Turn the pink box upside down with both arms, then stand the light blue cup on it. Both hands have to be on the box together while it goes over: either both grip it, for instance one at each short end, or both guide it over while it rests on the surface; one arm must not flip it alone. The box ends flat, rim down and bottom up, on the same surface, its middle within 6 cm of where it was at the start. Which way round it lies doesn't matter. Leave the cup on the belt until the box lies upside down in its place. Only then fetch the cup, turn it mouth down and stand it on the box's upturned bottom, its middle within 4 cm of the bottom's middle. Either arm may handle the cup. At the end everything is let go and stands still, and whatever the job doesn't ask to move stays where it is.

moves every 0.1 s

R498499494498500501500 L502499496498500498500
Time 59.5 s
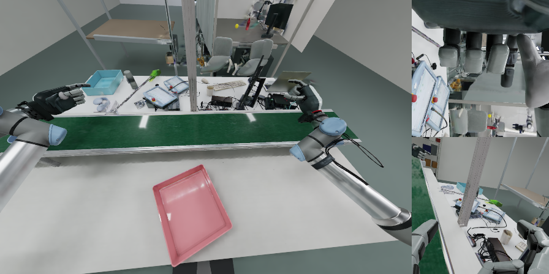C557 R628597405409502541539473588099 L346596388593490536469533589099

R496498489496500501500 L504499492497500496500
R493497484494499502500 L506498488495499494500
R491497480492499502500 L507497486494499493500
R491497478491499503500 L508497483494499492500
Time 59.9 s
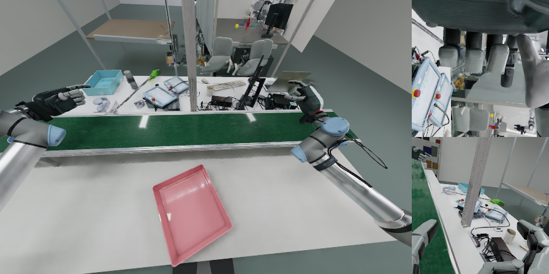C557 R627596402409503541539477589099 L347596385592487537470537588099

R491497477491499504500 L510497481493499492500
R491497476490499504500 L510497479493499491500
R490497476490499504500 L511497478493499491500
R490497476490499504500 L511497478493499491500
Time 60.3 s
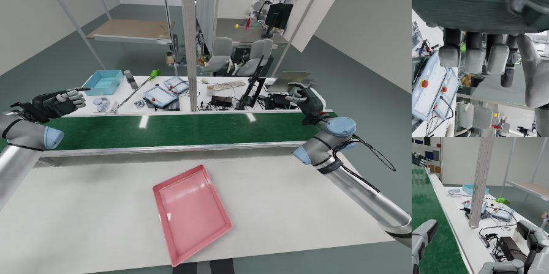C557 R625595397409503540539484591099 L349595381591484538472543586099

R490497476490499504500 L511497478493499491500
R491498476490499504500 L511497478492499491500
R491498476490499505500 L512498478492499491500
R491499476491499505500 L512498478492499491500
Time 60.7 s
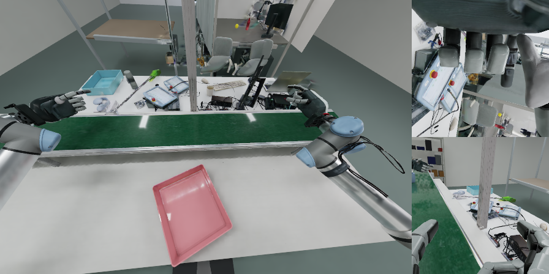C557 R623595391408503539539494592099 L352595375589479540475551582099

R491499476491499505500 L511498477492499491500
R490499476491499505500 L511497477493499491500
R491499476490499505500 L511498477493499491500
R491499476490500505500 L511498477493499491500
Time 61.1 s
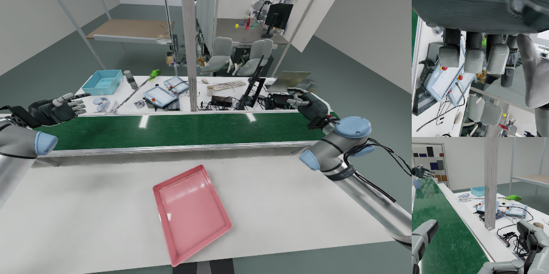C557 R621594386408502538538503592099 L355594370587475542478558579099

R491499476490500506500 L511499477493499491500
R491500476490500506500 L511499477492499491500
R490500476490500506500 L511499477492499490500
R490500476490499506500 L511499477492500490500
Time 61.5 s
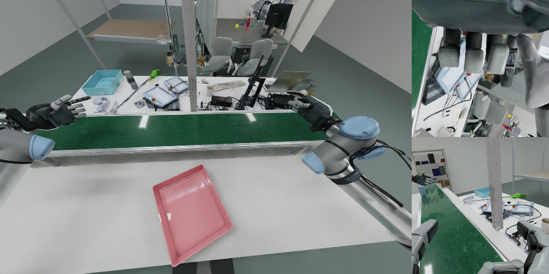C557 R618594380408501538538512592099 L357594365585471545482564574099

R490500476490499506500 L511499478493500491500
R491501476490499506500 L511500478493500491500
R491501476491500506500 L511500478493499491500
R491502476491500506500 L511501478492499491500
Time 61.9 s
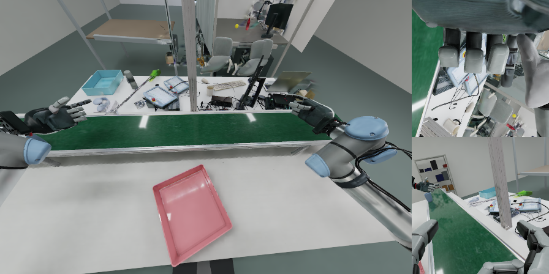C557 R616594375407499538537521591099 L359594360583468546487569571099

R491502476490500506500 L512501477492499491500
R490502476490500507500 L512502477492499491500
R490502476490500507500 L512502477492500491500
R490502476490500507500 L512503478493500491500
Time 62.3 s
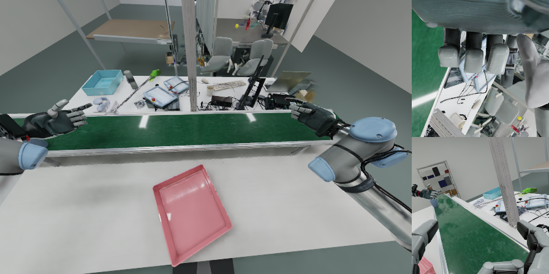C557 R614595369408497538535531588099 L362594354579465550492575565099

R490503476490500507500 L511503478493500492500
R490503476490500507500 L511504478493500492500
R490503476491500507500 L512504478492500492500
R490503476491500507500 L512504478492499492500
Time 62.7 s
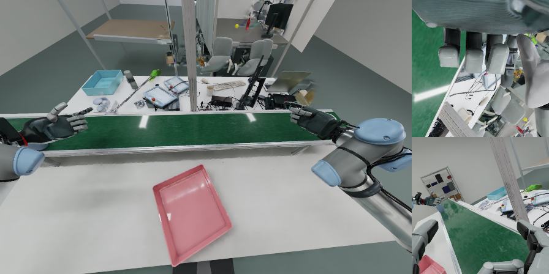C557 R612596364408495539533540585099 L365595349577463552497579561099

R490503477491500507500 L512504478492499492500
R490504477490500507500 L512505478492499492500
R490505477489500507500 L512506478492500492500
R490505477489500508500 L512506478492500491500
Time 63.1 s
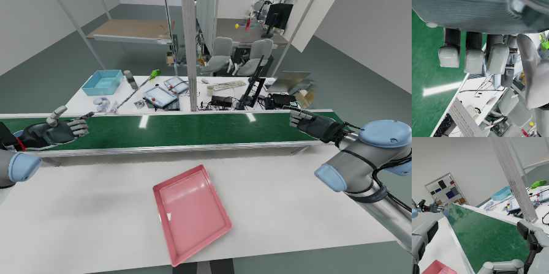C557 R609597358408492539531548582099 L367596344574462555502583555099

R490505477489500508500 L512507478492500491500
R489505477489500508500 L512507479491500491500
R489506477489500508500 L512507479492500492500
R489507478489500508500 L512508479492500493500
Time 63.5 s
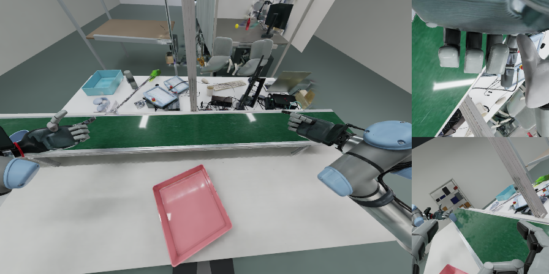C557 R607598353409490540527558577099 L370598338571460558508587549099

R489507478490500508500 L512508479492500493500
R489507478490500507500 L512509479493500493500
R489507478490500507500 L512509480493500493500
R489507478490501507500 L512509480493500494500
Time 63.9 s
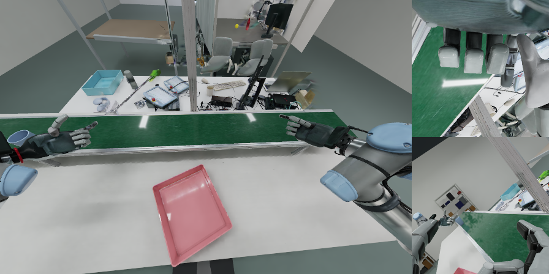C557 R604600348410487541524565572099 L373600334569460560513589544099

R488508479490501507500 L512510480493500494500
R488509479490501508500 L512510481492500494500
R488509479489500508500 L512511481492500493500
R488510479489500508500 L512512481492500493500
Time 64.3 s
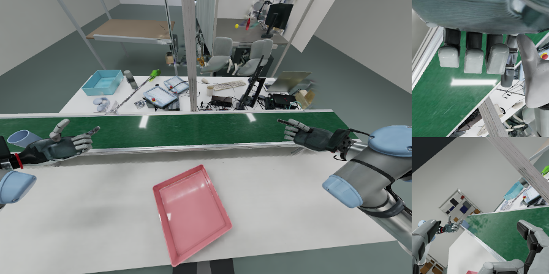C557 R602601344411485543520572567099 L375602330567460562517591539099

R488510479489500508500 L512512481492500493500
R488510480488500508500 L512512481492500494500
R488511480488500508500 L512512481492501494500
R487511481488500508500 L512513481492501494500
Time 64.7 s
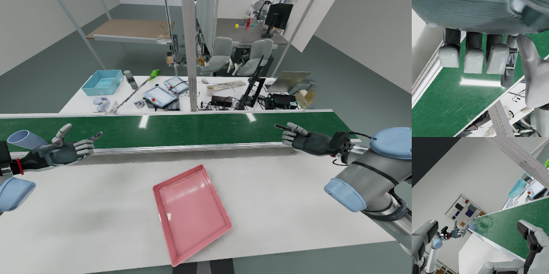C557 R599604339412483545515580559099 L378605324565461565523592532099

R487511481488500508500 L511513482492501494500
R487511481488500508500 L511513482492500494500
R487512482489500508500 L511513483492500494500
R487512482489500507500 L511513484492500495500
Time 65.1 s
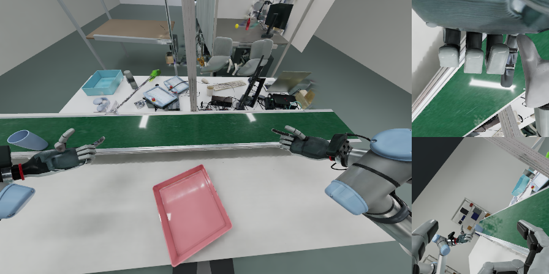C557 R595607334413482546509586551099 L381608320563463568527593526099

R487513482490500507500 L510513485493501495500
R487513482490500507500 L510512485493501495500
R487513482490500507500 L510512485493501495500
R487513483490500507500 L510512486493501495500
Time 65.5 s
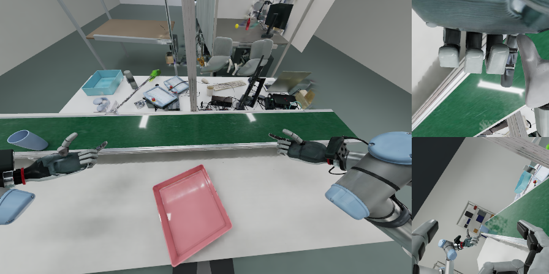C557 R592610330414481548504590543099 L383611317562464570531593520099

R487512484490500506500 L510513485493500496500
R488512485490500506500 L510514485493500496500
R488512486490500506500 L510515485493500496500
R488512486490500506500 L511515484493501496500
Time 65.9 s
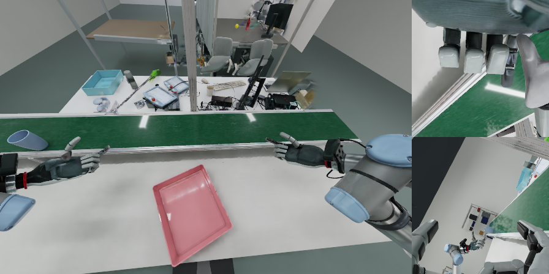C557 R590613327415480550499593536099 L385615313561467572534593514099

R488512486490500506500 L511516484493501496500
R489512486490499506500 L511516484493501496500
R489513486490499506500 L511515485494501496500
R489515486490499506500 L510515485494501496500
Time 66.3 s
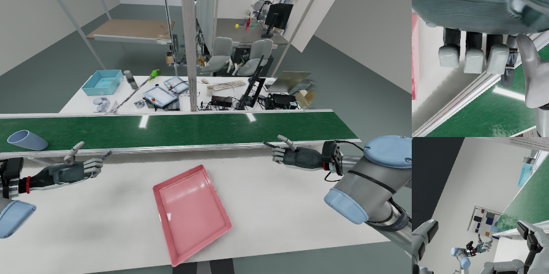C557 R587616324416480551494596528099 L387619309561469573537592509099

R489516486491499505500 L510514486494501496500
R488517486491500505500 L509514486494500496500
R488517485491500505500 L509514487494500497500
R488517485491500505500 L509514487494500497500
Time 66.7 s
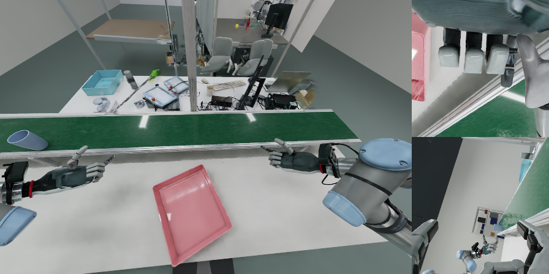C557 R584619321417480552490597521099 L389622306560470574540592504099

R488516485491499505500 L509513487494501497500
R488516485491499505500 L509514487494501497500
R488517486490499505500 L510515486494501496500
R488517486490499505500 L510516485493501496500
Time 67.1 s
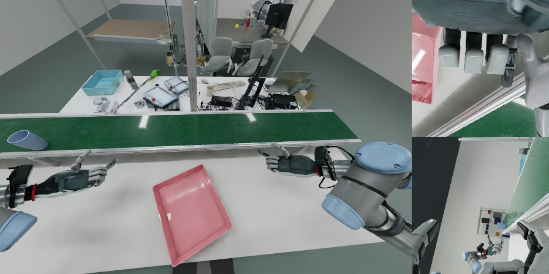C557 R581624317417481553485598513099 L392626303560473576542591499099

R488518486489499505500 L510516485493501496500
R488518486489499505500 L510516485493501496500
R488517486489499505500 L510516485493501496500
R489517486490499505500 L510516485493501496500
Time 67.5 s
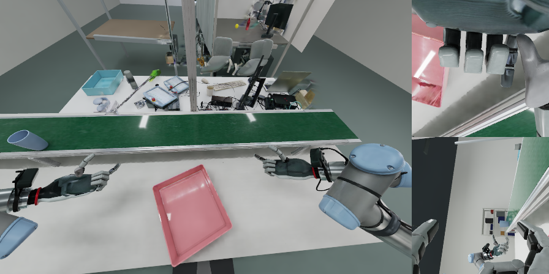C557 R578628314418482554481598504099 L394630299559476577545589493099

R489516487490499505500 L510517485494501497500
R490516487491499505500 L510517485494500497500
R490516488491499504500 L510517485494500497500
R490516488491498504500 L510516485494500497500
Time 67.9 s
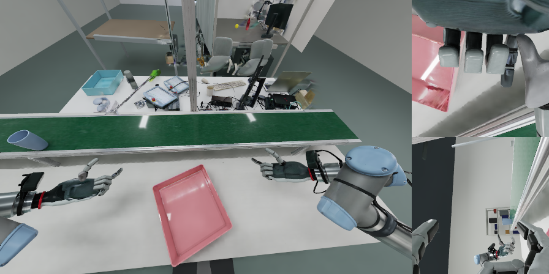C557 R576631311418482555477597498099 L396634296559478578547587489099

R490516488491498504500 L510516485494501497500
R490516488491498504500 L510516485494501497500
R490516487491499504500 L510516485494501496500
R490517487490499504500 L509515486494501496500
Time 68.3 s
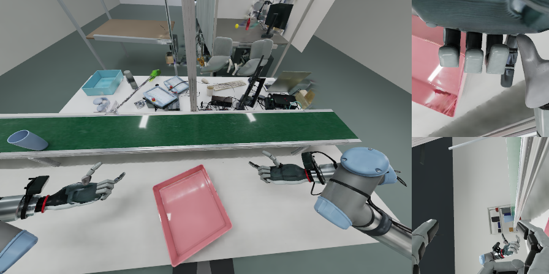C557 R573635309418483555474596490099 L398638292559481578549586484099

R490517487490499504500 L509515486494501496500
R489518486490499504500 L508515487494501497500
R489518486491498504500 L508515487493500497500
R489518486491498504500 L507515487493500497500
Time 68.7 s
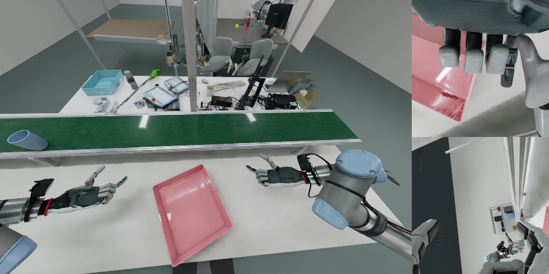C557 R570639305418485555470594481099 L401642289559483579552583478099

R489518486491498504500 L507515487493500497500
R490518486491498503500 L507515487494501497500
R490518486490498503500 L507515487494501497500
R490518486490499503500 L507515487494501497500
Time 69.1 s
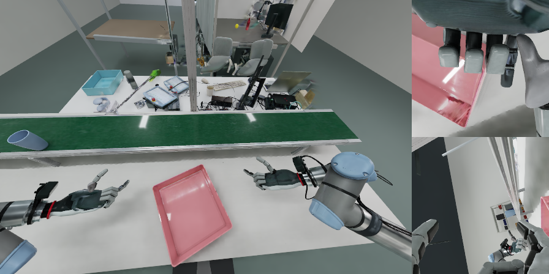C557 R567643302417486555468591474099 L402645285559486579554580474099

R490518486490499503500 L508515487494501497500
R489519486490499503500 L508515487493500497500
R489519485491498503500 L508515487493500497500
R490519486491498503500 L507515487493500497500
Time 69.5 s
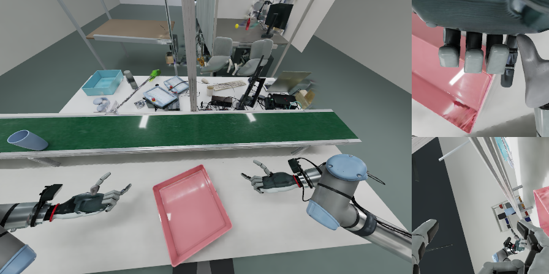C557 R565648299417489555466588466099 L404648282560489580555577469099

R490518486491498503500 L507516486493500497500
R491517486490498503500 L508516486494501496500
R491516487490498503500 L508517485494501496500
R491516487490498503500 L508517485494501496500
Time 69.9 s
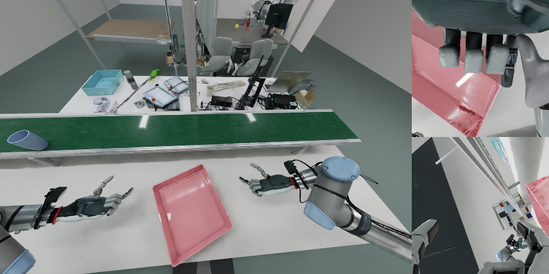C557 R562652296417491554464584459099 L406652279560492580557574465099

R491516487490498503500 L508517485493501497500
R492516487490498503500 L508517484493500497500
R492516487491498503500 L509517484493500497500
R491516487490498503500 L509517484493500497500
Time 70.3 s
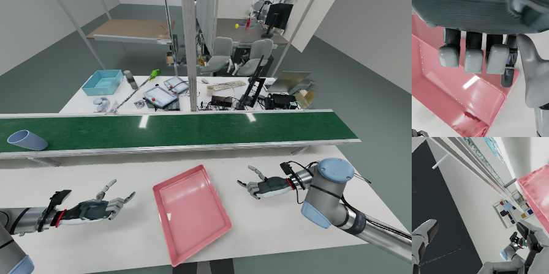C557 R560655293416493554462579452099 L409656275560495580559570460099

R491517486490498502500 L509517484493500496500
R490517486489498502500 L509517484492501496500
R490518485489497502500 L508517484492501496500
R490517485489497502500 L508517484492501496500
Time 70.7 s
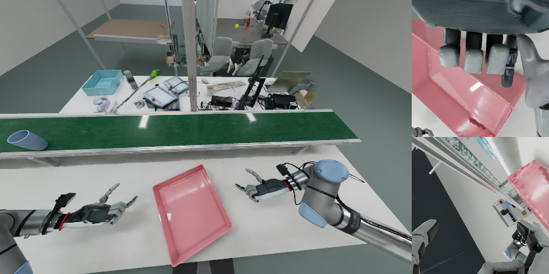C557 R558659289415496553462574445099 L411660271561498580561566456099

R489517485489497502500 L508517485492501496500
R489517485489497502500 L508517485492500497500
R489517485489497502500 L508516486493500497500
R489517485490497502500 L508516486493500497500
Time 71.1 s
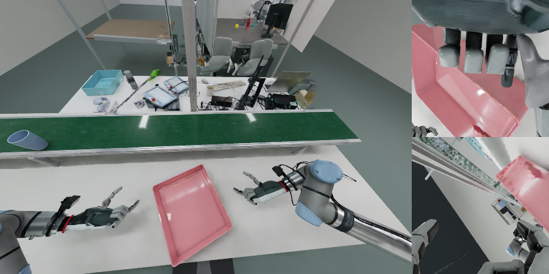C557 R555663286414499551462568437099 L413664268561501579563561451099

R488517485490498502500 L507515486493500497500
R488517486490498501500 L507514487493500497500
R489516486491498501500 L507514487493500497500
R490515487492498501500 L506513488494500497500
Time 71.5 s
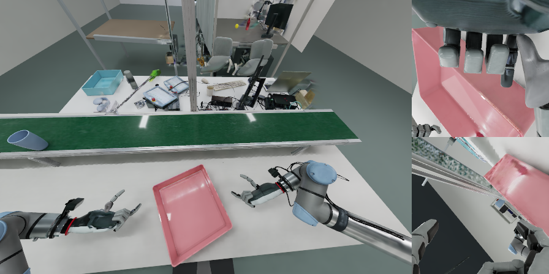C557 R553667283413502550462562431099 L415667264561504579564556448099

R491513489493498501500 L505511490495500497500
R492511490493498501500 L505511490495500497500
R492510491493498501500 L505510491495500498500
R493509492494498500500 L505510491495500498500
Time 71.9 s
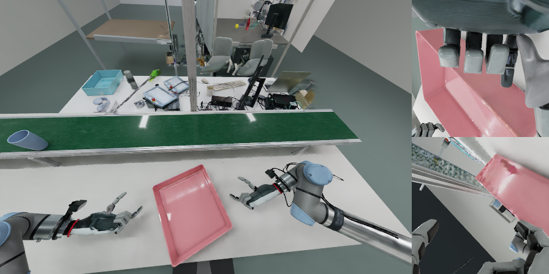C557 R551670280412503548463558428099 L416670262561506579565553446099

R493508492494498500500 L504509492496500498500
R494508493495498500500 L504508493496500498500
R494507494495498500500 L503507494497500499500
R495506494495498500500 L503507494497500499500
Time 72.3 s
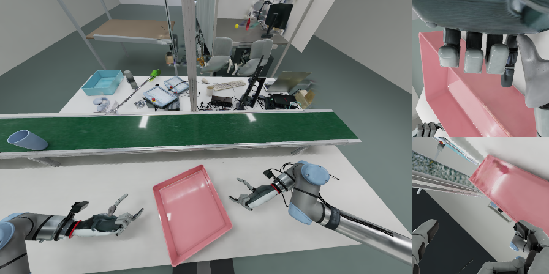C557 R549672279412506546464554424099 L417672260562508578566550443099

R495506495496498500500 L503506495497500499500
R495505495496499500500 L503506495
R496505496497499500500 L502505496
R496504496497499500500 L502505496498500499500
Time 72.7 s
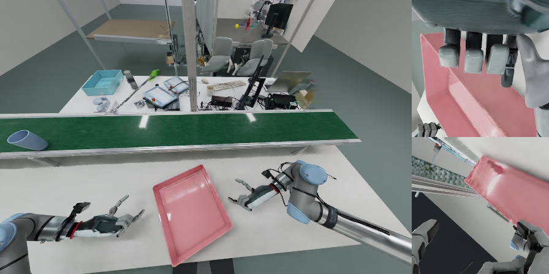C557 R548673278411507545465552422099 L418673259562509578566548442099

R497504497 L502504496
R497503497 L502504497
R497503497498499500500 L501504497498500499500
R497503497 L501504497
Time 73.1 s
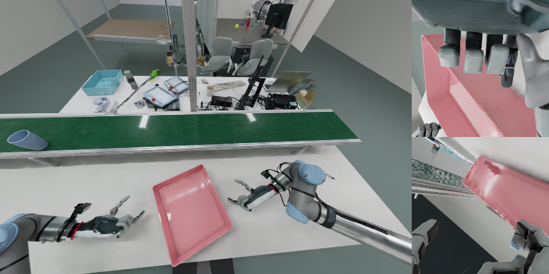C557 R548674277411508545465551421099 L419674258562509578566547442099

R497503497497499500500 L501503497
R497503497 L501503498498500499500
R497502497 L501503498
R498502497 L501503498
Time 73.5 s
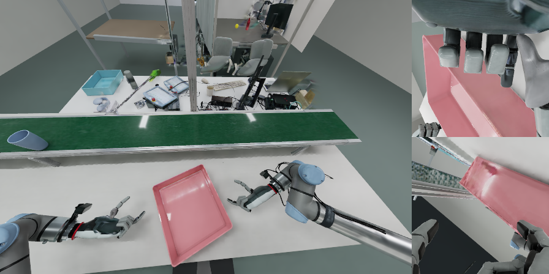C557 R547675276411509544466549420099 L419675257562510578567546441099

R498502498498499500500 L502503497
R498503498 L502503497498500499500
R497503498 L502503498
R498502498498500500500 L501503498
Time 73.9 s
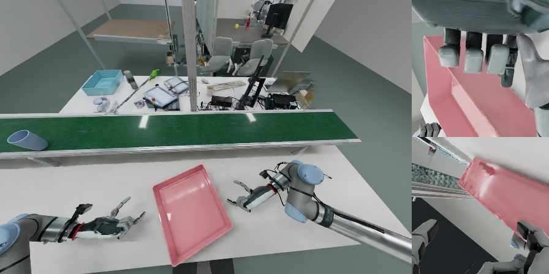C557 R546675276410510543466548419099 L419676257562511578567545440099

R498501499 L501502499
R499501499
hold
hold
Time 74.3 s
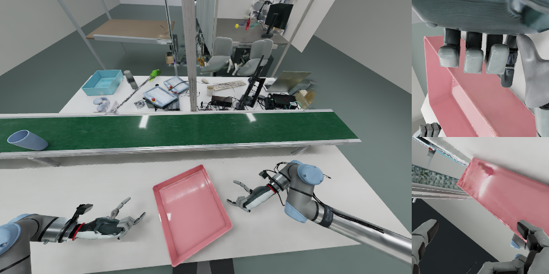C557 R546676276410510543466547419099 L419676256562511578567544440099

hold
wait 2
R498502499 L505502502
R496504498 L511504503
R495505498 L514505504
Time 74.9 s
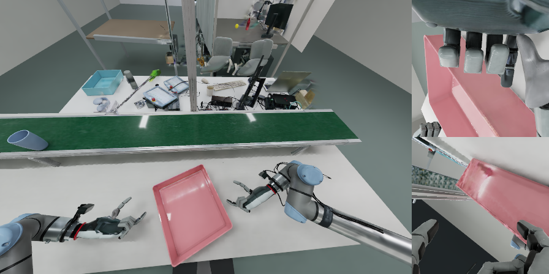C557 R546676275410510543466547418099 L421676257562511578567544440099

R493505497 L517506505
R493505497501500501500 L519506505499500500500
R492506497 L521506506
R492506496 L522506506
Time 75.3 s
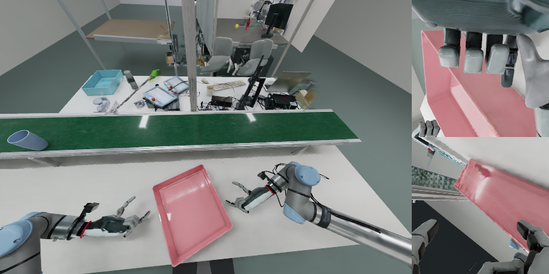C557 R544678275410510543466547419099 L425678258562512578567544440099

R492505497 L519505506
R492505495 L519505507499500500500
R491504493 L519504509
R490504492501500501500 L520504510498499500500
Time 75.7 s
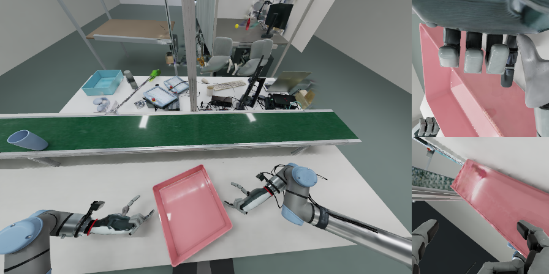C557 R543679273410509544465547419099 L430679260562512578567543440099

R490504491 L520505511
R491503492 L516504510
R494502488501503500500 L512503513499503500500
R497500485501506500500 L507502517499506500500
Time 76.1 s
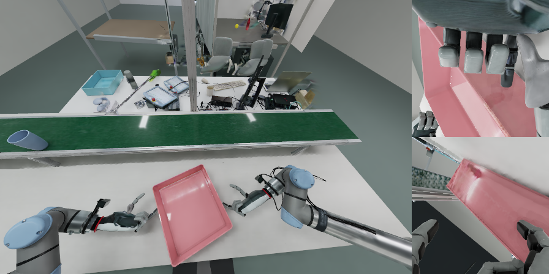C557 R541680271411509544465547419099 L434680262562513577567542439099

R500499481501509500500 L504501520500509500500
R501499484501508500500 L502500518500508500500
R501499482499504500500 L500500519501504499500
R499499481498500500500 L499500520501500499500
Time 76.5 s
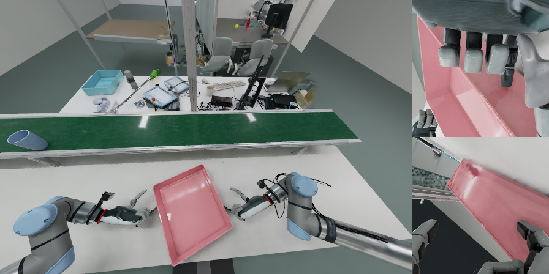C557 R541680268414509550460548422099 L435681266566513574564542435099

R498499479496497501500 L498500522502496499500
R498499482497496501500 L498500518502496499500
R496499481496495501500 L499499519502494499500
R496500480496494501500 L499499520502494499500
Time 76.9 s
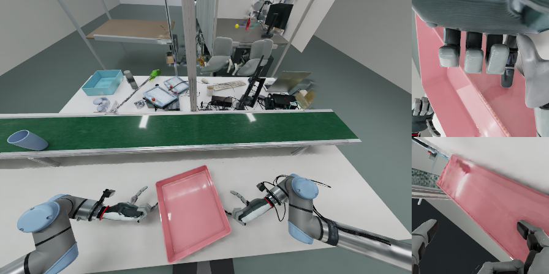C557 R541680263413510548461545420099 L435681270565511575566542437099

R495500479496493500500 L500499521502493499500
R495501482497494500500 L500500517502494499500
R493500481497493500500 L501500517502493500500
R492500481497492501500 L502500518502493500500
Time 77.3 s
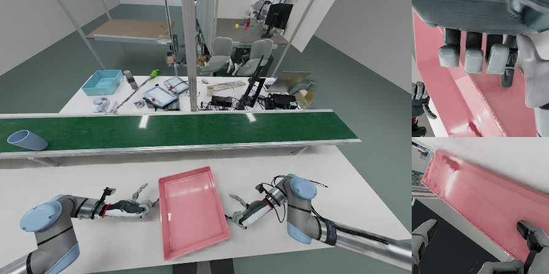C557 R540681258410511542466543416099 L435681276560510579570543442099

R491500479497492501500 L503500519503493500500
R492500483498493501500 L503499516502494500500
R498500493500496501500 L499498507501497500500
R503499502501499501500 L495498497500500500500
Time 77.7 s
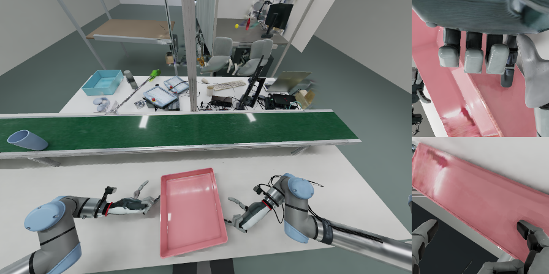C557 R538681254408511537471541414099 L435681279556508582572543446099

R507499509502501501500 L493498491
R508497515503502501500 L492498485499503500500
R509497519503503501500 L493498482498503500500
R507496522504503501500 L494497479498504501500
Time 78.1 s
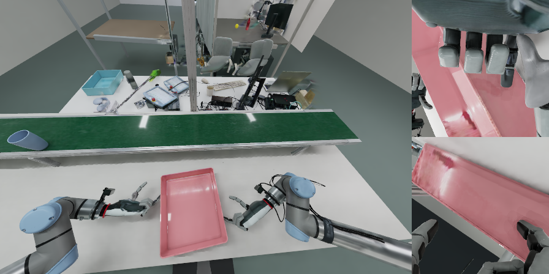C557 R540681257408510538469542415099 L434680277557509581571543445099

R507496524504504501500 L495497477498504501500
R506496525504504501500 L496497476498504501500
R505496521503503500500 L496497479498503500500
R504495521503503500500 L498496479499503500500
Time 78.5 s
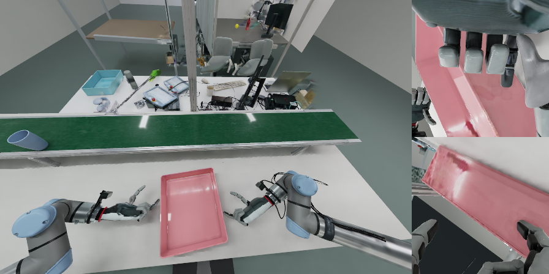C557 R541680262409508541466544417099 L433680271560511580570542442099

R503494521503503500500 L499494479499503500500
R503493521503503501500 L499493479499503500500
R502492521503503501500 L500493479499503500500
R501491521503503501500 L500493480498503501500
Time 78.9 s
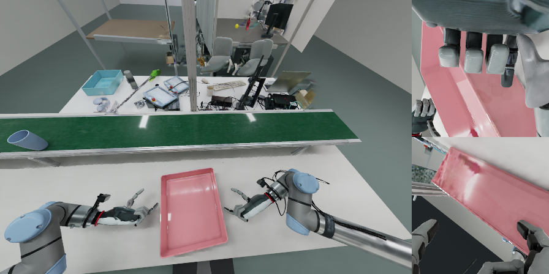C557 R542679267410507543464546419099 L432679267561511578568542440099

R501492519503502501500 L500493481498503501500
R501493517502502501500 L500494484499503501500
R502484525503503501500 L499486476498504501500
R503476533505505501500 L499478467498505501500
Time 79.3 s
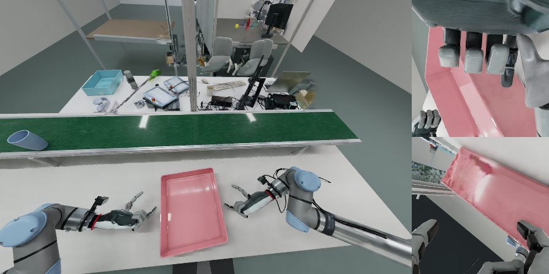C557 R543677271411506546462547420099 L432677262563513576566541438099

R503478529504504501500 L499480471498505500500
R501481522503503501500 L499484478498504500500
R500488513 L499490486
R500493507 L499494493
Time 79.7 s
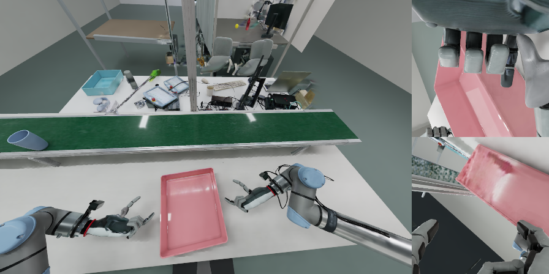C557 R544673277412504548460549423099 L432673257566514574564541435099

R499495503 L499497496
R499496502 L499498498
R499497501
R499498500
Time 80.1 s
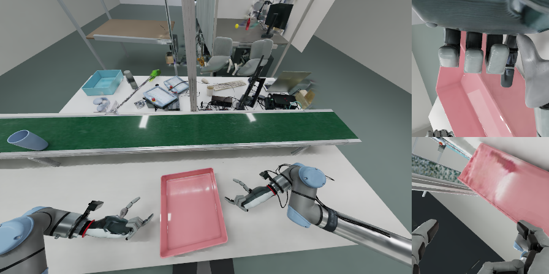C557 R544672278413504548460549423099 L432672256566514573564540434099

hold
hold
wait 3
R499506499 L502506502
R498512499 L504512503
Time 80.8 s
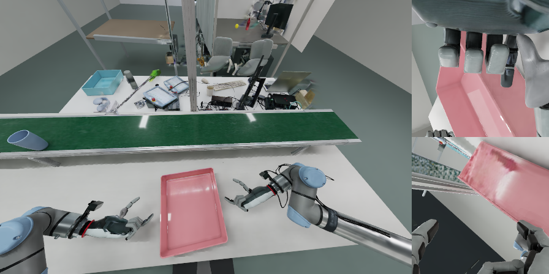C557 R543672278413504548460549423099 L432672256566514573564540434099

R497515499 L505516503
R496519498499501499500 L506519503
R495520498 L507520503
R495520498 L507520503
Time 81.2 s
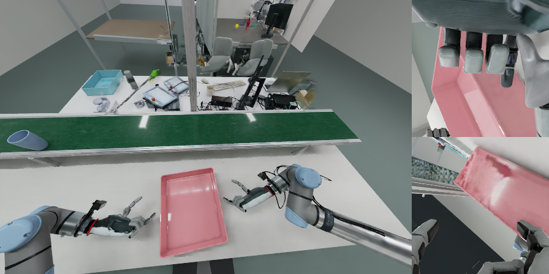C557 R542675277413504549459549423099 L433676257566514574564540435099

R497516499 L506516502
R496515499 L507515502501500500500
R496514498499501500500 L507513502
R495514498 L508513502
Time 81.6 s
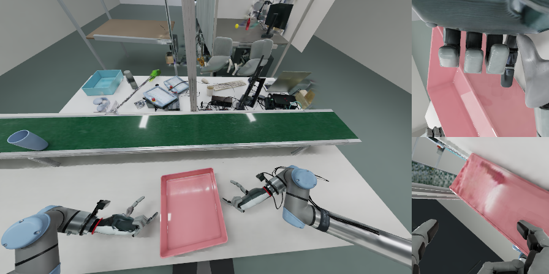C557 R541679277413504549459549423099 L435680257566514574564541435099

R495513498 L508513502
R496511499 L507511502
R495510499 L507509502
R495509499 L507508502
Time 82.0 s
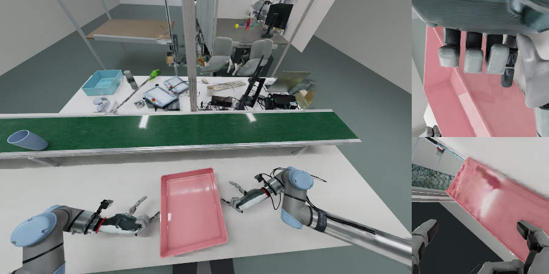C557 R540681276413505549459549423099 L437682258566514574564541435099

R494508498 L508507502
R495507498 L508506501
R495507499 L508505501
R495506499 L507505501
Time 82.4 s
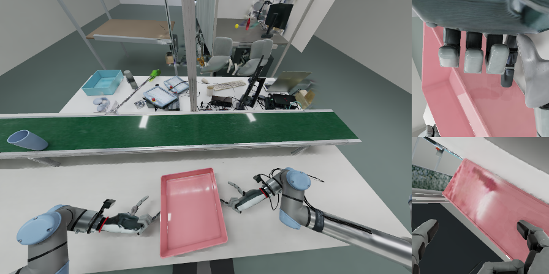C557 R538683276413504549459549423099 L438684259566514574564541435099

R496506499499501499500 L506505501
R496505499 L506504501
R497505499 L505504501
R497504499 L505503500
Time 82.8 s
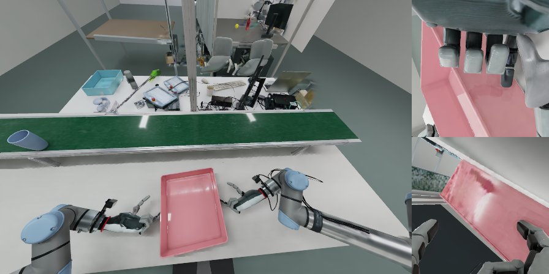C557 R537684276413505550458548423099 L440684259566514574564541435099

R497503499 L504502500
R497502500 L504501500
R497502500 L504501500
R497501500 L505501500
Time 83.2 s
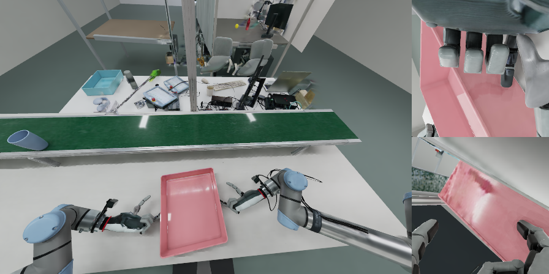C557 R536684276414505550458548423099 L440685259566514574564541435099

R497501499 L505500500
R497501499 L505500500
R497501499 L505500500
R496501499 L506499500
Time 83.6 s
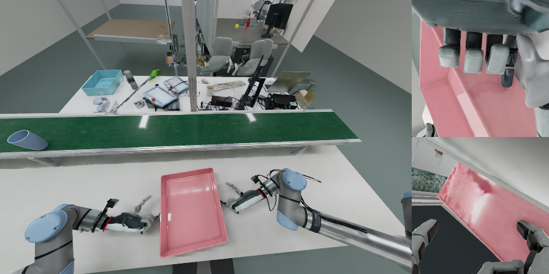C557 R535684275414505550458548423099 L441685259566514574564541435099

R496501499 L506499500
R497500499 L505499500
R497500500 L505499500
R497500500 L505499500
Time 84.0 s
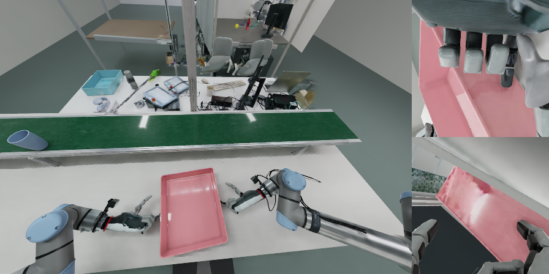C557 R535684275414506550458548423099 L441685259566514574564541435099

R498499500 L505498500
R498499500 L505498500
R498499500 L505498500
R498499500 L505498500
R498499500 L505498500
R498499500 L505498500
R498494499503499501500 L505492500504501500500
R498489499507499502500 L505487499507501500500
R498479499513499503500 L505477501513502502500
R498471499518499505500 L505469501518502503500
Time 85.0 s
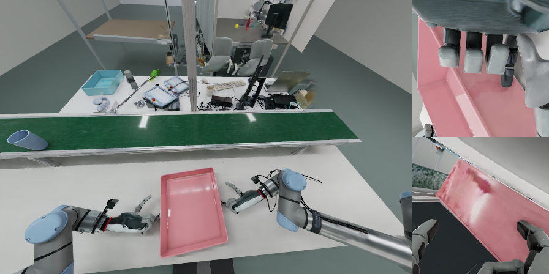C557 R535683275414504550459551424099 L442684259566512574563544436099

R498463502523499506500 L505461506524503504500
R498458504527499507500 L504456510528503505500
R498457509530500507500 L503454515530504505500
R499456512532500507500 L502454520532504506500
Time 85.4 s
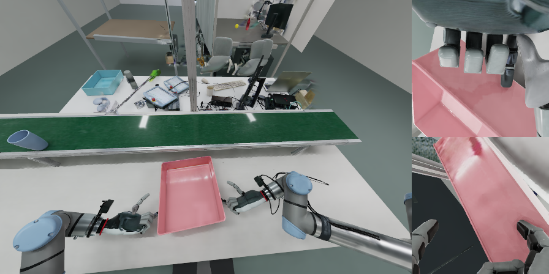C557 R535673277414488549456564437099 L442674262568498574560560447099

R499458516533500507500 L501455524532505506500
R499459519533500506500 L500457528533505506500
R499461522533500506500 L499459533533505506500
R499463525533500506500 L499460536533505505500
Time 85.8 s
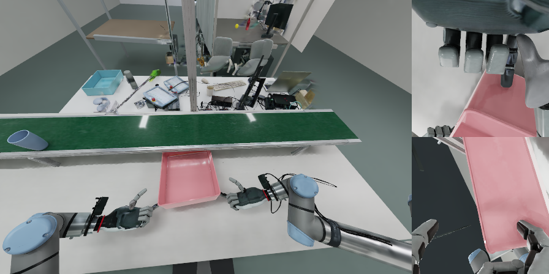C557 R534663281415471543452577457099 L442664268571482568555575463099

R499466526533499506500 L499463538533505505500
R499468528533499505500 L499465540533505505500
R499473526529499504500 L499470536529505504500
R498477523526499503500 L500476531526505504500
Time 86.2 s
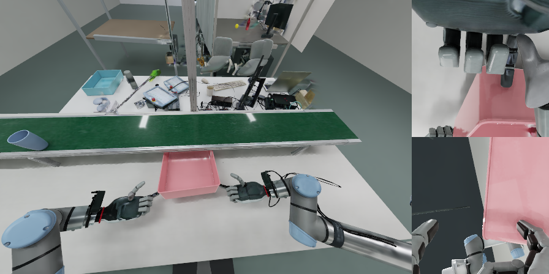C557 R534656287416457533449583478099 L442655277575468558550585483099

R498481520522499503500 L499481527522505503500
R498484518519499503500 L499485523519504503500
R498486517518498502500 L499487522518505502500
R498488517518498502500 L499488521518505502500
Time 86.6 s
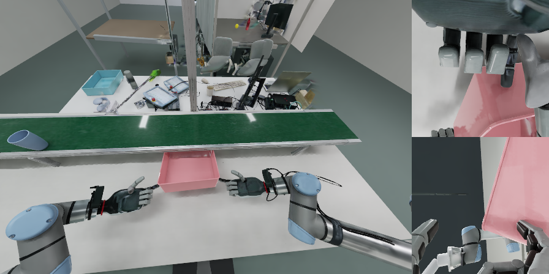C557 R534652291416451525448585491099 L441652283577461550548587494099

R498489517518497502500 L499489521518505502500
R498491515516498501500 L500490518516505502500
R498492514516497501500 L500491517516505502500
R498492514515497501500 L500492516515505502500
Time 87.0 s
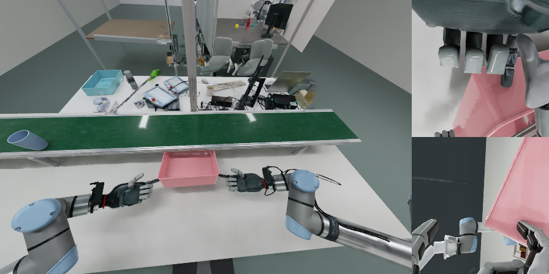C557 R534650295416448515447585503099 L441649288580456540546589506099

R498493514515497501500 L501492515515505501500
R498493513515497501500 L501491515515504501500
R498493511513498501500 L502491513513504500500
R498493511513498501500 L502492512513504501500
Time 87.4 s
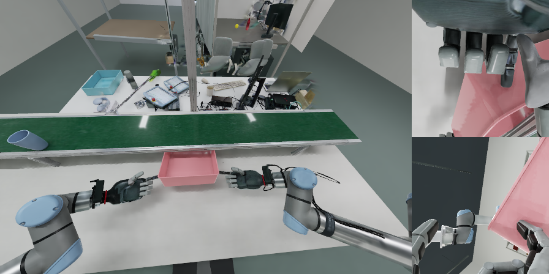C557 R534649297416447507448584511099 L440649290582454534545588512099

R500500500500500500500 L500500500500500500500
R500500500500500500500 L500500500
R501501499 L500500498
R502501498 L499501497
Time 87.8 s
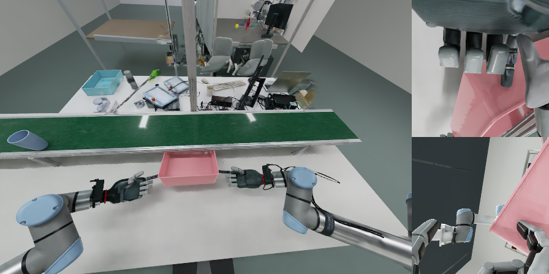C557 R534649298416447506447584512099 L440649291582453533545588513099

R502500499 L499501497
R502500499 L499501498
hold
hold
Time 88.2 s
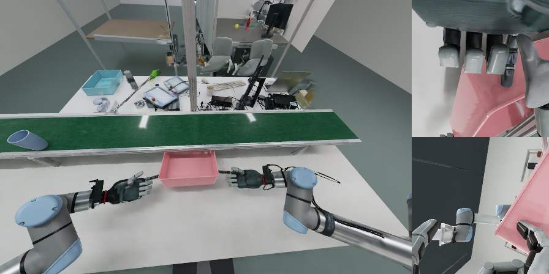C557 R534649297416447506448584512099 L439649290582454534545588513099

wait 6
R499500500 L501500499
R498499500 L502499499
L502499499
L502499500
R498499500
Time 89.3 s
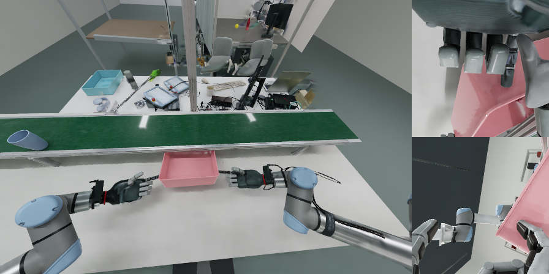C557 R534649297416447506448584512099 L440649290582454534545589512099

R498499499
R498499499
R498499499 L501498501
L501498501
L501498501
R498501494 L502499496
R498502490 L503500491
R499504484 L503502486
R499505480 L504504481
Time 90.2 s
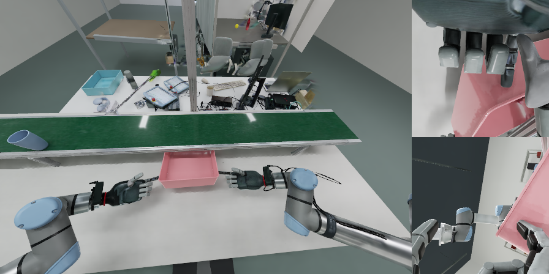C557 R534649296416447506448584512099 L440650288582454535545589512099

R500506477 L504504479
R499504481 L503503483
R499505480499500501500 L503504482500500499500
R499505480 L503504482
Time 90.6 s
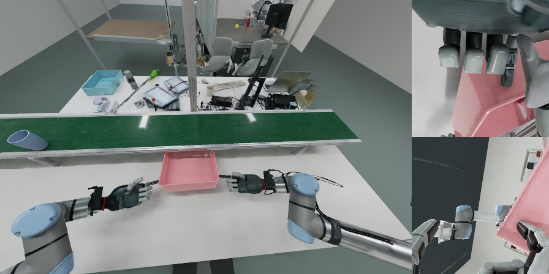C557 R535651292415447506448584512099 L440651284582454535545589512099

R500506478 L504505480499500499500
R500507477498500500500 L504506479
R500508476 L504506479498500499500
R500508476498500500500 L504507478
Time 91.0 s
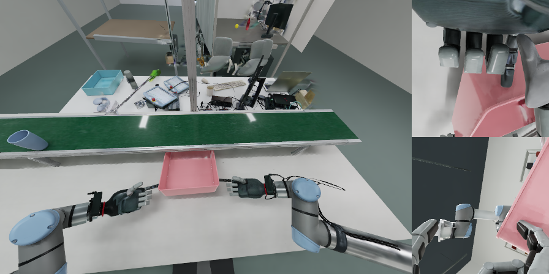C557 R535652287416447507448585511099 L440653279582454535545589511099

R500508476 L504507478
R500508477498500501500 L504507479498500499500
R499506482 L503505484
R499506483498500501500 L503504485
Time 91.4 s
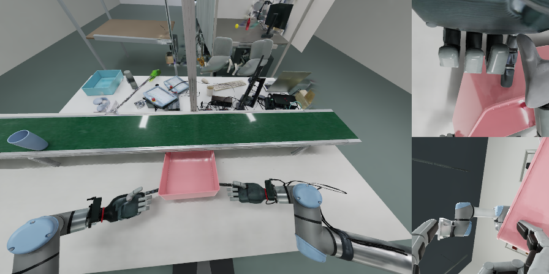C557 R535655281416447508448585510099 L441655274581455536545589510099

R499505484 L503504486
R499505484498500500500 L503504486499500499500
R499505484 L503504486
R499505485498500500500 L503504487498500499500
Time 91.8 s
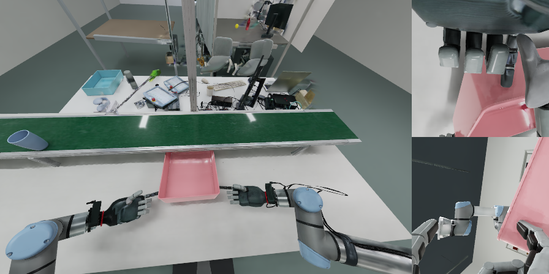C557 R535656278416447509448585509099 L441657271581455537545589509099

R499505486 L503503488
R499504488 L503502490
R499503489498500501500 L503502491
R499503490 L503502491
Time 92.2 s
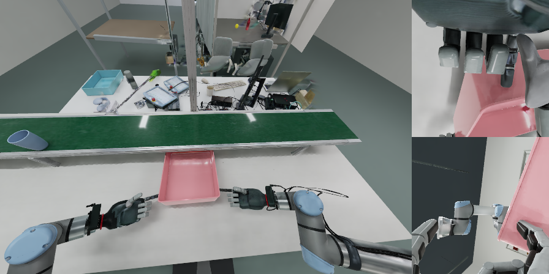C557 R536658275415448510448585508099 L441658268581456538545589507099

R499503490 L503502492499499499500
R498502491 L503501492
R498502491 L503501493
R498502492 L503500494
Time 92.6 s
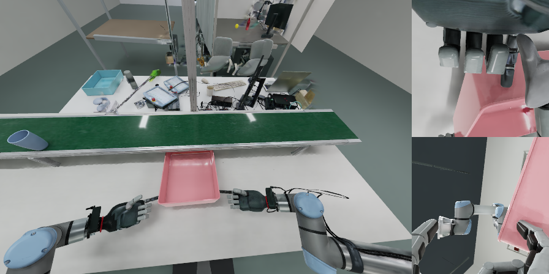C557 R536659274416447511448585508099 L441659266581456539545589507099

R498502492499500500500 L503500495
R498501493 L503500495
R498501493 L503500496
R498501494 L503499496
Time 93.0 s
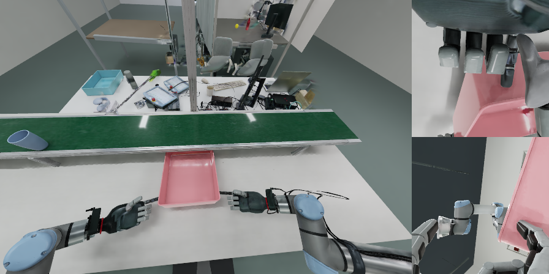C557 R536659272416448511448585507099 L441660265581456539545589507099

R499501494 L503499496499500499500
R498500494 L503499496
R498500494499500501500 L503499496
R498500494 L502499496
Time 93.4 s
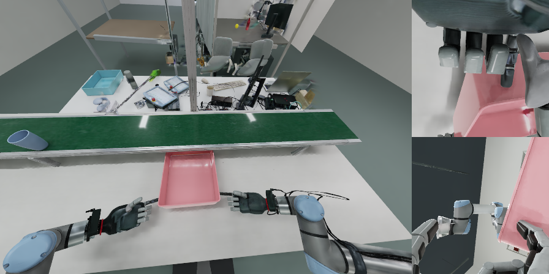C557 R536660271415448512448585507099 L441660264581456540545589506099

R498500495 L502499496
R498500495 L502499496
R498500495 L503499496
R499501495 L503499496
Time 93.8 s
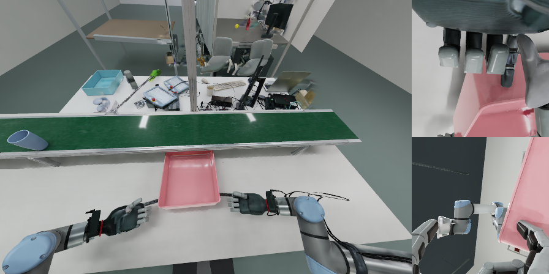C557 R536660271416448512448585507099 L441660263581456540545589506099

R499500495 L503499497
R498500496 L503498498
R498500497 L503498499
R498499497 L502498500
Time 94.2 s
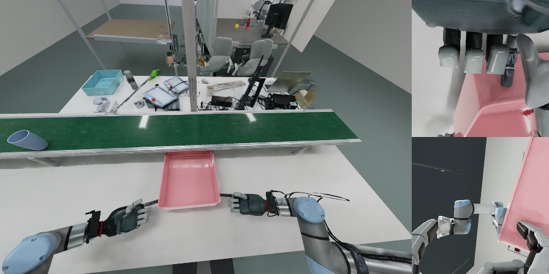C557 R536660270416448512448585507099 L441661262581456540545589506099

R498499498 L502497500
R498499498 L502497500
R498499498 L502497500
R498499498 L502498500
R499502492498500500500 L503500495499500499500
R499504487 L503503489
R499507482497500500500 L504505484498500499500
R499508480497500501500 L504506482
R500508478497500501500 L504507480497500499500
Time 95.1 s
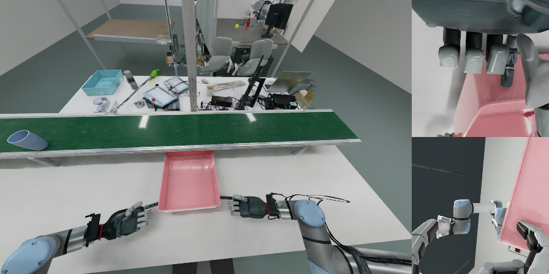C557 R536662267415448513448586505099 L442662260581457540545589505099

R500508477497501501500 L504507479497500499500
R500509476497501501500 L504507478497500499500
R500509477497501500500 L504507479497500499500
R500508476497501500500 L504507479497499499500
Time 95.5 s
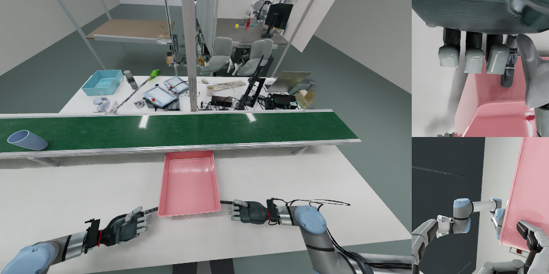C557 R536665262416448515448585504099 L442665254581458542545589502099

R500508476497500500500 L504507478497499499500
R500507476497500501500 L504507478497499499500
R500507476497500501500 L504507478
R500507476497500501500 L504506478
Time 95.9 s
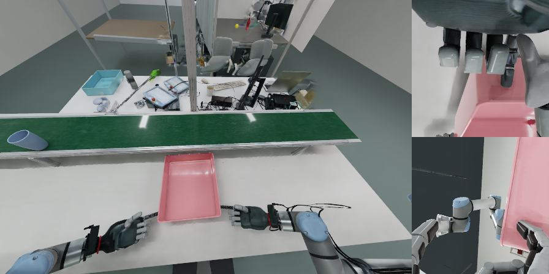C557 R537666257416449517448586502099 L442667249580459543545589501099

R500507475497500501500 L504506478498500499500
R500507475497500500500 L504505477
R500507475 L504505477498500499500
R500506475497501500500 L504504477
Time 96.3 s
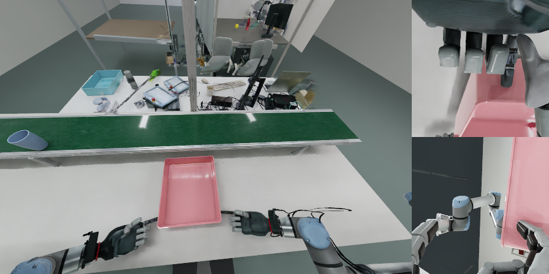C557 R537669251416449518448586500099 L443669243580459544545589499099

R500505475 L504504477498500499500
R500504475 L504503477
R500503475 L504503477498499499500
R500503475 L504502477
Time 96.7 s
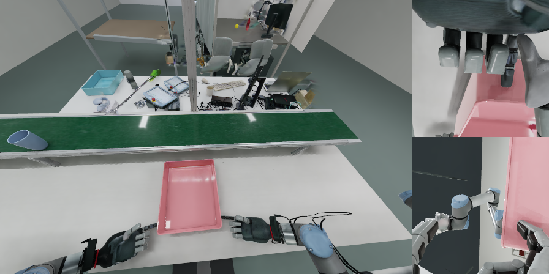C557 R538670245416450520449586500099 L443670238580460545546589498099

R500502475499500501500 L504502476
R499501478 L503501480
R499500480 L503500482
R499499482 L503499484
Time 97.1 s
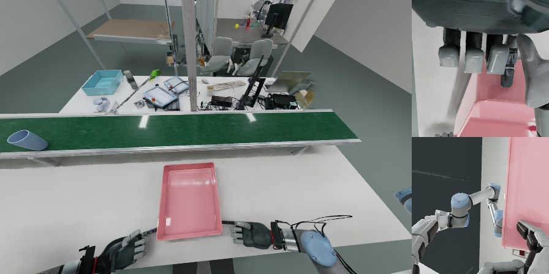C557 R538671240416450520449586499099 L443671233580460545546589498099

R502499487 L500499488
R505499491 L496499492
R506499495496500500500 L494499496497500499500
R507500498494500499500 L492500499495500499500
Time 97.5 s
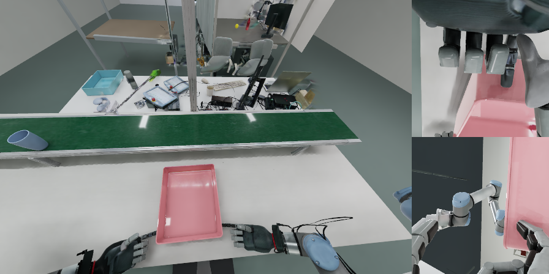C557 R538670238416449520448585498099 L443671230579460546547588497099

R510501505487501498500 L488500505490499498500
R513502509481502497500 L486501508485498497500
R512502510482502497500 L487500510486498497500
R511502514481502497500 L487500513485498497500
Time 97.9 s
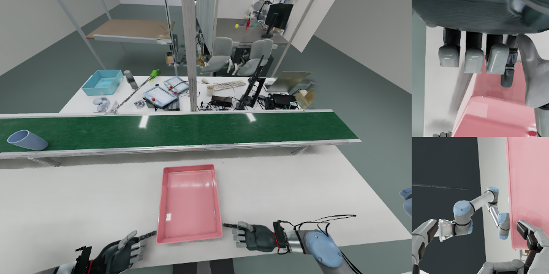C557 R541670239416453528449585488099 L440671231578463550548587488099

R510503516481502497500 L488501516485498498500
R509503519480502497500 L487501518485498498500
R508503516484501497500 L490501516488498498500
R507503517485501497500 L490502517489498498500
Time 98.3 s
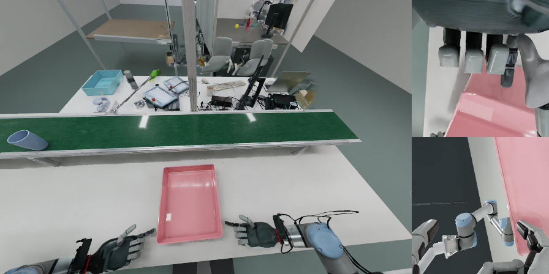C557 R542671243416459535450583477099 L438671235577468555550584480099

R506503519486501497500 L490502518489498498500
R506503521485502498500 L490503520488498498500
R505503522485502498500 L490503521488498498500
R504503522484502498500 L491503522488499498500
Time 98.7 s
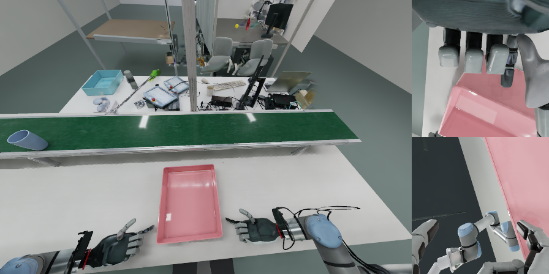C557 R544671248416466541451580466099 L436671239575472560552580472099

R503504523485502498500 L491504523488499499500
R503505523485501497500 L492504523489499499500
R503505524485501497500 L492504524489498499500
R503505521487501498500 L493503521490498499500
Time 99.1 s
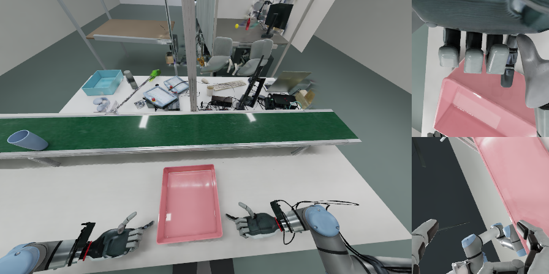C557 R544671253416472546451577458099 L435672244575477562553577465099

R503505521487501498500 L493503521490498499500
R502505521487501498500 L493503521490498499500
R501505522487502498500 L493503522490499498500
R501505524486502497500 L493503524490499498500
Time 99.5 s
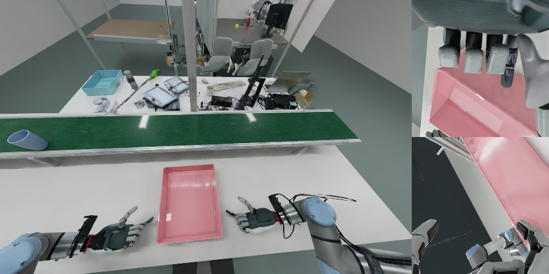C557 R545672259416479550452572449099 L433672249573482566555573459099

R501505522488502498500 L494503522491499498500
R501505523487501498500 L494503523490499498500
R501505523487501498500 L494503523490498499500
R501505524486501498500 L494503524489498499500
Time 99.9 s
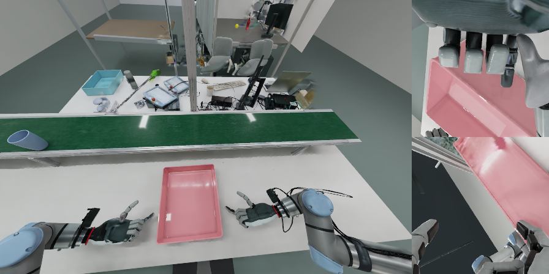C557 R545673264416485553452567443099 L432673254573486567556568453099

R501504524486501497500 L494503524489498499500
R501504522487501498500 L495503522490498499500
R501504521488501498500 L495502521491499498500
R501504519489501498500 L496502520491499498500
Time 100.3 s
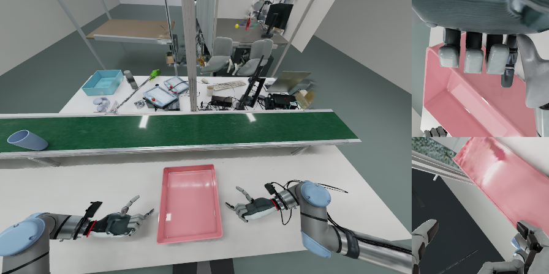C557 R545673270416492554453560436099 L431673260572491569558563448099

R500504518489501498500 L496502519492499498500
R500503516490501498500 L496502518492499499500
R500503515490501498500 L497502516493499499500
R500503514491501498500 L497502515493499499500
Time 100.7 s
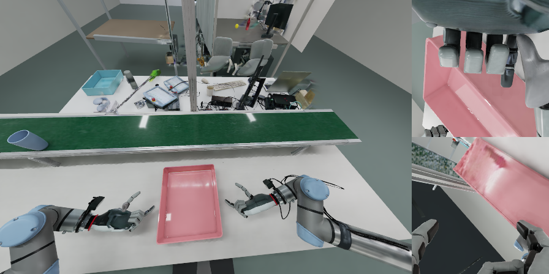C557 R545674273417497555453556432099 L431674263571495570559559445099

R500503513492501498500 L497501514494499499500
R500503511494501498500 L497501512495499500500
R500503510494501499500 L498501511496499500500
R500503509494501499500 L498501510496499500500
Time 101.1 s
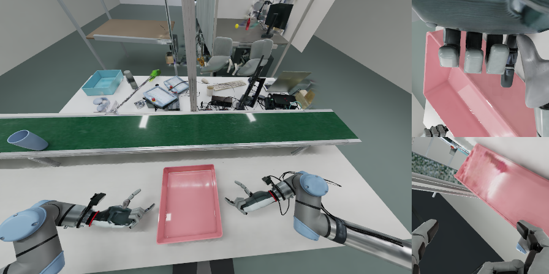C557 R545674276417502556453552429099 L430674266571498571560556442099

R500503508494501499500 L498501509496499499500
R501502507494501499500 L498501509496499499500
R501502507495501499500 L498501508496499499500
R501502506495501499500 L498501508496499500500
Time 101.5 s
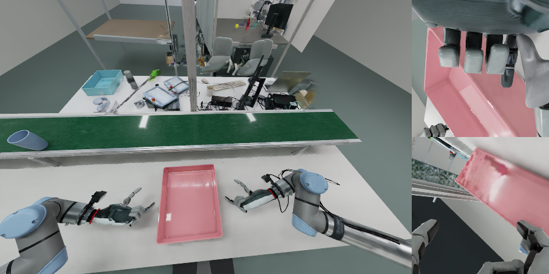C557 R545674278418505557453548426099 L430674268570500571560553440099

R500502506496501499500 L498501507497499500500
R500502506496500499500 L498501507497499500500
R500502505496500499500 L498501506
R500502505497500499500 L498501506497499500500
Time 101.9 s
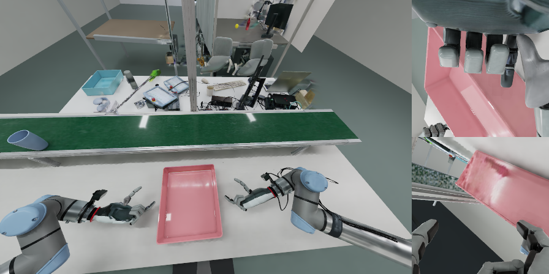C557 R545674279418507556453546425099 L430674269570502571561551439099

R501503505497500499500 L498501506
R501503505497501499500 L498500506
R501503505497501499500 L498500506498499499500
R500502505496501499500 L499500506498499499500
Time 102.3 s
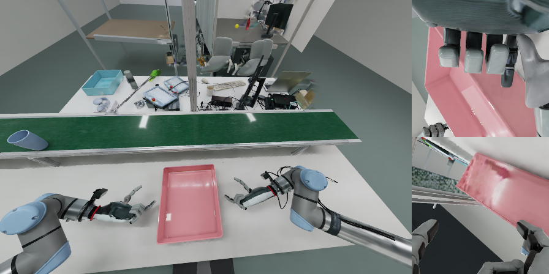C557 R545674280418509557453545424099 L430674270570503572561550439099

R500502505496501499500 L499501506497499499500
R500502505496500499500 L499501506
R500502504497500499500 L498501506
R500502503 L498501505
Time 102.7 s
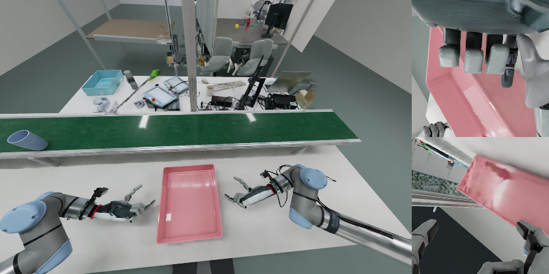C557 R545674281418511556453543423099 L430674271569504572562548438099

R501502502 L498501504
R501502502 L498500503
R501502501 L499500502
R501502501
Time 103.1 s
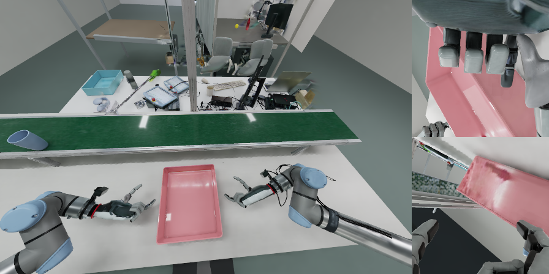C557 R545675282418512556453542423099 L430674272569504572562548438099

hold
hold
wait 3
R497505500 L502505500
R495511501 L504511500499500500500
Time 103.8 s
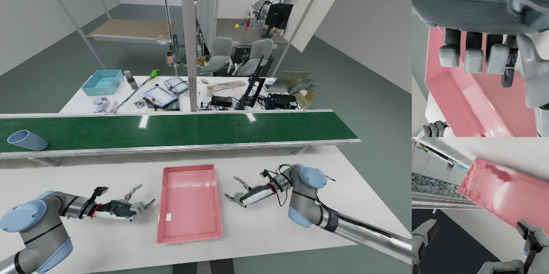C557 R545675282418512556453542423099 L429674272569504572562548438099

R494513501 L504513500
R492515500 L506515499
R491516500 L507516499
R490516500 L508515499
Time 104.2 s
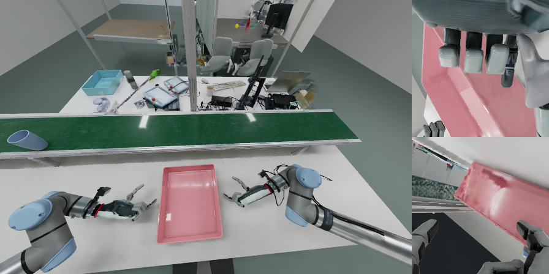C557 R544678282418512556453542423099 L430677272569505572562548438099

R489515500 L509515500
R489514500 L509513500
R489512499 L509512500
R490510499500499500500 L508511500
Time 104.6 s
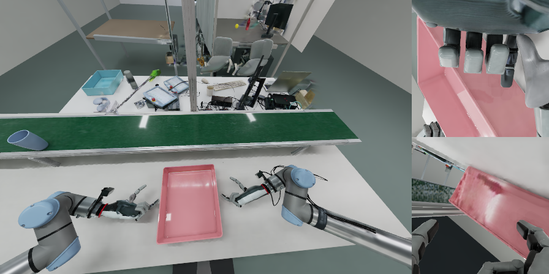C557 R541682283418512556453542423099 L433681272569505572562548438099

R492508499 L507509500
R492507499 L507507500
R492505499 L507506499
R492505498 L507505499
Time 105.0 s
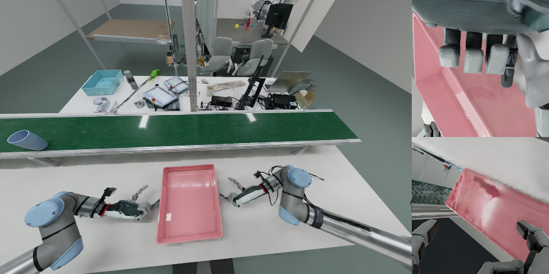C557 R539683283418512556453542422099 L434683272569505572562548438099

R492504498 L507504499
R492504499 L507504500
R493503499 L507503500
R493503499 L506503500
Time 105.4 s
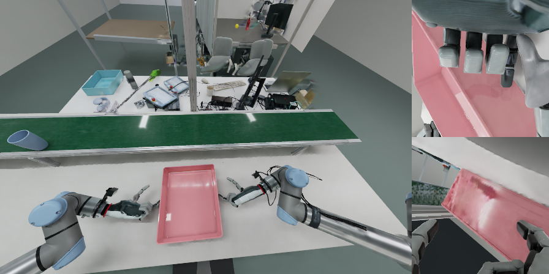C557 R537684283418512556453542422099 L436684272569505572562548438099

R494502499 L506503500
R495502499 L504502499
R496501499 L504502499
R496501499 L504501499
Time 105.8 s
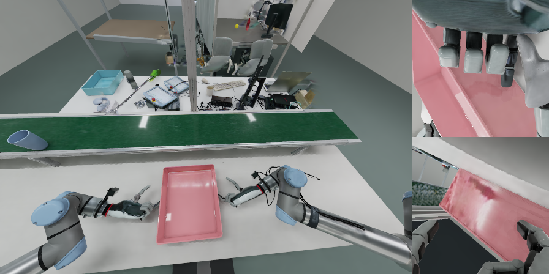C557 R536685283418512556453542422099 L437684273569505572562548438099

R496501498 L504501499
R496500498 L505500500
R496500498 L505500500
R496500499 L505499500
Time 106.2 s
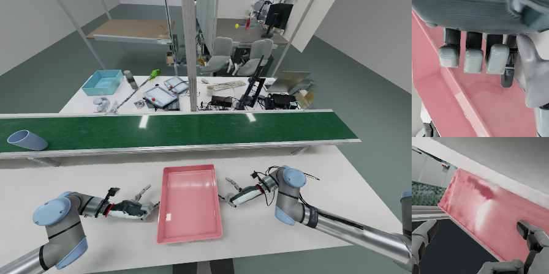C557 R535685282418512556453542422099 L437684273569505572562548438099

R495500499 L506499499
R495500499 L506499499
R495500499 L506499499
R496500498 L506499499
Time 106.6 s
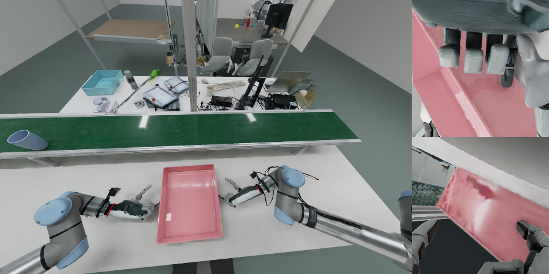C557 R534685282418512556453542422099 L438684273569505572562548438099

R496500498 L505499499
R497500498 L504498499
R498500499 L504498499
R498499499 L504498499
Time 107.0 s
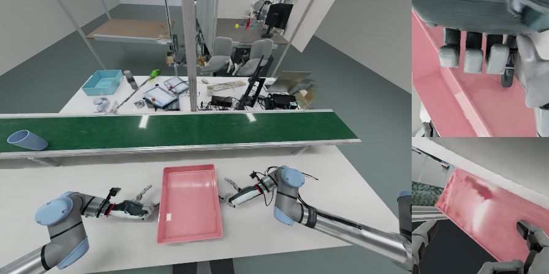C557 R534685282418512556453542422099 L439685273569506572562548438099

R498499499 L504498499
R498499499 L504498499
R498499499 L503498499
R498499499 L503498499
R498499499 L503498499
R497494498502500501500 L504493499502500500500
R497490498505499501500 L504489499505501500500
R497481498510499502500 L505481499510501501500
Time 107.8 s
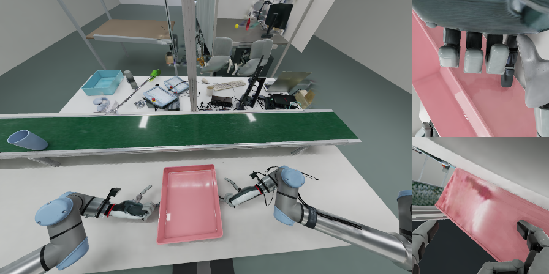C557 R534685282418512556453544423099 L439684273569505573562549438099

R497473498515499503500 L504474499515501501500
R497466499520499503500 L504467500520502502500
R497461500523499504500 L504463502523502502500
R497459503526498504500 L504460504526502502500
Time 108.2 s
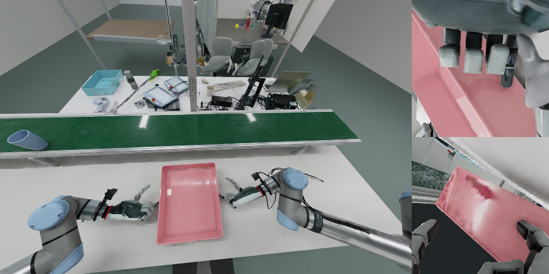C557 R534678283418502557453554430099 L439677273569496572560559446099

R497458505527498504500 L504459507527503502500
R497458507528498504500 L504459509528503502500
R496459509528498504500 L504460511528503503500
R496463509525498504500 L503464511525503502500
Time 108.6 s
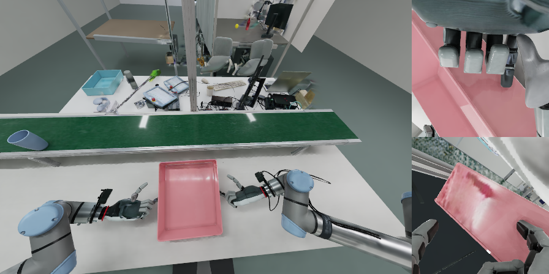C557 R534669285417488555452567443099 L439669275571481568558571459099

R496467509522498504500 L503468511522502502500
R497476506516498503500 L503477508516502501500
R497483503510499502500 L503484505511501501500
R497489501506499502500 L503490503506501500500
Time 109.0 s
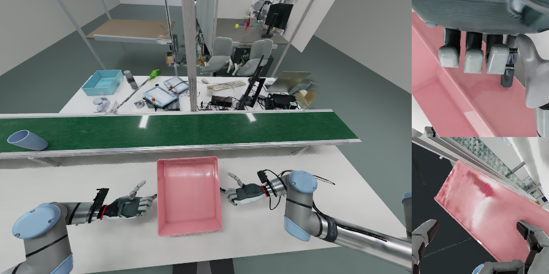C557 R534664287417479551452574452099 L439663277572473564556577469099

R497493500503499501500 L503493501503501500500
R497495499 L503496500
R497496498 L503496499
R497496498 L503497500
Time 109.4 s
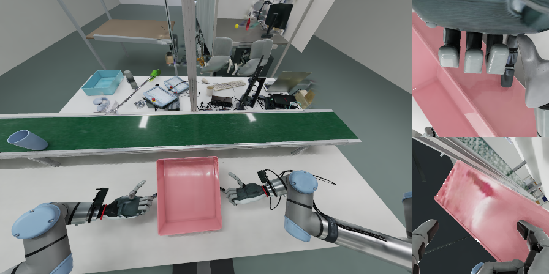C557 R534663287417478551452575454099 L439663278572472563556578470099

R497496499 L503497500
R497492501504499502500 L503493502504501499500
R496488503507499502500 L504489505508501500500
R496480508514499503500 L503482510514502501500
R496474512520498503500 L503476514520502502500
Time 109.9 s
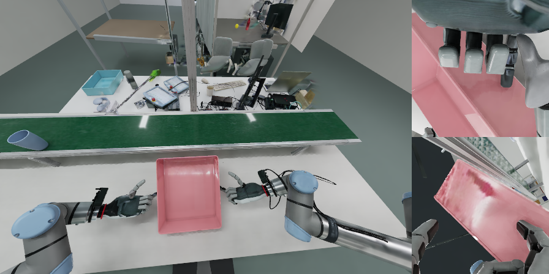C557 R534661288417475549452577458099 L439661279573469561555580474099

R496471516525498504500 L504472518524503502500
R496469518527497504500 L504470520527503502500
R496470519529496504500 L504470522529504502500
R496470520529496504500 L503471522529504503500
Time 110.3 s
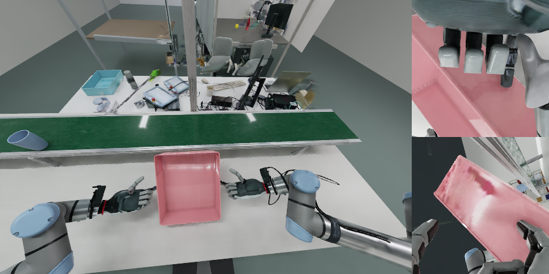C557 R534655292416463541451583474099 L440655284575459552553584491099

R496472519529495504500 L503474522530505503500
R495473519529494504500 L503477522529506503500
R495476518529493503500 L502479521529507504500
R496479518529493503500 L503480520529507504500
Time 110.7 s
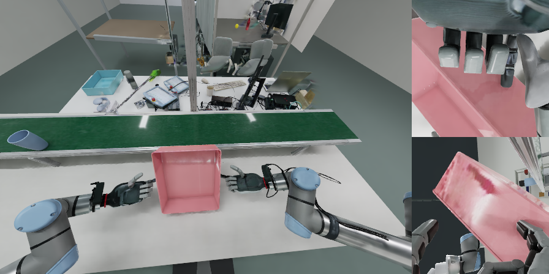C557 R534650297416454527450586492099 L440650289578451538550586509099

R496482515527493502500 L503483518527507504500
R496484513525493502500 L503485515525507503500
R496488509518495502500 L503489511518505502500
R496491505512496501500 L503492507512504501500
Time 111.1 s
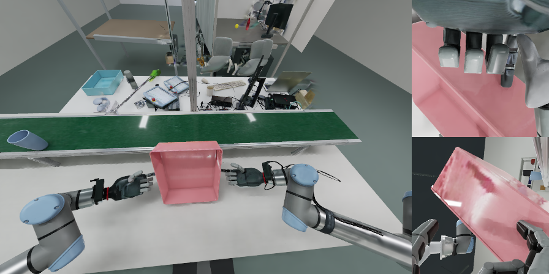C557 R533647301415449513450586507099 L440647293581447524548584524099

R496493502507498501500 L503495503507502500500
R496495500504499501500 L503496501504501500500
R496496499 L503497500
R497496499 L503497499
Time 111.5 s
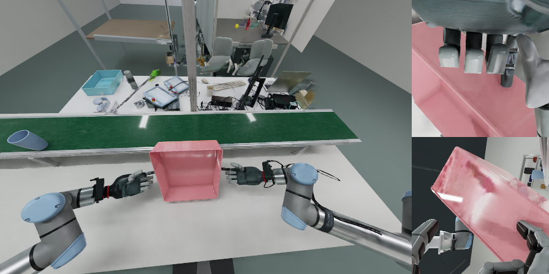C557 R533646302415449510449586511098 L440646294582446521548584527099

R497497498 L503498499
R497497498 L503498499
R497497498 L503498498
R497496499503498501500 L503497500503502500500
R497495501507497501500 L503496502507503501500
R497495501507497501500 L503496502507503500500
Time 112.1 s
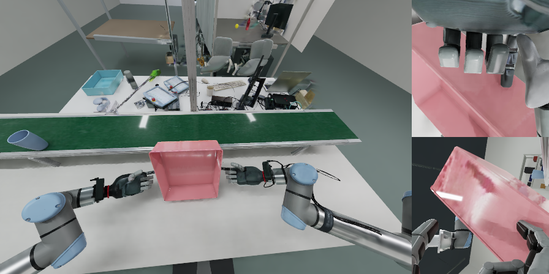C557 R533646302415448509449585512098 L440646294582446519547583529099

R496494502510496501500 L503496503510504501500
R496494502512496501500 L502496503512504501500
R496494503514495501500 L502496504514505502500
R496495503513495501500 L502495503513504502500
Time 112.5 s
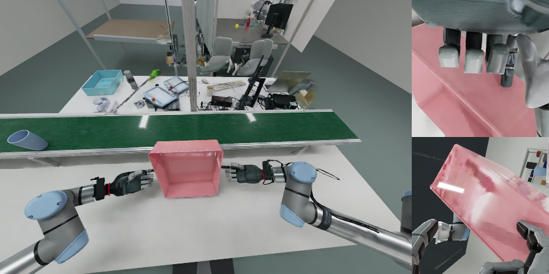C557 R533645303415448501449584519098 L440646295584446512547581535099

R497495502517494501500 L503496503517505503500
R497495502521493501500 L503496503520506503500
R497495500524492501500 L503496501524507504500
R497495498527491500500 L503497499526508505500
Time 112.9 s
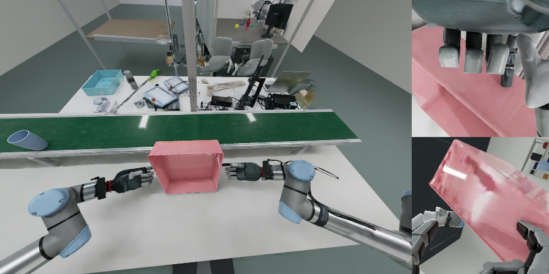C557 R533645303415449489448581529098 L440645296585448500546576545099

R497495496527490500500 L503497497527509506500
R497495495527490499500 L503497496526509507500
R497496496522491499500 L503497497521508506500
R497496496522491499500 L503497496521508507500
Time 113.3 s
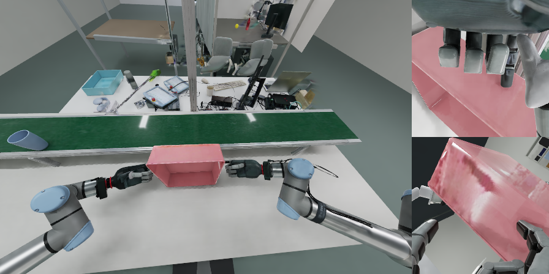C557 R533644303415455472447574542098 L440645295588454484546568557099

R498496496522490498500 L503497496522509507500
R498496496518492498500 L503497496517507506500
R498496495519492498500 L503497496519507507500
R498496495521491497500 L502497496520507508500
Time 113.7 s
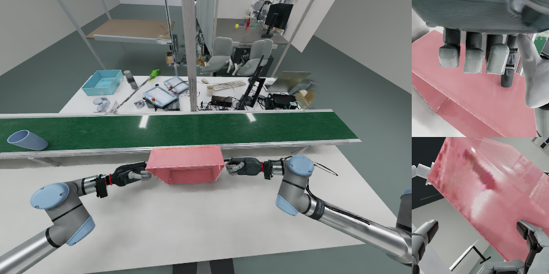C557 R533644302416461461446568549098 L440645295589462474545562564099

R498496495522491496500 L502497496521507508500
R498496496522492496500 L502497496521507509500
R497496496517494497500 L502498497516506507500
R497496497511496499500 L502498498511504504500
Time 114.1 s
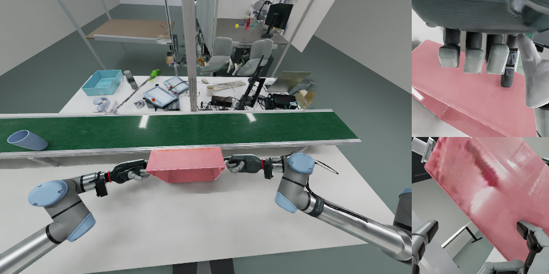C557 R534644302418473449445561557098 L440645294589474463545553572099

R497496498506497500500 L502498499506503502500
R497496498503498500500 L502498499503502501500
R497496498 L502498499
R497496498 L502498499
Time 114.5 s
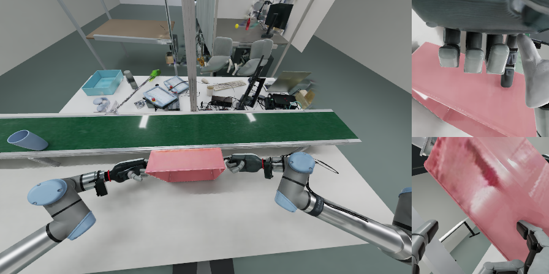C557 R534644301419476447445559558098 L440644294589477461545551573099

R497496498 L502498499
R497496498 L502498499
R497496498 L502498499
R497496498 L502498499
R497496492504498500500 L503498493504501501500
R498495487508497500500 L503497487507502502500
R499495481511496499500 L504497482510503504500
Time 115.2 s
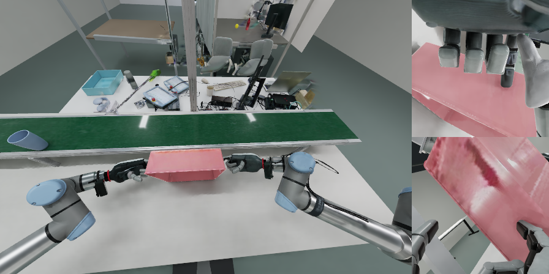C557 R534644301419478446445558560098 L440644293589479460545550574099

R499496476513496498500 L504497477512503505500
R500496474514496498500 L504497475513503505500
R500496473514496498500 L504497474514503505500
R499497478511496499500 L504498479511503504500
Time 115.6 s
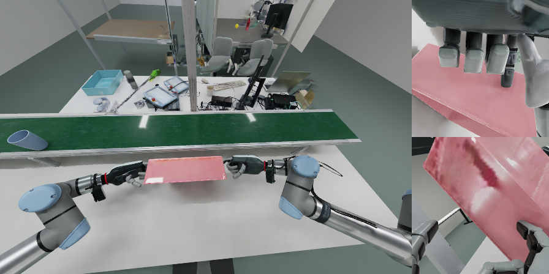C557 R534643295420486442444553564098 L440644288589488457544544578099

R499497478510497499500 L504498479510503504500
R499498478509497499500 L504499479509502504500
R499498476509497499500 L504499477509502503500
R500499474510497499500 L504500476509502503500
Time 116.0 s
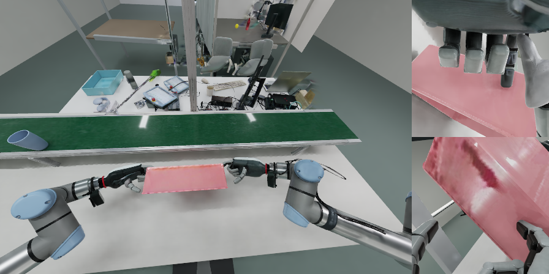C557 R534644291421492439444548567098 L440645283589494455544540581099

R500498476509497499500 L504499477509502503500
R500499475509498499500 L504500477509502503500
R500500475508498499500 L505500476508502503500
R500500474508498499500 L504501475508502503500
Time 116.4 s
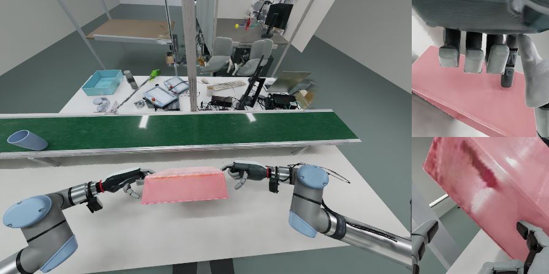C557 R535644285422498437443544569098 L441645278589500454543535583099

R500501474508498499500 L504501475508502502500
R499500476508498499500 L504500477507502502500
R499501476508498499500 L504501477507502502500
R500501476508498499500 L504502477507502502500
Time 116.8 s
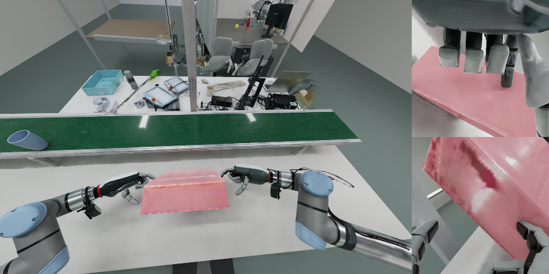C557 R535645280423503437443541571098 L441646272588505453543531585099

R500502475508498499500 L505502476508502502500
R500502474508498500500 L505503475508502502500
R500502476507498500500 L504502477507502502500
R500503476507498500500 L504503477507502502500
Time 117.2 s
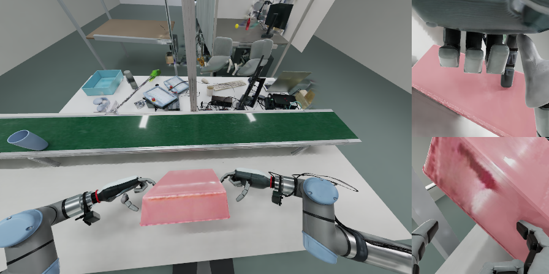C557 R536646274424509436443537573098 L441648267587511452544527586099

R499503476507498500500 L504503477507502502500
R499504476508498499500 L504504477508502502500
R499504475508498499500 L504505476508502502500
R499503477507498499500 L504504478508502502500
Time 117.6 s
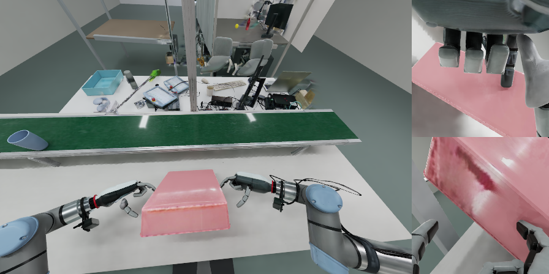C557 R536648269425514436442533575098 L441649262586516452544523587099

R499504477508498499500 L504504478508502502500
R499504477508498500500 L504505478508502502500
R499505477509498500500 L505505478509502503500
R499505476510498500500 L505506477510502503500
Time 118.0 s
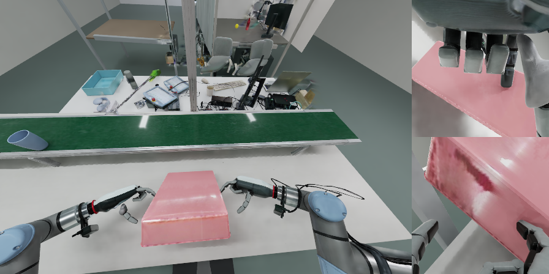C557 R536650264426519436442529576098 L442651257585521452545518588099

R499504478509498499500 L505505479509502503500
R499506479511498499500 L504507480510502503500
R499508479512498499500 L504508481511502503500
R499510480513498499500 L504510481513502504500
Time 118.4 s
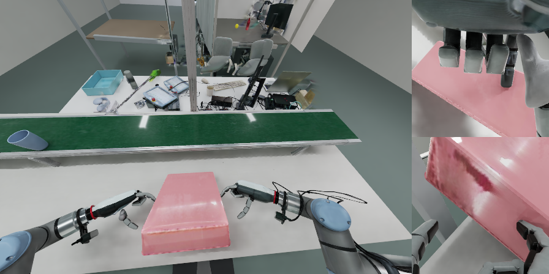C557 R537653259427527437441523578098 L442654252584528453545512588099

R499510480514498499500 L504511482513502504500
R498512483515498498500 L504513485514502505500
R498514486515498498500 L504516488515502505500
R498517489516498498500 L503518490516502506500
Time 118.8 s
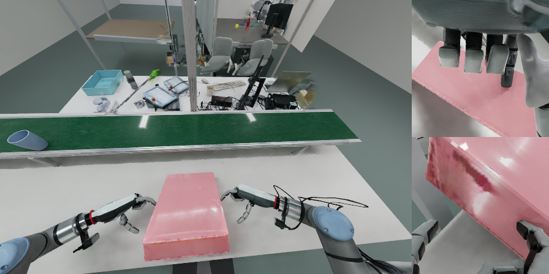C557 R537657255429536440441514579098 L442658249582538456546504589098

R497514491514498499500 L503516492514502505500
R497516493511498499500 L503517494511502504500
R497517494509498500500 L503517495509502502500
R497519495507499500500 L503519496507502501500
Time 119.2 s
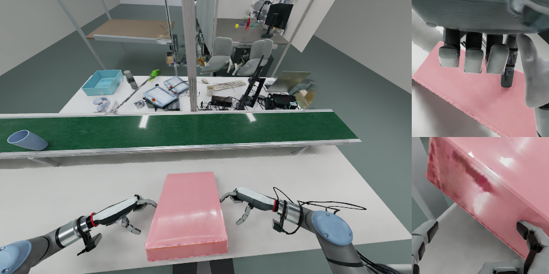C557 R537661254430544443440507580098 L442663247579546459547497588098

R497520495506499500500 L504520496506501501500
R497519495505499500500 L505518497505501501500
R497519495504499500500 L505519497504501501500
R496519496504499500500 L504519497504501500500
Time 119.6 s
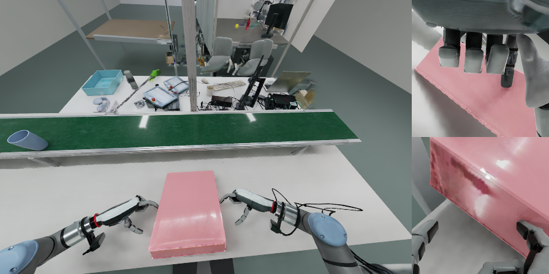C557 R537667254431547445439504579098 L442668247578549461548493588098

R496520496503499500500 L504520497504501500500
R496521496503499501500 L504521497504501500500
R496518496503499501500 L504519497503501500500
R496519496503499501500 L504519497
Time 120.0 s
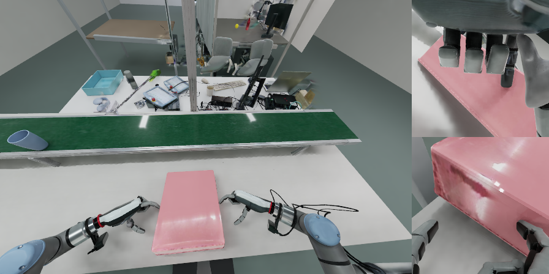C557 R537673253432550446439502579098 L442674247577551462548491587098

R496519496503500501500 L504519497503501500500
R496518496503500501500 L504518497
R496517497 L504517498
R496516497502499501500 L504516498503501500500
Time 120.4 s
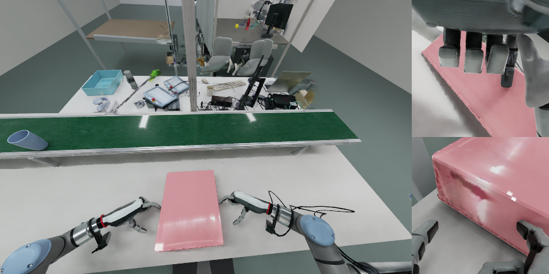C557 R537677253432551448439500579098 L442678246577553463549490587098

R498512498 L502513498
R501509498 L499510498
R505504498 L495505498
R509501499 L491502498
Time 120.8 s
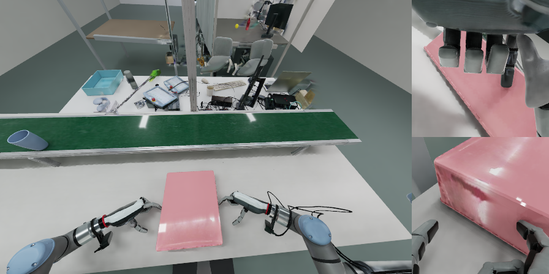C557 R537680253432551448439499579098 L442681246576553464549488586098

R514495500 L486496498
R519491501 L481491498
R524479501 L475479497
R527467501 L471468497
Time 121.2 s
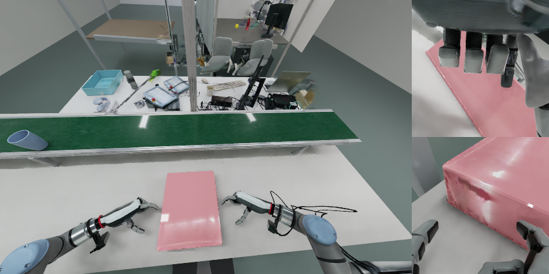C557 R542678253432551448438499579098 L438679246577553464549488586098

R523471501 L477471498
R516478501 L483478499
R509486500 L490486499
R504492500 L495492500
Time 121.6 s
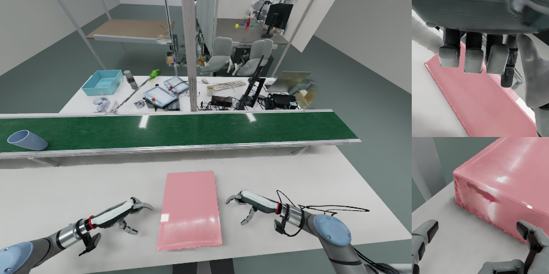C557 R546673253432551448438499579098 L433674245577553464549488586098

R502495499 L498496500
R501497499 L499498500
hold
hold
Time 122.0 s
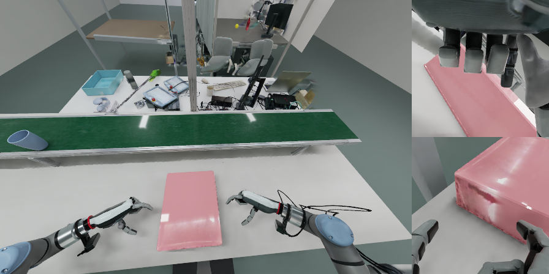C557 R547672253432551447438499579098 L433673245577553464549488586098

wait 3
L491492505499499499500
L481484511498498497500
L467471520498496496500
L455460528497495494500
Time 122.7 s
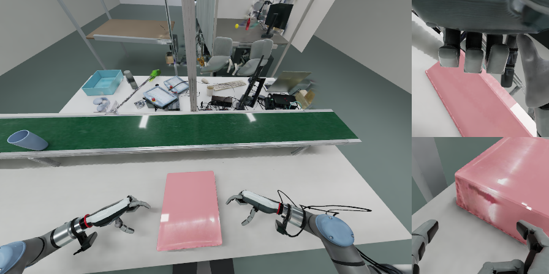C557 R547672253432551447438499579098 L429669248578551464548488587098

L446453533498493493500
L440448535498492492500
L438445536499491492500
L452457527499493494500
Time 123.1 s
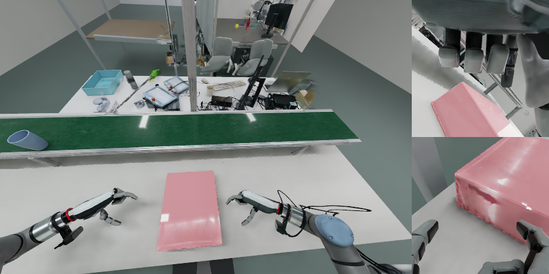C557 R547672253432551447438499579098 L416657256583545468541487590098

L452456527500492494500
L450455527501491493500
L446450530502489492500
L441446532503488491500
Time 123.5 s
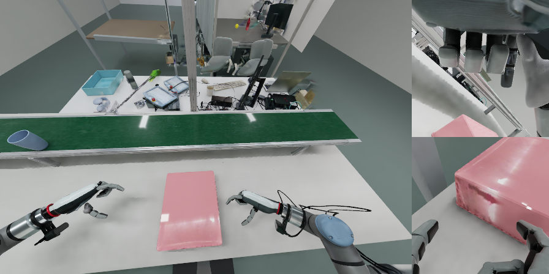C557 R547672253432551447438499579098 L404646264588540475534484593098

L438443532504486491500
L436442532505485491500
L450456524504488493500
L450456523505488493500
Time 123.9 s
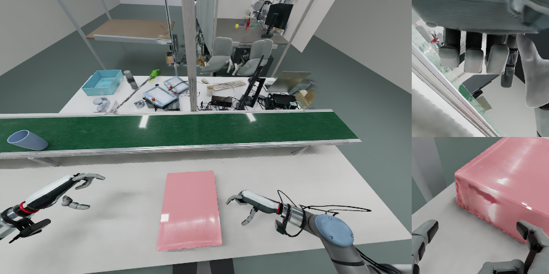C557 R547672253432551447438499579098 L391633271593534487522479595098

L448455523505487493500
L442451525506486492500
L436448527506483491500
L433447528507482490500
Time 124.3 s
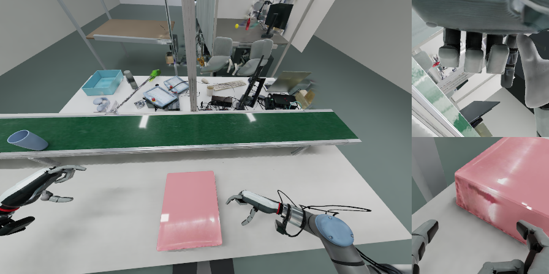C557 R547672253432551447438499579098 L379623277596529497511474596098

L430448529507481489500
L445460522505485491500
L444461522505484491500
L455471518503487493500
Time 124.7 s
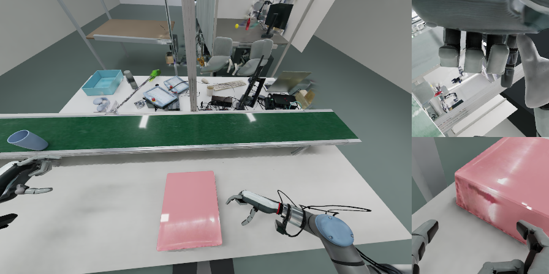C557 R547672253432551447438499579098 L365612283597521512495469595098

L462477515502489494500
L468483513502491495500
L473486511501492496500
L475488510501493496500
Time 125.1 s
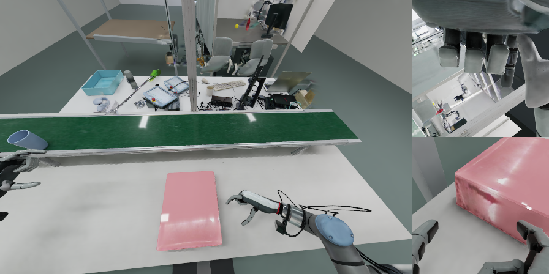C557 R547672253432551447438499579098 L355606287596516522484468593098

L477489509501493497500
L477490509501493497500
L478490509500494497500
L478491509500493497500
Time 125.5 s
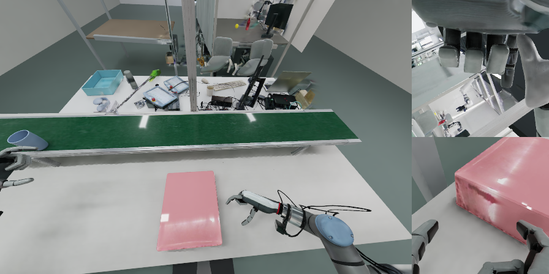C557 R547672253432551447438499579098 L350603289595513527478468592098

L478492509500493496500
L478493509500492496500
L477493509500492496500
L477493509499492496500
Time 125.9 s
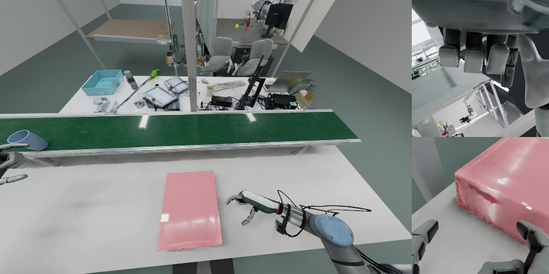C557 R547672253432551447438499579098 L345601291594510532472468591098

L478494509499492496500
L478493509499492496500
L478494509499492496500
L478495509499492496500
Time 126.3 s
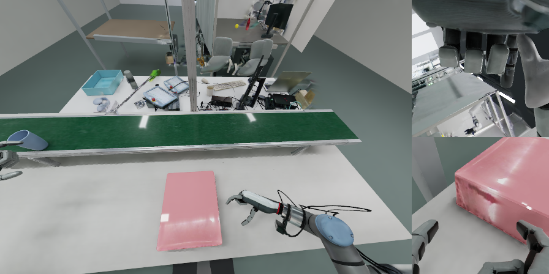C557 R547672253432551447438499579098 L339600293592507539465471589098

L477496509499493496500
L477497509499493496500
L477497509499493496500
L476498509499492497500
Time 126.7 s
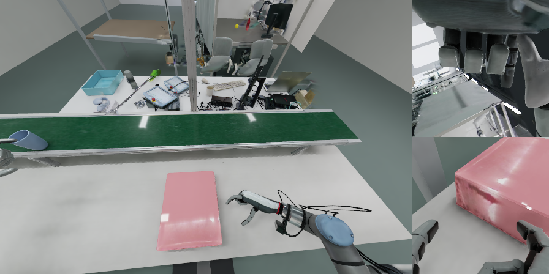C557 R547672253432551447438499579098 L335599295590505543459473587098

L475499509498492497500
L476499509498492497500
L476500509498492496500
L476500508498492496500
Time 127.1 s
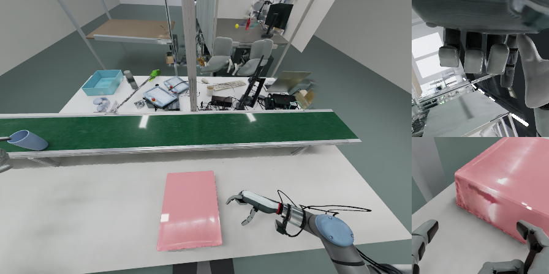C557 R547672253432551447438499579098 L328599297587503550452475584098

L476501508498492496500
L476502508498491496500
L476502508498491496500
L476502508498491496500
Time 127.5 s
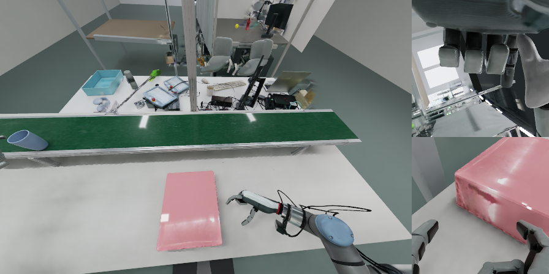C557 R547672253432551447438499579098 L322599299583501556445479581098

L478503508498492496500
L478504507498492497500
L478505507497492497500
L477506506497491497500
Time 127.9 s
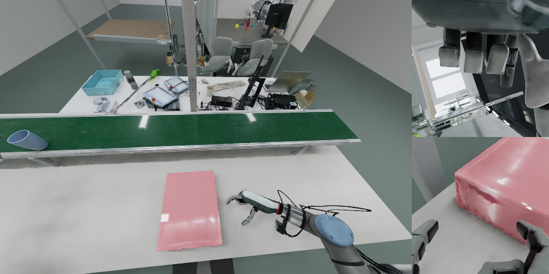C557 R547672253432551447438499579098 L317600300579500562439482578098

L477507506497491497500
L477507506497491497500
L477507506497491497500
L478507506497492497500
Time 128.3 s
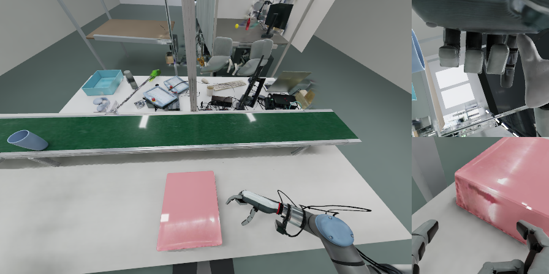C557 R547672253432551447438499579098 L311601302574500567433485573098

L478507505497491497500
L478508504498491497500
L477509504498491497500
L477510504498491497500
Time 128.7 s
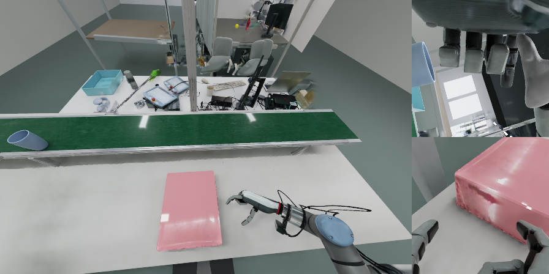C557 R547672253432551447438499579098 L306603303569499573428489568098

L477511504497491497500
L477511504497491497500
L477511504497491498500
L478511503497491498500
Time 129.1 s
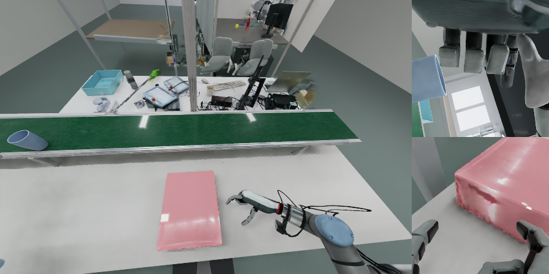C557 R547672253432551447438499579098 L300605304563500578423492563098

L478512503498492498500
L478512503498492498500
L478513503498492498500
L478513503498492499500
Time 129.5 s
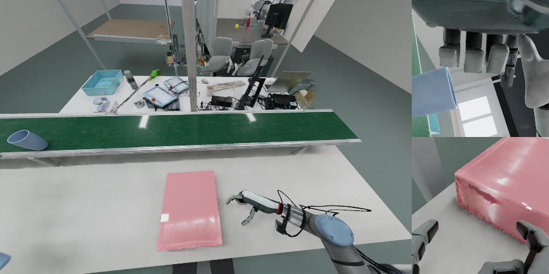C557 R547672253432551447438499579098 L295608304558500582418495558098

L478513503498492499500
L479513503498492499500
L479513503498492499500
L479513503498492499500
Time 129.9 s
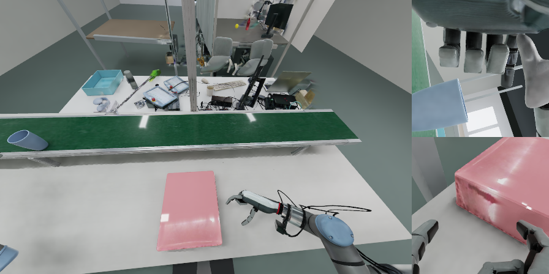C557 R547672253432551447438499579098 L290610305553501585415496553098

L480514503498492499500
L480515504499492499500
L480515504499492499500
L480515504499492499500
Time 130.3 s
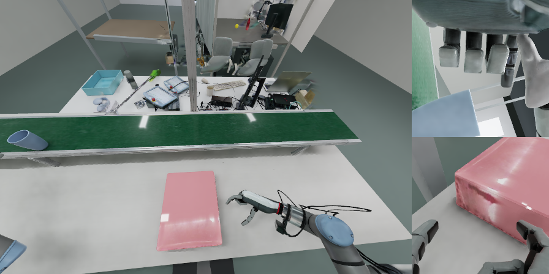C557 R547672253432551447438499579098 L285614306546501589411498546098

L481515504499493499500
L481515504499493499500
L482514504499493499500
L486512503499494500500
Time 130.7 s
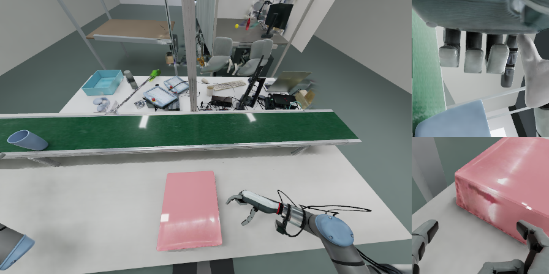C557 R547672253432551447438499579098 L280617307541501591409499541098

L488511504500495500500
L489511504500495500500
L490511505500496500500
L491511505500496500500
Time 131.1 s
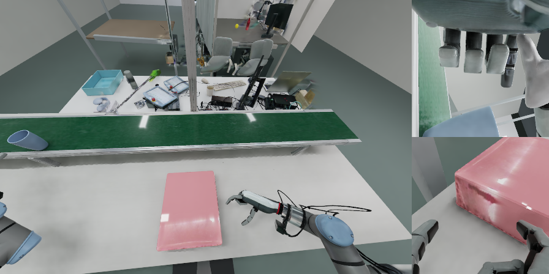C557 R547672253432551447438499579098 L277620308537501593407499537098

L492510505500496500500
L492510504500496500500
L493509504500496500500
L494508504501497500500
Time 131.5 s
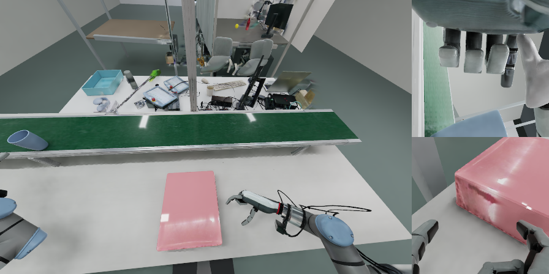C557 R547672253432551447438499579098 L276622308534501594406500534098

L494507503
L495507503501498500500
L496506503
L496506503500498500500
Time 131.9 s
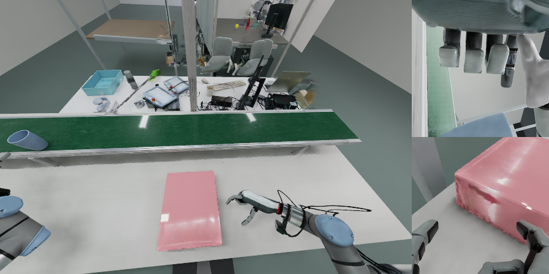C557 R547672253432551447438499579098 L274624309532500595405500532098

L497505503
L497505502500498500500
L497504502
L498504502
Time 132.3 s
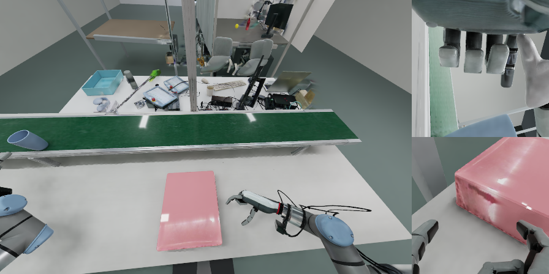C557 R547672253432551447438499579098 L273625310531500595405500531098

L498504502500498500500
L498504502
L498504502
L498504502
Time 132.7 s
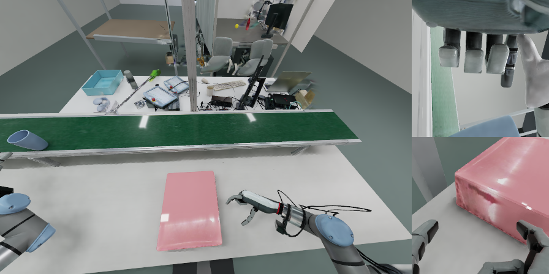C557 R547672253432551447438499579098 L273625310530500595405500530098

L498504502
L498504502500499500500
L498504502
L498503502500498500500
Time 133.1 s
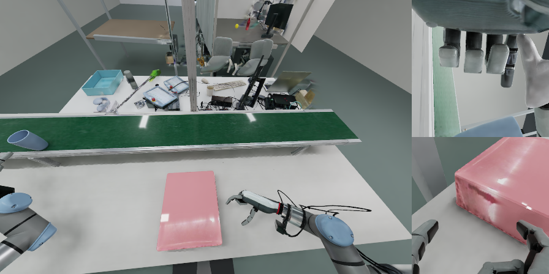C557 R547672253432551447438499579098 L272626310529500596404500529098

L499503502
L499502501
hold
hold
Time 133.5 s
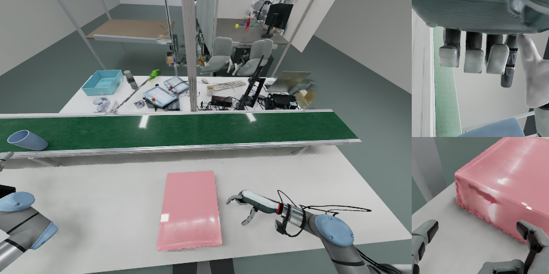C557 R547672253432551447438499579098 L271627310528500596404500528099

hold
hold
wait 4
L501502506
L501505511
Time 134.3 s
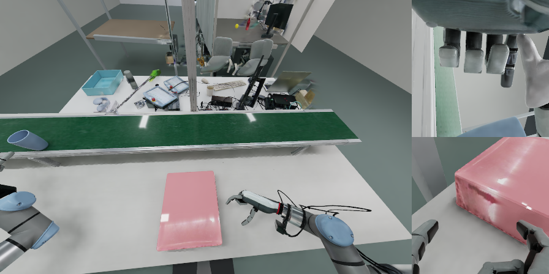C557 R547672253432551447438499579098 L272627311528500596404500528099

L501507516
L501508519
L502509521
L502509522
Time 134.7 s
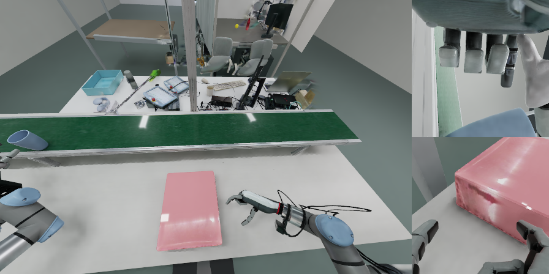C557 R547672253432551447438499579098 L272629315528500596404500528099

L503508523
L503507523
L503506523
L503505523
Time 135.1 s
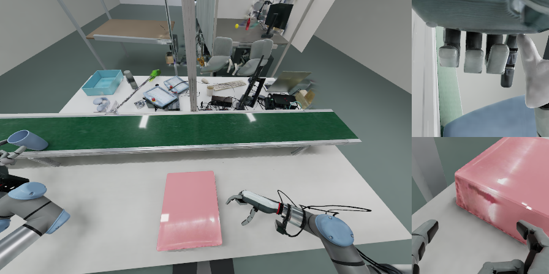C557 R547672253432551447438499579098 L273631321528500596404500528099

L504505523
L504504522
L503503518
L503502516
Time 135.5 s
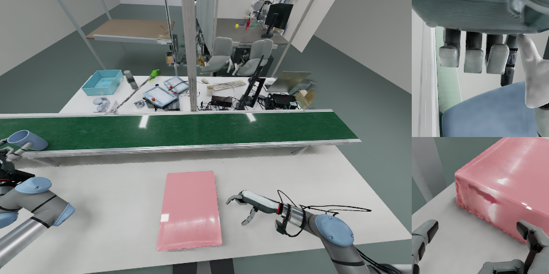C557 R547672253432551447438499579098 L274632326528500596404500528099

L503502514
L502501510500500500460
L501501507500500500460
L500500504500500500461
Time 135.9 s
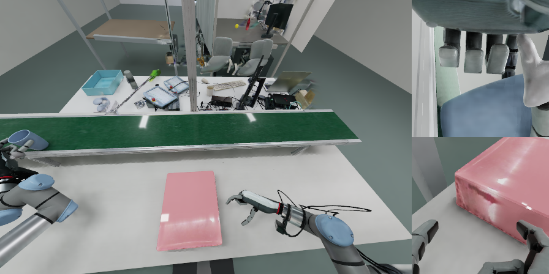C557 R547672253432551447438499579098 L275632328528500596404500528076

L499500502500500500468
L499500501500500500468
L499500500500500500468
L501494499500500499490
L504488499500501498490
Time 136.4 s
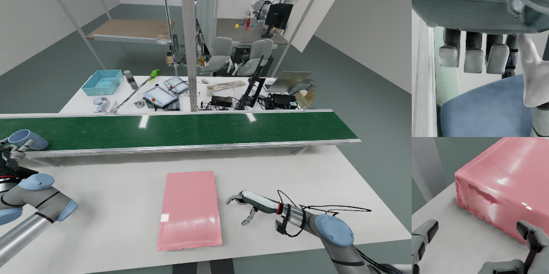C557 R547672253432551447438499579098 L275632329528500596404500528076

L506486498500501497490
L507487497500501497490
L507490497500501497490
L507493497500501497490
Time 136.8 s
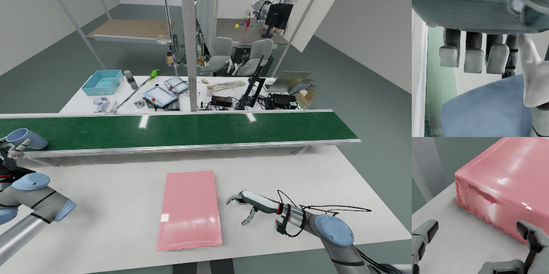C557 R547672253432551447438499579098 L277629329529499596404502529076

L506494497500501497490
L506495497500501497490
L505496498500501497490
L505496498
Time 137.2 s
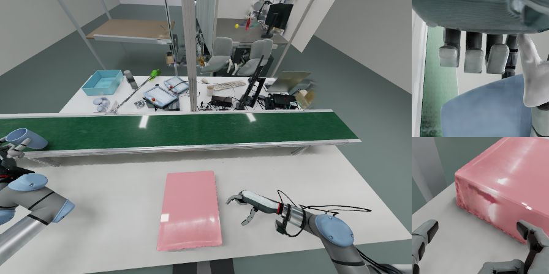C557 R547672253432551447438499579098 L278628328530499595405505530076

L504497498500501498490
L504497498
L504497498501501498490
L504497498
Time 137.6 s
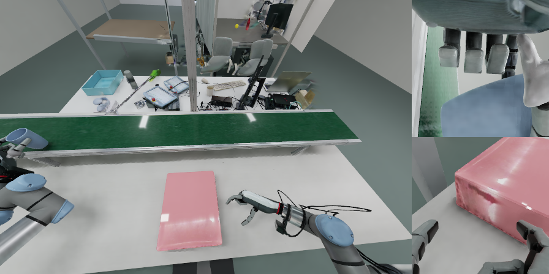C557 R547672253432551447438499579098 L279628328530499595405506530076

L504497498
L504497498500501498490
L505498499
L504498498
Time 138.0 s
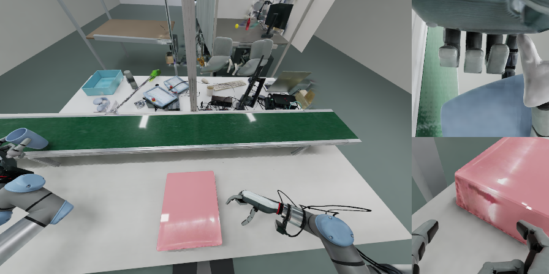C557 R547672253432551447438499579098 L280627328531498595405507531076

L504497498500501498490
L503497498
L503497498
L502498499
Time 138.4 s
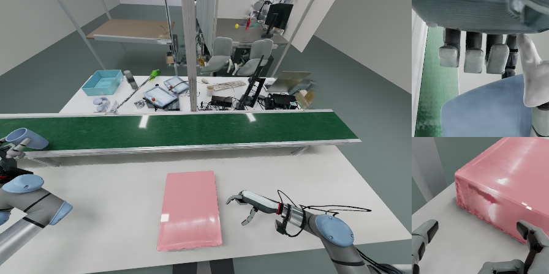C557 R547672253432551447438499579098 L281627327532498595406508532076

L501498499
hold
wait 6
L506500499500501498490
L512499497500502496490
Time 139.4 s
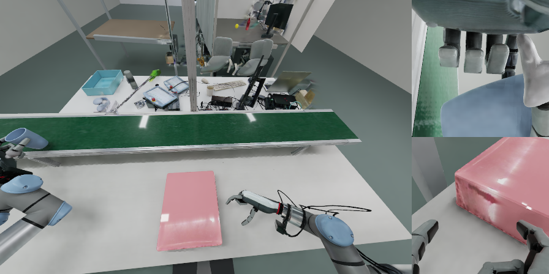C557 R547672253432551447438499579098 L281626327532497595406509532076

L517498495500503494490
L521498494500504492490
L523498494499504491490
L524498493499504491490
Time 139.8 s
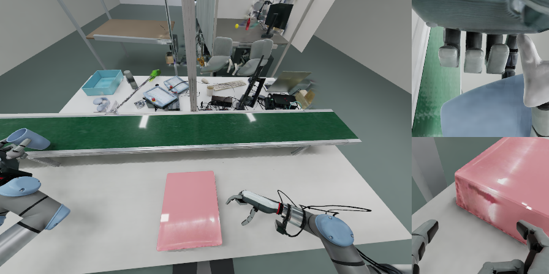C557 R547672253432551447438499579098 L285625326534495594407515535076

L524498493499504491490
L524498493499504491490
L524499493499504491490
L524499493499504490490
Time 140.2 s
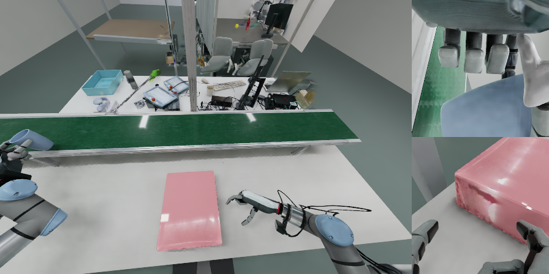C557 R547672253432551447438499579098 L291624324537493593410522538076

L524500493499504490490
L524500493499504489490
L524501493499504489490
L524501492499504489490
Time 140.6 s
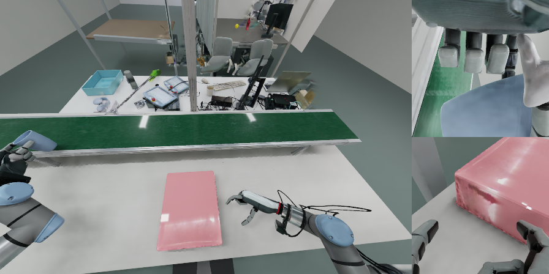C557 R547672253432551447438499579098 L297624322539490591414530540076

L524501492499504489490
L525501492499504490490
L525501492498503490490
L525502492498503490490
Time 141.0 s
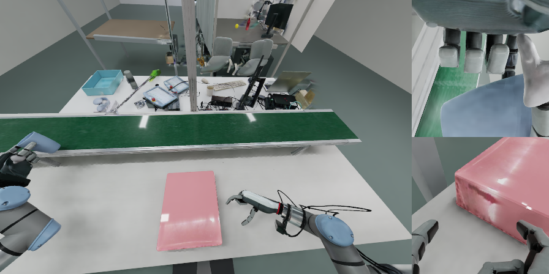C557 R547672253432551447438499579098 L302624320541487590418538543076

L524502492498503489490
L524502492498503489490
L524502492498503489490
L524503492498503489490
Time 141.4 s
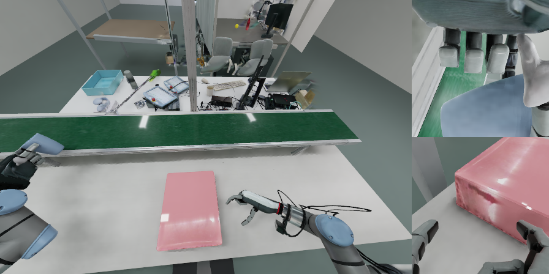C557 R547672253432551447438499579098 L308624318542485590423546544076

L524503492498503489490
L524503492497503489490
L524503492497503490490
L524503493497503490490
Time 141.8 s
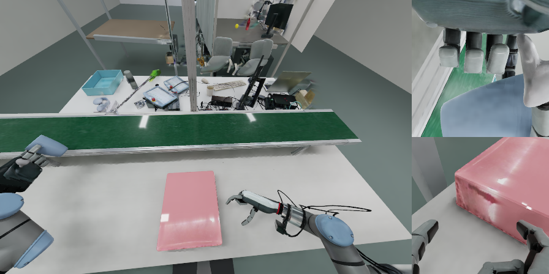C557 R547672253432551447438499579098 L314625316542483589428553545076

L524503493497503490490
L524504493497503489490
L524504492497503489490
L524504492497503489490
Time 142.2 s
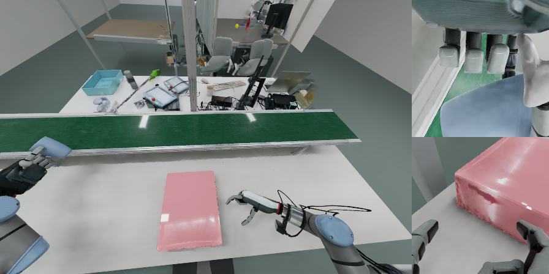C557 R547672253432551447438499579098 L319625314543481588434560545076

L524504492497503489490
L524504493497503490490
L525504493497503490490
L525505493497503490490
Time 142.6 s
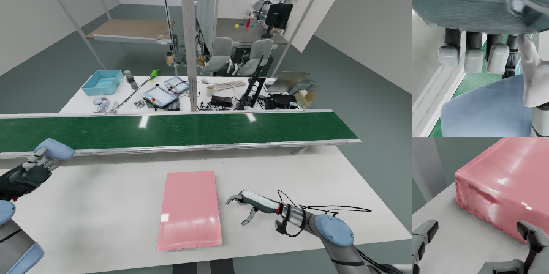C557 R547672253432551447438499579098 L324626313543480588440566545076

L525505493496503489490
L525505493496503489490
L524505493496503489490
L524506493496503490490
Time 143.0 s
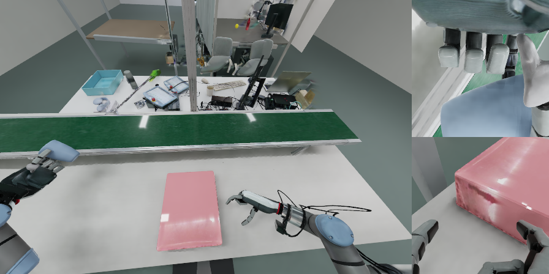C557 R547672253432551447438499579098 L330627311543478587448573544076

L524506494496503490490
L524506494496503490490
L524506494496503490490
L525506494496503489490
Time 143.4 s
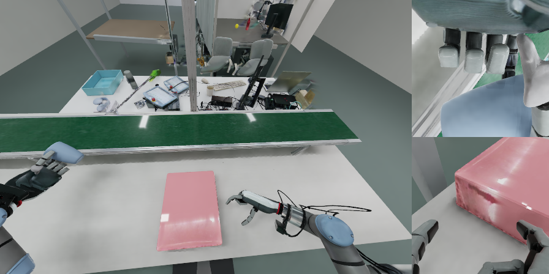C557 R547672253432551447438499579098 L336628309544477587456579543076

L524506494496503490490
L524507494496503490490
L524507494496503490490
L524507494496503491490
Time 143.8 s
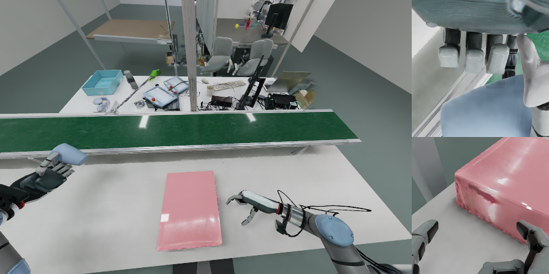C557 R547672253432551447438499579098 L341629308544476587462583541076

L525507494496503491490
L525507494496502491490
L525507494496502491490
L524507494496502491490
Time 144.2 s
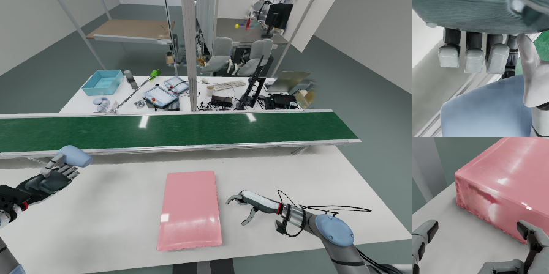C557 R547672253432551447438499579098 L347631306543476587471587539076

L524507494496503492490
L524507494496503492490
L524507493496503492490
L524507493496503491490
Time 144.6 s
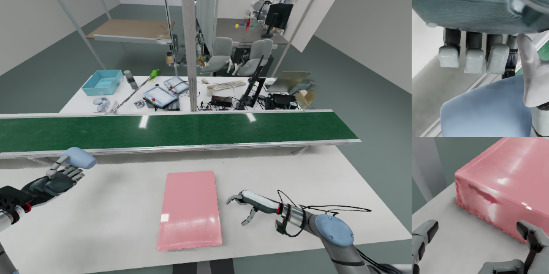C557 R547672253432551447438499579098 L352632305544476587477590537076

L524507493496503491490
L524507494496503491490
L524507494496503492490
L524507494495503492490
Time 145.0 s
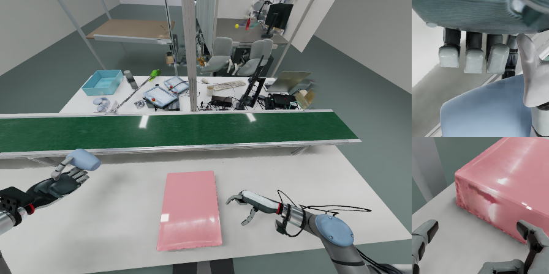C557 R547672253432551447438499579098 L358634303544475586485593534076

L524507494495503492490
L524507494495503492490
L525507494496503491490
L525507494496503491490
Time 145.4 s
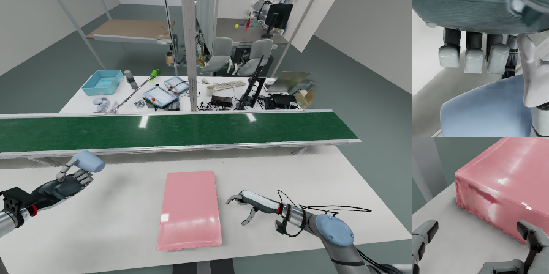C557 R547672253432551447438499579098 L364635302544476586492595531076

L525507494496503491490
L524507494496502492490
L524507493495503492490
L524507493495503492490
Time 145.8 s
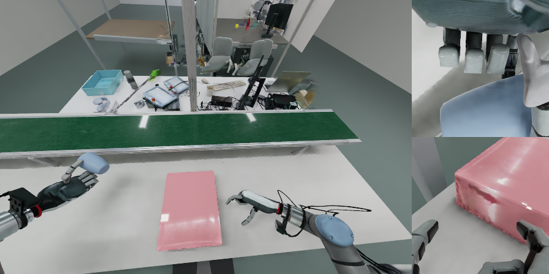C557 R547672253432551447438499579098 L369637301544475586499596528076

L524507493495503492490
L525507493495503491490
L525507493495503491490
L525507493496503491490
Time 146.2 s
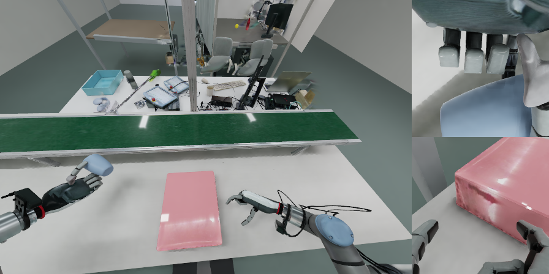C557 R547672253432551447438499579098 L374638299544476586506597524076

L524507493496503492490
L524506493496503492490
L524506493495503492490
L524506493495502492490
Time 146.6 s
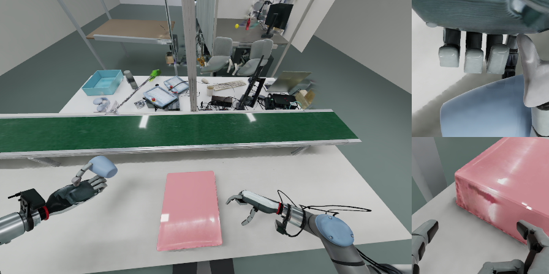C557 R547672253432551447438499579098 L380640297545476586513597520076

L524506493495502492490
L525506493495502492490
L525506493495503492490
L525506493495503492490
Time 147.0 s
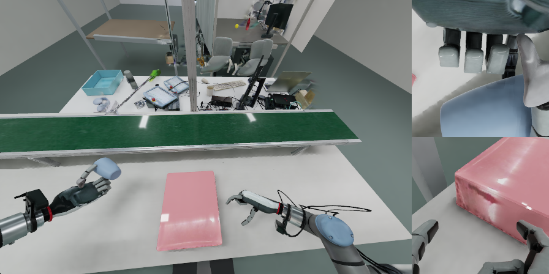C557 R547672253432551447438499579098 L386641295545477586520597515076

L525506493495503491490
L525506493495503491490
L525506492495503491490
L525505492495503492490
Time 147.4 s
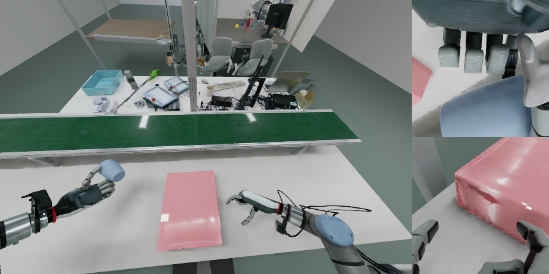C557 R547672253432551447438499579098 L391642294545477586527596512076

L525505492495502492490
L525505492495502492490
L525505492495502492490
L525505492495502492490
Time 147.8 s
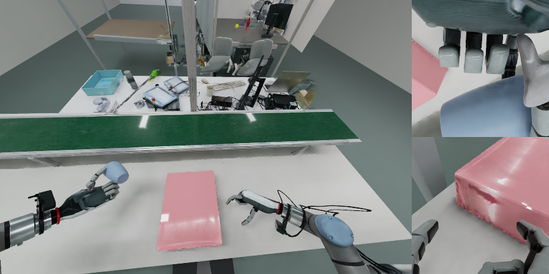C557 R547672253432551447438499579098 L397643292545478587534594507076

L525505492495502491490
L525505492495502491490
L525505492495502491490
L525506492495502492490
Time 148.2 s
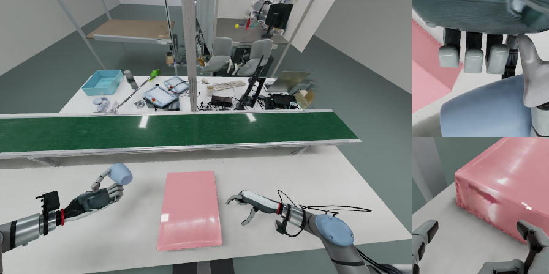C557 R547672253432551447438499579098 L402645290544478587541591502076

L525506492495503492490
L525505492495503492490
L525505492495502492490
L524506491495502492490
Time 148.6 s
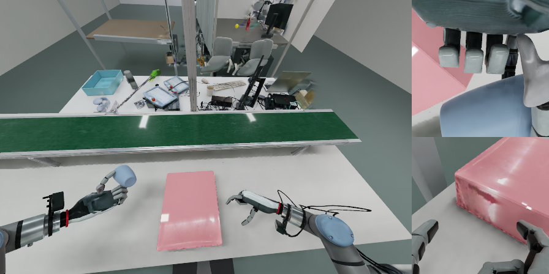C557 R547672253432551447438499579098 L408646288545479587546589498076

L524506491495502492490
L524506491494502492490
L524505492494502492490
L525506491494502492490
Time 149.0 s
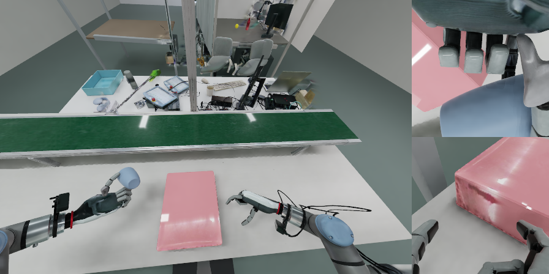C557 R547672253432551447438499579098 L413647286545480587551586494076

L524506492494501492490
L524506492495501492490
L524506492494501492490
L524506492495501492490
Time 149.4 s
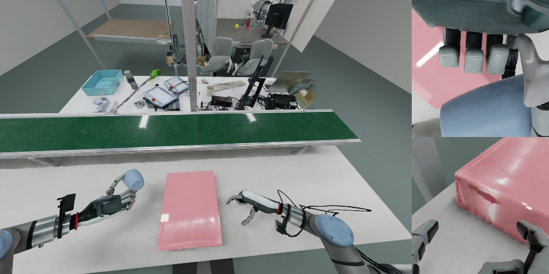C557 R547672253432551447438499579098 L419648284544481588558581488076

L524506492494501492490
L524506491494501492490
L524506492494501492490
L523506492494501492490
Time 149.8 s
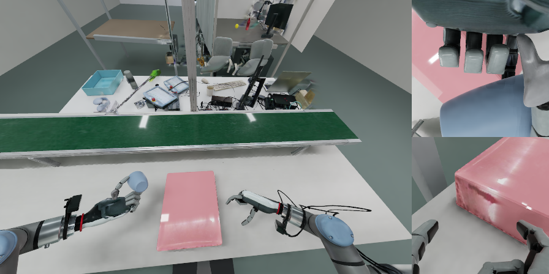C557 R547672253432551447438499579098 L425649282543483588563576484076

L523506492494501492490
L523507491494501492490
L524507491494501492490
L524507491494501492490
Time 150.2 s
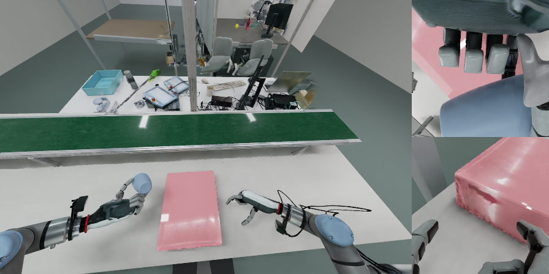C557 R547672253432551447438499579098 L430650280543484589567571480076

L524506492494501492490
L524506492494501493490
L523506492494501493490
L524506492494501493490
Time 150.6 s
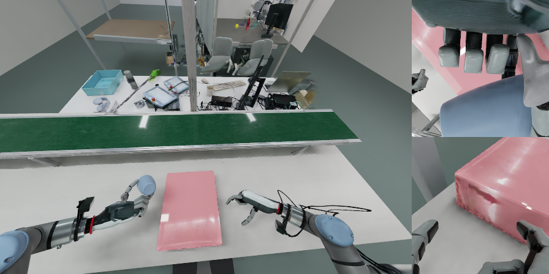C557 R547672253432551447438499579098 L436651278543486589572566476076

L524506492494501493490
L524506492494501492490
L524506492494501492490
L524507491494501492490
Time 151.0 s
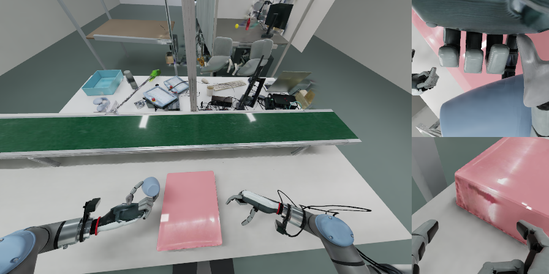C557 R547672253432551447438499579098 L441652276542488590575560473076

L524507491494501492490
L524507492494501493490
L524506492493500493490
L524506492493500493490
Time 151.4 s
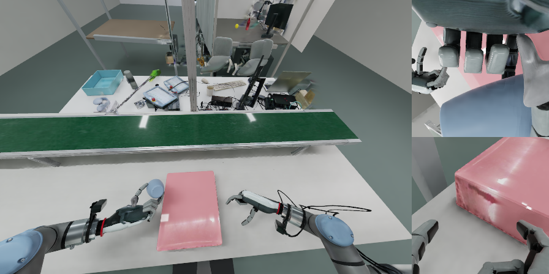C557 R547672253432551447438499579098 L447653274542490590579553469076

L524506492493500493490
L524506492493500493490
L524506492494500493490
L524506492494501493490
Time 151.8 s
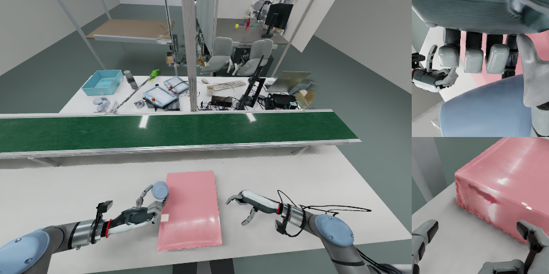C557 R547672253432551447438499579098 L452654272542493591582547466076

L523506492494501493490
L524506492493501492490
L524506492493501492490
L524506492493500493490
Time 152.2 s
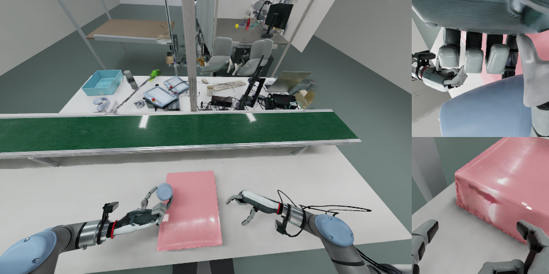C557 R547672253432551447438499579098 L458656270542495591584540464076

L524506492493500493490
L524506492493500493490
L524506492493500493490
L524506492493501493490
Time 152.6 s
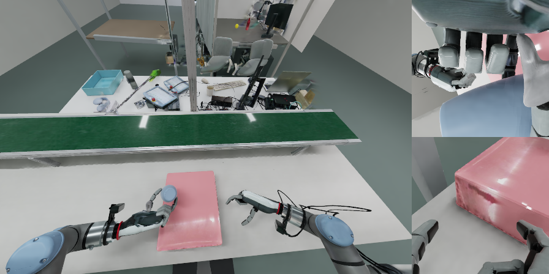C557 R547672253432551447438499579098 L463657269542498591586533461076

L524506491494501493490
L524506491494501493490
L524507491494501494490
L524507491494500494490
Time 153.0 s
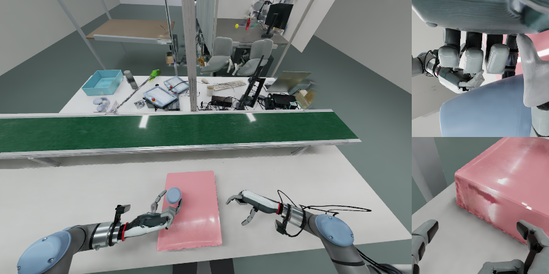C557 R547672253432551447438499579098 L468658267542500591587527459076

L524507491494500494490
L524507491494500494490
L524507491494500494490
L523507492494501494490
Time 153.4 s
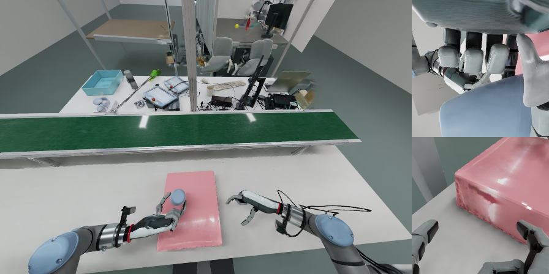C557 R547672253432551447438499579098 L474659265542503591589519458076

L523508492493501494490
L522509492493501494490
L521509492494501494490
L520509492494501494490
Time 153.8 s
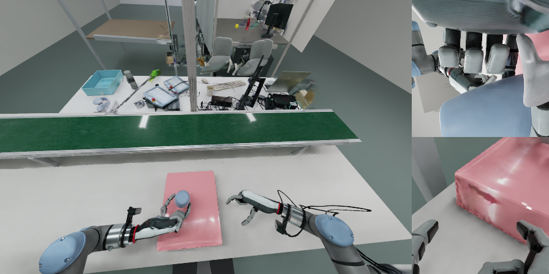C557 R547672253432551447438499579098 L479661263543505590589513457076

L518509492495501495490
L517508493495500495490
L515508494495500496490
L514507494496500496490
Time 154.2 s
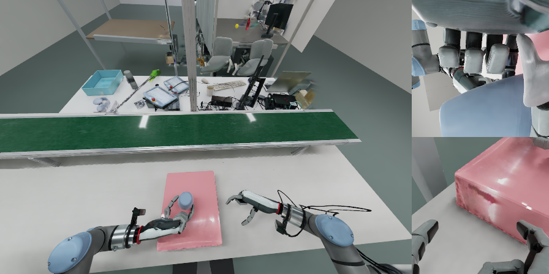C557 R547672253432551447438499579098 L483662261544507590589507456076

L512507495496500497490
L511506495497500497490
L510506496497500497490
L508506496498500498490
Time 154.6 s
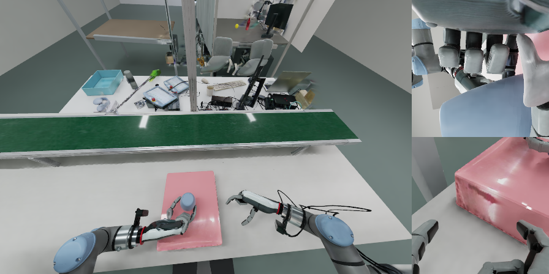C557 R547672253432551447438499579098 L486664260544509590590504456076

L507507497
L506507497
L505507498499500499490
L504507498
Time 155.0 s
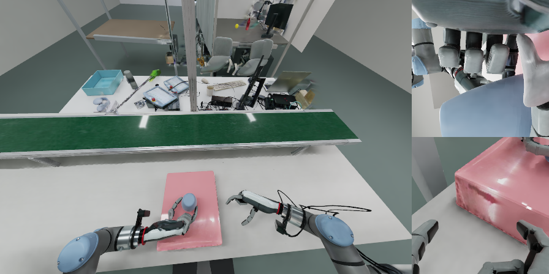C557 R547672253432551447438499579098 L487665260544509589590502456076

L503506498
L503506498
L503505498499501500490
L503505498
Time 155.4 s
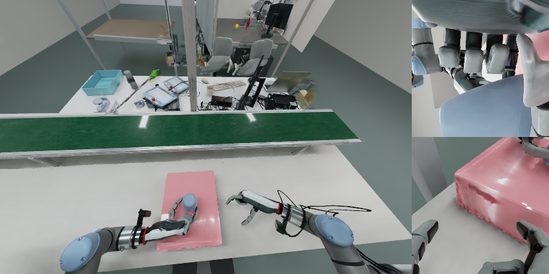C557 R547672253432551447438499579098 L488666260544510589590502456076

L503505498
L502505499499500499490
L502505499
L502505500
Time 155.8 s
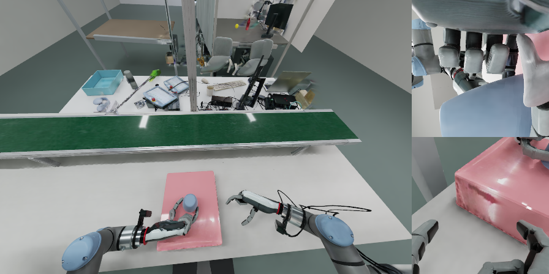C557 R547672253432551447438499579098 L488667259544510589590501455076

L502505499
L503505499
L503505498
L503504498
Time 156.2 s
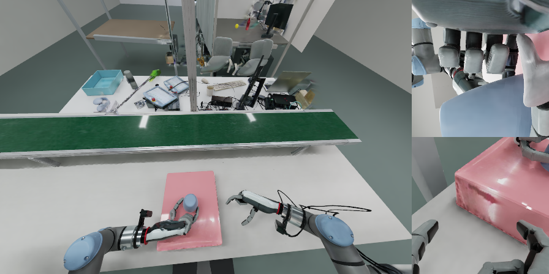C557 R547672253432551447438499579098 L489668259544510589590501456076

L502503499
L501503499
L501502499
L501502499
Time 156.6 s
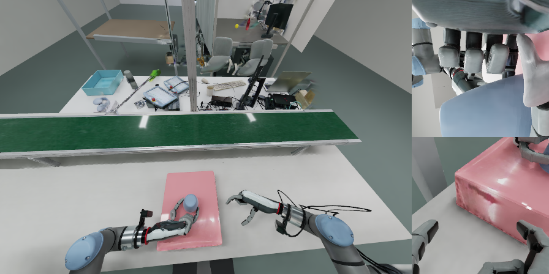C557 R547672253432551447438499579098 L489668259544510589590501456076

hold
hold
hold
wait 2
L500500500499500500530
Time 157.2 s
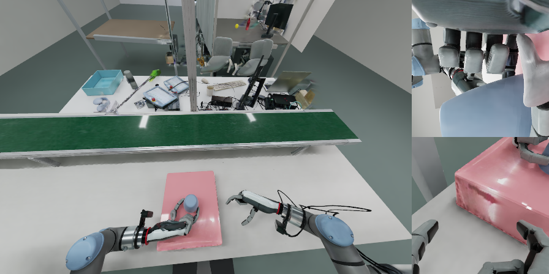C557 R547672253432551447438499579098 L489669259544510589590501456076

L499501500499500500530
L499500499499500500529
L499499499500500500509
L497496495500500500506
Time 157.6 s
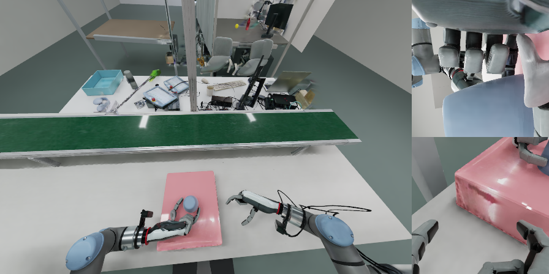C557 R547672253432551447438499579098 L489669259544511589590500456088

L495493491500500500506
L490480479500500500506
L485469468500500500506
L482457462500500500506
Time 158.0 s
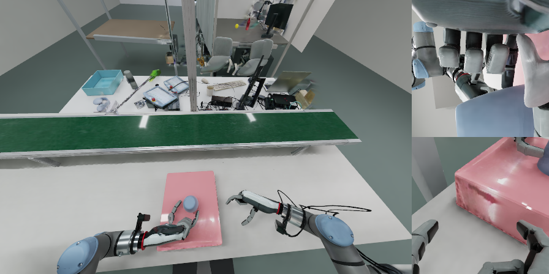C557 R547672253432551447438499579098 L487665254544511589590500456088

L480449459500500500505
L484458469500500500505
L489470479500500500506
L494482489500500500506
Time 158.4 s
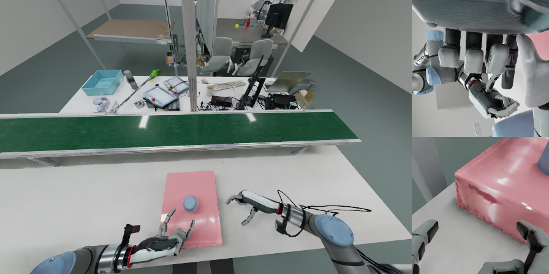C557 R547672253432551447438499579098 L483656247544511589590500456089

L497491495500500500506
L498496498500500500505
L499498499500500500505
L499500500500500500506
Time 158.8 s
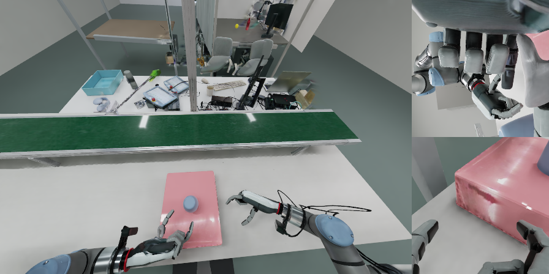C557 R547672253432551447438499579098 L482653245544511589590500456089

L500501501500500500506
L501501501500500500505
L501501501500500500505
L501501501500500500506
L500501501500500500506
L500502500500500500505
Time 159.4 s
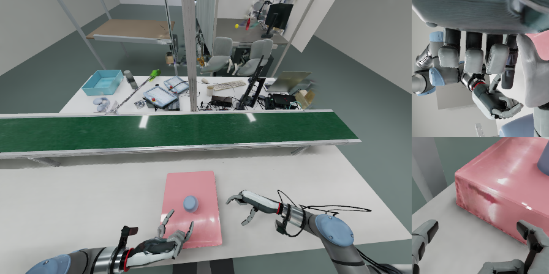C557 R547672253432551447438499579098 L482653245544511589590500456089

L500501500500500500505
L500501500500500500506
L500500500500500500506
L500499500500500500505
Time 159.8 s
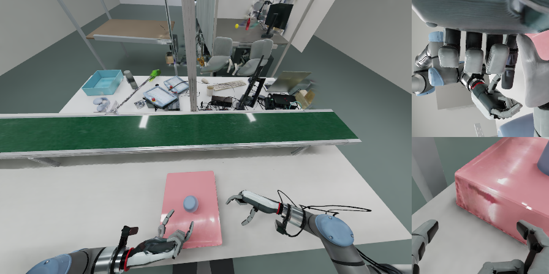C557 R547672253432551447438499579098 L482654246544511589590500456089

L500499500500500500505
L500499500500500500506
L500499500500500500506
L500499500500500500505
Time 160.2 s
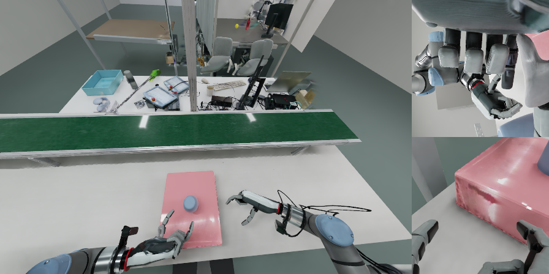C557 R547672253432551447438499579098 L482654246544511589590500456089

L500499500500500500505
L500500500500500500506
L500500500500500500506
L500501500500500500505
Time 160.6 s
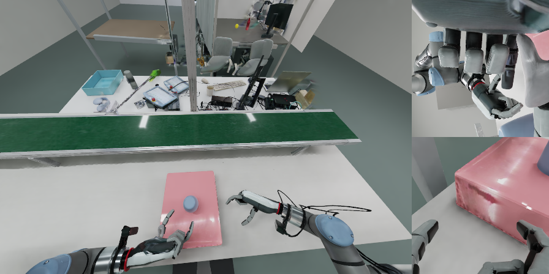C557 R547672253432551447438499579098 L482653246544511589590500456089

L500501500500500500505
L500501500500500500505
L500501500500500500505
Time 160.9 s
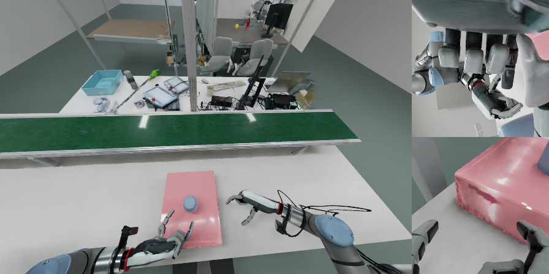C557 R547672253432551447438499579098 L482653246544511589590500456089

done
